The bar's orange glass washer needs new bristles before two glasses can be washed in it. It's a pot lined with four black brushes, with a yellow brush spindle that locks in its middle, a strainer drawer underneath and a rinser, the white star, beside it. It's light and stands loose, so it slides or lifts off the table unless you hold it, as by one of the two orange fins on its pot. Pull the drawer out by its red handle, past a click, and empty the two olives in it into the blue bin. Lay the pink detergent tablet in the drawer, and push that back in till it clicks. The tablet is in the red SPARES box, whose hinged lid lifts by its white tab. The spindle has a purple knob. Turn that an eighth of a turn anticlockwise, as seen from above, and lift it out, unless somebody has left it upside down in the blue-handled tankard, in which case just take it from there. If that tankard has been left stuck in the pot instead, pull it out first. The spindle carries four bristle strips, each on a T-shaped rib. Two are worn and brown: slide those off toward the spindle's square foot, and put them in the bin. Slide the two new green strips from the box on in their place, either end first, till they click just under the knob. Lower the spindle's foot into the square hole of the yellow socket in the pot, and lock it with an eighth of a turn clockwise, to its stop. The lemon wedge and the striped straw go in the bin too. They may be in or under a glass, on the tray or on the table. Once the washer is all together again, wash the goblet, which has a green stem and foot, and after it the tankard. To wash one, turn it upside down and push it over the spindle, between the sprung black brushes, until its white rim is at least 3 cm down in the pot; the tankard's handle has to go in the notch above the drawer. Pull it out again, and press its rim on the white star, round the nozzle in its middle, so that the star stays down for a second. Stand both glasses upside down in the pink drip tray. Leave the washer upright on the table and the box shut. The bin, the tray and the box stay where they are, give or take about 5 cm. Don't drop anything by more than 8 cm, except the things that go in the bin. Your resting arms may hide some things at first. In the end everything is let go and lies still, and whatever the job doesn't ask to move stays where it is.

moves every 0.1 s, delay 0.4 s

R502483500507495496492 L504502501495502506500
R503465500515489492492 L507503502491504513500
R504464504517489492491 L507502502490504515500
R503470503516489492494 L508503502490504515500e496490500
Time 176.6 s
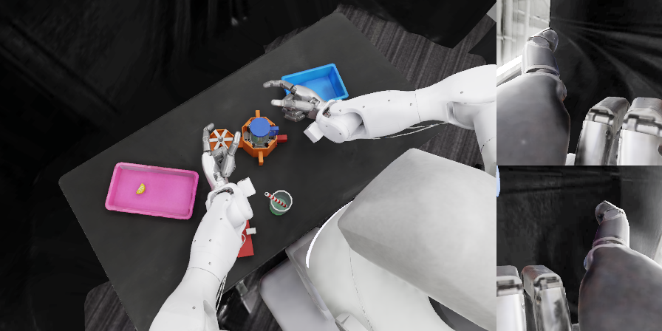C573 R517701362402489485518439423096e633654337 L488699334547479586435558549096e470662214

R502476502516489492492 L507503503490504514500e497491501
R501479501516490493494 L507504502490504513500
R501484501516490493491 L508503502490504514494
R500487502517490493494 L508503503490504515494
R499492502518490493492 L508502503490505515500
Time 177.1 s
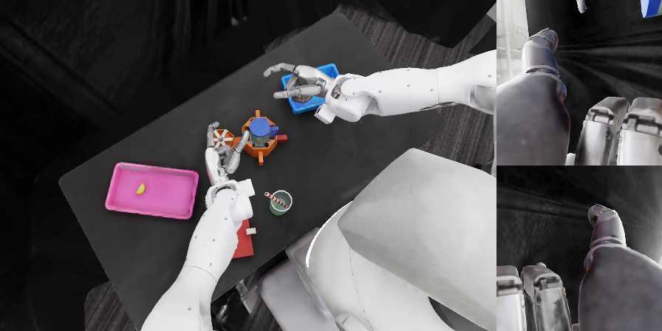C573 R518685362406510467527459413080e638641339 L493702335555506583426549546096e468656216

R499495502518489492494 L508502503490505515500
R498499501518489493491 L508502503490504515500
R497502501518490494493e493495502 L509502503490504514500
R497506501518489493491 L509502503490505514500
R497508502518489494494 L509502503490505515500
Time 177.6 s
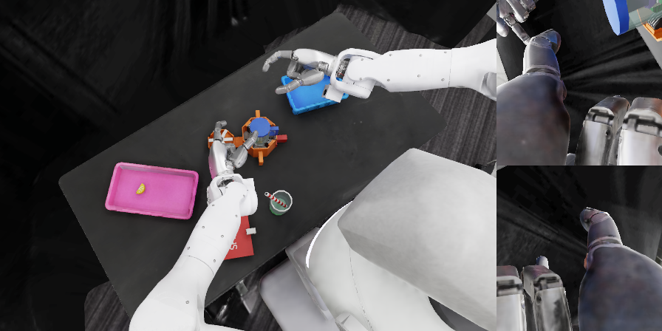C573 R519678363417536456541484410063e638633340 L497705336556538574418536544091e466646221

R496512500518489494492 L509502503490504515500
R496514500518489494494 L509503503490504514500
R496516500517489495500 L509503504490505514500
R495519501517489495500 L509503504490505515500
R495521500517488495500 L509502503490505514500
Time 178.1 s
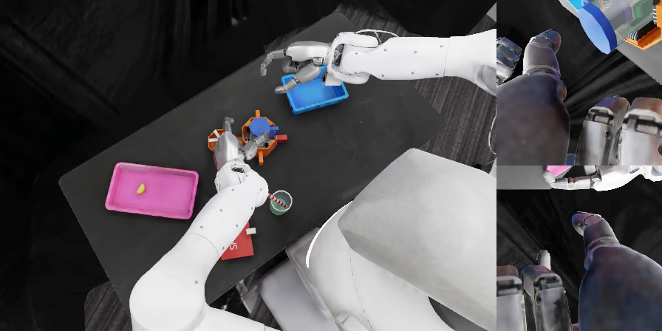C573 R517681364433561458558508419044e633629341 L502707336547566559413521545091e468632232

R495523500517488495500 L509502502491505514500
R495526500518488495500 L505501502495502508500e520478521
R495528499518488495500 L502500501e515483513
R495530499517487495500
R495531499517487494500
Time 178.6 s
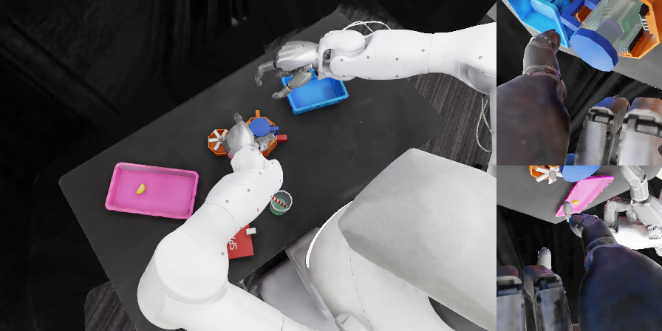C573 R515692365449580469576525439040e623628342 L506709337530586541414506550091e476620244

R495533498517487494500
R494535498517486495500 Le509490506
R495537498517486494500 Le511489508
R495537498517486494500
R496520498509492497500
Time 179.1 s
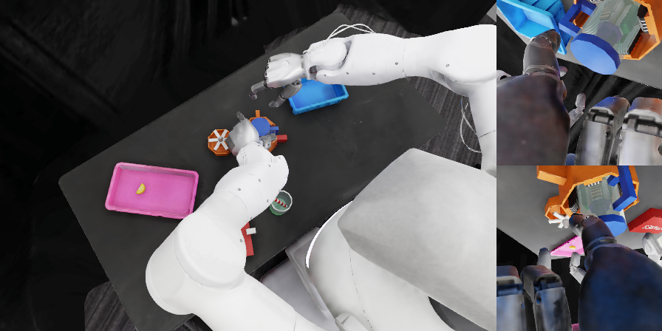C573 R513708365463592488590532470040e611630342 L507709338527589538414504551091e482614250

R498504498
hold
hold
hold
R498509501 L503508504
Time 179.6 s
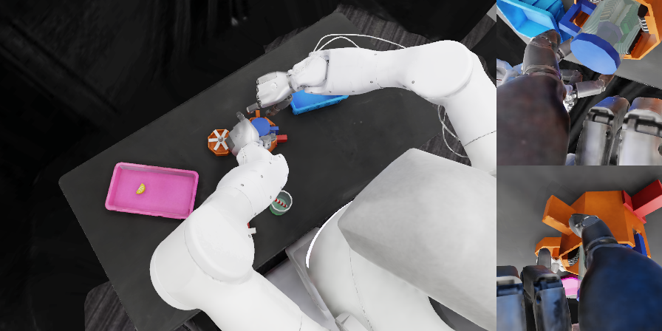C573 R511723364472596505596528496040e599636339 L507709338527589538414504551091e484612252

R496518504 L506516508500499499500
R495520502 L508519508
R494518500 L506519508
R497510499500499500461 L504511504500500500460e508506509
R499503498500499500461 L502503501500500500460e506498505
R500500500500500500491 L500500501500500500460
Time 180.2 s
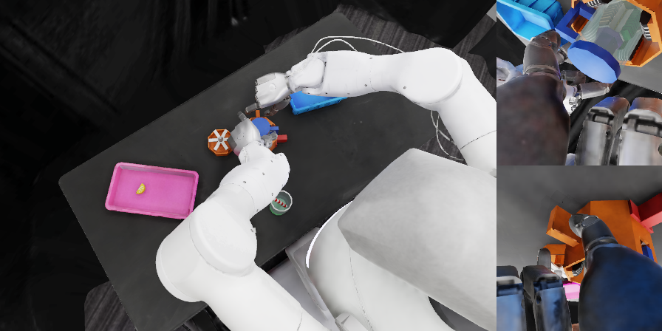C573 R510728366472596505596528496040e597640338 L508713340527588538414504550091e485615254

R500500500500500500491 L500500500500500500460
R500500500500500500491 L500500500500500500460
L500500500500500500460
L500487500
L500473500
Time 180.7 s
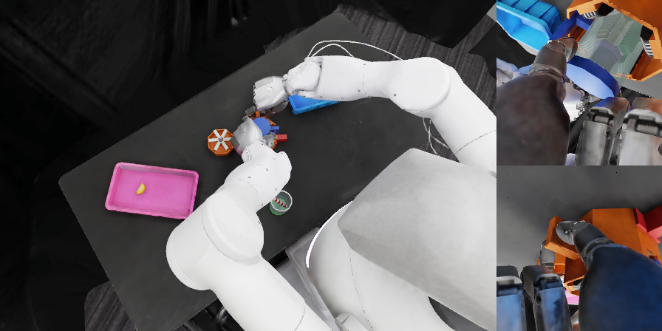C573 R509732366472596505596528497013e595644336 L510717342527588538414505550058e488617257

L499467501
L499466501
L499469500
L500470501e508473493
L500483500e508482498
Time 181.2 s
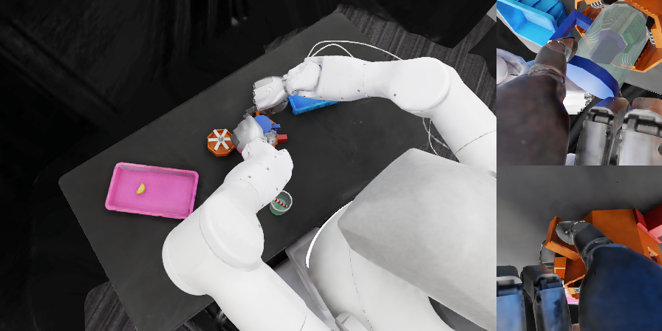C573 R509732366472596505596528497013e595644336 L510710341527588538414505550058e488612255

L500495501
hold
hold
hold
hold
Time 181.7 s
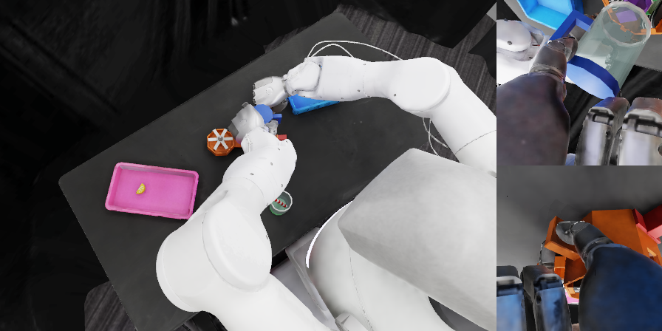C573 R509732366472596505596528497013e595644336 L509697342527588539413505550058e489602251

R500500500500500500527 L488494499500498500490
R500500500500500500527 L477488499500496500490
R500500500500500500516 L469491499500495500490
L466496499500495500490e498495493
R504483499501500499500 L465500499500496500490e498497496
R508466498 L466502499500497500490
R507461498503499496500 L465506498500497500490
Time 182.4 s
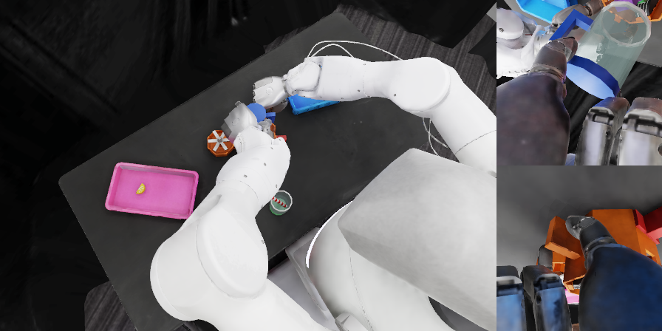C573 R509732366472596505596528497032e595643336 L503694341525588539412505547058e488600249

R505465495504497492500 L464509498500497500490
R502467489505496492500 L464510499500497500490
R502469483505495492500 L466510499500497500490
R502470477505495493500 L466513498499497500490
R503473473505495494500 L464515498499496500490
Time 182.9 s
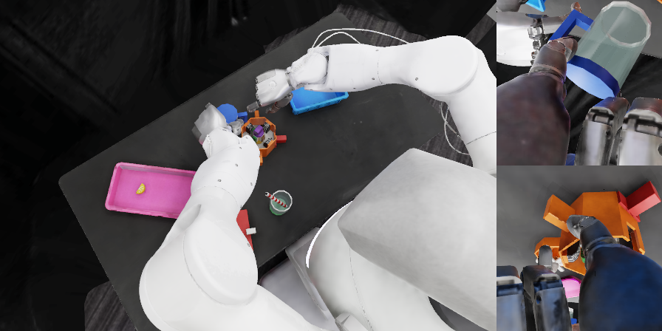C573 R511719364477597508597523499033e600630339 L484695341523588541409505541058e484602246

R503476471505495494500 L466516498500496500490
R502478470505495495500 L469516498500497500490
R502480468504495495500 L469518498500497499490
R502482467504495495500 L469520499500497499490
R501484466504494496500 L472523498499496500490
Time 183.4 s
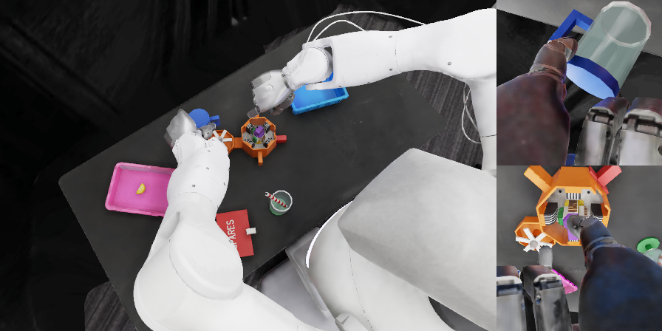C573 R513703352490598515599508510034e601613337 L464702341520589542406505534058e480609245

R502486465504494496500 L476524498499496500490
R502488463504494496500 L485530499
R502489462504493496500 L491535499500498500490
R502491461503492496500 L497530499
R502493461503492497500 L501523500
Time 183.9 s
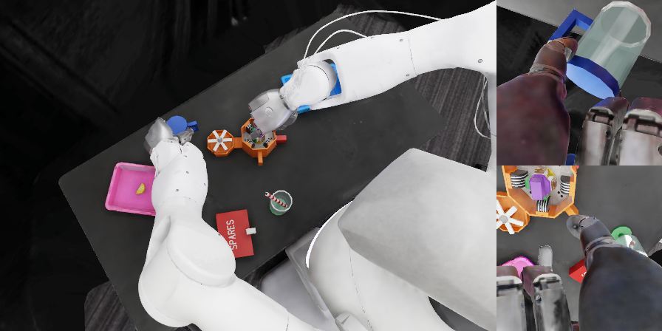C573 R514693334497597523598498520034e601600333 L448712340517589543404505528058e478621247

R502496462503492497500e486486485 L501512501
R501499463503492496500e484488485 L500503500
R501503464503491496500
R501507465502490497500
R501513468501489497500
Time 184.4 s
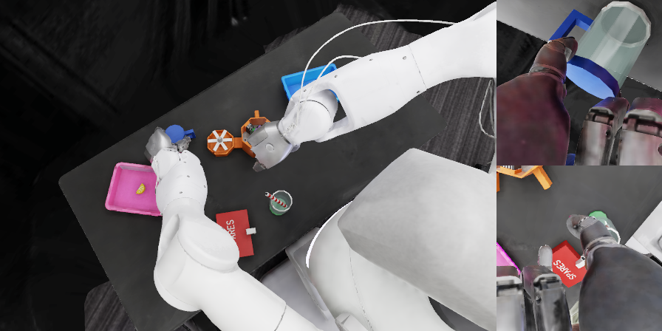C573 R515688313501596529594489533034e596593327 L444727340516589543404505526058e479633250

R501519471501488496500
R500525478501487496500
R499528485500488497500e482525504
R500517493500494498500e492518507
R501504498
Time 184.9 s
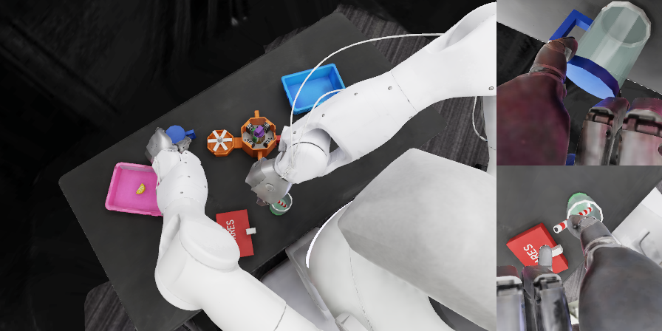C573 R515692295501594533585482549034e587591321 L444727340516589543404505526058e479634250

hold
hold
R499509503 L500500500500500500533
R498518506 L500500500500500500533
R499520506 L500500500500500500524
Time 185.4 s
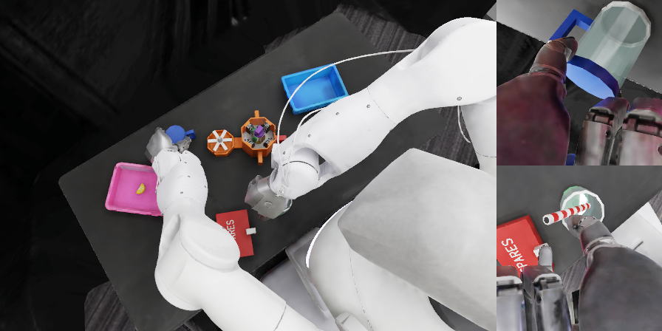C573 R515701290500594534577479560034e580598321 L444727340516589543404505526058e479634250

R500518505e500521512
R500510503500500500465e504519513 L498485494
R501502501499500500465 L496469488
L487478483497501502490
L483496478493502503490
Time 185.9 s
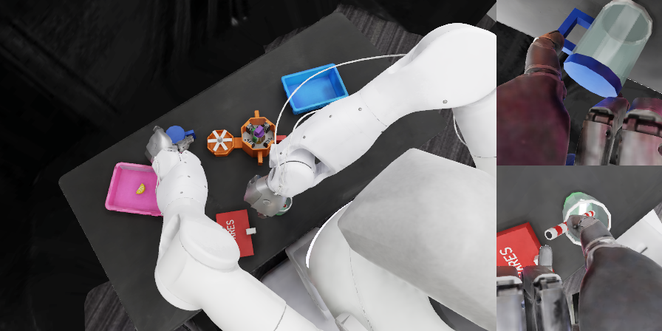C573 R514708292500594534577478560034e579602322 L444727340516589543404505526084e478633249

L483506476492503503484
Re504510507 L482509478492503504488
R500480499e511499507 L482510477491503504484
R500461500 L483510477491503504488
R499455501 L482510477492503504484
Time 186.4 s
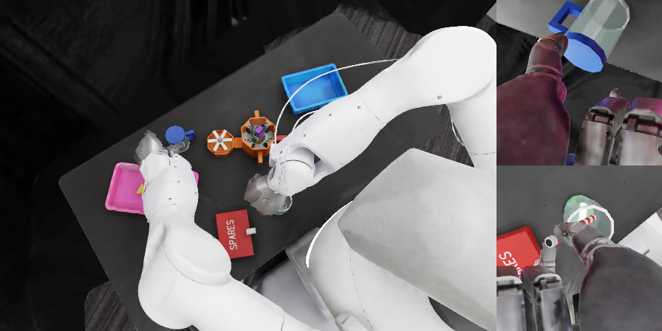C573 R515709293500594534577479560007e581605325 L439720332515592537404505528072e476624245

R500457501 L482510477492503503488
R500476500 L483510477491503503492
R500495500 L483510477491503504500
L483511477491503504500
L483511477491503503500
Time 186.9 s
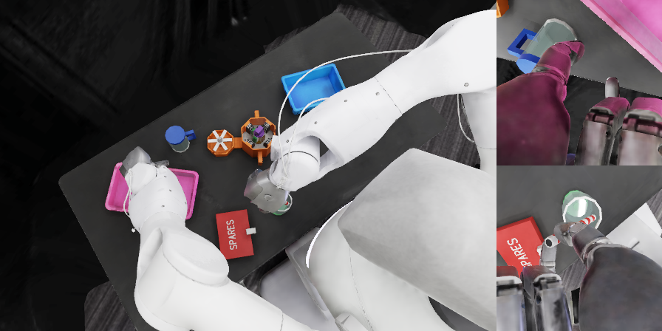C573 R515693293500594533577479560007e586600326 L429725319510597521406502533040e475625243

L483510478492503503500
L484510478492503504500
L492506488495502502500
L499502498
L500500500
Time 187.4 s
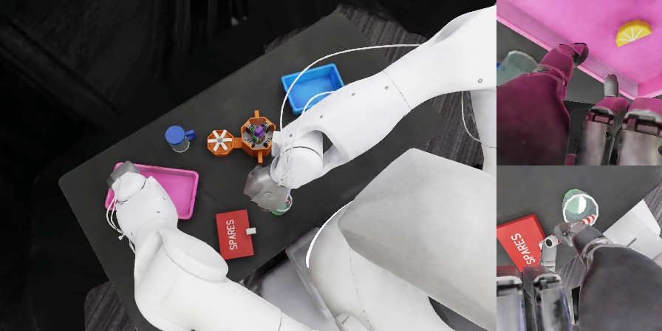C573 R515690293500594533577479560007e588598326 L419730306504600504407502538034e474627243

hold
hold
R502489505495505499496 L501510500
R504479509489511498496 L502520501500499499500
R506482514487516499496 L503521501
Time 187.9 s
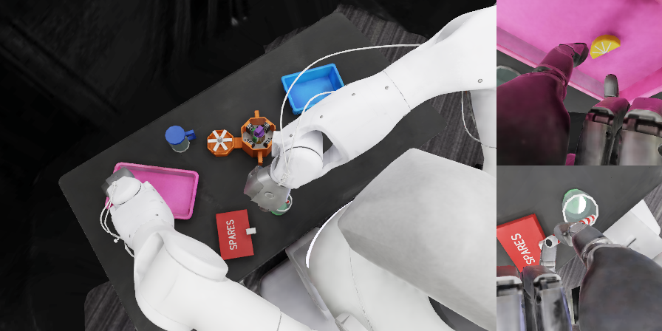C573 R515690293500594533577479560007e589598327 L416732302501600498408502540034e474629243

R509489517486518499496 L501518500
R511494521486518499496 L501511500500500500490
R513497524486519499496 L501506499500500500490
R515499527487519500496 L500503500500500500475
R516501530487519500496 L501503500500500500479
R518504533487520501496 L501502499500500500488
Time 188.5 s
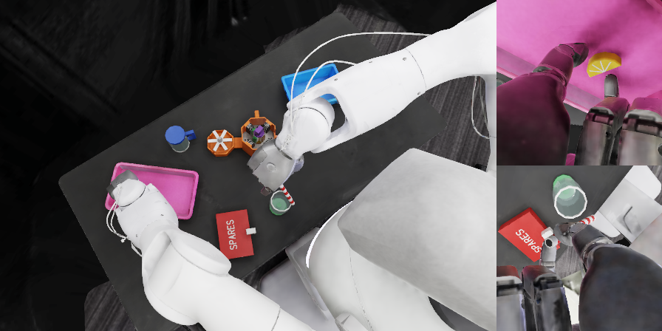C573 R518682299508599511590488542007e600600332 L416740302502600498408502539030e475636244

R519506535489521501496 L501501499500500500488
R520508535490520500496e534511503 L501489499499500500488
R521509536490519501496 L501476499
R521510538490519501496 L498469501
R521512538491520501496 L499471500
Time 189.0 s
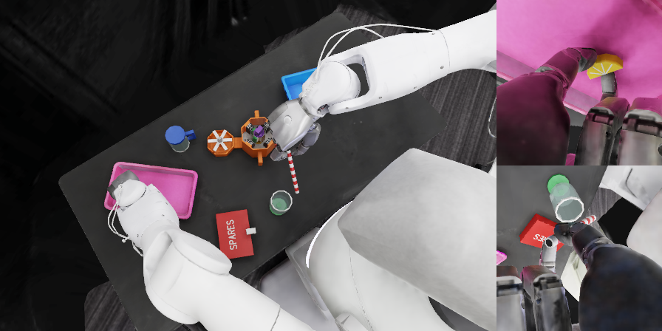C573 R527683315506598483600495508007e619607338 L416741303501600499408502539015e475637244

R521513537491520501496 L499484500
R521514537491520501496 L499496500
R521516537492521500496
R521517537493521500496
R521517536493520500496
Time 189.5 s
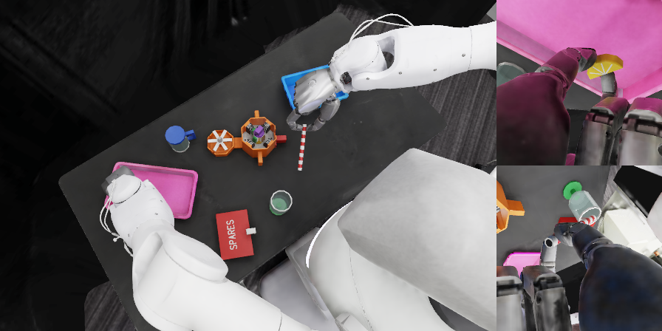C573 R539689335495593464596494472007e636614339 L416729303502600498408502539015e474626243

R520518535493521500496
R520519534494521500496
R520520534494520499496
R519521533494521498496
R518521531495521498496
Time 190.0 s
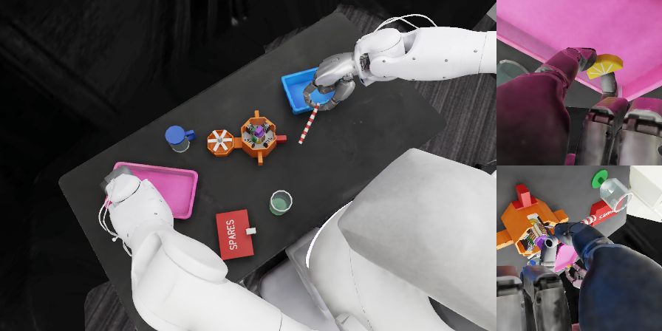C573 R550698355478587455578488438007e646621337 L416728303502600498408502539015e474626243

R517522529495522498496
R516522527494523498496
R514522524494523498496
R512523521495523497496
R510522516495522497496
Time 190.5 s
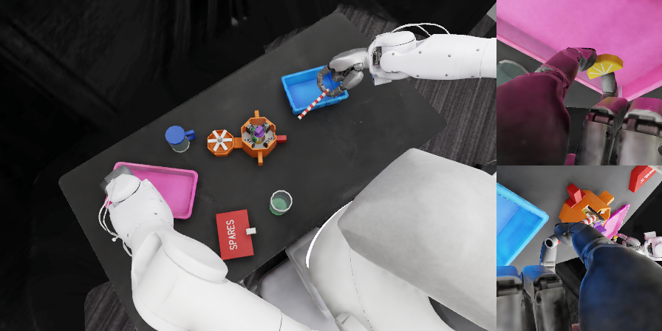C573 R560709373462583458546478414007e649626336 L416728303501600498408502539015e474626243

R508521513495522497496
R505519509495520497524
R503517506496517497524
R501509503498509498513
hold
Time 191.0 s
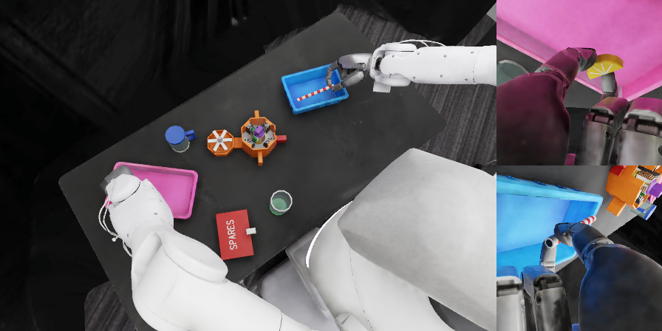C573 R567720384451581468509467406007e649630336 L416728303501600498408502539015e474626243

hold
hold
hold
hold
R505494497499495502506 L515495508502502499490
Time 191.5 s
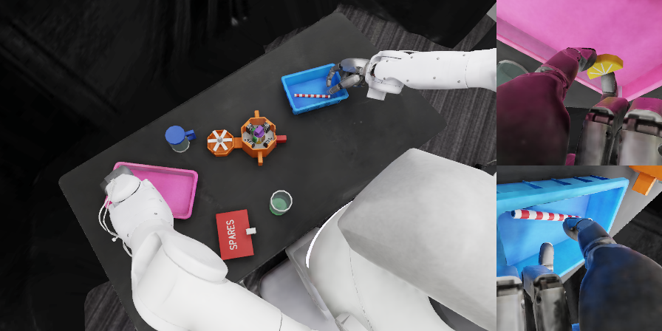C573 R569727386447581475485462409025e647632337 L416728303501600498408502539015e474625243

R510487493498490505506 L530489517503504497490
R512485493498489506508 L533487521504508497490
R512485492498489506506 L533488520505510497490
R512485492499489506506 L534490520504510497490
R512485492499489505500 L534490521504509497490
R511486493498489505500 L536490522505509497490
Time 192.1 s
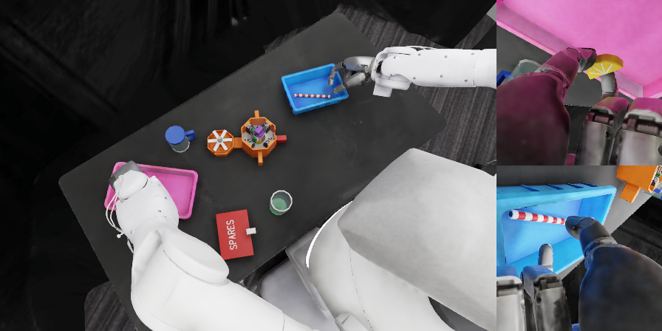C573 R571723384446578468496460409031e650631336 L425726307504600501410504543015e475621243

R510487493498490505500 L537490522505509497490
R506493496499495503500 L538491522505508497490
R502498500 L538492523505508497490
L539492523505507497490
L540492523505507497490
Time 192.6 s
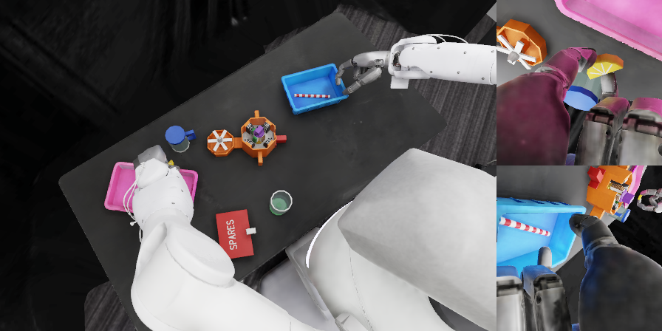C573 R577715380446571454520458412038e656630332 L444721317511599507419505559015e477615245

L539493524505507497490
L539493524506506497490
L540494523506506497490
L540495523505506497490
L539495522505505497490
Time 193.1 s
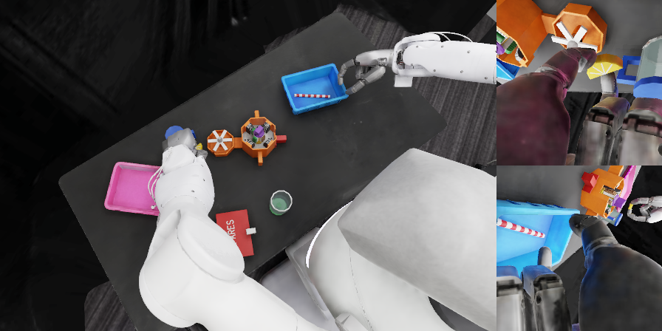C573 R578714379446570453523458412038e657630332 L465717330519597514429503570015e481613248

L539495522506505497490
L538496522506505497490
L538497522506504497490e504512508
L539497523506504497490e504514508
L538497522506504496490
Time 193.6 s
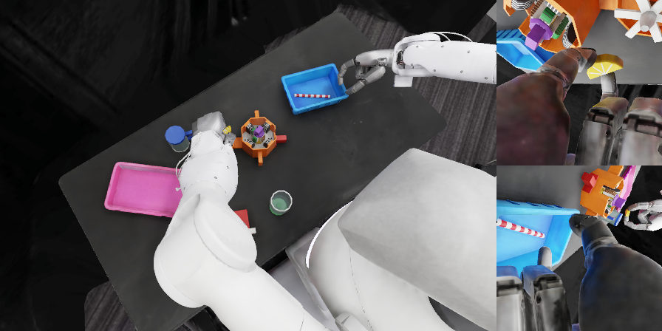C573 R578714379446570452523458412038e657630332 L486714342526594522437499578015e485614254

L538497522506504496490
L539498522506503497490
L539498522506503497490
L539498522507503496490e508523509
L539499522508502496490e508527508
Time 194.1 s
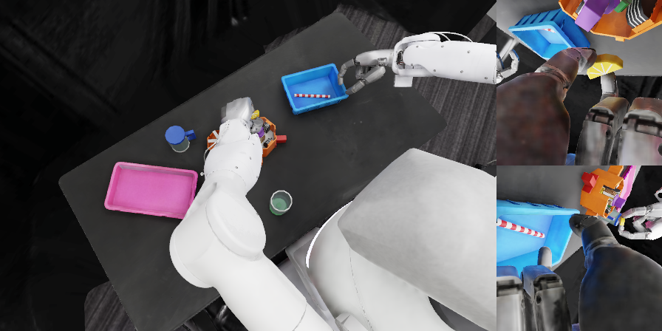C573 R578714379446570452523458412038e657630332 L507712354534589530443494582015e489620259

L537501522507501496490
L537501522507501496490
L538502521508501496490
R492493494502501498500 L534503518508501496527e516531506
R484486488504502496500 L531503516507500496527e515531503
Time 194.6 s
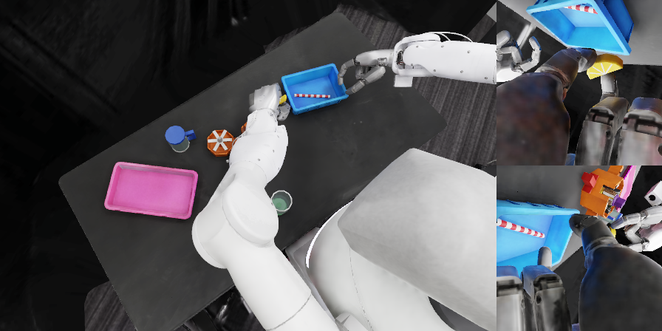C573 R578714379446570452523458412038e658630332 L528711367541582540446487583015e496631265

R478487486505503497500 L515502509504499498518
R476493484505503497500 L505500502
R475498483504503497500 L494496495499506506500
R474501482503503497500 L490492489498512512500
R474503482503502498500 L485490488499512515500e482483493
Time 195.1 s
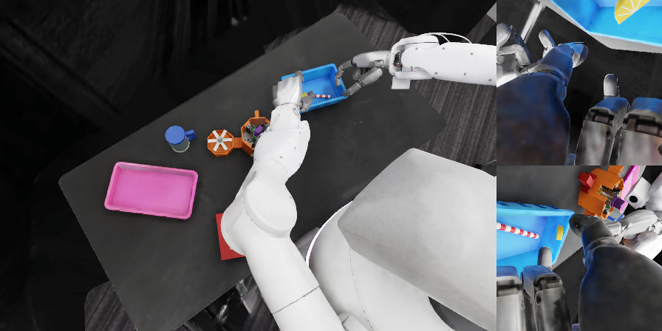C573 R573711376448573456519460410038e659628331 L545713377547573550446479581035e504643269

R474505482504502498500 L485492486498513515500e482485491
R473508481503502497500 L483493486498512514500
R472509481503502497500 L483493486499512515500
R474511481503502497500 L483495484498513515505
R475512482503502498500 L482495483498513515505e487485491
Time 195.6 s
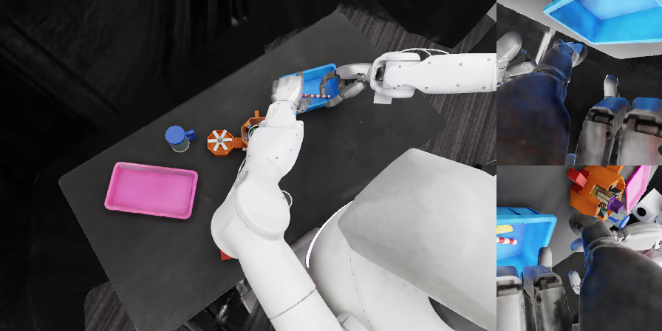C573 R559710366450579465512466407038e655628333 L541710372540582541465473590036e500637267

R475514482503502498500 L482496482498513515500e487487490
R476516482503502497500 L481498482498513514500
R478518483503502497500 L481498483498513514500
R479520484504502497500e456498507 L482499483498512514500
R482522487504502497500e454496505 L483500482498513515500
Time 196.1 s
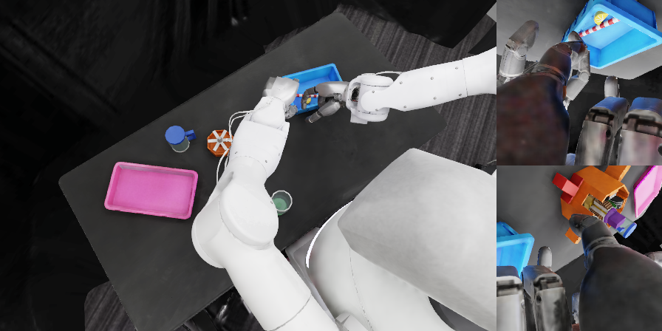C573 R545716357453584472507472404038e642628339 L531707363523593529497470595040e494627264

R484521490504502497500 L482501482498514515500e494490493
R493513494 L483502484498513515500e493493493
R499503498 L484503484498512514500
Re488488499 L485504485498513514500
Re485486499 L486505486498513515500
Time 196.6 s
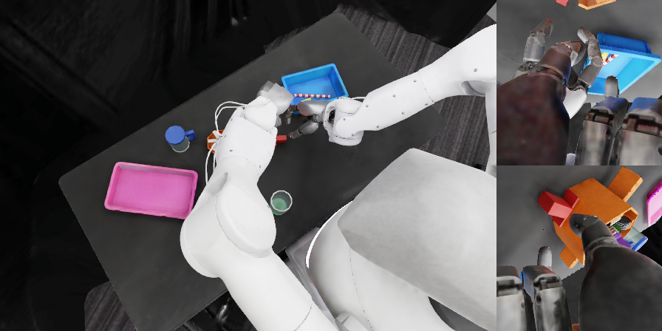C573 R534727349457588480501478402038e622629342 L521707353502597522528478593040e492617261

R498499500 L489506487498513514500
L489506489498512513500e498498498
L494503494499507507500e495502497
Re495495499
Re495495499
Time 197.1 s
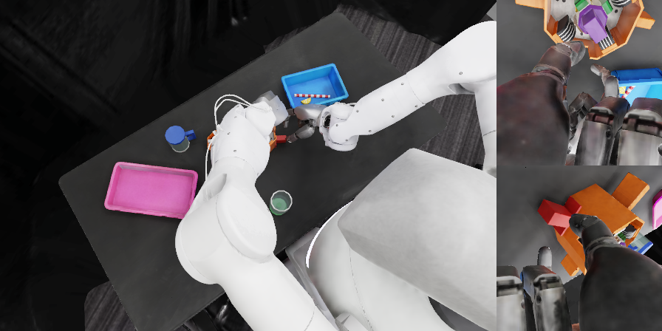C573 R533729348458589481500479402038e615628342 L512709345480596521555493583040e492613259

hold
hold
hold
R496509498 L497510501500496500500
R492518496 L493519502500493500500
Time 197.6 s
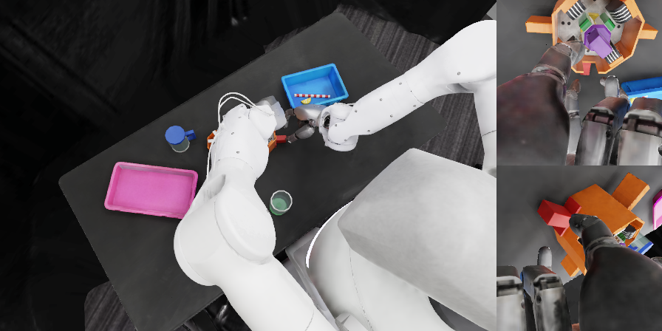C573 R533729348458589481500479402038e613627342 L509710343473594522562500579040e492612259

R492519495 L493521502500495500500
R492517495e481508497 L494519503e494521501
R495510497499500500460e485501497 L497511502500500500460e493516498
R498503498499499500460 L499503500500500500460
R500500500500500500488 L500500500500500500481
R501500500500500500488 L499500500500500500481
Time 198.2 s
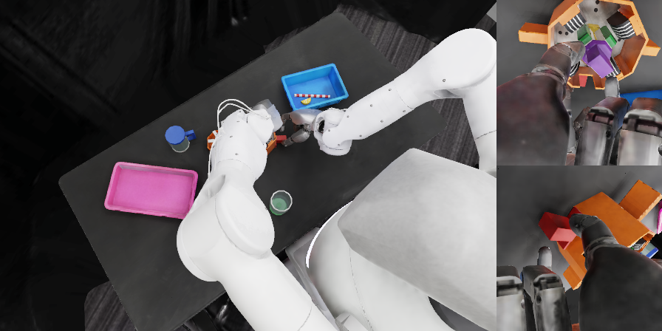C573 R530736347458589481500479402038e609631341 L507717344472594520557499582040e491617260

R501501499500500499488 L500500500500500500481
hold
R517500501
R534500502
R541501503 L498500501
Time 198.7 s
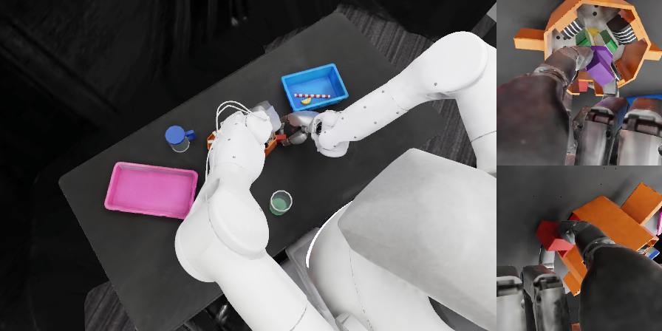C573 R529737346457588481500479402015e606631341 L507719344472594520557499582023e490620260

R541501503 Le493507496
R542501503 Le492508495
R542500503
R532488503
R521475502
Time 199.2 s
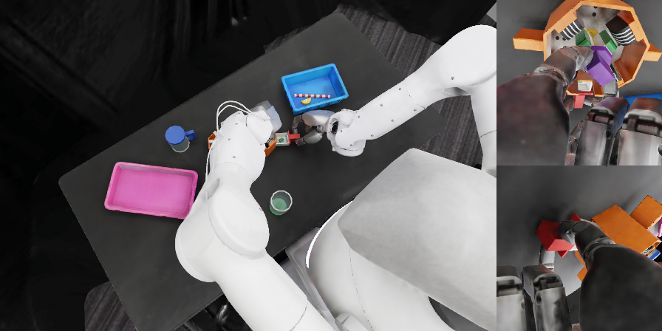C573 R542737347458589481501479402015e615628342 L507719344472594520557499582023e490621260

R509484501
R502497501
hold
hold
R501490506497507501490 L500500500500500500524
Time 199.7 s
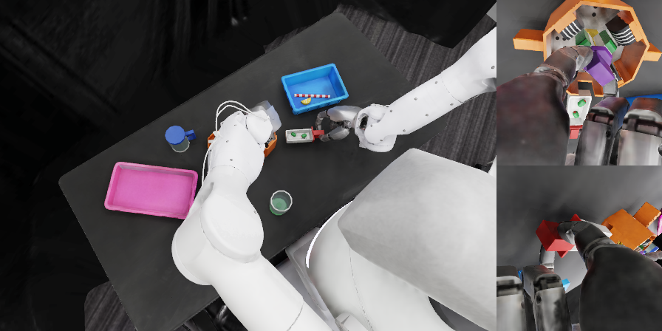C573 R559732348458589481500479402015e630622341 L507719344472594520557499582023e488623258

R502480511494514501490 L500499500500500500524
R502475515494516501490 L500500500500500500516
R502475517494516501490
R503476519494517501490 L503484496500499499500
R503476519494517501490e506483495 L507467493e490481486
R502477519494516502490e501481495 L502473490499496490496e482492480
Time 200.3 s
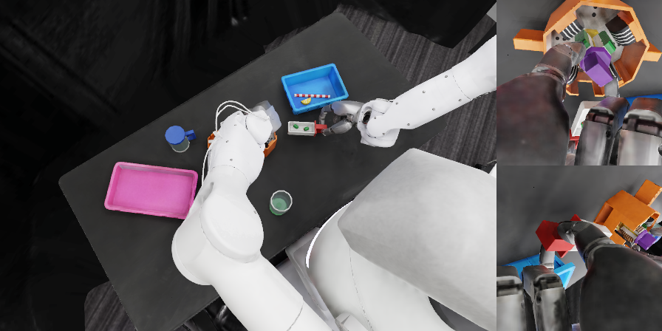C573 R560726351455587482487473405015e634619340 L506719344472594520557499582039e488622258

R502478520495516502490 L496487484497494481500
R503480520495516501490 L494495480497492480494
R503481520494516501490 L495498479497492481495
R503484519494516501490e493484497 L495500477497492482494
R502486519494516501490e488482497 L496501475498491482500
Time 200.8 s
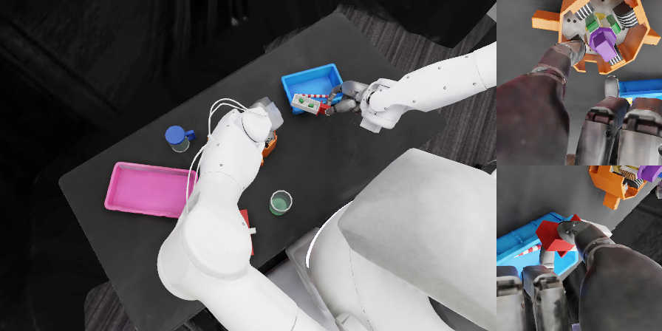C573 R562713362447584487459462417015e639611337 L508709340482597517553495585040e482619252

R501487518495516501490 L496504471498489483493
R503491516494516501490 L496505467498488484494
R501495512492516504490 L496506466498488486492
R500498508491516507490e496497500 L497508465498488488495
R497502503484517516490e509506499 L498509466498488491494
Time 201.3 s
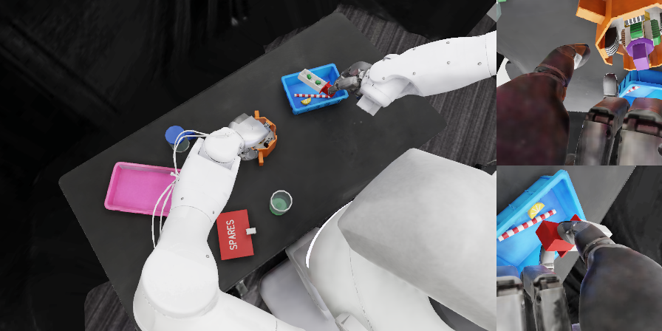C573 R564704372443582495437453439015e639606335 L506709327515598512534484592027e472624238

R493502499480517525490 L498509467498489493495
R495504497480519529490 L499510467498489495495
R494504497481519531490 L499511466497488497500
R495505498483519532490e524527494 L500512466497489500494
R495506499485519532490e517524495 L501512467497489502500
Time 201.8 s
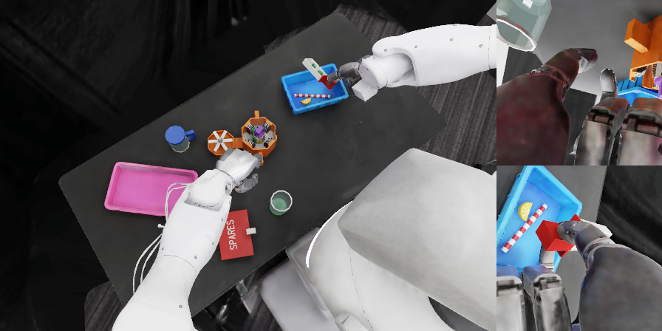C573 R563702377427569498434429474015e642608335 L505714308534593514509482598012e464628219

R495505499488518533490 L502513469496489504500
R495504498490518534490 L502514471495490506500
R496504498494515528490 L503515471493491509500
R497504499497513522490 L504516471491492512500
R495502499498515528490 L505515477490494513500
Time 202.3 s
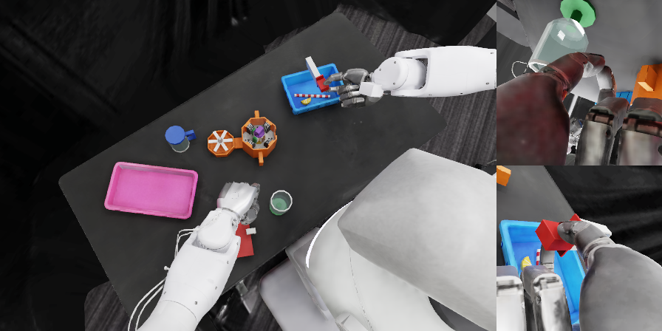C573 R559704376402514515488402518015e655625333 L506721289532594515488488599000e463629203

R493503498498517534490 L505514482489496514500
R494504497499515529490 L506514486488498515500
R494503497501512522490 L507514490488499515500
R497502499501506511490 L505507495494500508500
R499502498 L502501498e500506499
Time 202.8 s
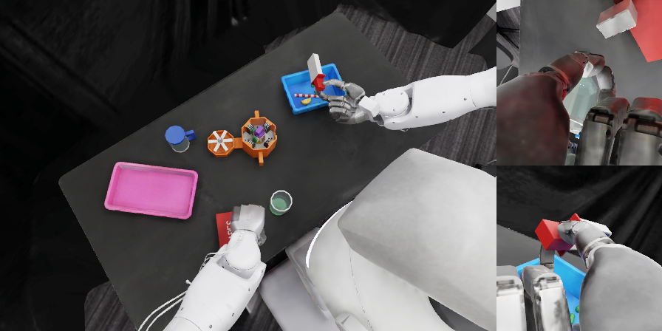C573 R557705376419462544549415519015e651636335 L507729275510599503474499597000e463629199

L500500500e500505495
hold
hold
hold
R502499500499494490490 L500515499499500499500
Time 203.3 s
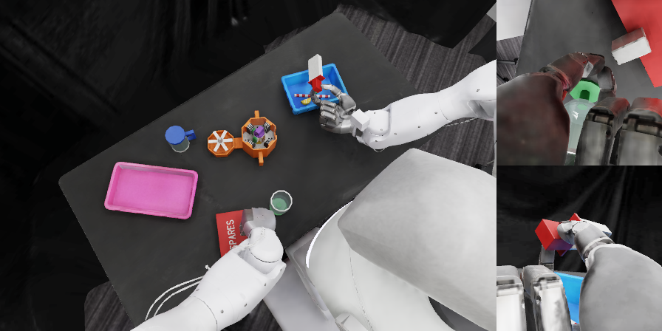C573 R555707375438443554572431510014e642647337 L509733271494599491472507596000e463631209

R504498500498489480490 L501529497499499498500
R506491500502489479490 L493521496
R504485496505489480490 L483509496499500498500
R501484493512490486490 L486487497499500497500e499494473
R499484491517490492490 L491469497499499498500e500488466
R498487489518490493490 L490464499499499498500
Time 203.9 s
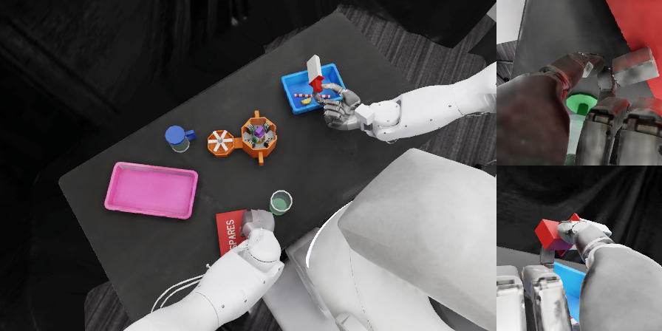C573 R556706374423457547556419518014e647640336 L509740270495599490472508596000e463634209

R498488488519490493490 L486466499499500498500
R497492486518489493490 L482470498499500498500
R496494486518489494490 L478473497499499498500
R495496485519489494490 L474476497499499498500
R495497484519489493490 L471479496499500497500
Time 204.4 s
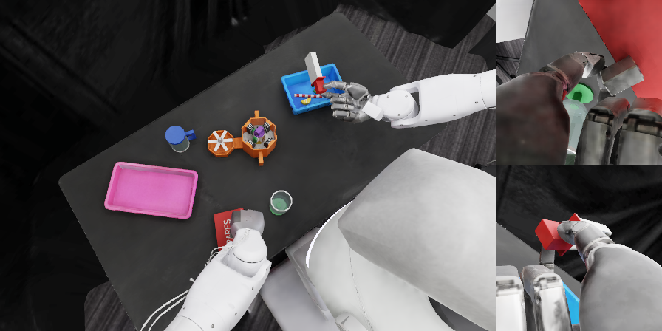C573 R555698369407468519533406502014e655632333 L502729269500599488473512595000e463630196

R495500483518489493490 L468485495
R494501482518489494490 L466489495500499498500
R493503481518488493490 L467494495499499497500
R493505481517488493490 L468499495
R493507481517488493490 L482500497
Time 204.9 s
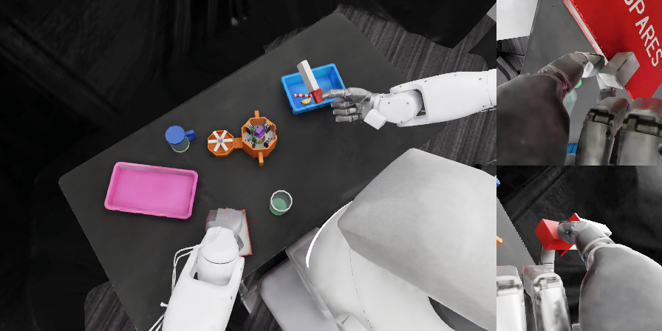C573 R553695360403480488523406473014e656629332 L489716266504599485473515595000e467626181

R493508482518488493490e496499502 L497500500
R493509482518488493490e494499503
R494511481517488493490
R493512481517488493490
R492514482517488492490
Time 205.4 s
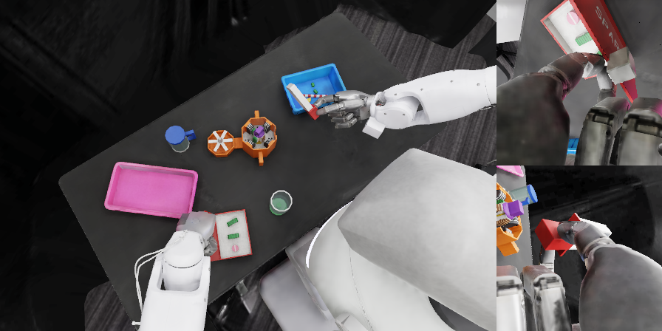C573 R549698350408501462520417448014e654627334 L475714264507598484473517595000e469627175

R492515483517488492490
R493516484517488492490
R494517486517488492490
R494517487518488492490
R494519488518488492490
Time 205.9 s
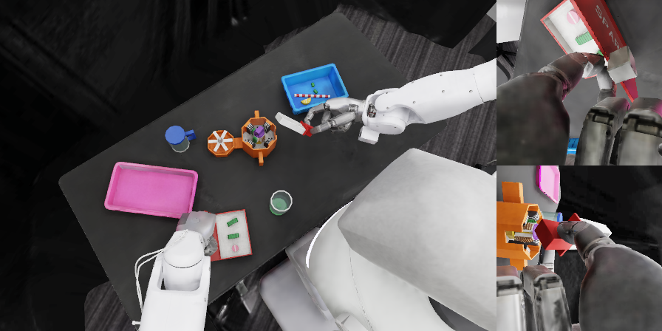C573 R545705339421530447525435428014e647625337 L475714264507599484473517595000e469627175

R494520489517488492490
R495520492517488491490
R496521493518489491490
R496521496518489492490
R497521498518489491490
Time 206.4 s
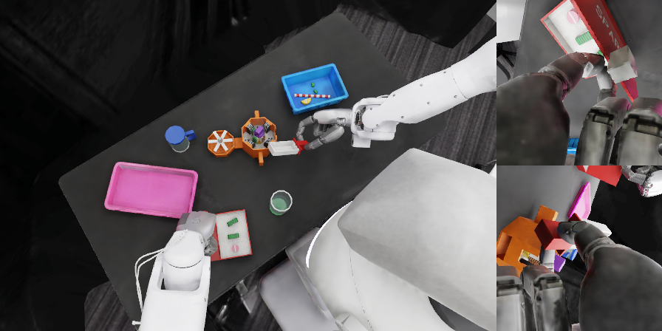C573 R541715331441559445535458416014e633621340 L475714264507599484473517595000e469627175

R498521501518490491490
R498522502518489492490
R498513501510494495490
R499502500e499502500
Re505502502
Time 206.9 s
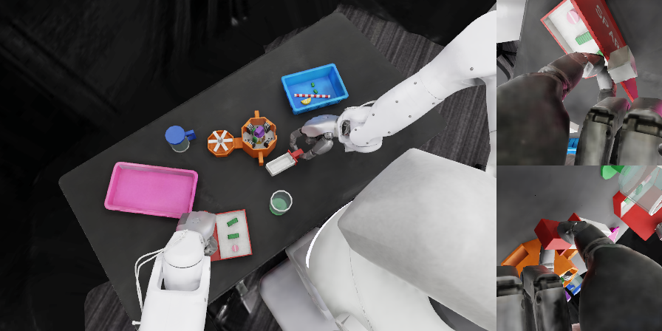C573 R540726329464584460548480414014e614618341 L475714264507599484473517595000e469627175

hold
hold
hold
L496500499
L493500498
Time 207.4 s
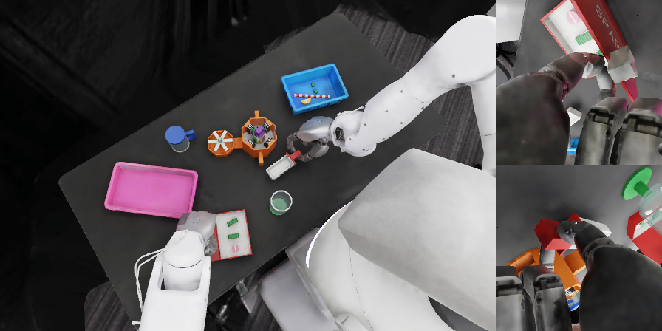C573 R539731329472591468553487416014e606618340 L475714264507599484473517595000e469627175

L505487501500503501514
L518474503501506502506
L522482504504512504500
L522494503506517506500
L523499501508518504507
L522501501510519501507
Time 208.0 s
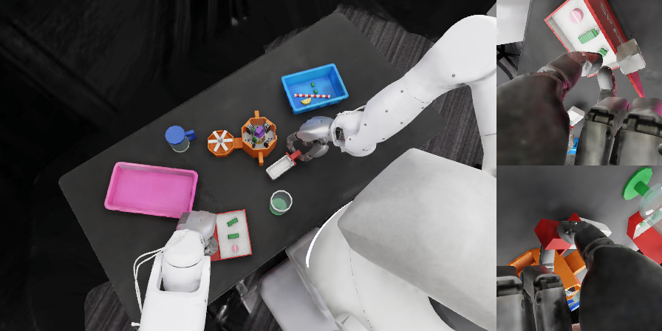C573 R539731330472591468553487416014e606618340 L475712264507598484475517595003e469627174

L521504500512517497506
L522506499513515494505
L519508498514511491506
L517509497515508489505
L514510497514504487506
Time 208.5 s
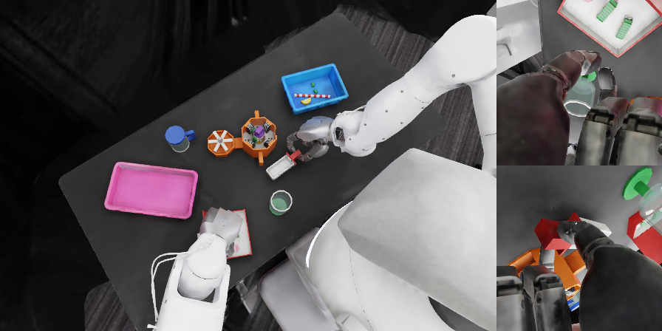C573 R539731330472591468553487416014e606618340 L488707266498600500507500600006e471630170

L512510496514500485500
L511511496513496484506
L509512496511493483500
L507512495509490483505
L506512495508487484500
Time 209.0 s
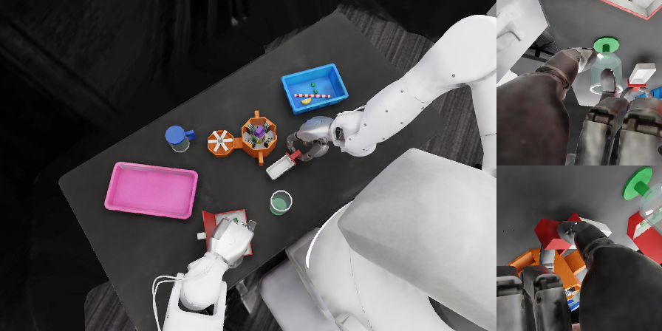C573 R539731330472591468553487416014e606618340 L498712266520594527519469593015e473634167

L504512495506485484505
L503512495504484484500
L502512495502482486500e505519493
L501511495500481486500
L499512492497478486500
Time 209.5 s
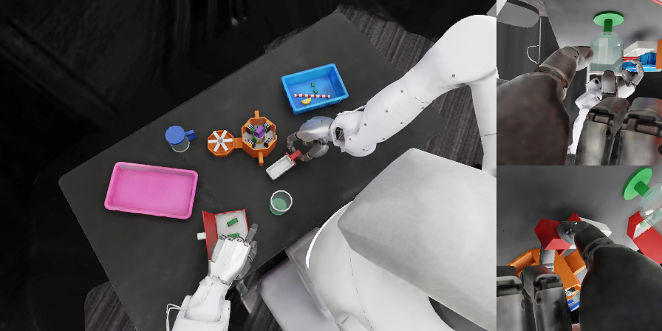C573 R539731330472591468553487416014e606618340 L503718264540576551488449585022e470635172

L497513491495475485500e516517477
L494514490493471485500e518516477
L492515489491468484500e519515477
L490516488488465484500e516511481
L489517487485463485500e512509487
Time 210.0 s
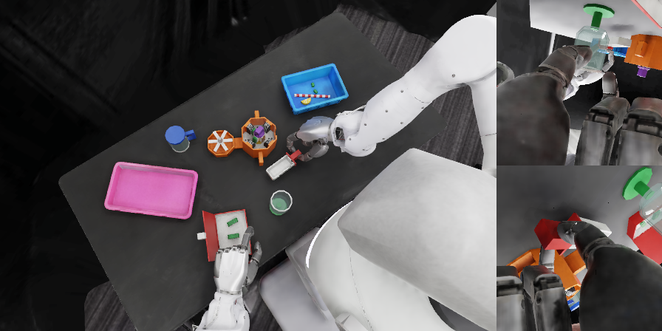C573 R539731330472591468553487416014e606618340 L504723263539566565452454575024e473643169

L489514488484467488500e508507492
L490509493486474491500
L490507496488479493500
L490508494486478494500e621559440
L477510486481473494500e661570453
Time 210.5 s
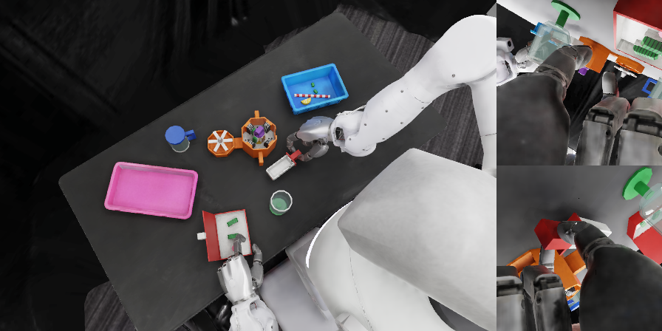C573 R539731330472591468553487416014e606618340 L500728260519571568413479545024e481651161

L463513475477469494500e680570487
L469512473482477495500e627542504
L482509478490486496500e568518509
L497502494499496499500
hold
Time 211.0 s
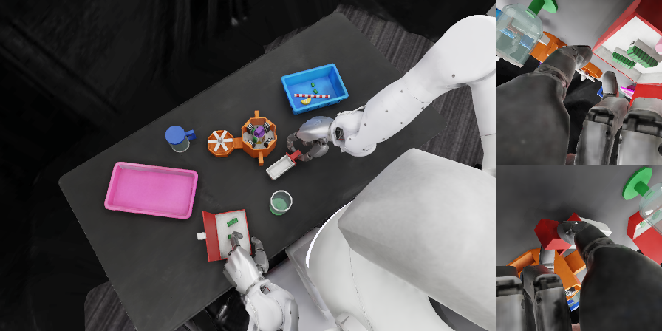C573 R539731330472591468553487416014e606618340 L498730263507581559402495518024e510669148

hold
hold
L499510502
L499520503
L499519502e515510511
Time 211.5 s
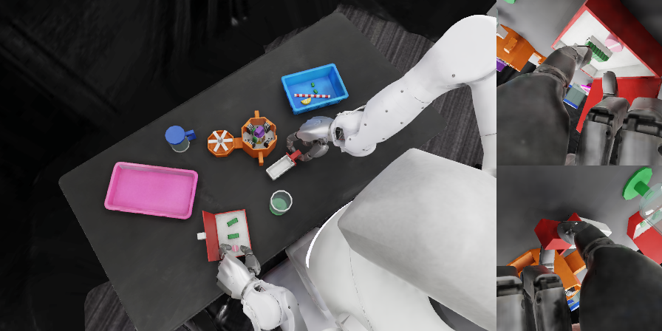C573 R539731330472591468553487416014e606618340 L492732257501587549400500502024e539678149

L499516501e519509511
L500509501500500499474
L500502501500500500474
L500501499499500500487
L500501499499500500487e507501502
L500491499500500500487e510499501
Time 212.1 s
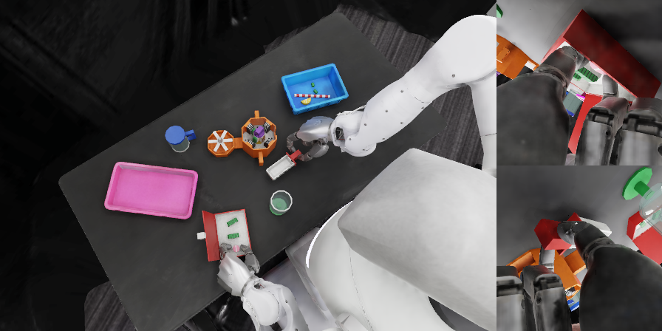C573 R539731330472591468553487416014e606618340 L492740258501587550400500502020e543682153

L500481499
L500478500
L500479499
L500489499e509500502
L500498500e509502504
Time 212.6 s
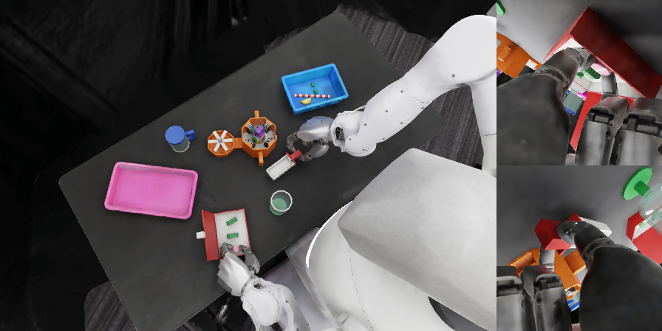C573 R539731330472591468553487416014e606618340 L492737258501587550400500502016e546682153

hold
hold
hold
L503500511499510500490
L507499522498520499490
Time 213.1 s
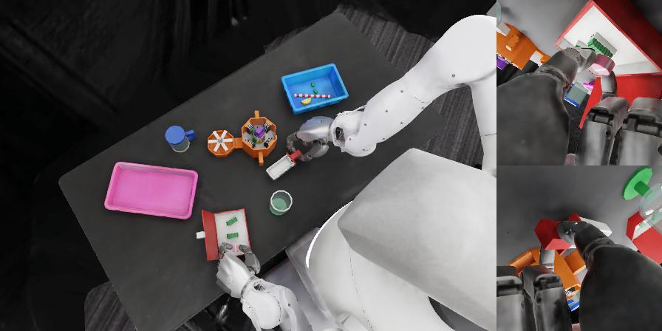C573 R539731330472591468553487416014e606618340 L492731258501587550400500502016e547681153

L508498527499522500490
L509498528499521500490
L511498529499521500490
L512497531499522500490
L513496531499522500490
L513496531499522500490
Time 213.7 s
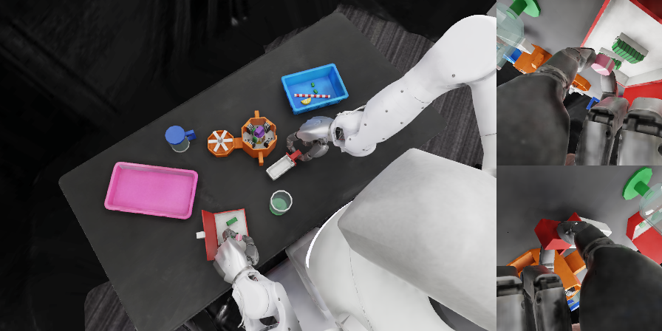C573 R539731330472591468553487416014e606618340 L494730265513588547403501525016e538684154

L513496531499521500490e456505527
L512496530499521500490e457502530
L513496531498522500490
L515495533499522500490
L514494531500521500490
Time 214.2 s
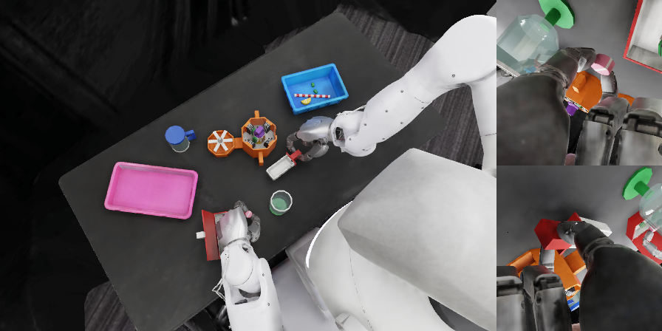C573 R539731330472591468553487416014e606618340 L501729282531588535422503563016e518690165

L513494528499521500490
L513495526499521500490e470490542
L513495525499521500490e471486542
L513495525499519500490
L515494526500517500490
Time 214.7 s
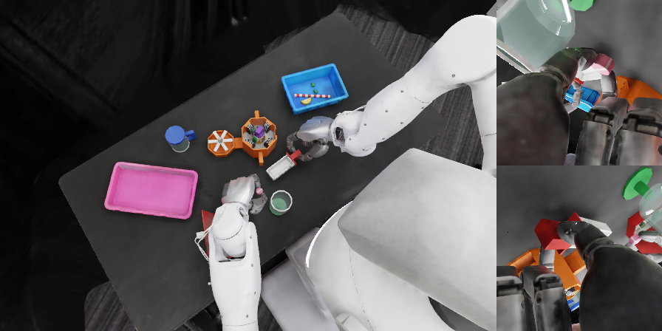C573 R539731330472591468553487416014e606618340 L510727300544589515458506591016e499692188

L518493522500509500490
L518492518e498496520
L511496509e496495509
L501498503
hold
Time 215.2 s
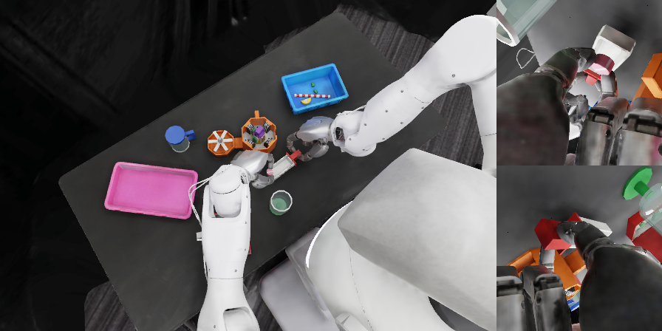C573 R539731330472591468553487416014e606618340 L518725313546589497492507599016e489687209

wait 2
L501514499
L502528498499500499490
L502518498499500499518
L501503499500500500518
L500500500500500500511e495496500
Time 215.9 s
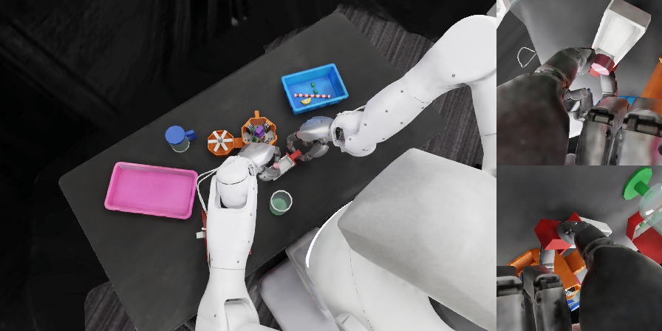C573 R539731330472591468553487416014e606618340 L521725317546589497492507599016e488686214

Re504503501 Le495496500
Re505503502 L499484501501500501500
L499469502501501502500
R509496506501504501490 L495478508503506507500
R517492513501509501490 L493491513504510512500
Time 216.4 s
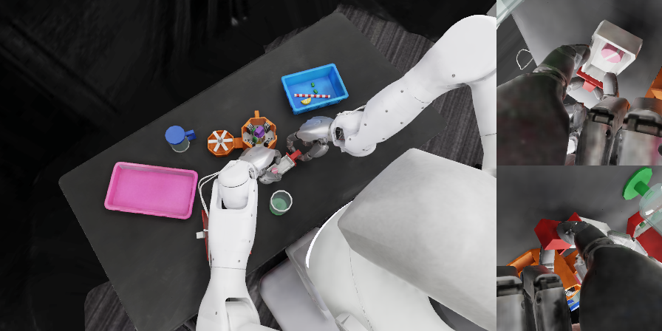C573 R539731330472591468553487416014e606617340 L522730316547588496492508599028e488686214

R518493517501511501490 L494492515505511513507
R518494518501511501490 L494492516505511512507e483474521
R519497518501512501490e525502502 L494493515505511513507e482470521
R518499519502513501490e526506502 L491492515505511513500
R516503519502514501490 L493492515505511513505
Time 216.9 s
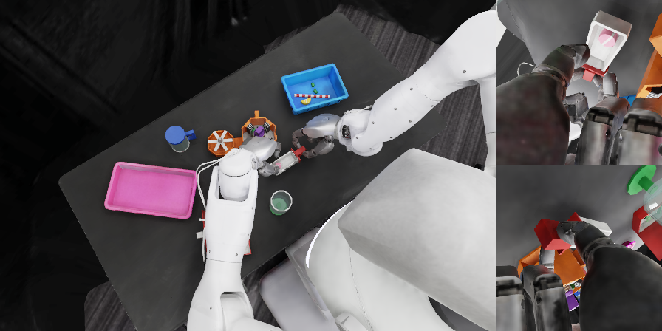C573 R544729333469591472545488412014e612617340 L520721320534594497502503600030e484681219

R515506518502514501490 L494492515505511513500
R511509515501514501490 L494492515505511513505e491470519
R507512513501514502490e504517502 L494492515505511513500e490466519
R500514507502513501490 L492491515505510513500
R496516502501513501490 L494493515505511513500
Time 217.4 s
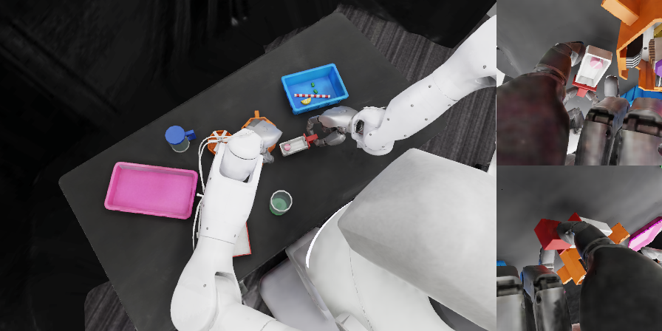C573 R552728342462591482525492404014e621618341 L516718328512599500521497598039e479670229

R496509500500506501490 L494493515505511512500e499473517
R501503500 L494493515505511512500e499469517
L493492515505510513500
L495493513504510512500
L497496507502506506500
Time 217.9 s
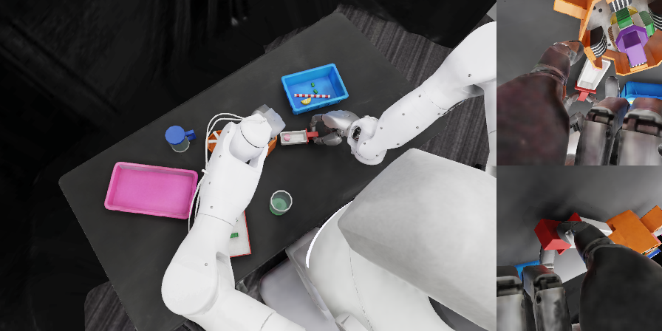C573 R554735348457590495499494400014e621627342 L512714336489599510542496591043e477658239

L500499502e500490503
Le499492502
hold
hold
hold
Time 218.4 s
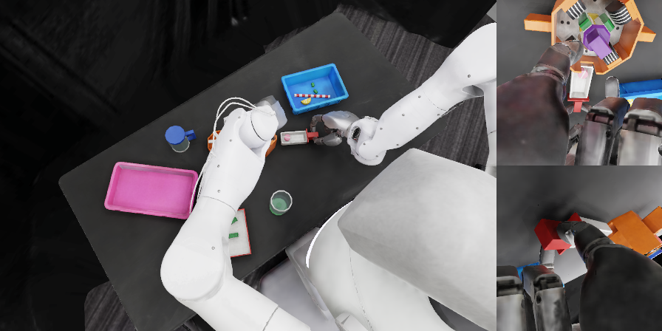C573 R555736348457590495498494400014e621628342 L509710343472594520558499582043e477647245

L496509500
L493519500500499501500
L494521502
L495518504e505491509
R494501499501501500490 L498510502500500500460e503483509
R489502498 L499500501500500500460
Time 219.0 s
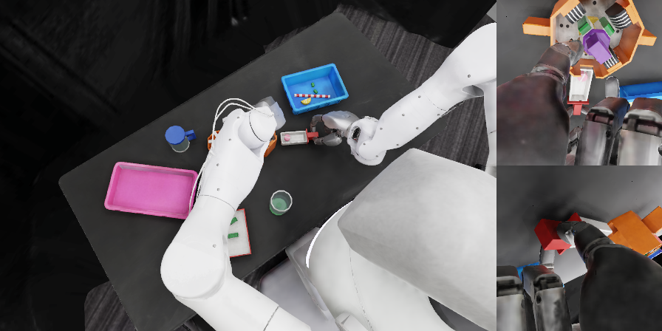C573 R555736348457590495499494400014e621628342 L508713344472594520557499582043e478646246

R489502498 L500499500500500500481
R490501499 L500500500500500500481
R488501499 L500500500500500500481e502485506
R486501499 Le502481507
R484501498
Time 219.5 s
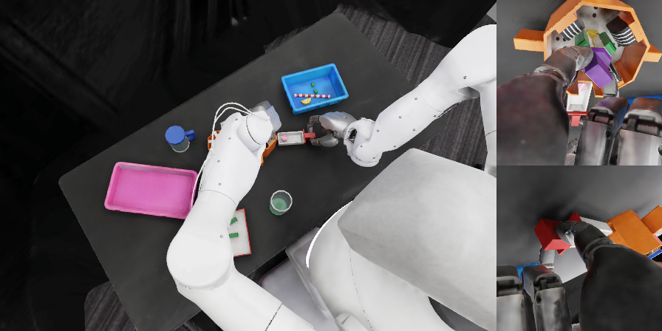C573 R552736347457590497498495400014e620630342 L506719344471594520557500582023e479643249

R483501498
R490501498
R498501499 Le501494503
Le501494503
hold
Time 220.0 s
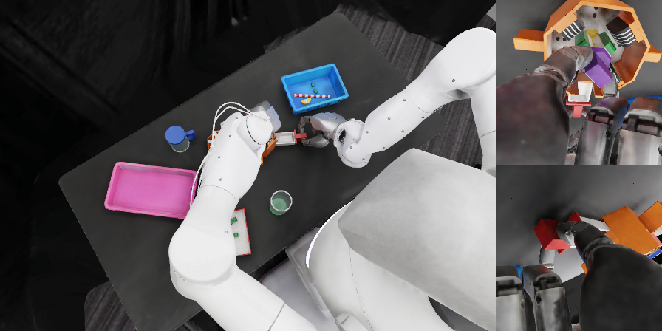C573 R544736347457590497498495400013e614631342 L506719344471594520557500582023e480639250

hold
hold
R490500499501501500490
R480500498
R476500497501501500490
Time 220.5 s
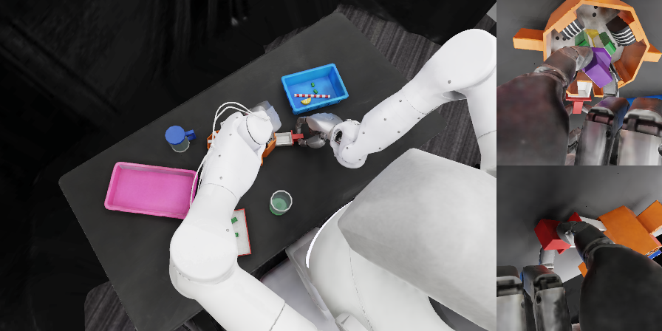C573 R543736347457590497498495400013e612632342 L506719344471594520557500582023e480638251

R477501497
R481500497
R486500498
R489500498
R491500498
R495500499e489497497
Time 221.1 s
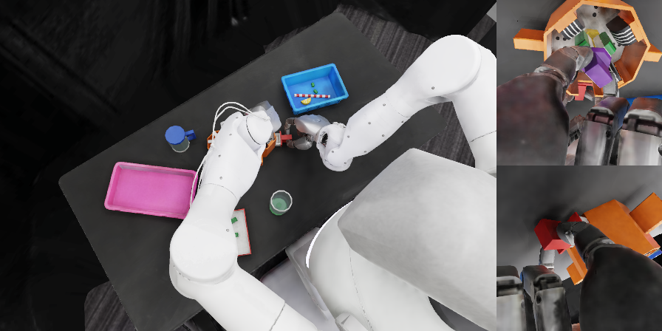C573 R532737346457590499496497400013e604633340 L506719344471594520557500582023e480638251

Re492497498
hold
hold
hold
R499500500501500500526 L500500500500500500524
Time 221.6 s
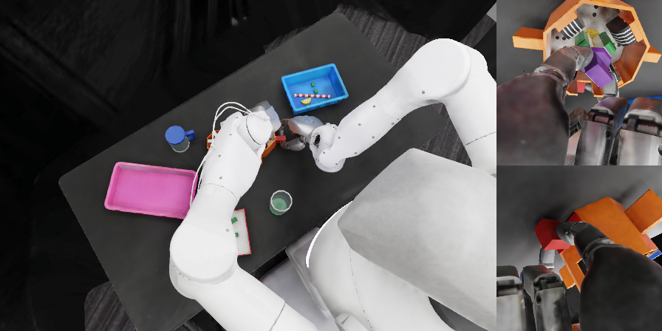C573 R528737345457590499495496400013e598633339 L506719344471594520557500582023e480637251

R499499500501500500526 L500500500500500500524
R499499500500500501516 L500500500500500500517
hold
R506484501 L503484497e498481499
R511466501500499500500 L506467494e495471495
R505464502502493498500 L502473486500500499500
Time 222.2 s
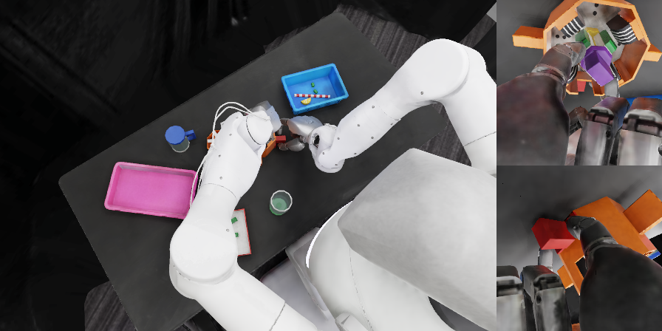C573 R528737345457590499496497400032e598631339 L506719344471594520557500582039e480637251

R498468501502487497500e501461495 L499486476500501497500
R492471500502484496500e495461491 L496493471500501497494
R487472500503483495500 L496496470500501497494
R484475500504484495500 L496497471500502496495
R483477500504484495500 L496496471500502496500
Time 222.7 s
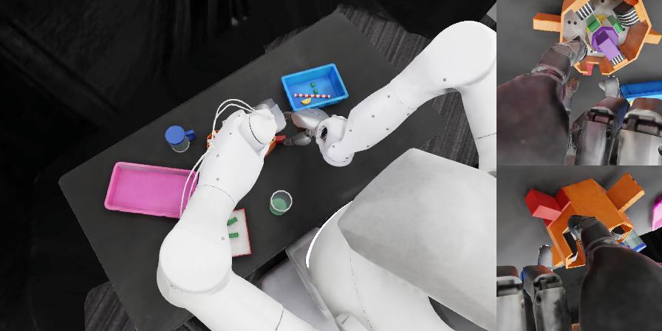C573 R530724345458591497504498400034e602621339 L509709339473594520558499582041e477629247

R482480499504484493500e484476485 L496497470500501496500
R481483500505485493500e479477482 L496497470500501496500
R480487499505485492500 L496497470500501497500e492491473
R481491499505485491500 L496497470500501497500e493490474
R482497499506486491500 L496496471500502496500
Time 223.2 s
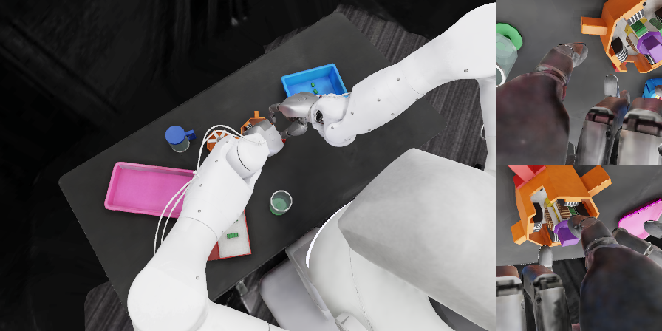C573 R522710345470595491535502406034e599605334 L508707323481596521560495580035e469626233

R484502499506487490500 L496497471500502496500
R488509499506488490500 L496497471500501497500
R491514499507489490500 L497497472500501497500
R496510499504494494500 L498498485
R499502499e502505504 L498500497e500495498
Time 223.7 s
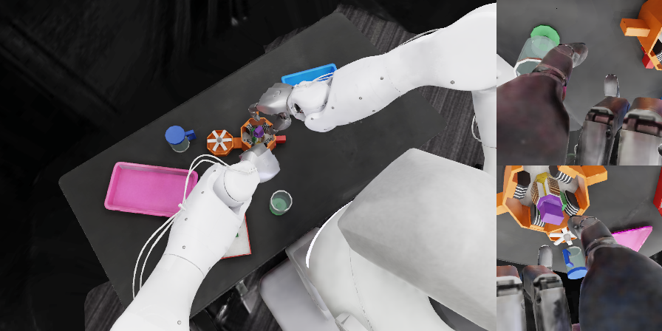C573 R511705344488599495560503420034e589599327 L506706306489597521562491578035e465624218

Re505503505 Le501495502
hold
hold
hold
R501510502499499500500
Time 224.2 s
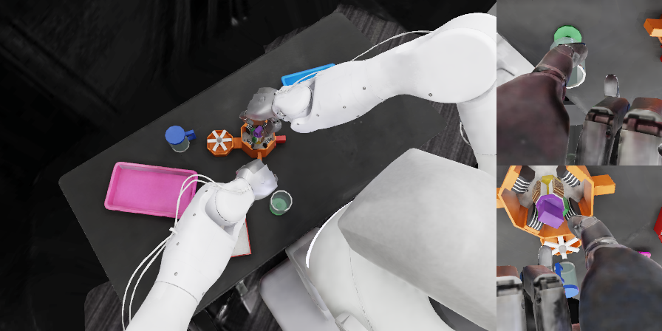C573 R508709344499600501570501429034e582602324 L505705298493598521563488577035e463623209

R502520504499497500500
R502521503
R500519501e502519509
R500511500500499500465e505514509
R501503500500500500465
R500500500500500500491
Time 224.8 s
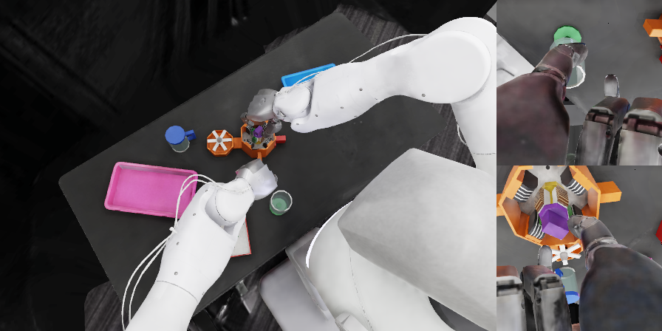C573 R509713345500600500572500430034e582605326 L505705298492598521563488577035e463623209

R499500501500500500491
R500500500500500500491
hold
R500500500500488500491
R499499500500475500491
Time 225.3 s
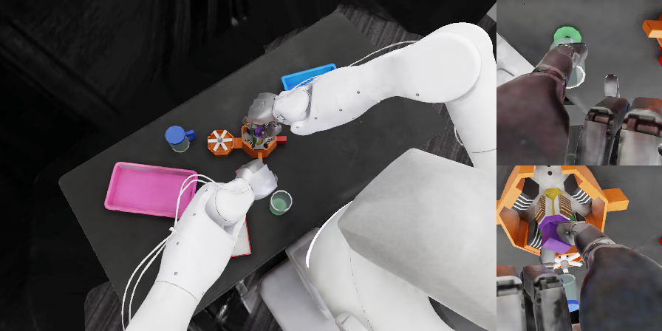C573 R509718345500600500572500431013e582610328 L505705298492598521563488577035e463623209

R500499501500467500491
R500500501500461500491e505513507
R500500501500466500491e504516507
R500500500500473501491
R500500500500486501491
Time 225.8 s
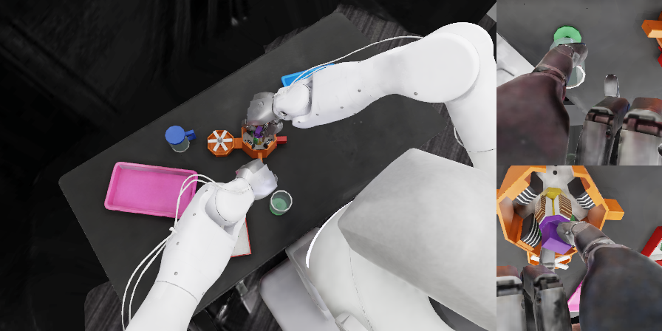C573 R509718344500600500588500453013e583611329 L505705298492598521563488577034e463623209

hold
hold
hold
R500482500
R500464500
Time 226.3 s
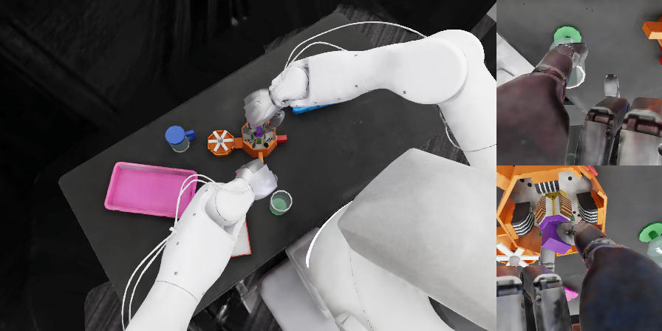C573 R509718345500600500600500498013e584615331 L505705298492598521563488577034e463623209

R502460501497504502491
R505464501494507503491
R510479502491512505491
R513493501487516508491 Le501492503
R515498502486518508491e536508517 Le502491504
R516498503487518508491e537510515
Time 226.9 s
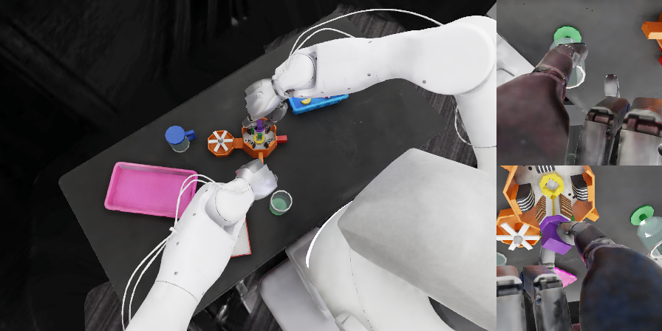C573 R510705345498600497600502494013e589608331 L505705298492598521563488577034e463623209

R518499503486518508491
R518500502486517508491
R518501502487517508491
R518501502486518509491
R520501502486518509491
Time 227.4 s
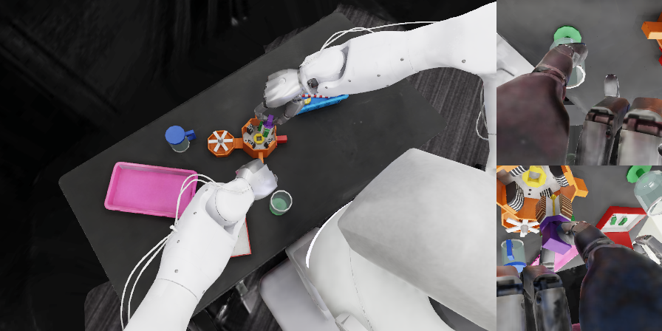C573 R517701345479595476592511462013e606608337 L505705298492598521563488577034e464621210

R521502503486517508491
R520502503486517508491 L511500510503498496500e501498510
R520502502486518508491 L522500520506496493500e501502517
R521503502486518508491 L526501522506495492500
R522504502487518508491 L527501522506495492500
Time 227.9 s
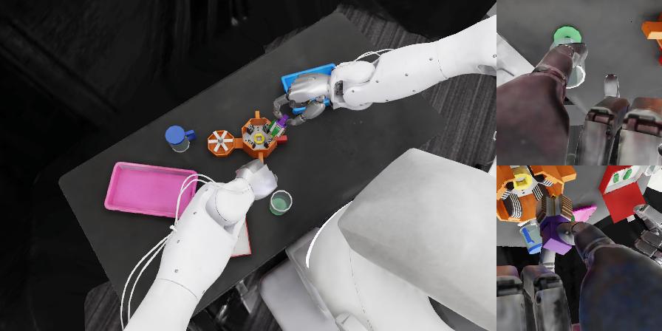C573 R527701346454581464572510431013e624614340 L505705298492598521563488577034e464621211

R522504502487517508491 L527501523506496492500
R521504502486517508491 L527502523506495492500
R521505502486518508491 L527502522507495492500
R522505501486517508491 L527501522507496491500
R521506501486517508491 L527501522506495492500
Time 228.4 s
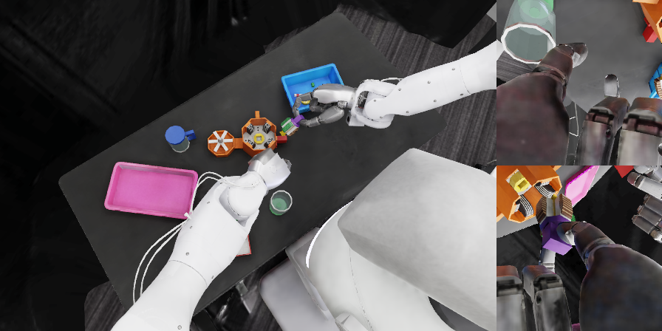C573 R539703347430562465544498410013e641623339 L517705308503595531554472580034e465624219

R521506502486518509491 L527501522506495492500
R521506501486518509491 L527501522506496492500
R520507501486517508491 L527502522506496492500
R519507501486517508491e517517488 L527502523506495492500
R519507501487517508491e516517488 L527501523506495492500
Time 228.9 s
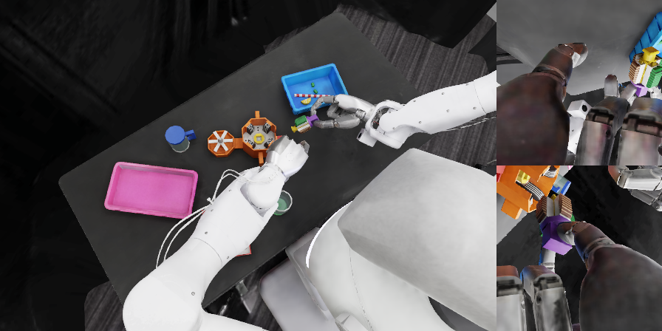C573 R550705348411541478514477404012e653632334 L532706321514589544540454580034e467632229

R520508501486517508491 L528501523507496492500
R518508501486518508491 L528501522507495492500
R516508500486518508491 L527501521506495492500
R519510501485519508491 L526501521506496492500
R519511501484520509491e523532465 L515501511503498496500e511522504
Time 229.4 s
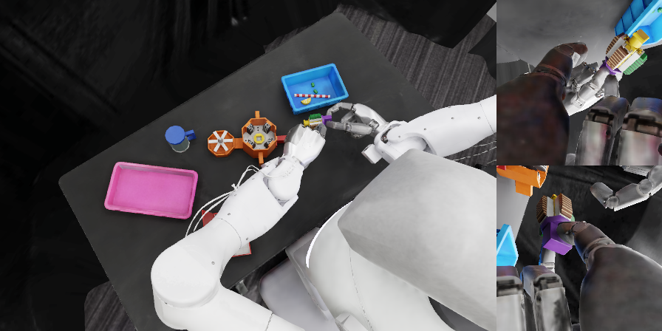C573 R561709349402522501488452413012e661641328 L546706334523580556524440576034e474643241

R520512501483521509491e521533461 L505501501e502514495
R516509501488515506491e514521473
R509505500495507502491e506508488
hold
hold
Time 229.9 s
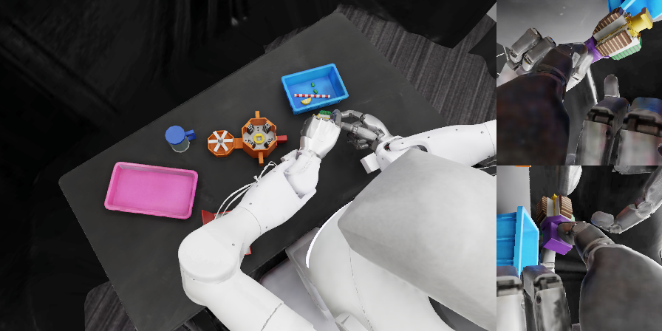C573 R567712349404512524475433430012e669652318 L558706343527571565512431571034e481654248

hold
L503508508502500500500
L506515516504499501500
L509516515
L508515514
L505508508500500500467
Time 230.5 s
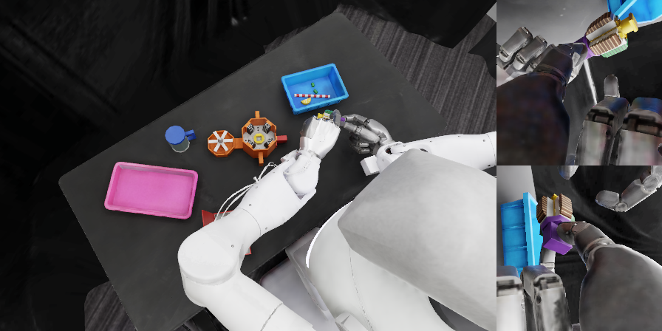C573 R571714350407510535470425441012e672657312 L557707344527571565512431571034e482655247

L502502502500500500467
L499500501500500500492e500505497
L499500501500500500492e500505497
L490501504500499500492
L480501507
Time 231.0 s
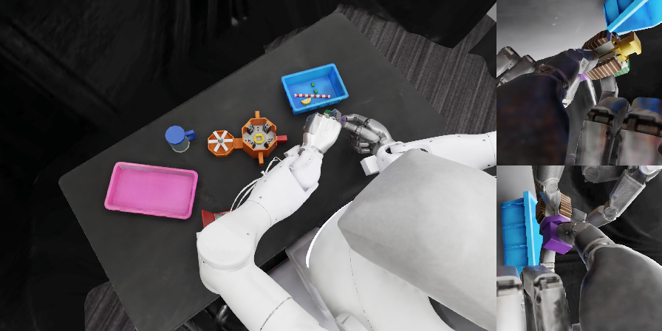C573 R571714350407510536469425441012e672657312 L561714350526569567512429569011e489660252

L474501508
L472502509
L474496502
L481489493
L491492495
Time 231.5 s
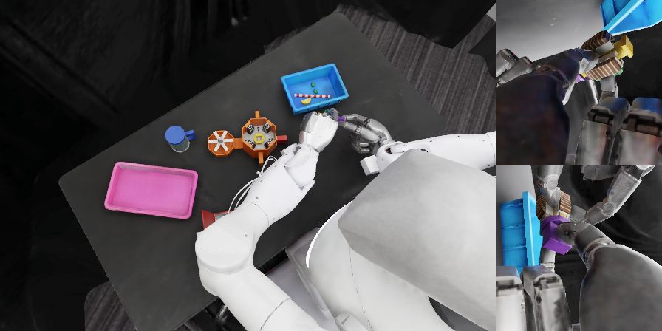C573 R571714350407510535470425441012e672657312 L558714351528569567513428569011e488661250

L497498499
hold
hold
hold
L499490505497497493492
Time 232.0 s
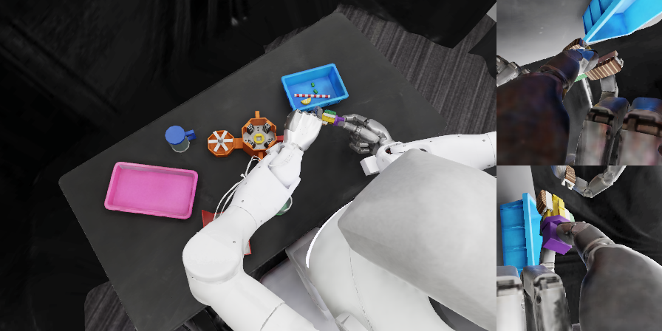C573 R571714350407510535470425441012e672657312 L547712351525569567512429569011e483658247

L499481509494493487492
L499481513493492486492
L498484516493492486492
Re505507489 L499489519493493486492
Re506508487 L499492521493493486492
R501502499 L500496522493492486492
L499499523493492486492
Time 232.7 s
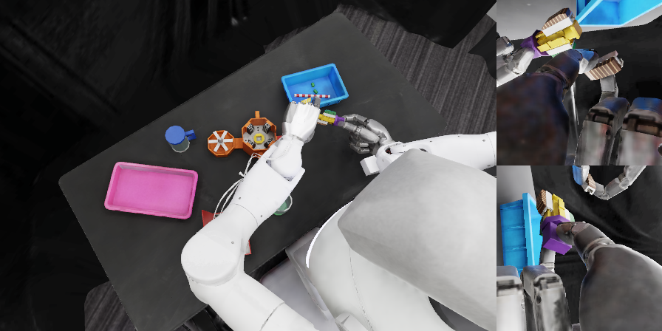C573 R571714350407510535470425441012e672658311 L547705356531570564492435575011e484659248

L500503522494492486492
Re504506490 L500507521494492486492
Re505508487 L501512519493493486492
L500514517493493486492
L501517513493493486526
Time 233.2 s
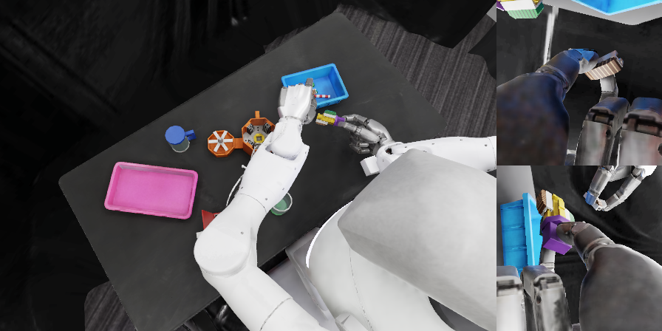C573 R571714349407510535470425441012e674660308 L546702368541569560464452580011e490662252

L501520509494493487526
R501498508493497500492e504491501 L502511504497496493516
R501496516486494499492e506476510 L502502501
R500493517483496500492 L494504498501494496500
R499492515481499501492 L488509494501489492500
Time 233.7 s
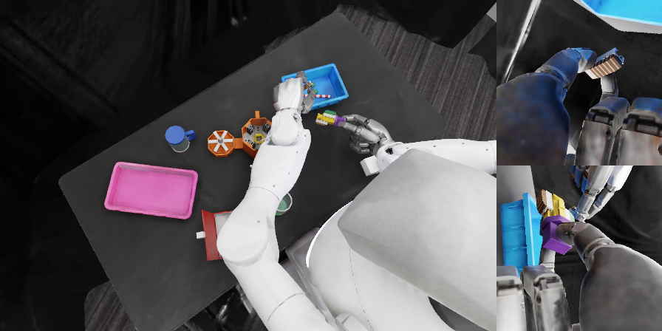C573 R571714349407510535470425441012e675661306 L546710377550564558442475578022e501669256

R498491514481500501492 L486507488502489491500
R497489513481501501492 L486500484504490492500
R495487513481502501492 L487493481508496496500
R494486513481503501492 L490487480512501501500
R494485512482504501492 L492484481513504504500
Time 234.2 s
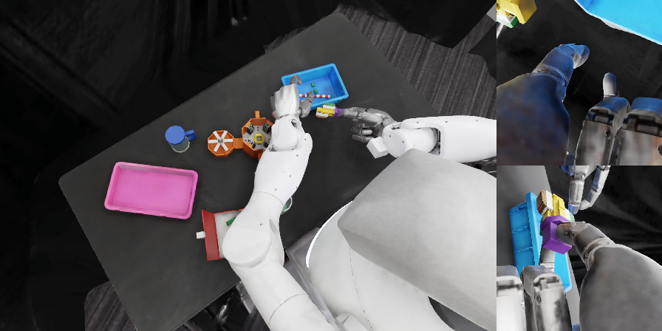C573 R571712357405518526473410465012e676651311 L543713375550559564431482570031e502673254

R493484511482504501492 L496481482512507506500
R491484510482506500492 L498480484511508508496
R490483508483507500492 L499479486510508509500
R489482506483508500492e488499513 L501479488509509511500
R489482505483508499492e485471523 L503479490509509512500
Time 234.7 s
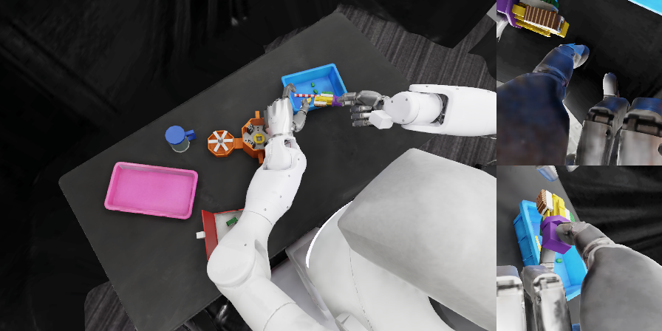C573 R568705363406526523474403501012e674646315 L538707366550544574430471565031e494677244

R490482504484508497492 L505481493509509512500
R492479506483511495492e477434527 L505482494508509513500
R493477505479514493492e468421527 L506483495507508514500
R495473508477518490492e457402524 L506484497507508514500
R500470510475521485492e449390519 L504491499504505508500
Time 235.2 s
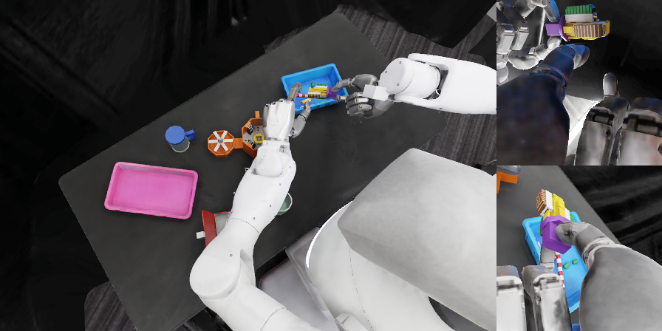C573 R562697366409534524475409534012e667644322 L539696359555541573449447568030e487672240

R507467515476524481492e441379511 L501498500e501504498
R518468525484523482492e454394502 Le502506497
R527471534492521485492e471415493
R526475533498517490492e486443489
R512485518501508496492e496476493
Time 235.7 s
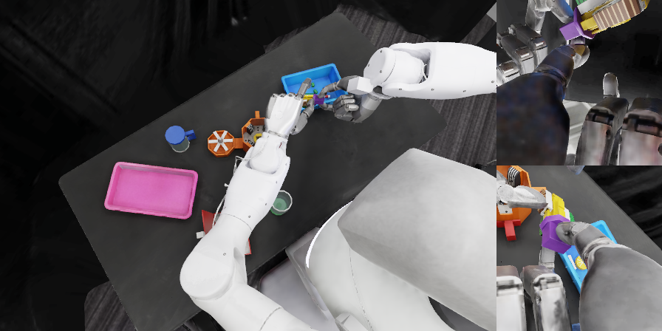C573 R551695358411542517474422556012e657628332 L541688358555544571470431566030e483667241

R502497504
hold
hold
L496508509
L493517518
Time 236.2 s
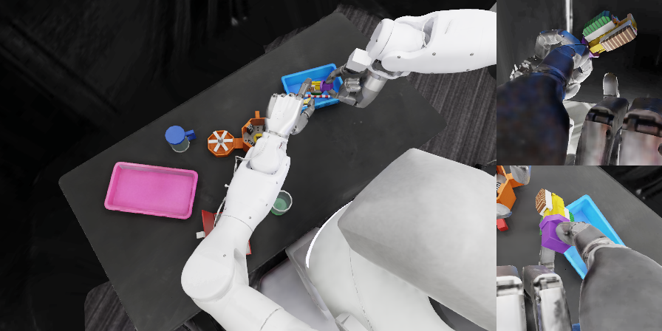C573 R557687365422557528475432569012e646604332 L541688358555544571470431566030e484668241

L501514518
L510510517500501499500
L508505510500501499472
L503500502500500499472
L500500500500500500492
L500500501500500500492
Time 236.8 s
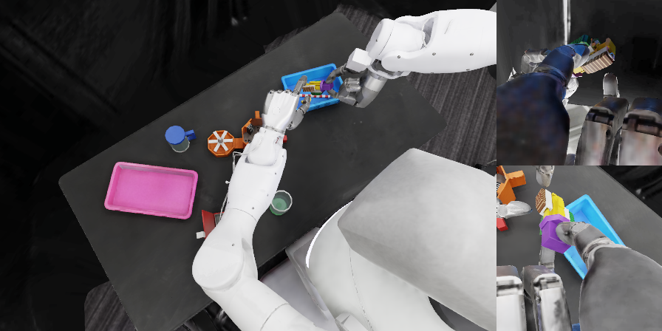C573 R557687365422557528475432569012e646604332 L540695364555544571471431566030e489670245

L492505504500500500492
L483511506
L481507500
L481502495
L488500497
L497500499
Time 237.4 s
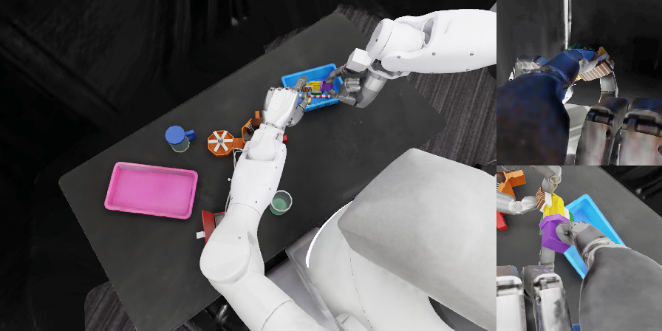C573 R557687365422557528475432569012e646604332 L539697367556544570471431566011e492671248

hold
hold
hold
L489494507498497504492
L479488513496494507492
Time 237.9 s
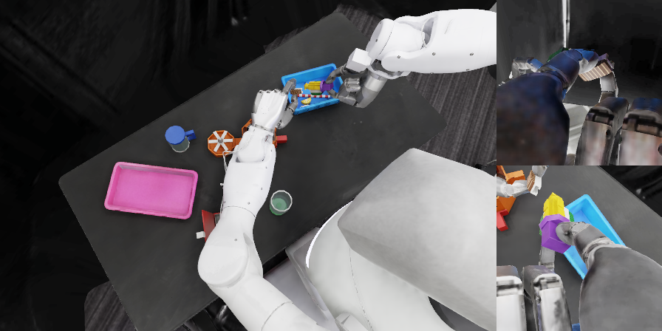C573 R557687365422557528475432569012e646604332 L533698366556544570471431567011e491670247

L480490517492493506492
Re489483497 L485497518487493505492
Re486479496 L494503518486493503492
L501509518486493500492
L511515515486495498492
Re489486496 L516518512488496497492
Re486482495 L521520508489496495492
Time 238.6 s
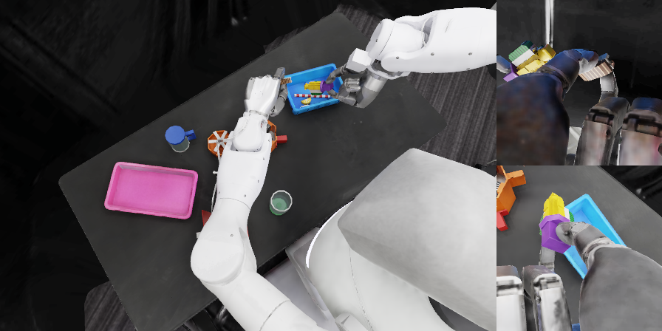C573 R557687365422557528475432569011e644601332 L525696373543560567469440574011e489664250

L523520504490497493492
L524519500492497492492
L525519497493497492492
Re489488496 L525518494494497492526
Re487486495 L523516493495496492526
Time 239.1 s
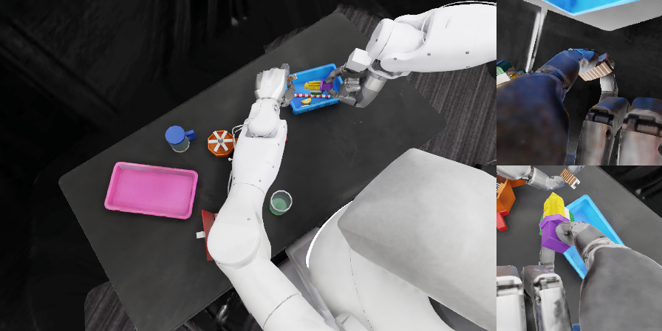C573 R557687365422557528475432569011e639595330 L532705379541573555459461582011e497663257

L512508496498498496517
L503501499
L492498485498501504500
L485497470496502509500
L480499467495502510500
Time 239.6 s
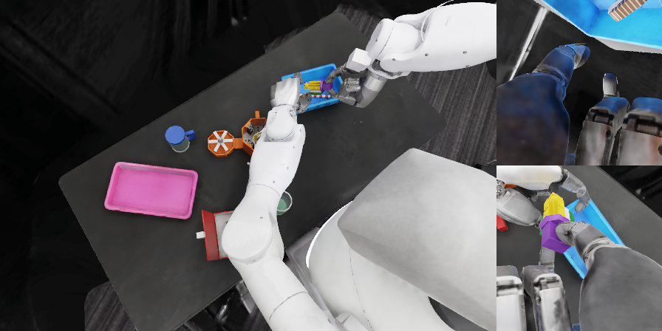C573 R557687365422557528475432569011e636592329 L544715377548572549450477583030e502668257

L480500467496502509500e468484481
Re493493497 L480501466496501509496e470483480
Re492493497 L480501466496501509500
R492504489495500506492 L480502464496502509500
R485509477489501512492 L480503463497502509500
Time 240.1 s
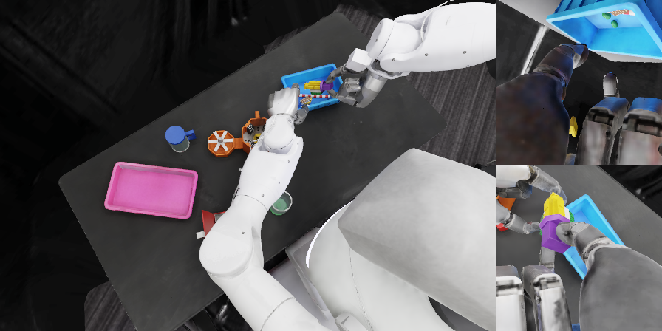C573 R557687365422557528475432569011e636592329 L539714364541580543455477586031e490665250

R483511472487502512492 L479503463497501508500
R482511472487502512492 L479503463496501508500
R483510472487503512492e510525511 L479504463496502508500
R483509473487504511492e511527510 L479504463497502508500
R483509473488504510492 L480505463497501508495
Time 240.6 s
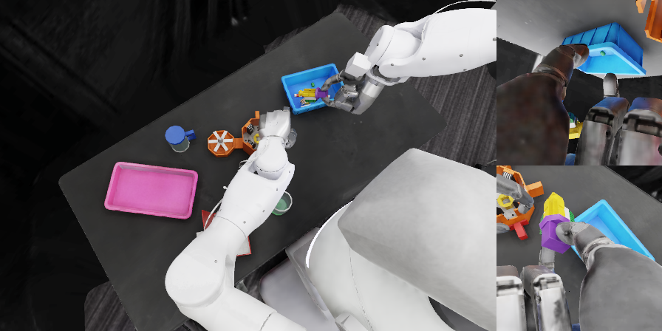C573 R552689359417550523484437576011e635594330 L529715344529589536463476589030e476658237

R482510470488504509492 L480505463496501508495
R482509470488505508492 L480505463496501508500
R483509471489505508492e500526508 L480506463497501508500
R483509471489504507492e501528508 L480506463497502507500
R484508471489505507492 L480506463497502507500
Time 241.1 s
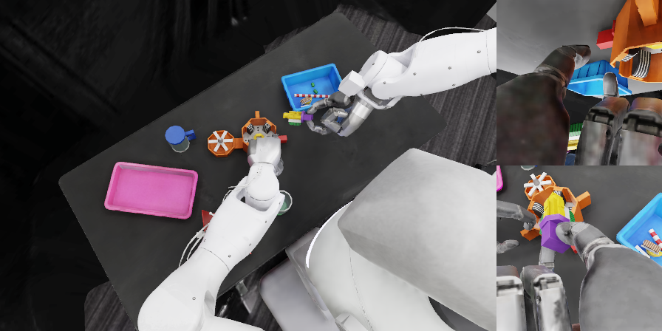C573 R542695343408536519501456590011e638605335 L518717323516594529470477592026e468652222

R483508470489505506492 L480507463497501508500
R482509469488504505492 L481508463496501508500
R483507469488504505492e493531505 L481508464496502508500
R484507469488505505492e497535503 L481507464496502508500
R484508470488505504492 L482508465496501508500
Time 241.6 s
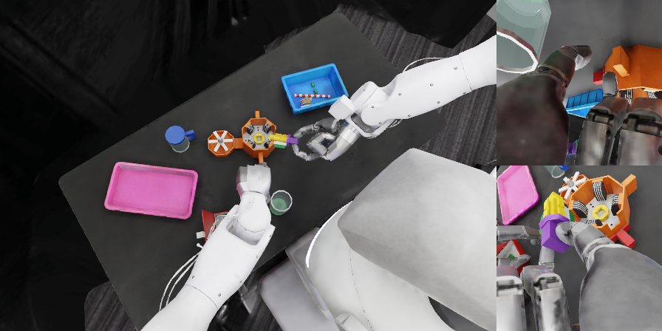C573 R532699327406526521515478596011e635617339 L508720303503597523476478595025e464646205

R483507468487504504492 L482509466497501508500
R483506469487504503492e491534499 L483509467497502508500
R484506470487504502492e495538497 L484509467496502509500
R485506471486504502492 L484510468495502510500
R485504470486503502492 L484511468495502509500
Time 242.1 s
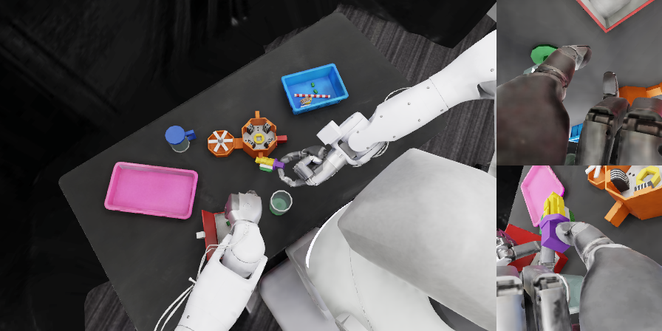C573 R522703311405522524525502597011e628631342 L497725283488598516482482597025e465642189

R492502483492501501492e497521496 L491506482498501505500
R498501496e505512497 L498502496
hold
hold
hold
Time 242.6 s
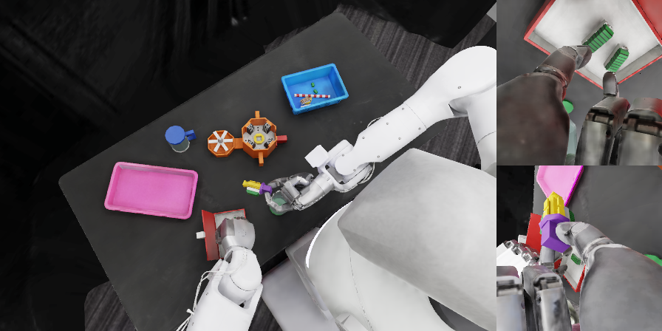C573 R514705295406524525531526591011e622646341 L489730267472596509489487599025e469640177

L498511501500499500500
L496522501501497500500
L499522500
L501519500
L501510500500500499476
L501503499499500499476
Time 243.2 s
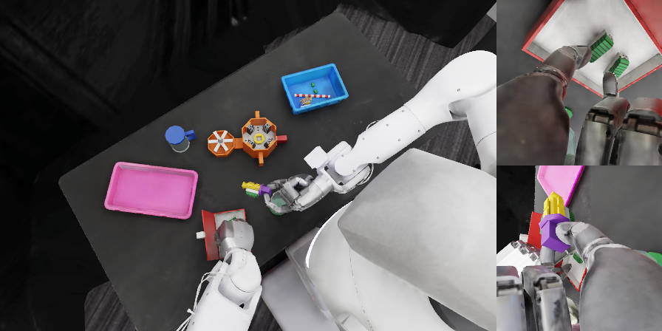C573 R514706295406524525531527591011e623648340 L488733266472595510487486598025e468640177

L499502498499500500492
L499502498499500500492
L500491498499500500492
L500481498
L499477500
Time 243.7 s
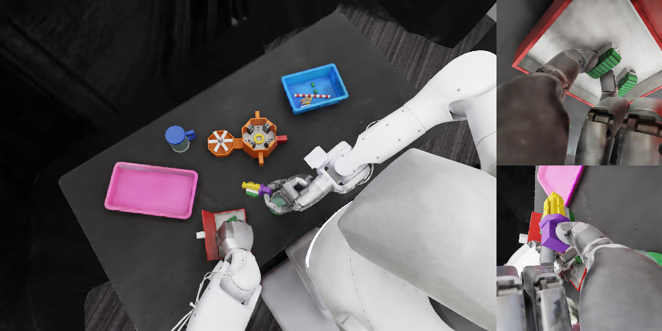C573 R514706295406524525531527591011e623648340 L488739267472595511487485598011e467643181

L499478500
L499487500
L499497500
hold
hold
hold
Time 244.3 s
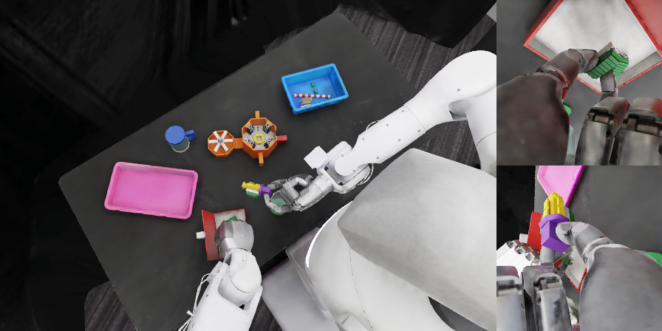C573 R514706295406524525531527591011e623648340 L488730266472596509487486598011e469640176

L501488504501507497492
L502477507502514494492
L501473511502515495492
L502472513502514495492
L504472516501512495492
L504474518500511495492
L505475520499511496492
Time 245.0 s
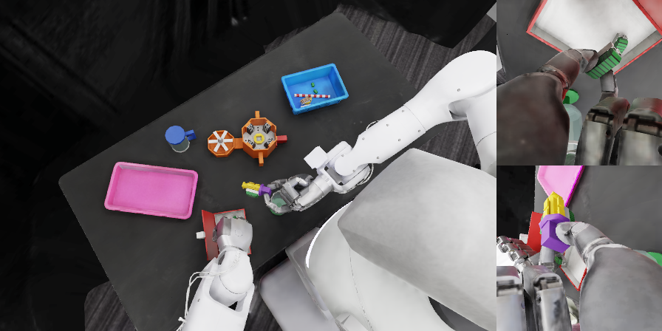C573 R514706295406524525531527591011e623648340 L489723268479597514499486599011e470638172

L506475521498511497492
L507476522497510497492
L507477523497509497492
L507479524496508498492
L507481524495507499492
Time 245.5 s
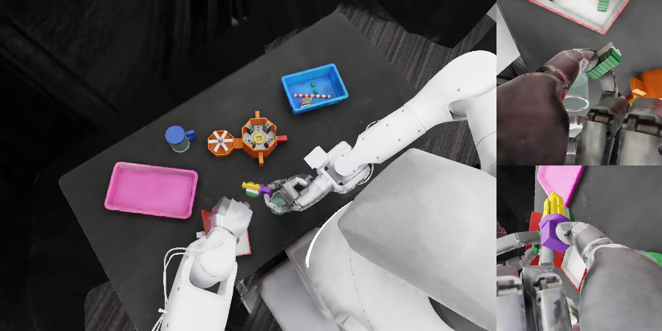C573 R514706295406524525531527591011e623648340 L491709278492598517521485597011e469635176

L508483525494506499492
L508485526493505500492e495484542
L508491526492503501492e497483544
L507495526491501501492
L505498514494501500492
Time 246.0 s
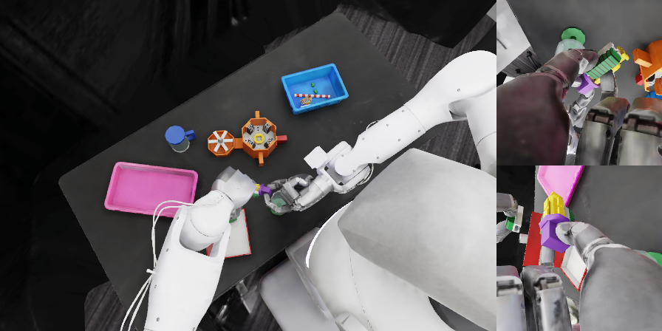C573 R514706295406524525531527591011e623648340 L495698291498600509534492594011e464632192

L502499503
hold
hold
hold
L494510500497500501492
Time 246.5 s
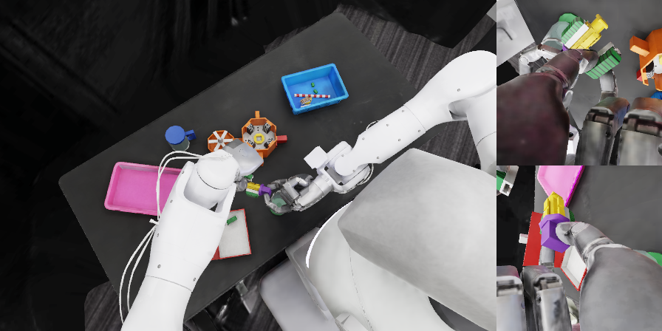C573 R514706295406524525531527591011e623648340 L498694302498600497538504592011e463627210

L488520500495501501492
L489522500495501500492
L491521500495501500492
L497517498497501500492
L503512496e501495505
L502506498e501493503
hold
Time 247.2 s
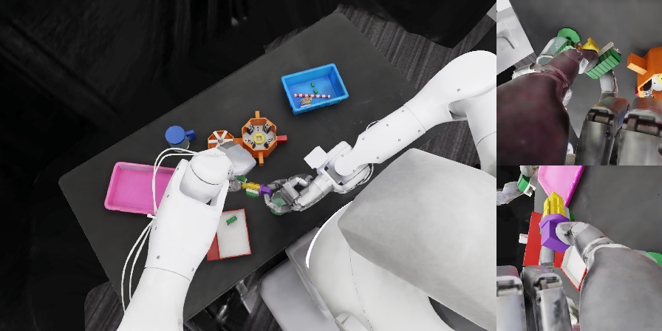C573 R514706295406524525531527591011e623648340 L493702302497599490538510592011e463628214

hold
hold
L505500499
L509499498501499500492
L510498497
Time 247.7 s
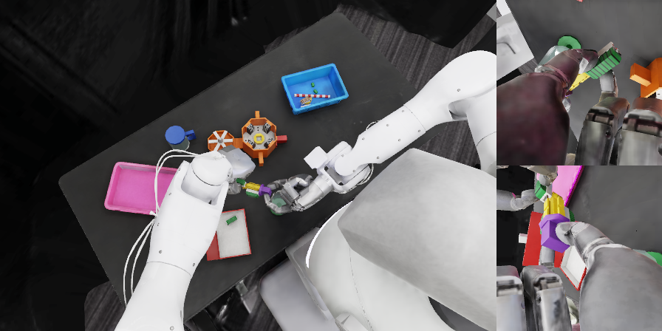C573 R514706295406524524531527591011e623649340 L493706301497599488539512591011e464627216

L510498496501500500492
L512497496
L513496496e501492500
L514496495e501492500
L513495496
L507497498
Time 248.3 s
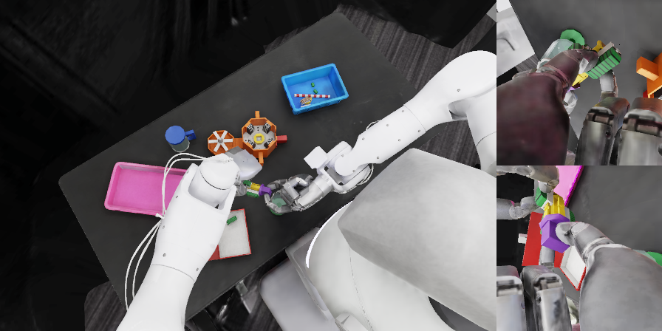C573 R514706295406524525531527591011e623649340 L498705299497599490538510592011e464627214

hold
hold
hold
L501500500500500500519
L500500500500500500519
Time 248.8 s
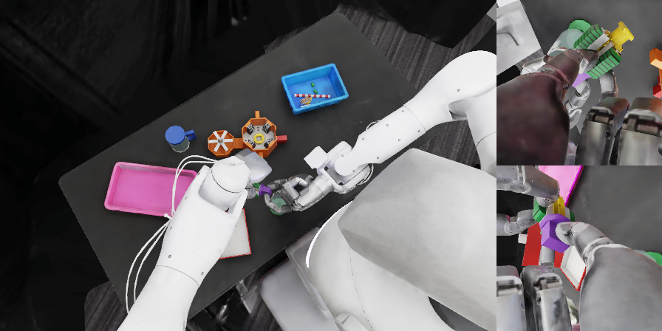C573 R514706295406524525531527591011e623649340 L503704298497599490539510592011e464625214

Re510511496 L501483501501501500512
Re513515495 L501467502502502499500
R502502500 L502466500507506497500
L504470497511510496500
L502476494514508495500
Re509512495 L500481492516505493500
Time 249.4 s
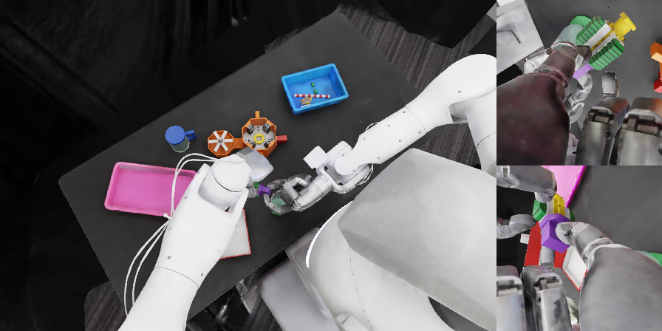C573 R513705295406524524530527591011e625651339 L504699298497600491540509591024e464624212

Re511514494 L495492488515499493500e502506462
L493500486514494493500e505508460
L491508486512489494500
L489515485509485494500
Re506509496 L488520485506483494496
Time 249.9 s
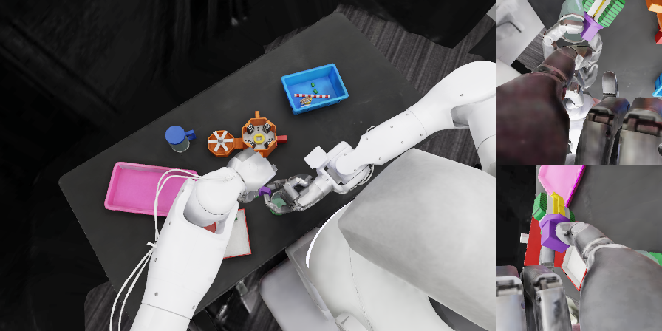C573 R514705295406524524531527591011e628655338 L505685295508599515550483585024e464624198

Re508511495 L488523486504483495500
L489525487502482495500
L489527488501480495500
L490528489500480495500
L490528490499480496500
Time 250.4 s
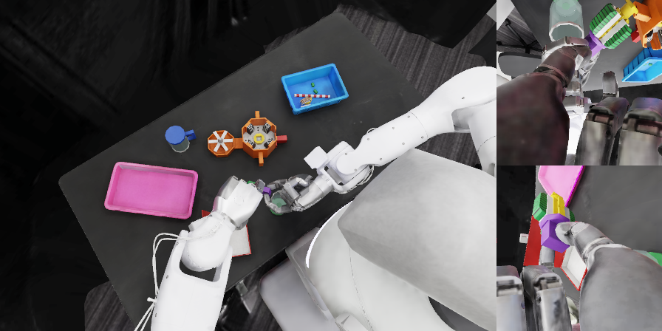C573 R514706295406524524531527591011e630657336 L500692288512593535525463589024e467630179

R498498499507496501492e503505497 L491528492498480496500
R497496498513492501492e501503499 L491528493498481496500
R497496499514492501492 L492528493497480496500
R495495499515492501492 L492529494497479496500
R496495498515491501492 L493529495497479497500
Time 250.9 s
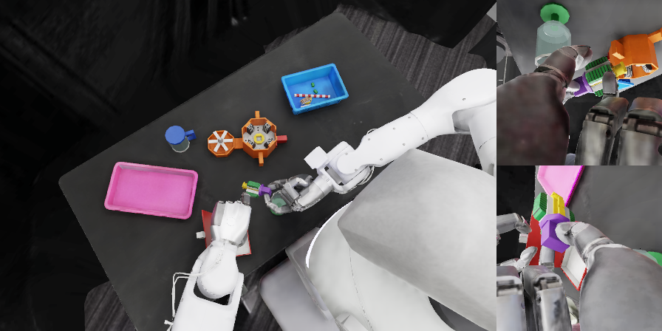C573 R514705295406523524529525592011e631658336 L495707281506592540486461591024e470635172

R496495498515491502492 L493529496497479497500
R496495498515491501492 L493529497497482495500
R498497499508495500492 L499519497498489498500
R497497499508495501492 L496523494497484499500e551577457
R498498499507496501492 L496519494497486500500e547565463
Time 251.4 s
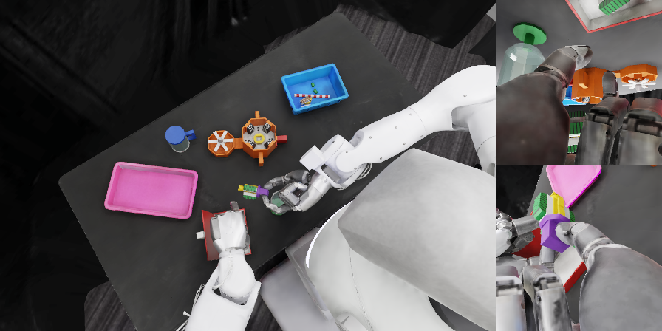C573 R512703294402516513513498599011e629656337 L490722278497593536449468580024e468639178

R497497499509496501492 L490517488496486500500e542550466
R497496498513493501492 L485515483496488500500e534534471
R496495497515491501492 L488512485497492500500e524519479
R496495498515491501492 L498507492498498500500
R496495498515491501492
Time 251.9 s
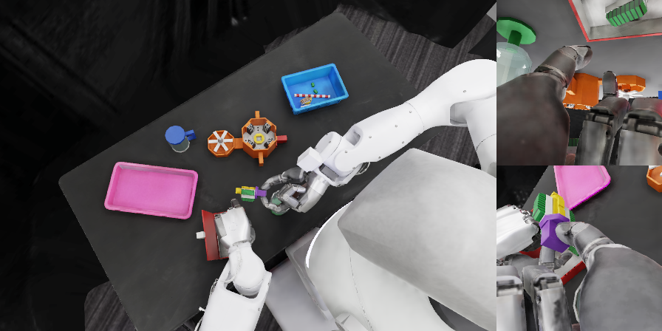C573 R510701293401513505503480598011e625653338 L492728282495593535437470572024e474657174

R496495498515491501492
R496495497514491501492
R496495498514492501492 Le507506496
R498497499508496501492 Le507506496
hold
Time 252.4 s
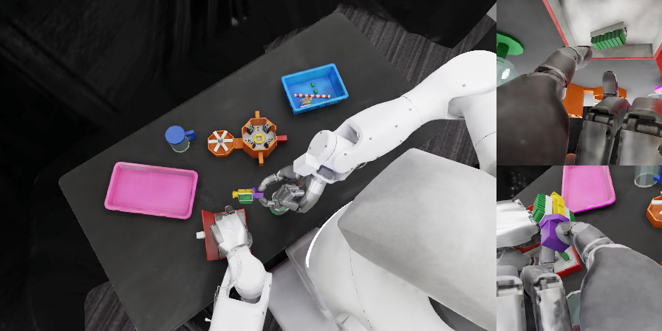C573 R508699292401512492488453588011e621648340 L489731278492595532431472567024e483665167

hold
hold
L500510502501497497500
L501520504502495494500
L502519503501497496500
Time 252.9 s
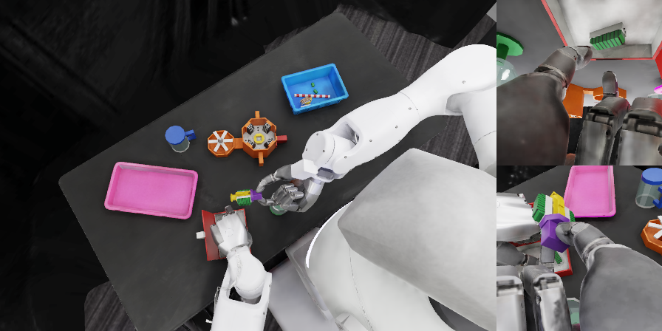C573 R507697292402512485481440578011e618645341 L489731277492595532431472567024e484667166

L501516501
L500509501500500500478e509510499
L500500500500500500478
L500500500
L499498498
L499496498
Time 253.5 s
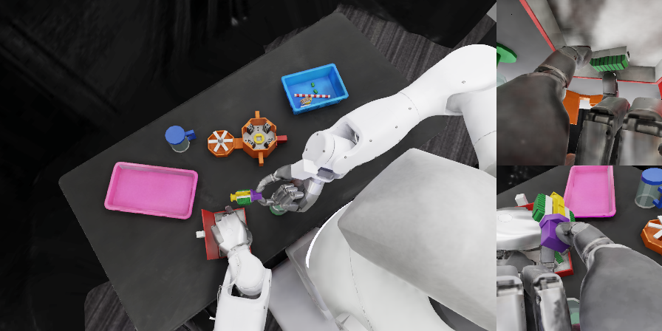C573 R507697292402512485481440578011e618645341 L489738279495594533427474563023e487671167

hold
hold
hold
hold
R510500507 L501485501499502501514
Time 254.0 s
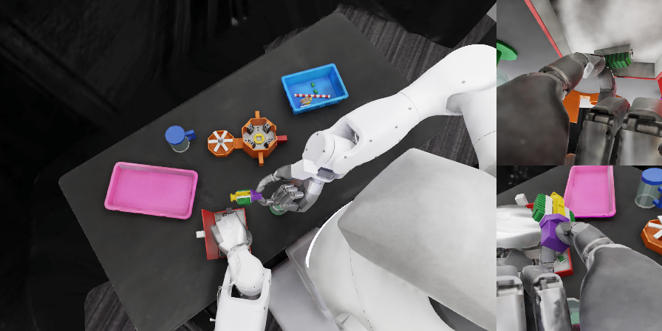C573 R507697292402512485481440578011e618644341 L489737279495594534428474564000e488671166

R521499515 L502471501498504502506
R523498518 L502475502496510505500
R522498517 L504484502494515507500
R513499510 L503487502494517507510
R503500503 L503488502494518507511
L502489502494519508510
L501490502495519508506
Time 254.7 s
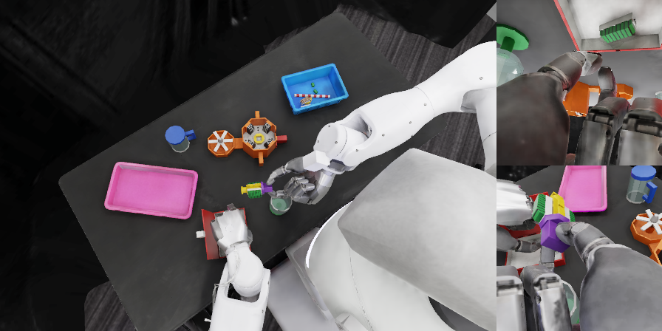C573 R515697297402512485481440578011e626642341 L490728279494595530437474573003e484666166

L501491501495518507508
L500493501495517507506
L499494501496517507509
L499495500496518506507e490488508
L498497500496518506509e489487509
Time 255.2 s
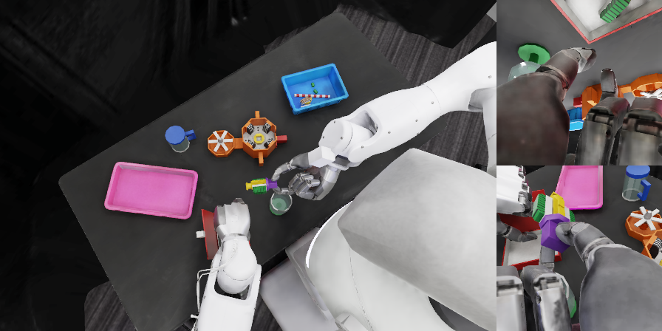C573 R517696299402512486481440578011e630641341 L491722280490597523467475591014e479661168

L497497500497519506507
L497499500497518505509
L497501500497517505507
L495501500497518505505
L493502500497519505500
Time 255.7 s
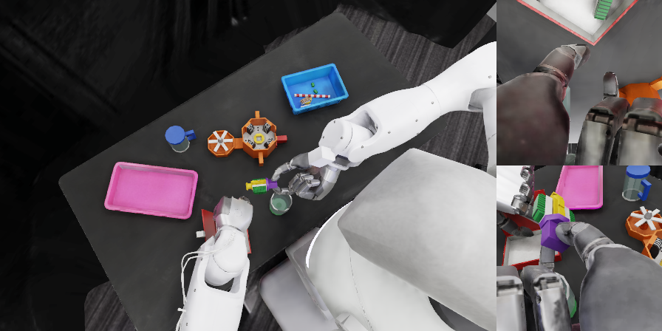C573 R517696299402512485481440578011e630641341 L491719281485597519506482598029e474655173

L492504500497518504500
L492505500498518503500
L493509499497518502500
L492511499496518502500
L493514498495518502500
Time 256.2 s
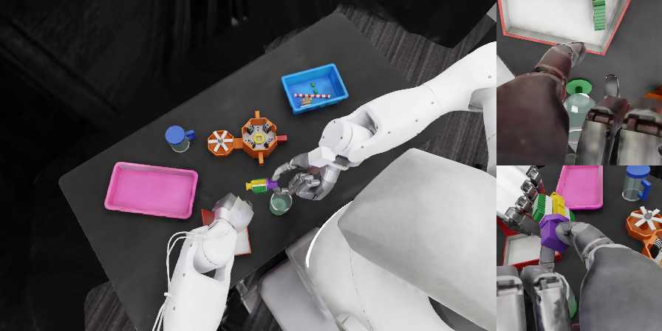C573 R517696299402512485481440578011e630641341 L489721280484597517541491591037e468645181

L493515497495517501500
L497508499498509500500
hold
hold
hold
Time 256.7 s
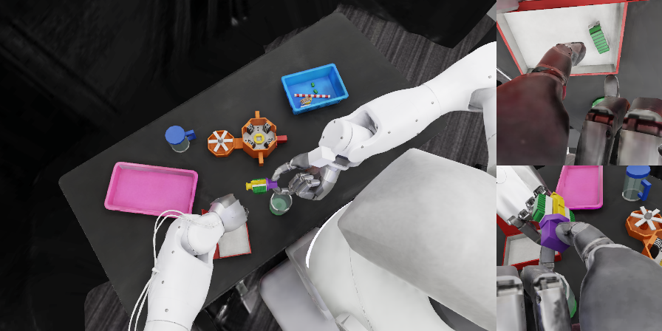C573 R517696299402512485481440578011e630641341 L485728279487598515570499572037e464638193

L498508502501500501500
L497516504501499502500
L498514504
L499511502
L500509500e499491514
L501508499e499489515
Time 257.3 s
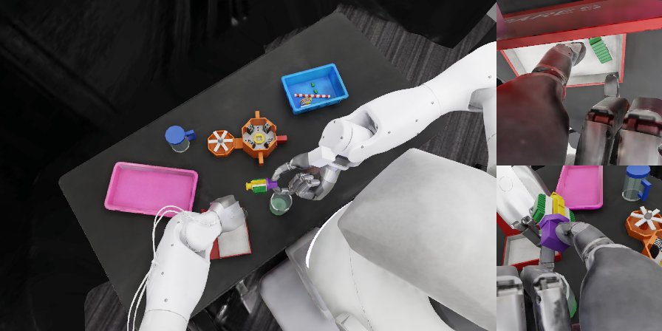C573 R517696299402512485481440578011e630641341 L484732279486598515573499569037e463637198

L499504501501500500461
L499502501501500500461
L500501500500500501472e500493507
L500500499500500501472e500493507
L499484499500500500472
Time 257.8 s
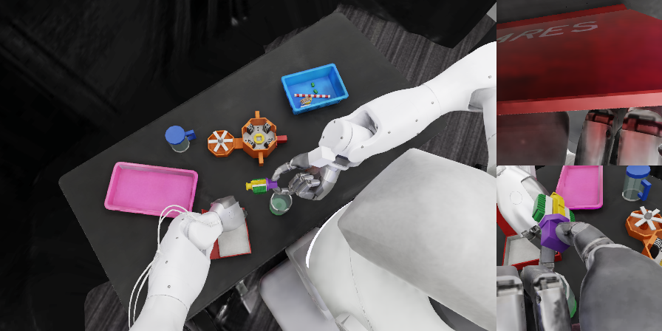C573 R517696299402512485481440578011e630641341 L484737280486598516572499569034e463634205

L499469499
L499480501
L499496501e500492504
Le500494506
hold
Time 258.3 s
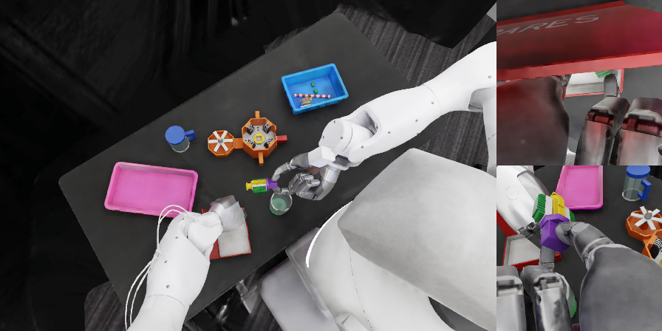C573 R517696299402512485481440578011e630641341 L484732280486598516573499569031e463631205

hold
hold
L498490507500499501490
L496480515501497502490
L494481522502497502490
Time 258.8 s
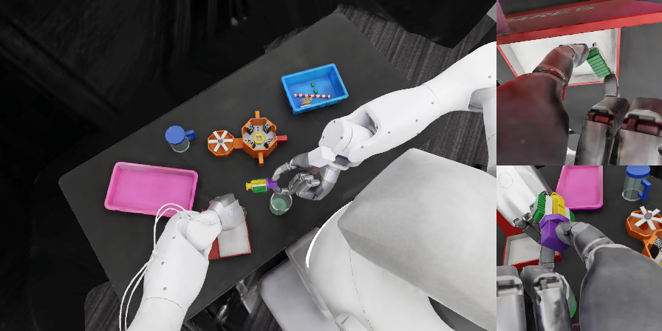C573 R517696299402512485481440578011e630641341 L484729280486598516572499569031e463627205

L493485524502497502490e503480523
L493490526501497501490e505479531
L492493529
L493501527500499500490
L493507526
L495515521499500499490e507504533
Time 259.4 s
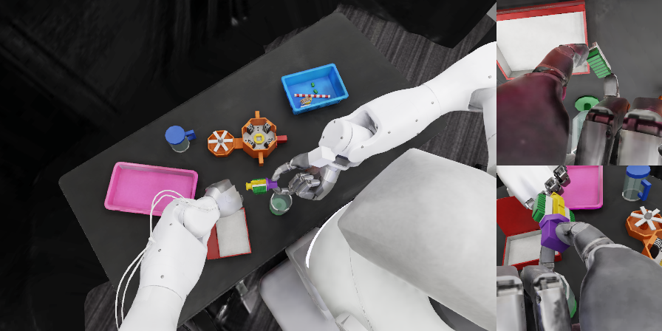C573 R517696299402512485481440578011e630641341 L481721290482597518568499573031e464622211

L497521517499501498490e509507533
L499527509499502498490
L501533502
L501527500
L502519500
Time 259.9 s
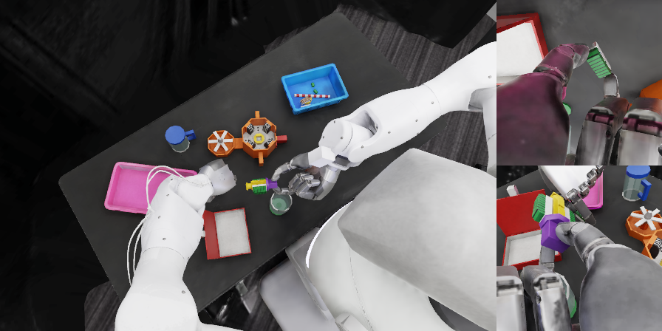C573 R517696299402512485481440578011e630641341 L477725304483597517567499574031e467623226

L501510500499500500516e504502510
L501503499499501500516e504496509
L500500501500501500513
hold
L500489500500495499500
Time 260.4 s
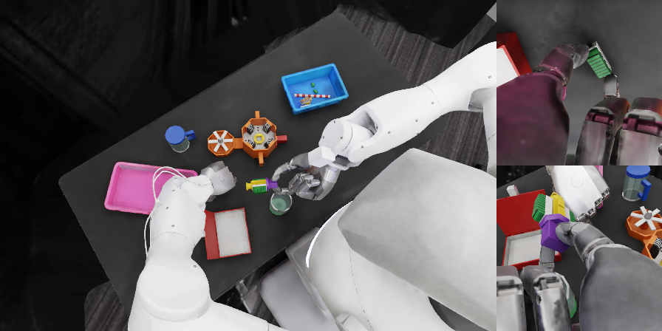C573 R517696299402512485481440578011e630641341 L476737306484597517568498573031e469631233

L500477500500490498500
L499484501500477497500
L499496500499466495500
L499499499499464494493
L499498500499464494493
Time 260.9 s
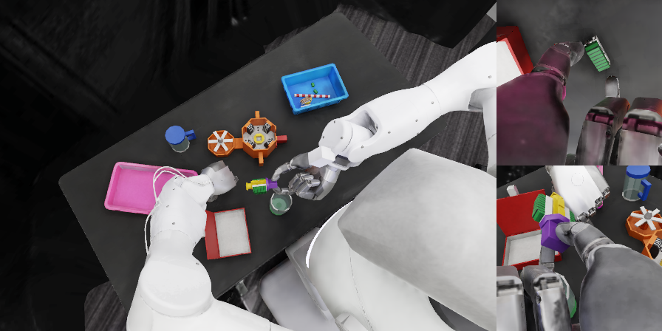C573 R517696299402512485481440578011e630641341 L477735305485598515565498576041e469628234

L500499499499463494494
L500501499499463494500
L500503499499464493494
L500503499499464493495
L500502499499470495495
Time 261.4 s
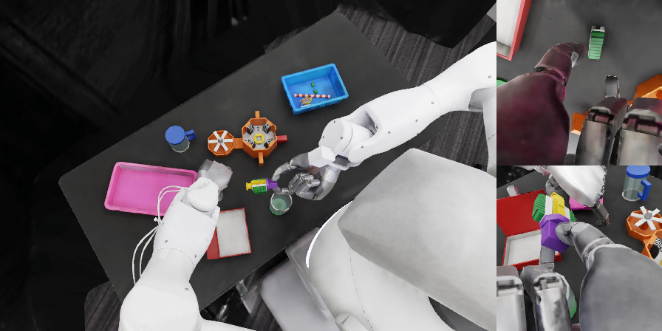C573 R517696299402512485481440578011e630641341 L477732305488599505505496600036e466626225

L501502499499476496500
L501501499499487498500e501500505
Le501496505
hold
hold
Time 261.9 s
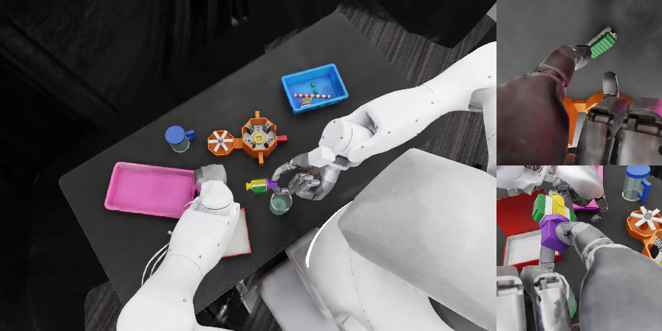C573 R517696299402512485481440578011e630641341 L478733304499600499444500583025e465631222

hold
L501510500500499500500
L502520499500497499500
L502521499
L501517500
L501509500500500500477
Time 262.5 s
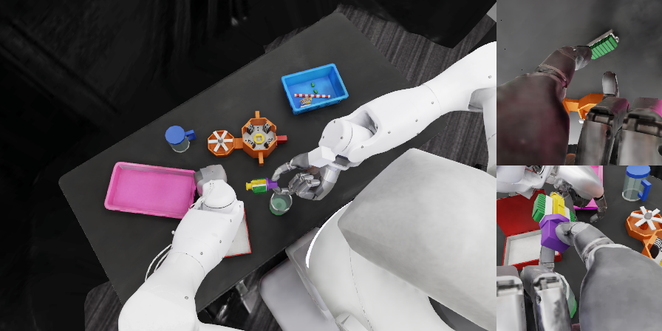C573 R517696299402512485481440578011e630641341 L478734304500600498438501578024e465631224

L500503500500500500477e502495508
L500501500500500500492e502494507
L500500500500501501492
L500490500500500500492
L500480500
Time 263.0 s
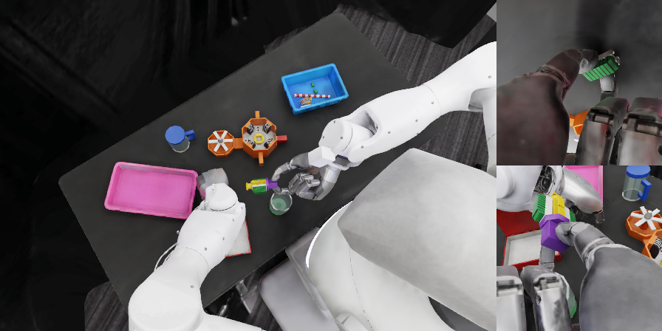C573 R517696299402512485481440578011e630641341 L479741304501600498436502577011e466635227

L499476500
L499477500
L499488500e501487501
L499498500e502493504
hold
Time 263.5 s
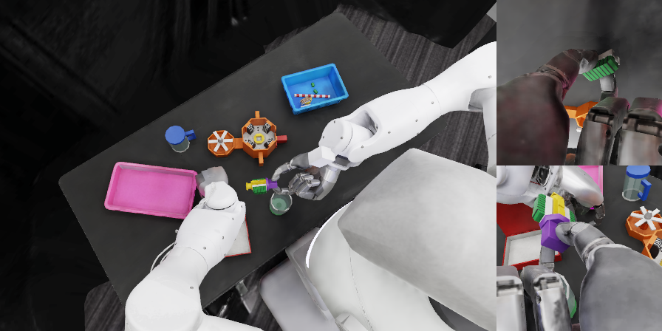C573 R517696299402512485481440578011e630641341 L479736304501600498436502577011e466631227

hold
hold
R501503507502495497492 L507489502495504497492
R503506514504491495492 L513478503490508493492
R503506516504490495492 L514473505490508491492
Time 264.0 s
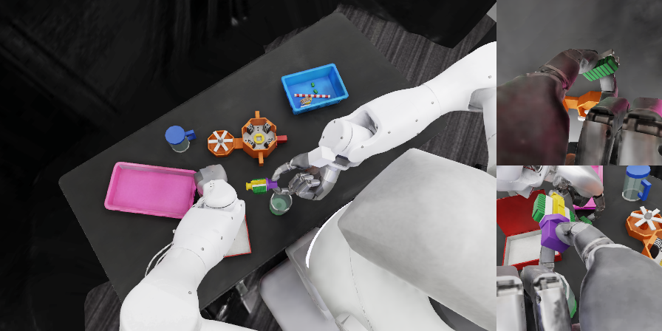C573 R517696299402512485481440578011e630641341 L478732304501600498436502576011e466627226

R503507515504490494492 L514474505490508491492
R502504508502495497492 L514474505490508491492e507481511
L515474505490508491492e508482513
Re495491501 L515474505489509492492
Re495489501 L515474504489509491492
L515474504489508491492
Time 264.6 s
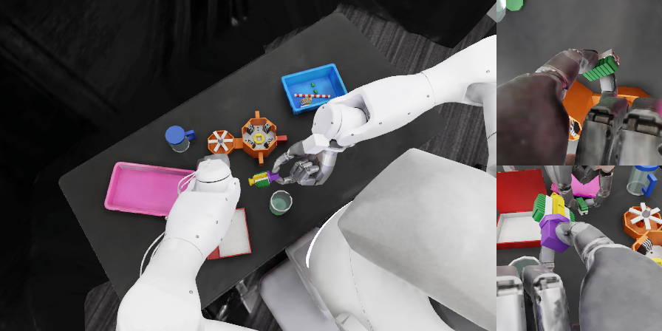C573 R519699306407522472464438570011e627637342 L485720305514597480449525582011e468619228

L515474504489508492492
L516474505490509491492
L516475505490508491492
L515476504490508492492
Re496493501 L514477504490508492492
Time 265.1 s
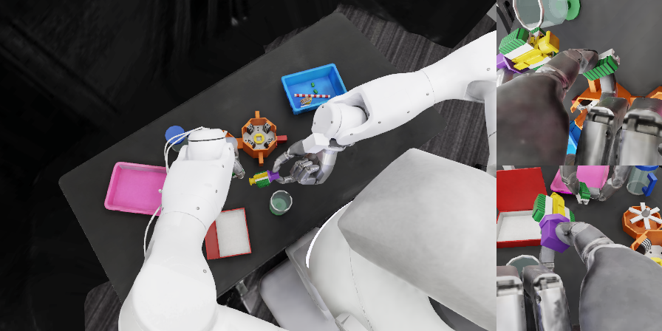C573 R519700306407522471464438570011e626634342 L493705307524587456468550581011e473613236

Re496493501 L508488502494504495492
L503498500e506495505
Le504495503
hold
hold
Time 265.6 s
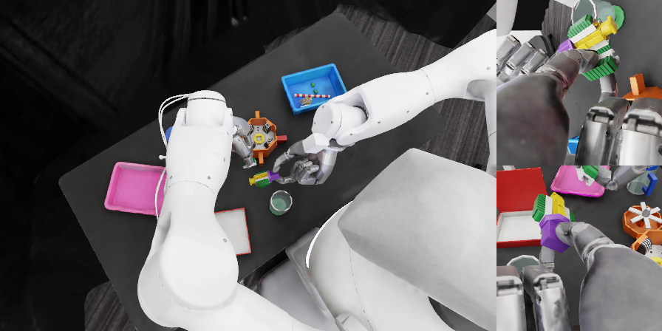C573 R519700306407522471464438570011e625633342 L500692310529573438488567573011e479611245

hold
L495507493499501499492
L489514485497502498492
L489516483497501498492
L492514485497501498492
L498511489e500499500
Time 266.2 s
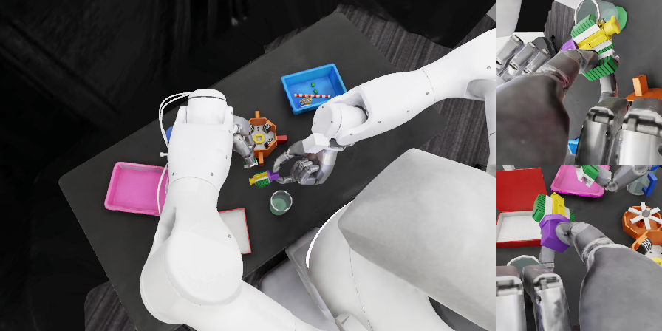C573 R519700306407522471464438570011e625632342 L500692309529572437490568573011e480610246

L504509492e502496500
L504504496
hold
hold
hold
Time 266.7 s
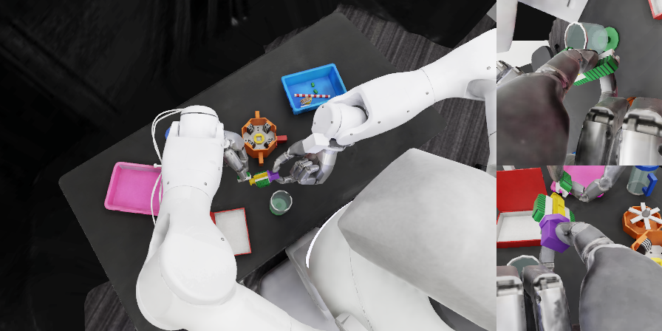C573 R519700306407522471464438570011e625632342 L497700302530568433493571570011e478613245

L503499501500500501492
L507499501499500502492
L511498502
L512498502
L513498503
L514497503e509491507
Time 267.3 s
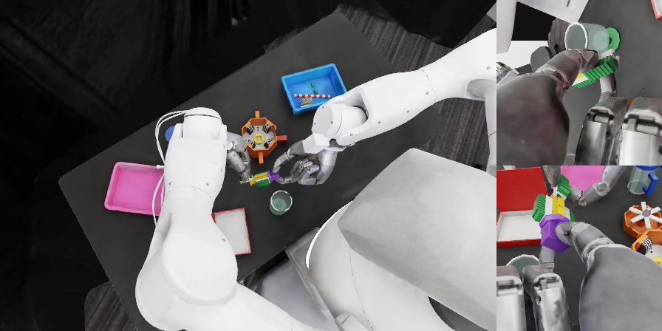C573 R519700306407522471464438570011e625632342 L498700301529568433492571570011e479612245

L514497503e511489508
L514497504
L508498502
hold
hold
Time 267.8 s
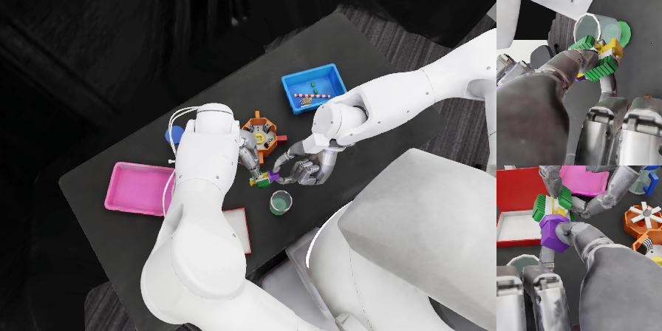C573 R519700306407522471464438570011e625632342 L505699303529568433492572569011e482609247

hold
L500500500500500500520
L500500500500500500520
L495488508500500500511
L489476517
L484479505501498502495e505485497
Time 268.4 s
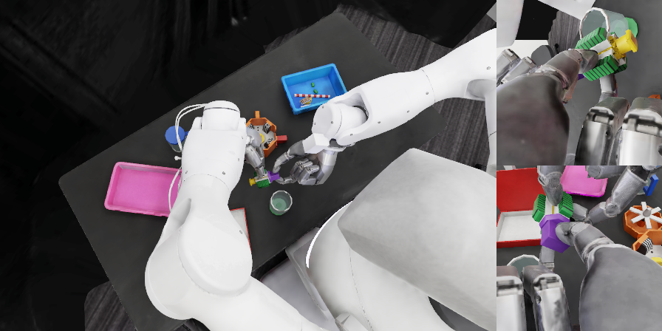C573 R519700306407522471464438570011e625632342 L508698304528568433492572569012e483608249

L481485488501496504495e499478485
R499500504512497504493e498491500 L476490482502495505493
R498500508523494508493e498489500 L474496481503496505495
R497499508524493509493 L473501480503497505495
R498500508523493509493 L472503480502497505500
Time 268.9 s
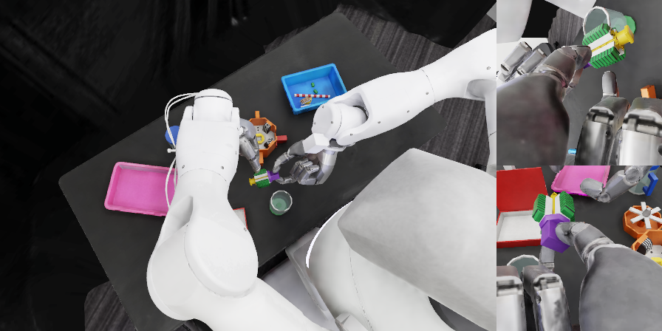C573 R519700306407522471464438570011e625632342 L503690306529569434489571569023e485604248

R498500509523493510493 L473505480502497504500e495492483
R498500509524492510493 L473508480503498504500e496493484
R498500509524491509493 L473510480502499504495
R498500508524491509493 L473511480502499504495
R498500508523490510493 L474513481503499505496
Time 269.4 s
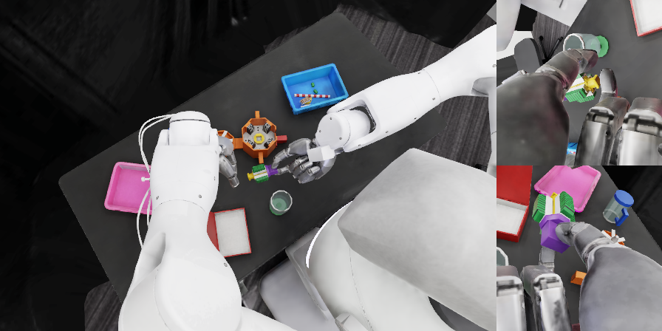C573 R517699310407520469470411535011e624628342 L489690295527574439478567571012e480598236

R498500509523489510493 L475514482503499505500
R498500509522489509493 L476516482503499504500
R498500508521489508493 L476518482503500504500
R498501509521489508493 L477521484503500505500
R498501508521488508493 L480523486503500505500
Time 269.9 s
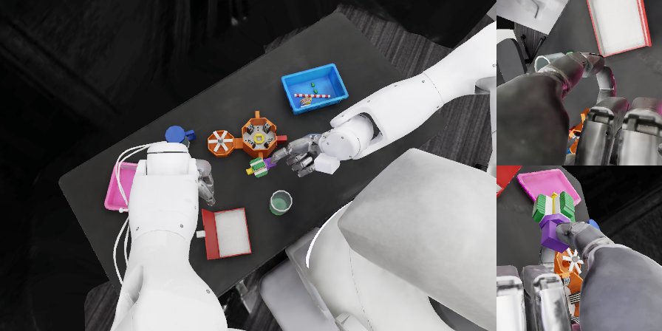C573 R516699315410518461486402486011e623626342 L474696284522579443471561574000e476597227

R498500508521488507493 L485524489504501505500
R498500509520487506493 L488525491504501505500
R498500509520486506493 L493514495502500503500
R498500508521486506493e494497499 L498503499
R498500508521485506493e493496499
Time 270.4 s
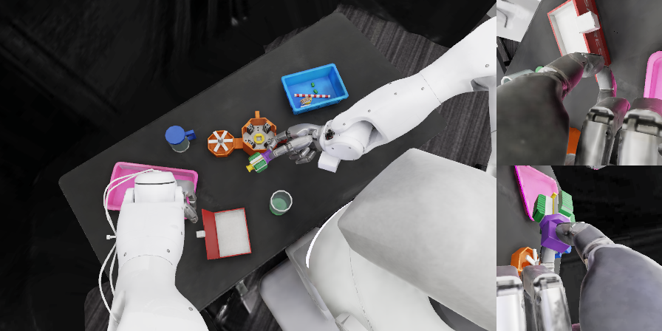C573 R515699320417523450508416446011e620623342 L462707276514584448466553577000e472601221

R498501510521485505493
R498500510521484504493
R498500509521483504493
R497500509521483503493
R497500509521483502493
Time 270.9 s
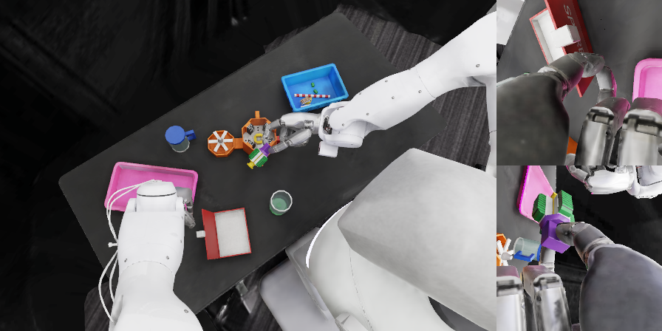C573 R514699325429537441535445424011e615619341 L460712274511586450465550579000e471603220

R498500509520484501493e491494497
R498501508520484500493e493495497
R498500509519484500493
R497499509519484499493
R498500509519484498493
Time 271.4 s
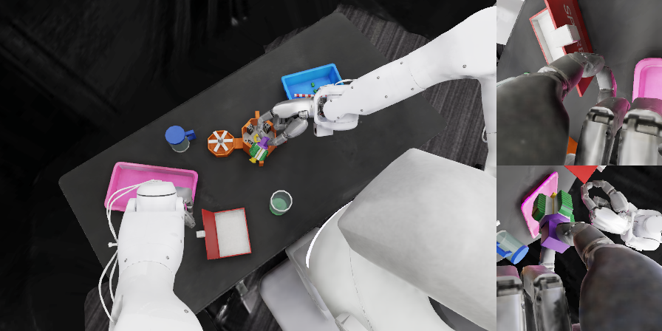C573 R513699329444556439560477424011e608614339 L460712274511586450465550579000e471603220

R498500508519484497493
R498500508520485496493e490491494
R497500508520485496493e491492494
R497500510520485495493
R497500509521485494493
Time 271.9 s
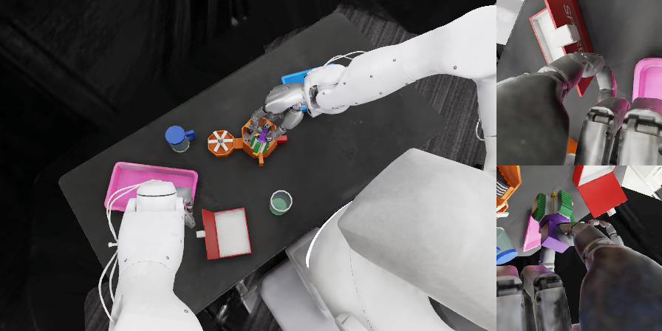C573 R512699335465580452583503445011e601608336 L460712274511586450465550579000e471603220

R497500509521485493493
R497500509521485493493
R498506507517489494493e487496491
R498512506513492495493e491503496
R500508503506496497493
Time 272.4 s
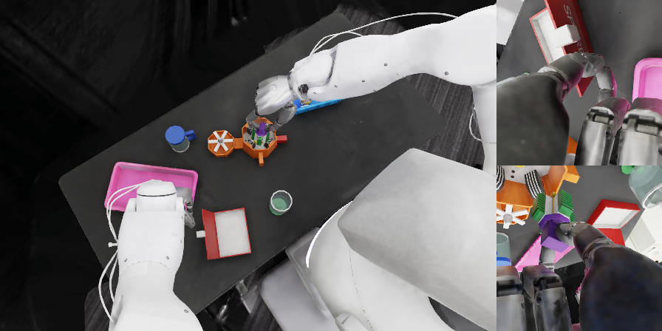C573 R511699340485597480596510475011e593602331 L460712274511586450465550579000e471603220

hold
hold
hold
R500510504500497501493 L505513500
R500520507499493502493 L510525501
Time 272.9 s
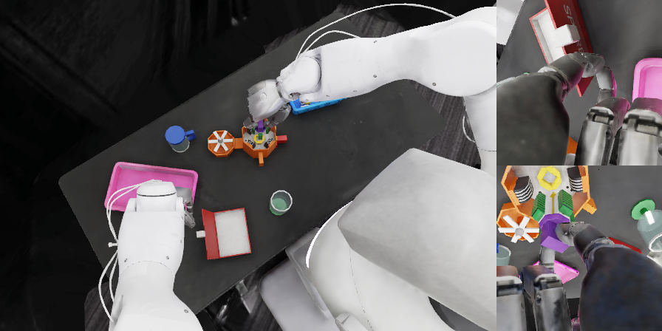C573 R510702342495600501600505492011e586600326 L460712274511586450465550579000e471603220

R501524503499495501493 L522517502499500498500
R500525501 L530505505
R500520500e502518507 L532500506499500499500
R500515499e504514507 L533498505499500498500
R500512500 L532503505
R500512500 L531509505499501498500
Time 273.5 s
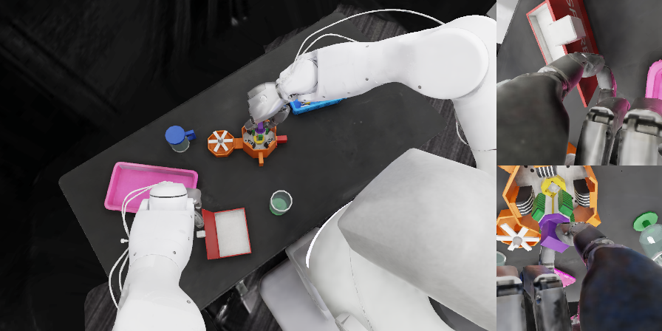C573 R510709344494600500600506498011e585607328 L465719274512586450465551579000e470606223

R500507500500511500493 L528515504
R500502499500521500493 L524519503499500499500
R500500500500529500493 L519520502498500498500
R500500500501535500493e506494502 L514520502
R500500500501536500493e504498502 L509518501
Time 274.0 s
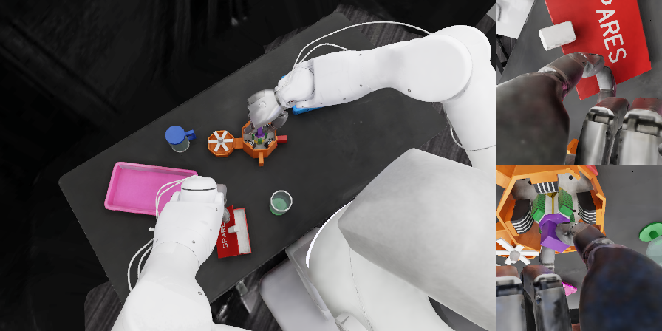C573 R510718344493600500600507494011e584614331 L484721278514585449467553578000e472607228

R500500500500536500493 L507516500
R500501499500529500493 L504509500
R499501499500523500493 L501502500
R500500500500500500493 L500500500
R500500500500500500493 L500500500
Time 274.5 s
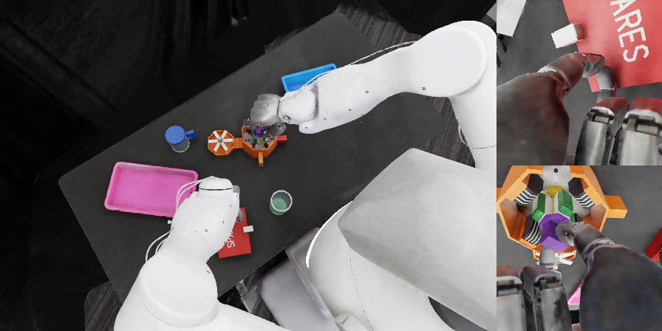C573 R509718345495600505578507438011e586611331 L492731279515584447468555577000e472613235

R500500501500508500493 L501504500
hold
L501500499
hold
R500500499500500500526 L500483501501500500514
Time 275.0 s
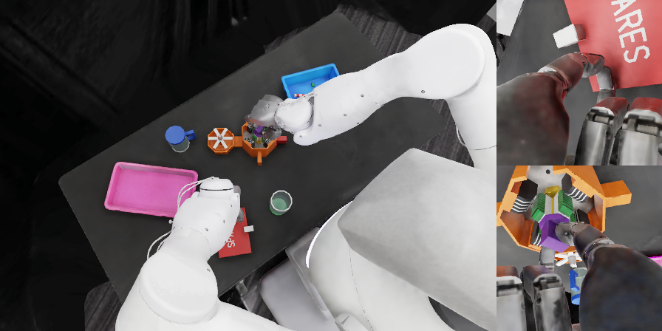C573 R509718345496600506561507421011e585611330 L492732279516584447468555577000e472614236

R500500499500500500526 L499467502502501500506
R500500500500500500515 L496467509510503500513
Re494495495 L495472514516504499514
R501483499e498480492 L494473515517505499523
R501465497500498500500 L494473515517505500518
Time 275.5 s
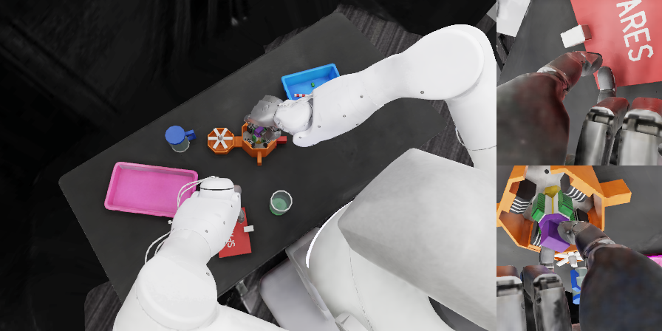C573 R509718345496600506559507420022e584611330 L492727279515584448468554578004e472611233

R504475486500491500512 L494473515517505499524
R507490475500485499512 L494473515517505499518
R508497471499482499517 L494473515517505499524
R508499471499482499513 L494473516517505499518
R509500471500482499517e499491494 L494474515517505500522
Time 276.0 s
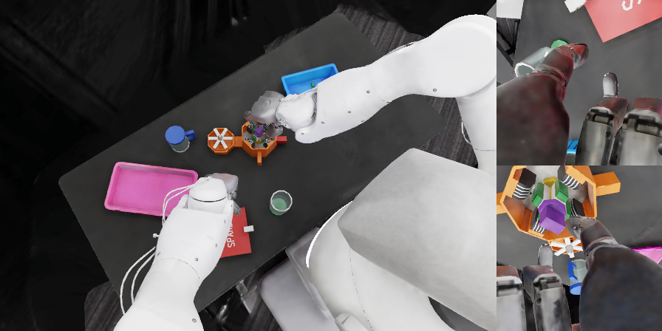C573 R510710343496600506562507422034e585604327 L489712287513596474477529593035e470604219

R508500471500481499513 L495474515517505500516
R508501470500481499518 L495473515517505499508
R508501470499482499513 L494473515517505499500
R508500470499482499516 L494474515517505499500
R509500470500482499512e504500503 L494474515517505499500
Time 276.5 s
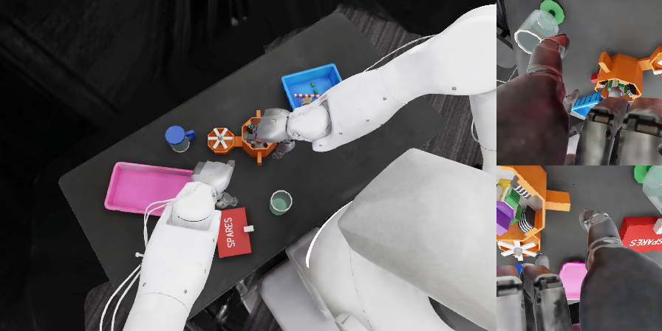C573 R514708328496600504583505444059e587598325 L486699295512599502486500599071e469603208

R509501470500481499506e505502504 L494475515516505500500
R509501471499482499500 L495476514515505500500
R508500470499482499500 L498487507508503499500
R508500470500481499500
R508500471500482499500e499503502
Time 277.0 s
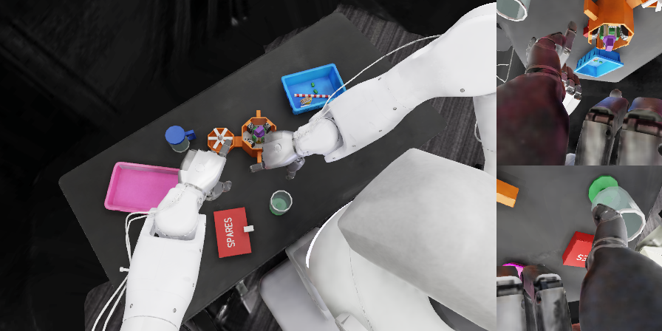C573 R519709310497600502598503480087e587595324 L483683305516592536496464593078e468606199

R508500472499483499500e501506505
R505501485499491499500
R501501497
hold
hold
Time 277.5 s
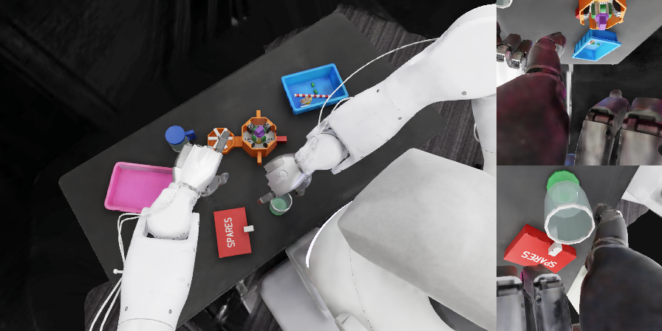C573 R523709294499600500599501515087e585595323 L482678308518588544499455589078e467608198

hold
R501510502
R502520505
R502522503
R501521501e499523511
R500512500500500500460e505518512
R500503500500500500460
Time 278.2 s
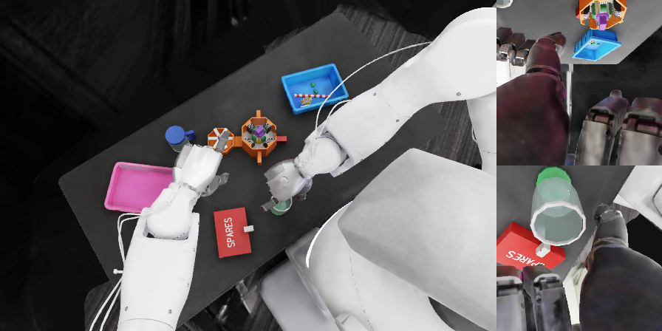C573 R524712292499600499598501520087e584598324 L482678308518588544499455589078e467608198

R499500500500500500460
R500500500500500500460
R500500500500500500460
R500500501500500500460
R500487501
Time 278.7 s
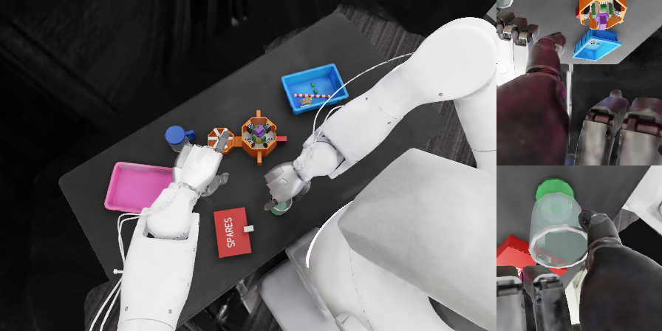C573 R524719292500600499598500520058e584605327 L482678308518588544499455589078e467608198

R500474500
R499471500
R500472500e517485501
R500484501e512493503
R499497501
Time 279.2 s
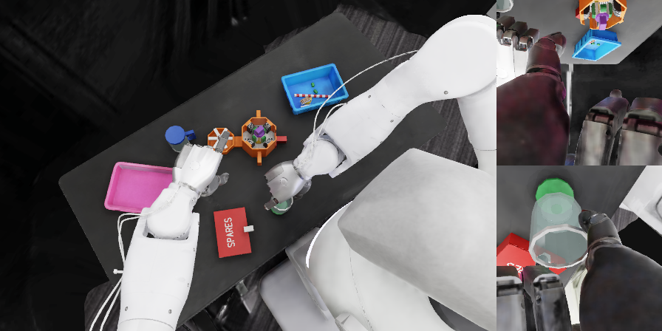C573 R525715293500600499598500520058e585603327 L482678308518588544499455589078e467608198

hold
hold
hold
R500495505492504502490
R500490510483509504490
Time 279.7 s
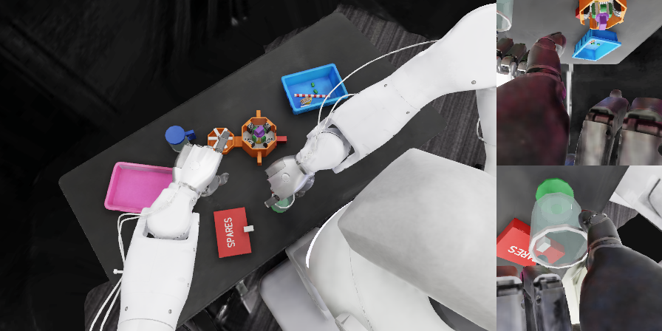C573 R524706293500600499598500520058e592598328 L482678308518588544499455589078e467608198

R500489513481510504490
R500489512482509504490
R500490513482509505490
R500490514482509504490
R499490514482509504490
R499490515482509505490
R500491516481509504490
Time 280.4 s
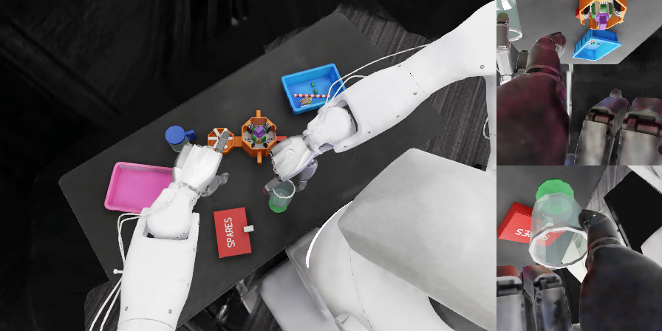C573 R525701298491595470599511504058e603604335 L482678308518588544499455589078e467608198

R500491516481509504490
R500492516481509504490
R500492517482509504490e522528504
R500493516482509504490e522529503
R500494516482509504490
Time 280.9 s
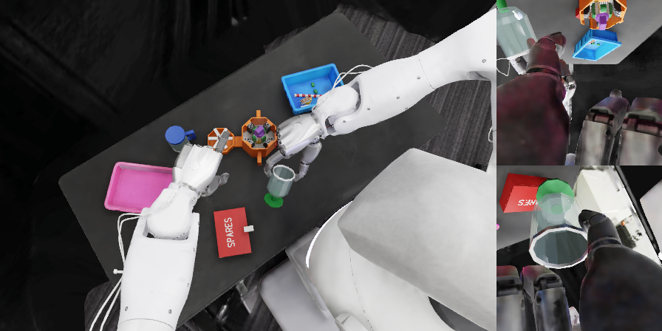C573 R524696306476578442597516481058e616616341 L482678308518588544499455589078e467608198

R500494516482509504490 L507501501506499497500
R500494516482509504490 L514502502512498494500
R501495516481509504490e526541494 L516503501513498493500
R501496516480510504490 L516502502513498493500
R501498516481510504490 L516503502513498493500
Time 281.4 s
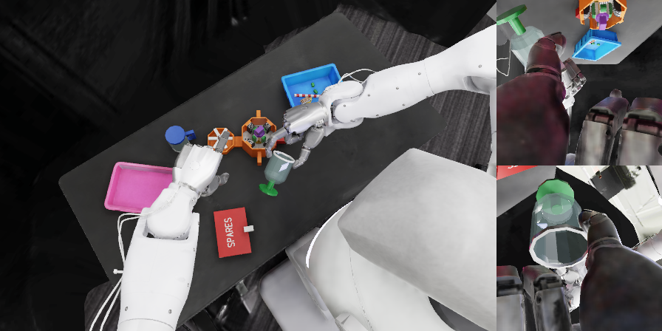C573 R524692315459551424591513460058e626630342 L483678308519587546499453588078e467609198

R500498515482509504490 L517503501513498493500
R501499514482509504490 L517503501513498493500e495526500
R501499513482508504490 L517503502514498493500e495531501
R501500512482508504490 L515503501513498493500
R500500511482509504490 L516503501512498493500
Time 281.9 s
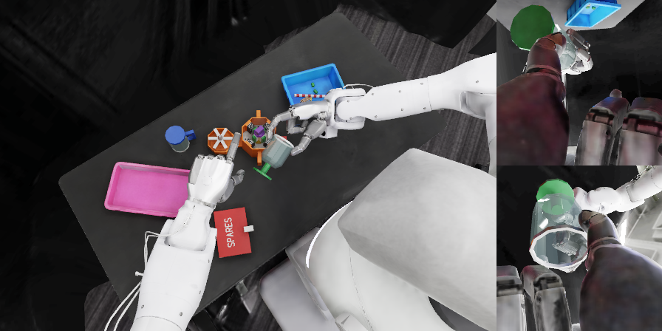C573 R524690324442518421581502441058e636648338 L491680310527569567488434574078e465617198

R500502511481509504490 L509502501506499496500
R500502510482509504490 L500503499
R500501505490505502490 Le501509494
Le501509494
hold
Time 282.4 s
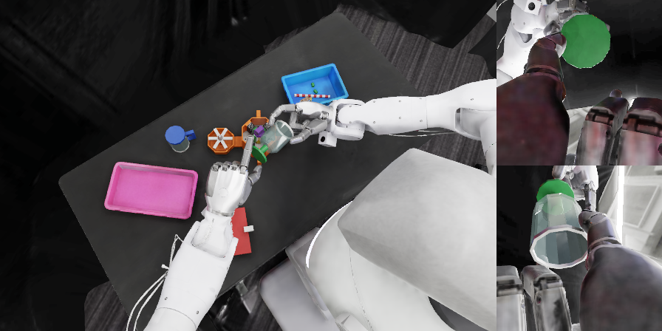C573 R524689331429487431570485430058e640662332 L501681311532548582477420556078e463632199

hold
hold
L503505508
L505510516
L507510517500500499500
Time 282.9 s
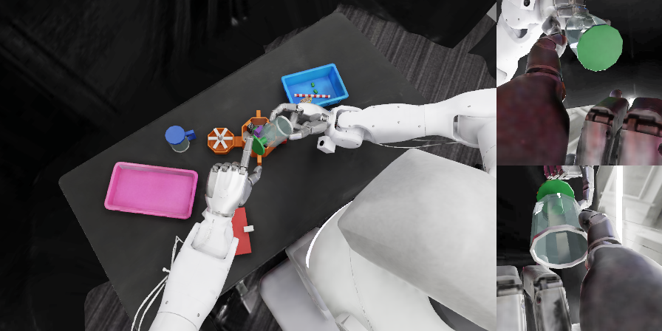C573 R524690333425477438566478428058e641666329 L500681311532548582476421556078e463636198

L507509516e502520510
L505505509500500500460e502521499
L501504501500500500460
L500501500500500500460
L500500500500500500460
L500500500500500500460
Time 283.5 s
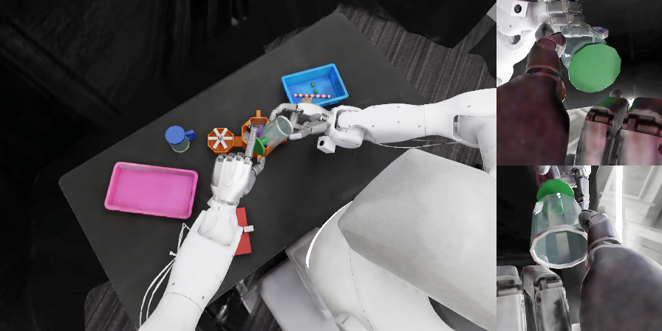C573 R524690333425477438566478428058e641666329 L503685318532548582476421556067e463640204

L500500500500500500460
hold
hold
hold
hold
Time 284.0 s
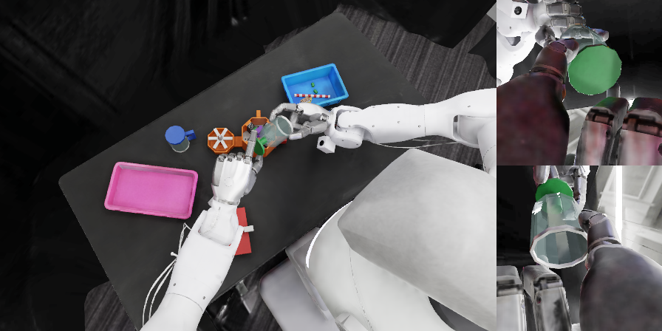C573 R524690333425476438566478428058e641666329 L503685318532547582476421556053e463643203

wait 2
R500500500500500500533
R500500500500500500533e504511491 Le502512492
R500500500500500500523e504511491 Le502512492
R500502499 L499502499
R513505510
R526510520
R522510502505506497491 L492488503495502505490
R513508478508511495491 L484476507490504510490e498484489
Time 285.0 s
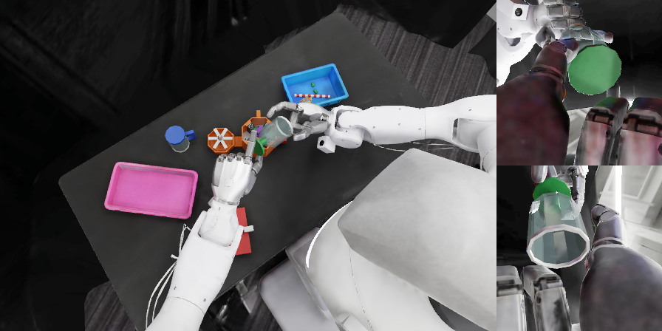C573 R524689333425476438566478428085e643669327 L503686318532548582476421556053e464645201

R505510471507511496488e519506485 L483475509489505513490e498484493
R500514471507509496492e512513483 L487481509488506515490
R496516473511506495490 L489482511489506516490
R494517477516503493493 L490483512489506516490
R494514483520500492494 L492484513489506516490
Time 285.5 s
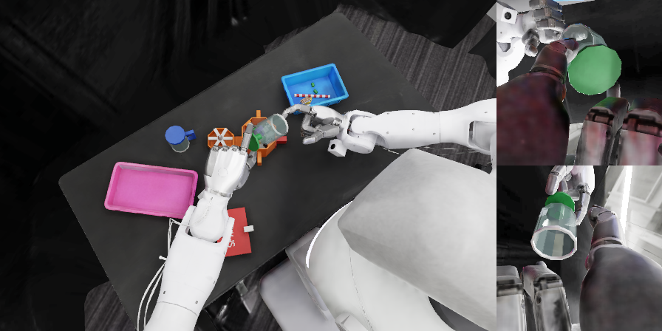C573 R533693331418484444558482420075e650667324 L499680320530559575487425565053e463641200

R494511488522498491500 L493485515490506517490
R494511491522498491495 L495488516490506517490
R494510492522497492500 L498490517491505516490
R493510492523496492495 L500493518491505516490
R493511493523496491500 L501495518491506517490
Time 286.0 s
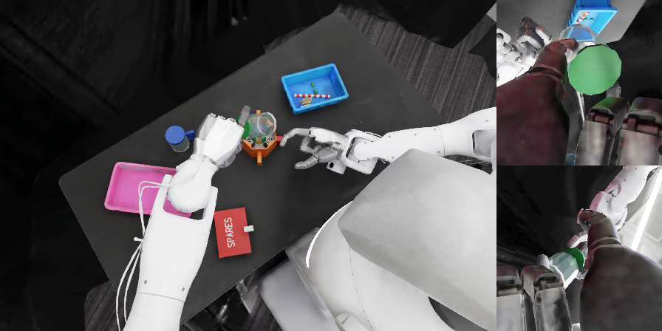C573 R530701318415510449552500414058e652670321 L492671326515581556516442580053e463630206

R492511493523495491495 L504498518492507516490
R492512494523495490500 L507501518493506516490
R491512495522495490495 L510506517494507516490
R490511495522494490500 L513510517494508515490
R490511496522494490500 L517516514495508514490e518484530
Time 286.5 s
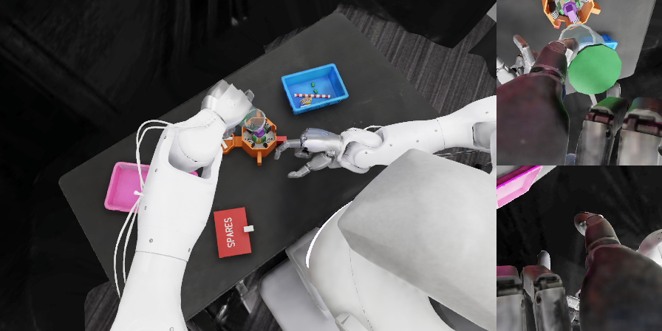C573 R526708313423546455560526425047e649665326 L491667335492591540540466585053e466620221

R490511497522494490500 L520520512496509514490e519485527
R490511498522494489500 L521523507498509512490
R490510500522494488500 L522525503499508509490
R490509501521494488500 L517526500499506505490
R490509502520495488500 L512526499499504503490
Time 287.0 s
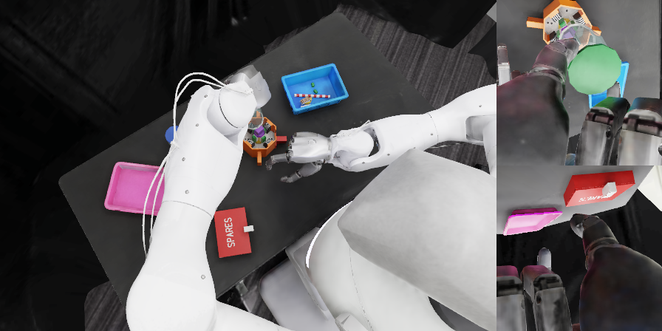C573 R521715310440576474575541447040e642663330 L497673344471590533558489580053e473613237

R490508504519495487500 L505515500e506497507
R489507505519495487500 L502503500e505492503
R490506506520497487500 L500498501
R491506507520497487500e462486506
R490504510519497487500e460482505
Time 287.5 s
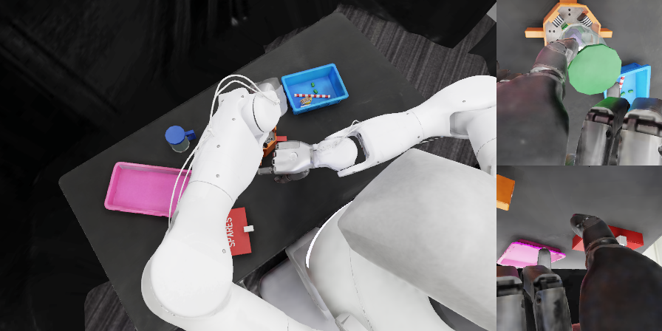C573 R516720311463593503589537473040e630661334 L505685345464586535568499573053e478614245

R490503512519498486500
R492502512520499486500
R492501513520500487500
R495500508511500493500 Le503494501
R498499501e491492500 Le503494501
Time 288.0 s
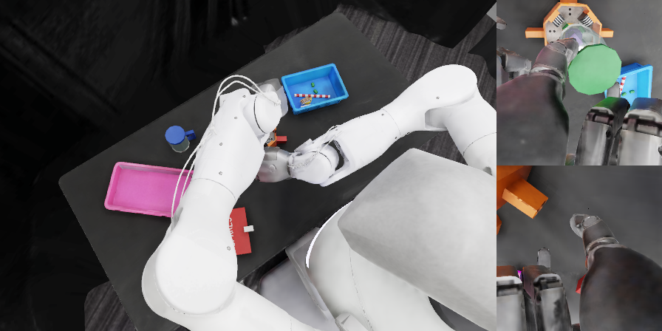C573 R512724316487592537598518489040e611656337 L506686345463586535568499573053e479612246

Re496493501
hold
hold
hold
L500508500
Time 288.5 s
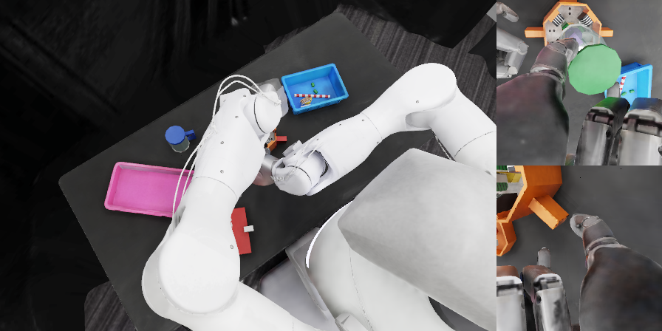C573 R509725320501583556600505492040e599652335 L506686345463586535568499573053e480611246

L500517501499498501490
L500521500
L501521500
R500508506 L500518500
R500516513e496495500 L500514500
R501517512e495495500 L500515500
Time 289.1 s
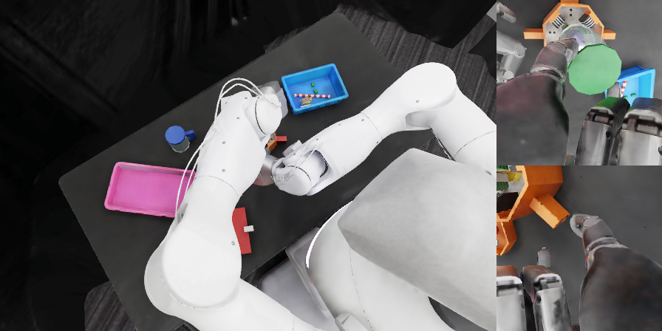C573 R509725320500583556600505492040e598652335 L506690345462586534567500574053e480612247

R500514511 L501518499
R500509505500500499461 L501520499
R500503500500500499461 L500521500
R500501499500500500493 L500513499
R501501500499500500493 L501504499
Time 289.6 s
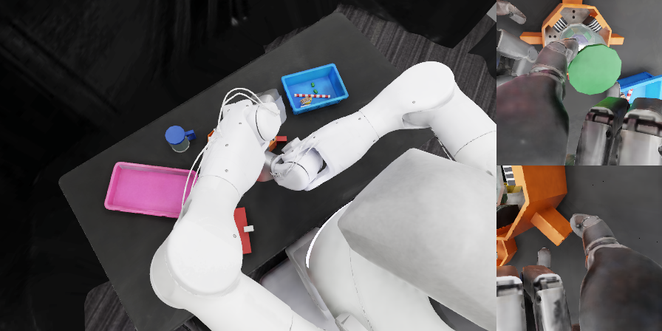C573 R509730325500583556600505492040e597651335 L506699345462586534567500575053e481617250

R501500500499500499493
hold
hold
hold
hold
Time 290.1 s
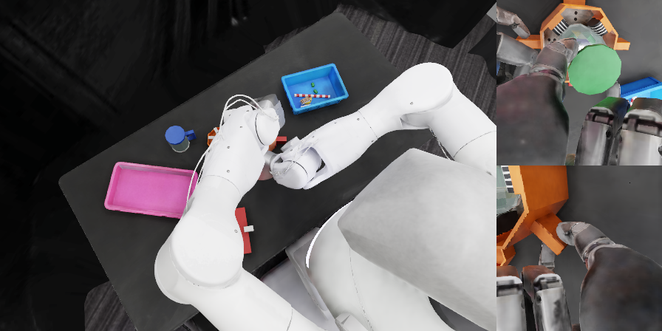C573 R509732325500583556600505492011e597651335 L506705346462586534567500575053e481620251

hold
L500485499
L500470499
L499463502
L499462502
L495465502
L492467503
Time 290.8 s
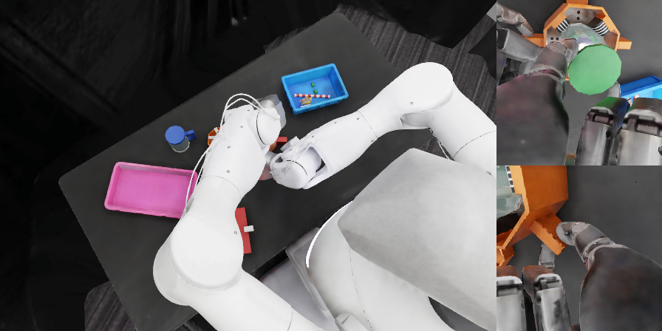C573 R509732325501583555600504492011e597651335 L506702345462586533567501574053e481618250

L483478504
L475487504e501491496
L471497503e500494497
L471501503
L472508500
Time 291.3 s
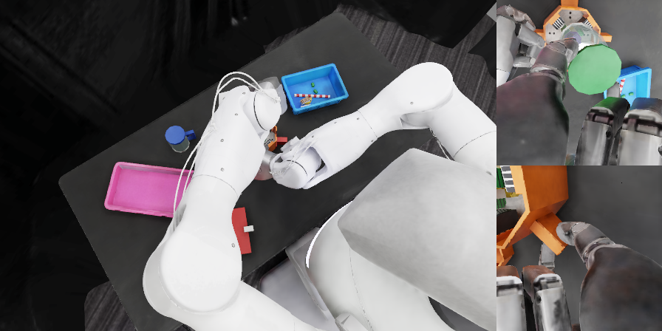C573 R509732325501583555600504492011e597651335 L504684346462586533567501574053e480610246

L472511500
L474515499
L475517498501500500490e500504502
L478520497e501504503
L481520498
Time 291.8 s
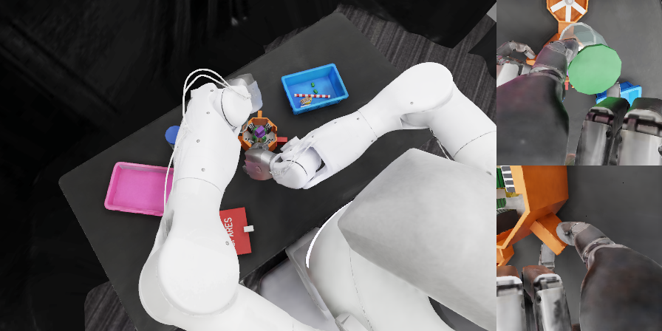C573 R509732325501583555600504492011e597651335 L488685347462586533567500574053e479610245

L487526498
L492530498
L497527499
L499522500
L500515501e505503507
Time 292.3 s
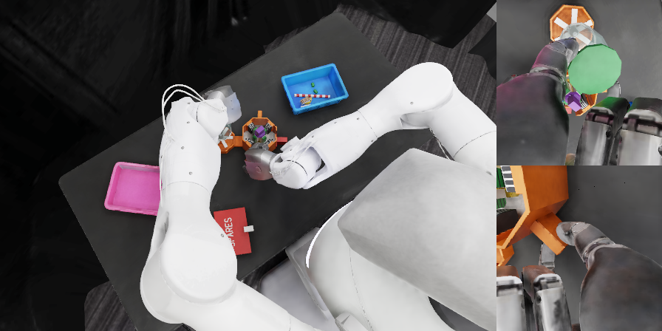C573 R509732325501583555600504492011e597651335 L476696346462586534567500574053e479615246

L500510500e505500506
L500504501
hold
hold
hold
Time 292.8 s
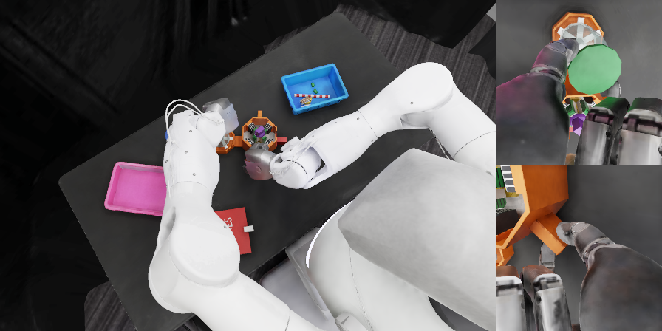C573 R509732325501583556600504492011e597651335 L475708345462586534567500575053e479621249

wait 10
L501484500
L501467499
L493465497501493500490
L486470494501486500490
R500500500500500500529 L480478489501484500490
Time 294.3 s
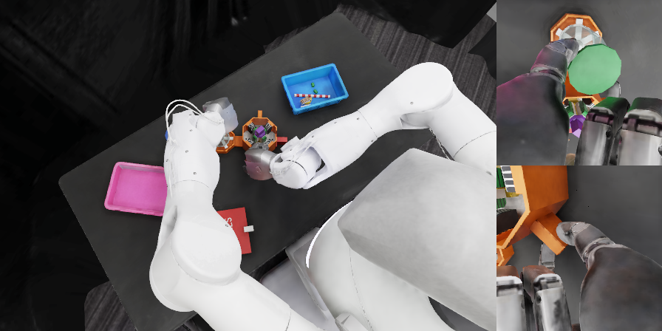C573 R509732325501583556600504492011e597651335 L474708346462586534567500575053e480621250

R500500500500500500529 L475485486501483501490e497483486
R500500500500500500517e496495500 L471490484500483500490e497486487
Re496494500 L471490484500485500490
R499485491 L470494482500486500490
R500470482499501500500 L470495482501486500490
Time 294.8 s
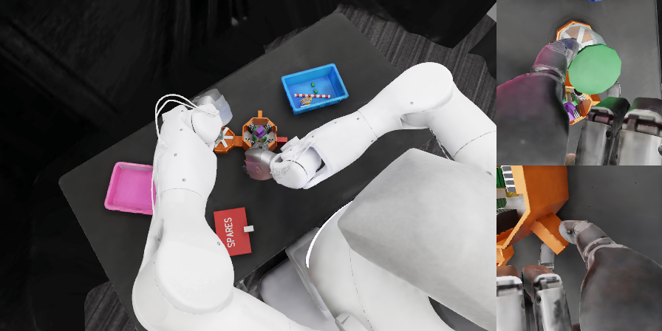C573 R509732325501583556600504492024e597651335 L469694341456586526551500586053e477611242

R502467493493503500500 L468497481501486500490
R506470507487505499500 L467498481501486500490
R507474518486506499500 L468499481500486500490
R506478523486505500500 L468500481500486500490
R505483528487505502500 L468502482501487501490
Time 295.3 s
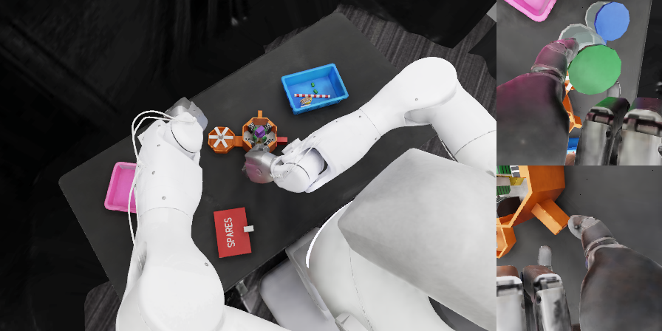C573 R510724321502585553599503490034e597647336 L453691330450586512525500597053e474607235

R505487531488504502500 L469503482501487501490
R505491532489503503500 L470504482500487500490
R503493533490503504500 L470505482500487500490
R502498533490502505500 L470507482500486500490
R501501532491501507500 L469508481500485500490
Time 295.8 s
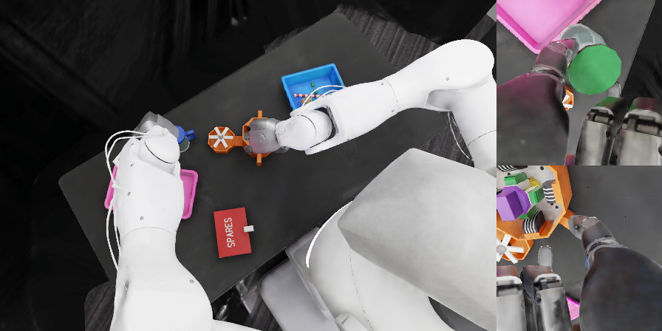C573 R513712332506596529598500481034e608640341 L436692320448586500499500600053e471608229

R501507531492500507500 L471510482501485500490
R500510531492499508500 L473511483501485500490
R498516527494497510500 L475514485500483500490
R497520524496495512500 L477517487500482500490
R495525515498493512500 L486524492500487500490
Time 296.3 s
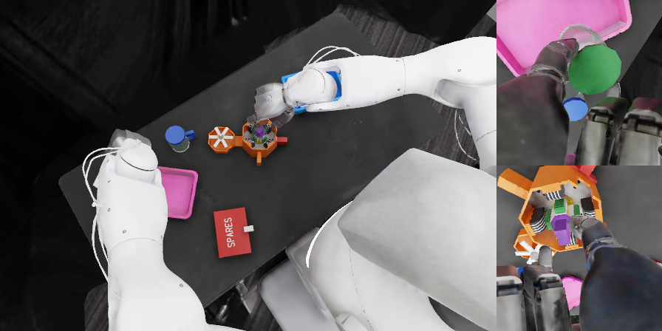C573 R514710350496599511597506477034e615640341 L419696309450586486473500596053e469612227

R494527508500492512500 L492530496500492500490
R496516502500495506500 L497527498500496500490
R499504500 L500520500
L500509501
hold
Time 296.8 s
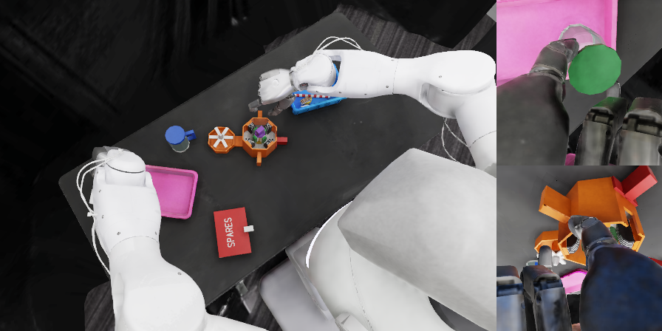C573 R513721363475597501596525484034e614648340 L408707302456586473447500585053e468620230

L499498501
L499498501
hold
hold
hold
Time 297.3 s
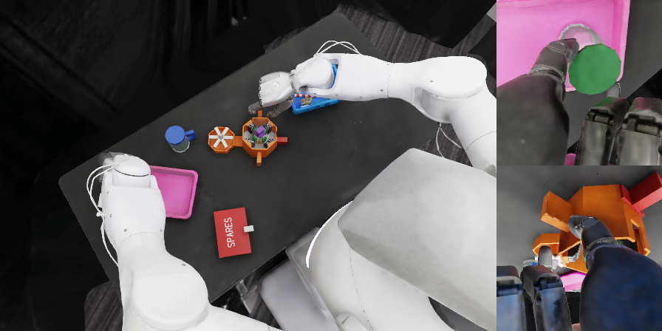C573 R512723363472596501595528487034e612651339 L408714302457586471445501584053e468626232

L500501500
L500503500
L500503500500500500532
L500501500500500500532
L500500500500500500523
hold
L506485504
L512470507
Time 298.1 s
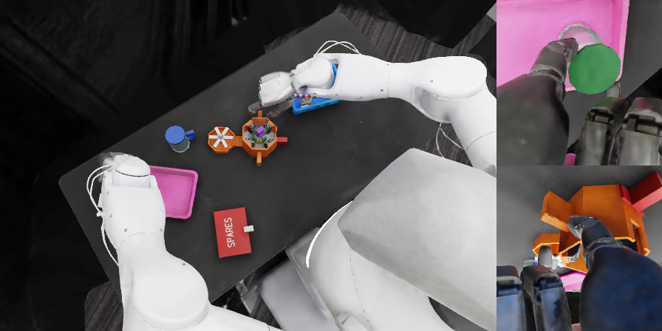C573 R512723363472596501595528487034e612651339 L408714302457586472445500584065e469626232

L512479511506497495500
L513494512511495490500
L513503511512494489500
L513507513513493488500
L513508512512494488500
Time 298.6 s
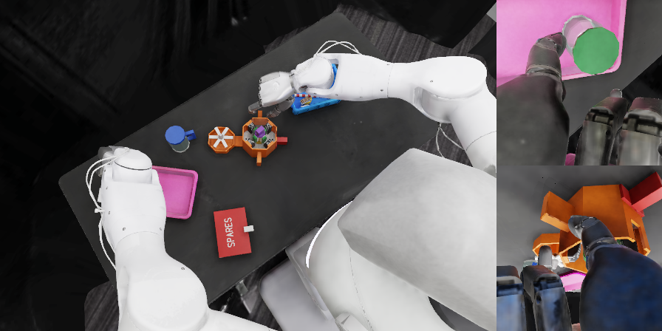C573 R512723363472596501595528487034e612651339 L412707305458587473444499583078e468622231

L512507511512494489500
L512508512513493488505
L513508512513493488505
L513508512512494488500
L512508512512494488500
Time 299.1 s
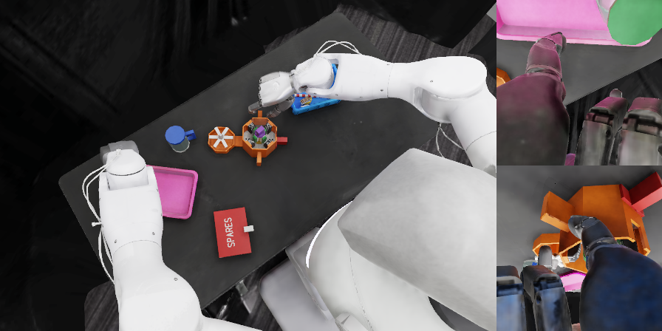C573 R512723363472596501595528487034e612651339 L419709312481598492434494575078e467625227

L512508512513494488500
L513508511513494488500
L513508511512493488500
L513508512512493488500
L513508513513494488500
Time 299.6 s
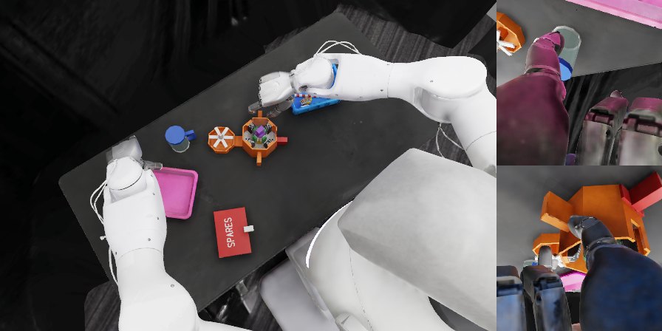C573 R512723363472596501595528487034e612651339 L427713319504599516424493565082e466632224

L513508512512494489500
L513508512512494489500
L513508512513494488500
L513509512512494488500
L513508512512494489500
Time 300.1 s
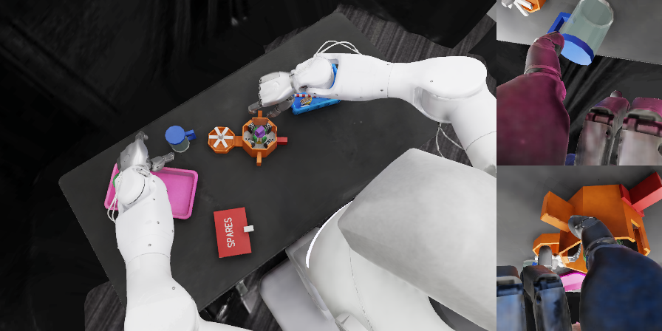C573 R512723363472596501595528487034e612651339 L434717327522589541415497553082e466641223

L508505506507497494500
L503503501
L500500500
hold
hold
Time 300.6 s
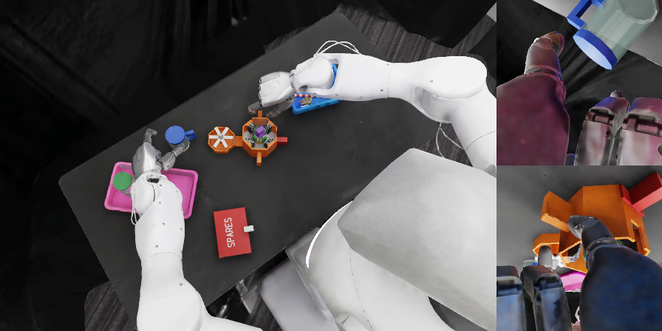C573 R512723363472596501595528487034e612651339 L441721333533571562410504543082e468651224

hold
L504508508
L507515515500499499500
L510517517
L509516516
L506509509500500500460
L503503502500500500460
L500501500500500500460
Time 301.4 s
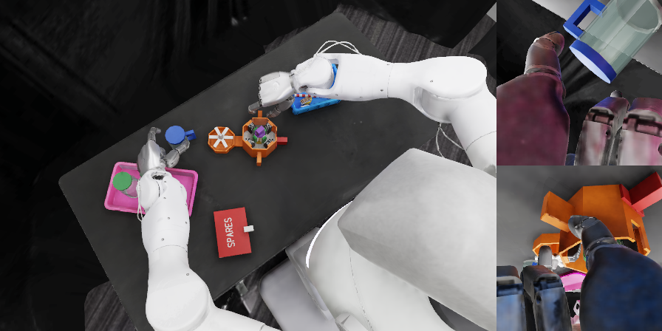C573 R512723363472596501595528487034e612651339 L442725337533571563409505542082e470654228

L500500500500500500460
L500500500500500500460
hold
L501489500
L501477500
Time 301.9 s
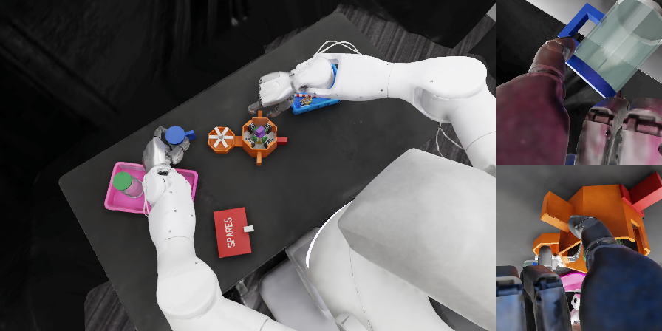C573 R512723363472596501595528487034e612651339 L444728341533570563409505542060e473656232

L498473500
L498475499
L498486499
L498496500
hold
hold
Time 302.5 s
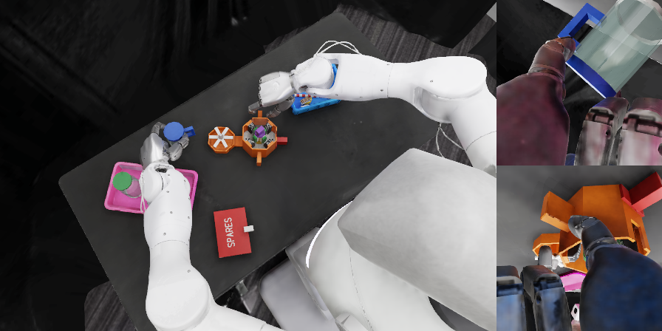C573 R512723363472596501595528487034e612651339 L445719341533570563409505542060e470652229

L512493500500502500490
L523485500500504500490
L525481501500504500490
L526482501500504500490
L528484501500504501490
L529485500500504501490
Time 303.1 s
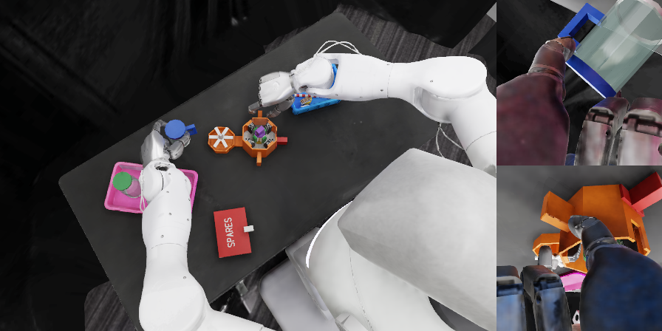C573 R512723363472596501595528487034e612651339 L448715340535570562410506544060e468648227

L530485501500504500490
L529486501501503500490
L530487501501503500490
L531488501500504500490
L531488501500504501490
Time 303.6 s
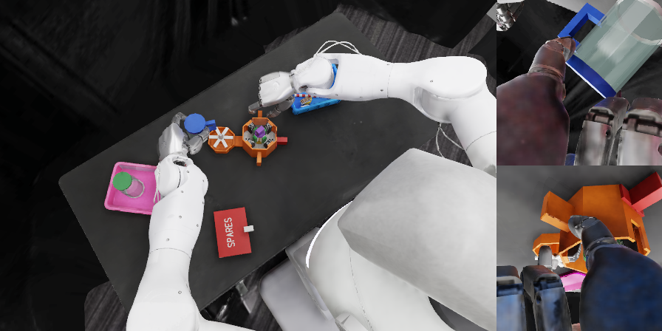C573 R512723363472596501595528487034e612651339 L464706341540571558414506551060e466643223

L531489501500503501490
L532490501500504500490
L533490501500504500490
L532492502501504500490
L532493502501504500490
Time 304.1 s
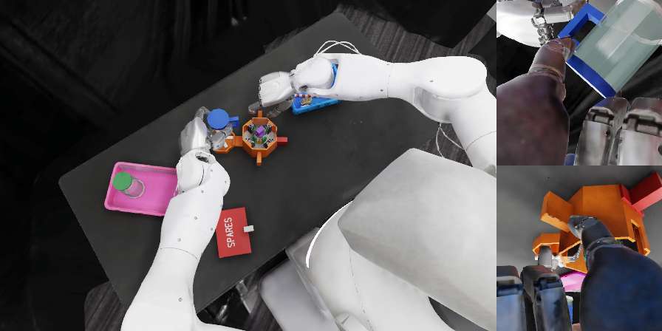C573 R512723363472596501595528487034e612651339 L481700341543571556418505557060e465639222

L531495501500504500490
L531496501500505500490
L525504501500504500490
L519511501500503500490e504499512
L510508500e503497508
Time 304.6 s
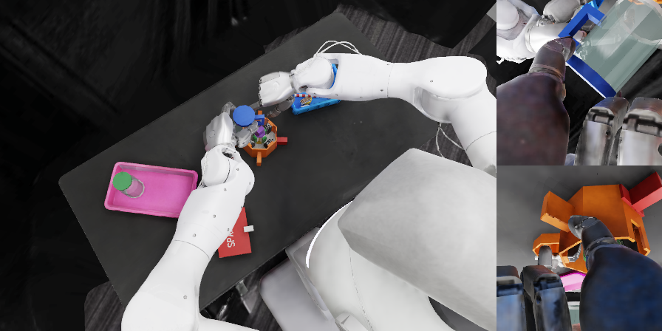C573 R512723363472596501595528487034e612651339 L499695341548570553423505563060e466637226

L502501501
hold
hold
hold
hold
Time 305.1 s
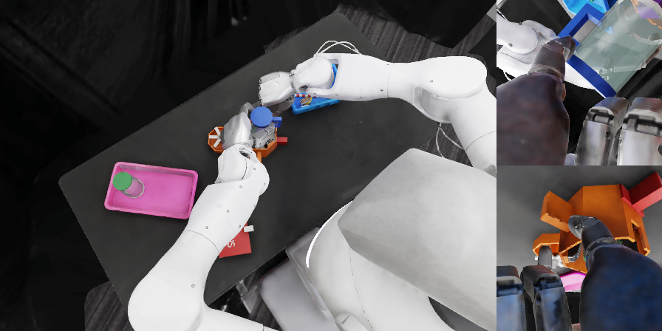C573 R512723363472596501595528487034e612651339 L509698341551571550426506567060e468637230

L500508500
L500516500
L501520500
L501520500
R499509502 L501518500
R498518504 L501514500
R497519501 L501515500
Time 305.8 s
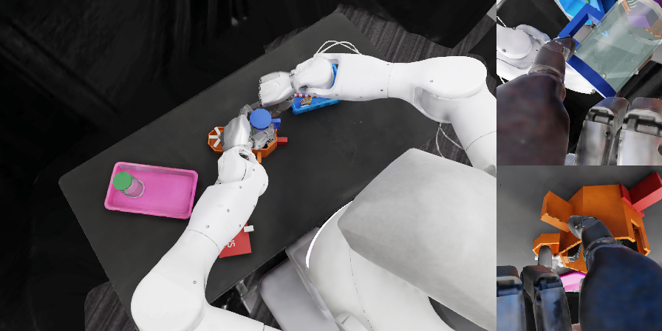C573 R512723363472596501595528487034e612651339 L509702341551570550426505567060e468639231

R495518499 L501518500
R497510499500500500464 L501519500
R499503498500500500464e496496501 L501521499
R500501500500500500491e497494501 L501515498
R500500500500500500491 L501505499
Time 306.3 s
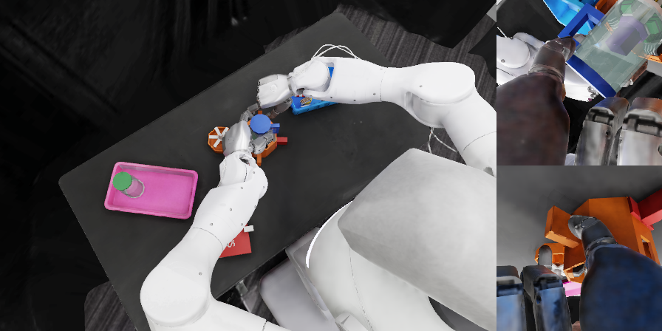C573 R511730365472596501595528487034e608654337 L509711342551570550426505567060e470644233

R500500500500500500491
hold
hold
hold
hold
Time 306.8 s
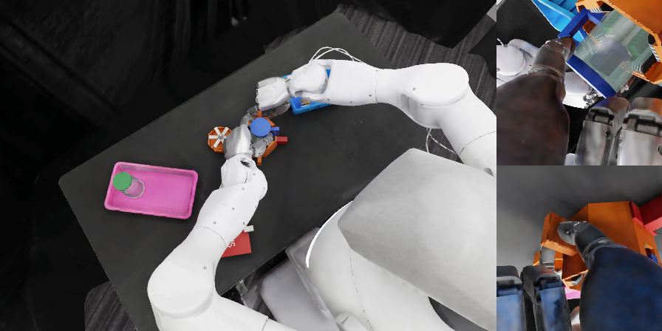C573 R511731364472596501595527487013e606654337 L509717342551570550426505567060e471647234

hold
L500486499
L500470499
L499462502
L499460502
L495463501501499501490
L491465502502498501490
L483475501501496500490
L475484501501495500490
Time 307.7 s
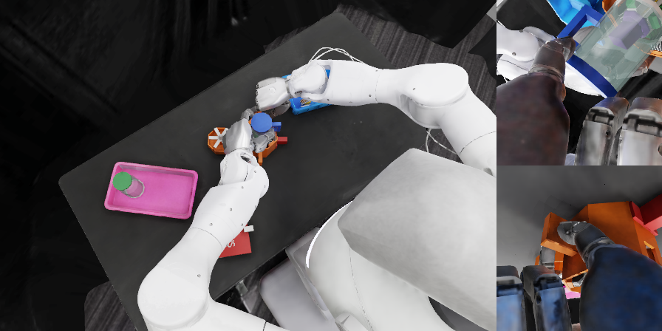C573 R510731364472596500595528487013e606654337 L510706341551571549427506568060e469641232

L471494501501496500490
L469500502501496500490e498494496
L470506501500496500490e499497498
L472509502501496500490
L474515501501496500490
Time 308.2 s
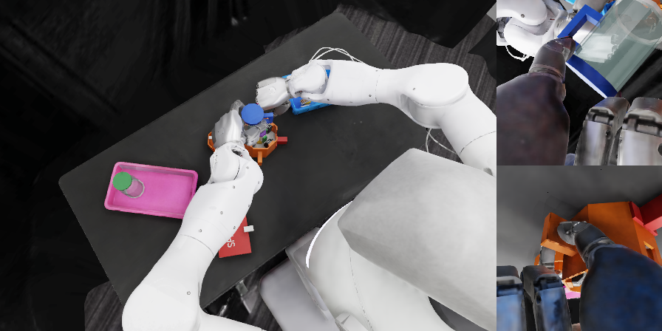C573 R510731364472596500595528487013e606654337 L502694342547571552423505563060e466634227

L475517501501497500490
L478520501500497500490
L482523501500496500490
L488527501501497500490
L492531501
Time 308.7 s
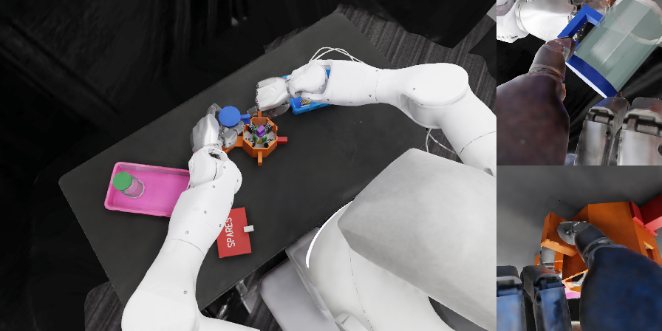C573 R510731364472596500595528487013e606654337 L486700342544571556419505558060e466636226

L497527501
L500521501
L501515501
L501511501
L500505501
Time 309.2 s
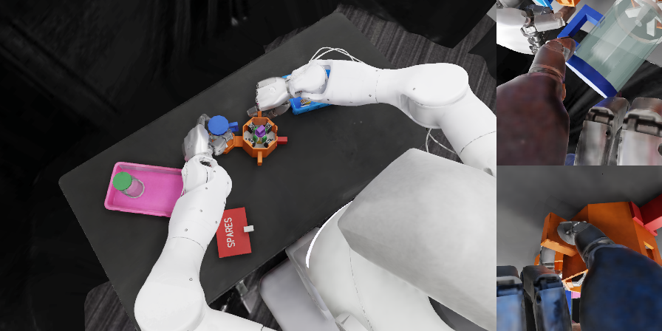C573 R510731364472596500595528487013e606654337 L479715342541571557416505554060e468644229

hold
hold
hold
hold
hold
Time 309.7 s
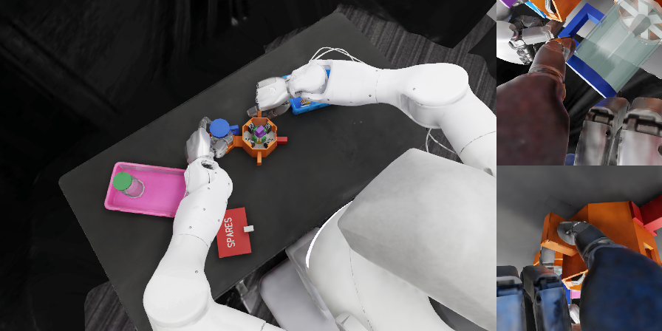C573 R510732364472596501595527487013e606654337 L479720343541570558416504555060e469648230

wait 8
L499484499
L499468499
L492468494501496500490
L487476487501494500490
R500500500500500500527 L481485482500493501490
R500500500500500500527 L478491479501493501490
R500500500500500500516 L478495477501493500490
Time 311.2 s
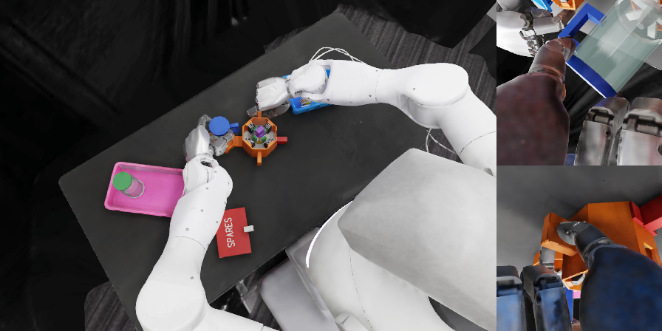C573 R510731364472596501595528487013e606654337 L479713342541571558416506553059e468644228

L478496477501493500490
R505485500 L478497477501494501490
R510469500 L477499477501494501490
R520460502e531467512 L477500477501494501490
R530456501e539464510 L478500476501494501490
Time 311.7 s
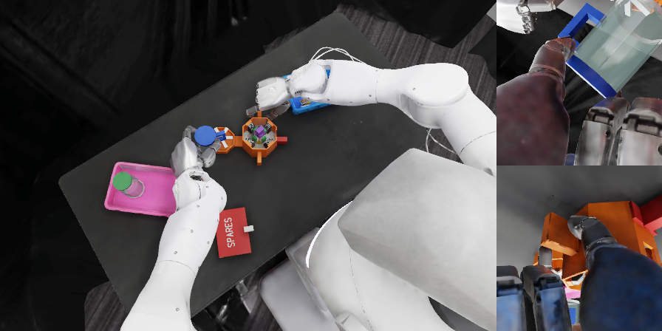C573 R510731364472596501595528487033e607652337 L469708331534571562410506543059e464639216

R531461503 L478501476501493500490
R528467502 L477503476501493500490
R516483501 L478504477501494501490
R504496501 L479505477501494501490
L480506478501494500490
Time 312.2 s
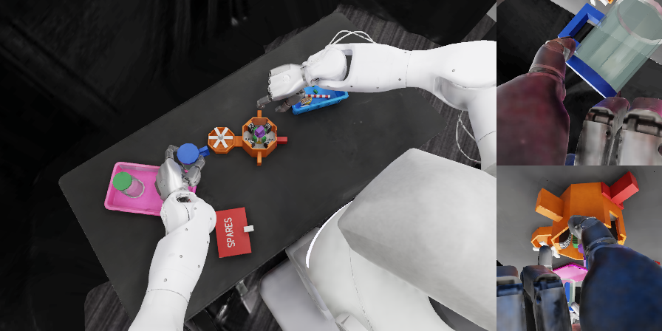C573 R520713364472596500595528487034e620641341 L458709318526571566405505532059e463638205

L480507478500494500490
L480509479500493501490
L481511480501492501490
L489521488501495500490
L495530496
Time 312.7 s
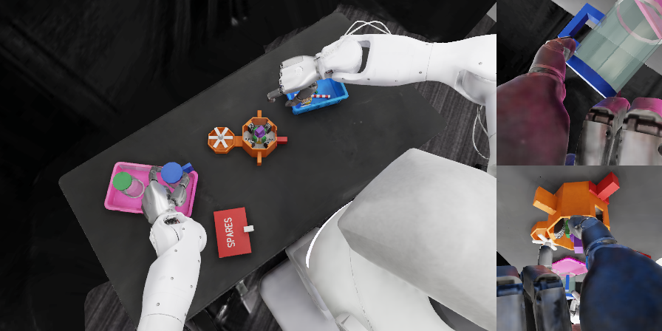C573 R526707364472596501595528486034e628636342 L447713305518571568402505521059e463639196

Re497494501 L499523500
Re497494501 L500513501
L500504502
hold
hold
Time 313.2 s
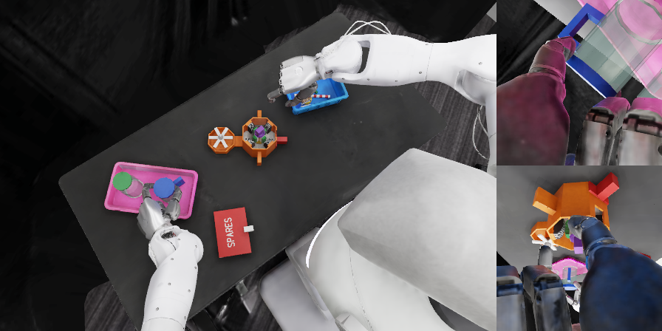C573 R526707364472596501595528487034e628636342 L441725298512571569401505513059e464643195

hold
L499499500500500500527
L499499500500500500527
L500500500500500500520
hold
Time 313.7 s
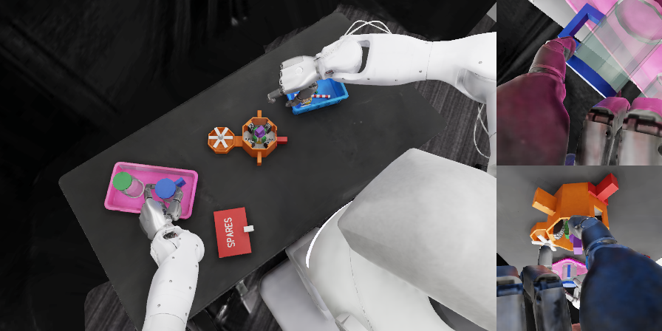C573 R526707364472596501595527487034e628635342 L441727298512571570401504513059e464644197

L498486491
L497472481
L495457480
L495448482
L495449486
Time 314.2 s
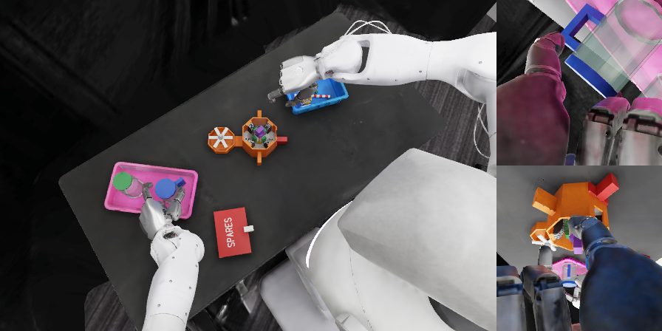C573 R526707364472596501595528487034e627635342 L441726298513571570401505513080e464643195

L496455489
L497475494
L498494498
hold
hold
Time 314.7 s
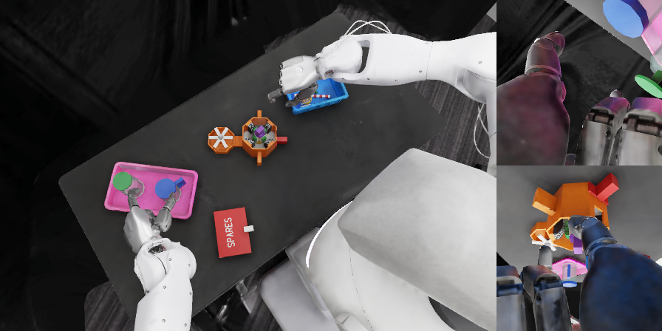C573 R526707364472596501595528487034e627635342 L440703289513571569401505513080e468635178

hold
hold
hold
hold
hold
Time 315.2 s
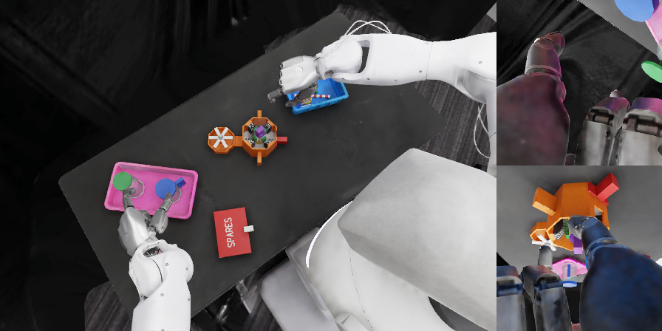C573 R526707364472596501595528487034e627635342 L439699288512571570401504513080e469634174

hold
hold
hold
hold
hold
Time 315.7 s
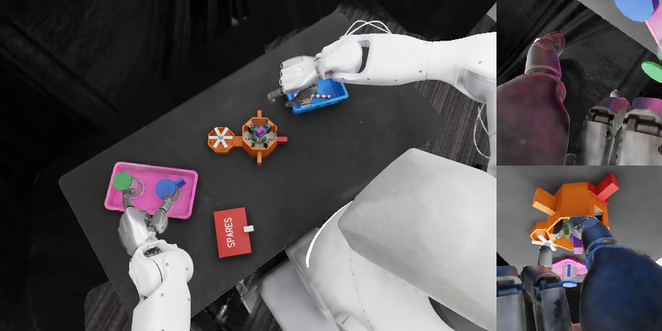C573 R526707364472596501595528487034e627635342 L439699288512571570401504513081e469634174

hold
hold
hold
hold
hold
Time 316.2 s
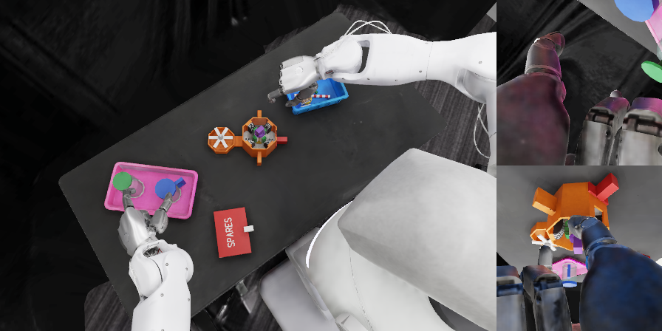C573 R526707364472596501595528487034e627635342 L439699288512571570401504513081e469634174

done
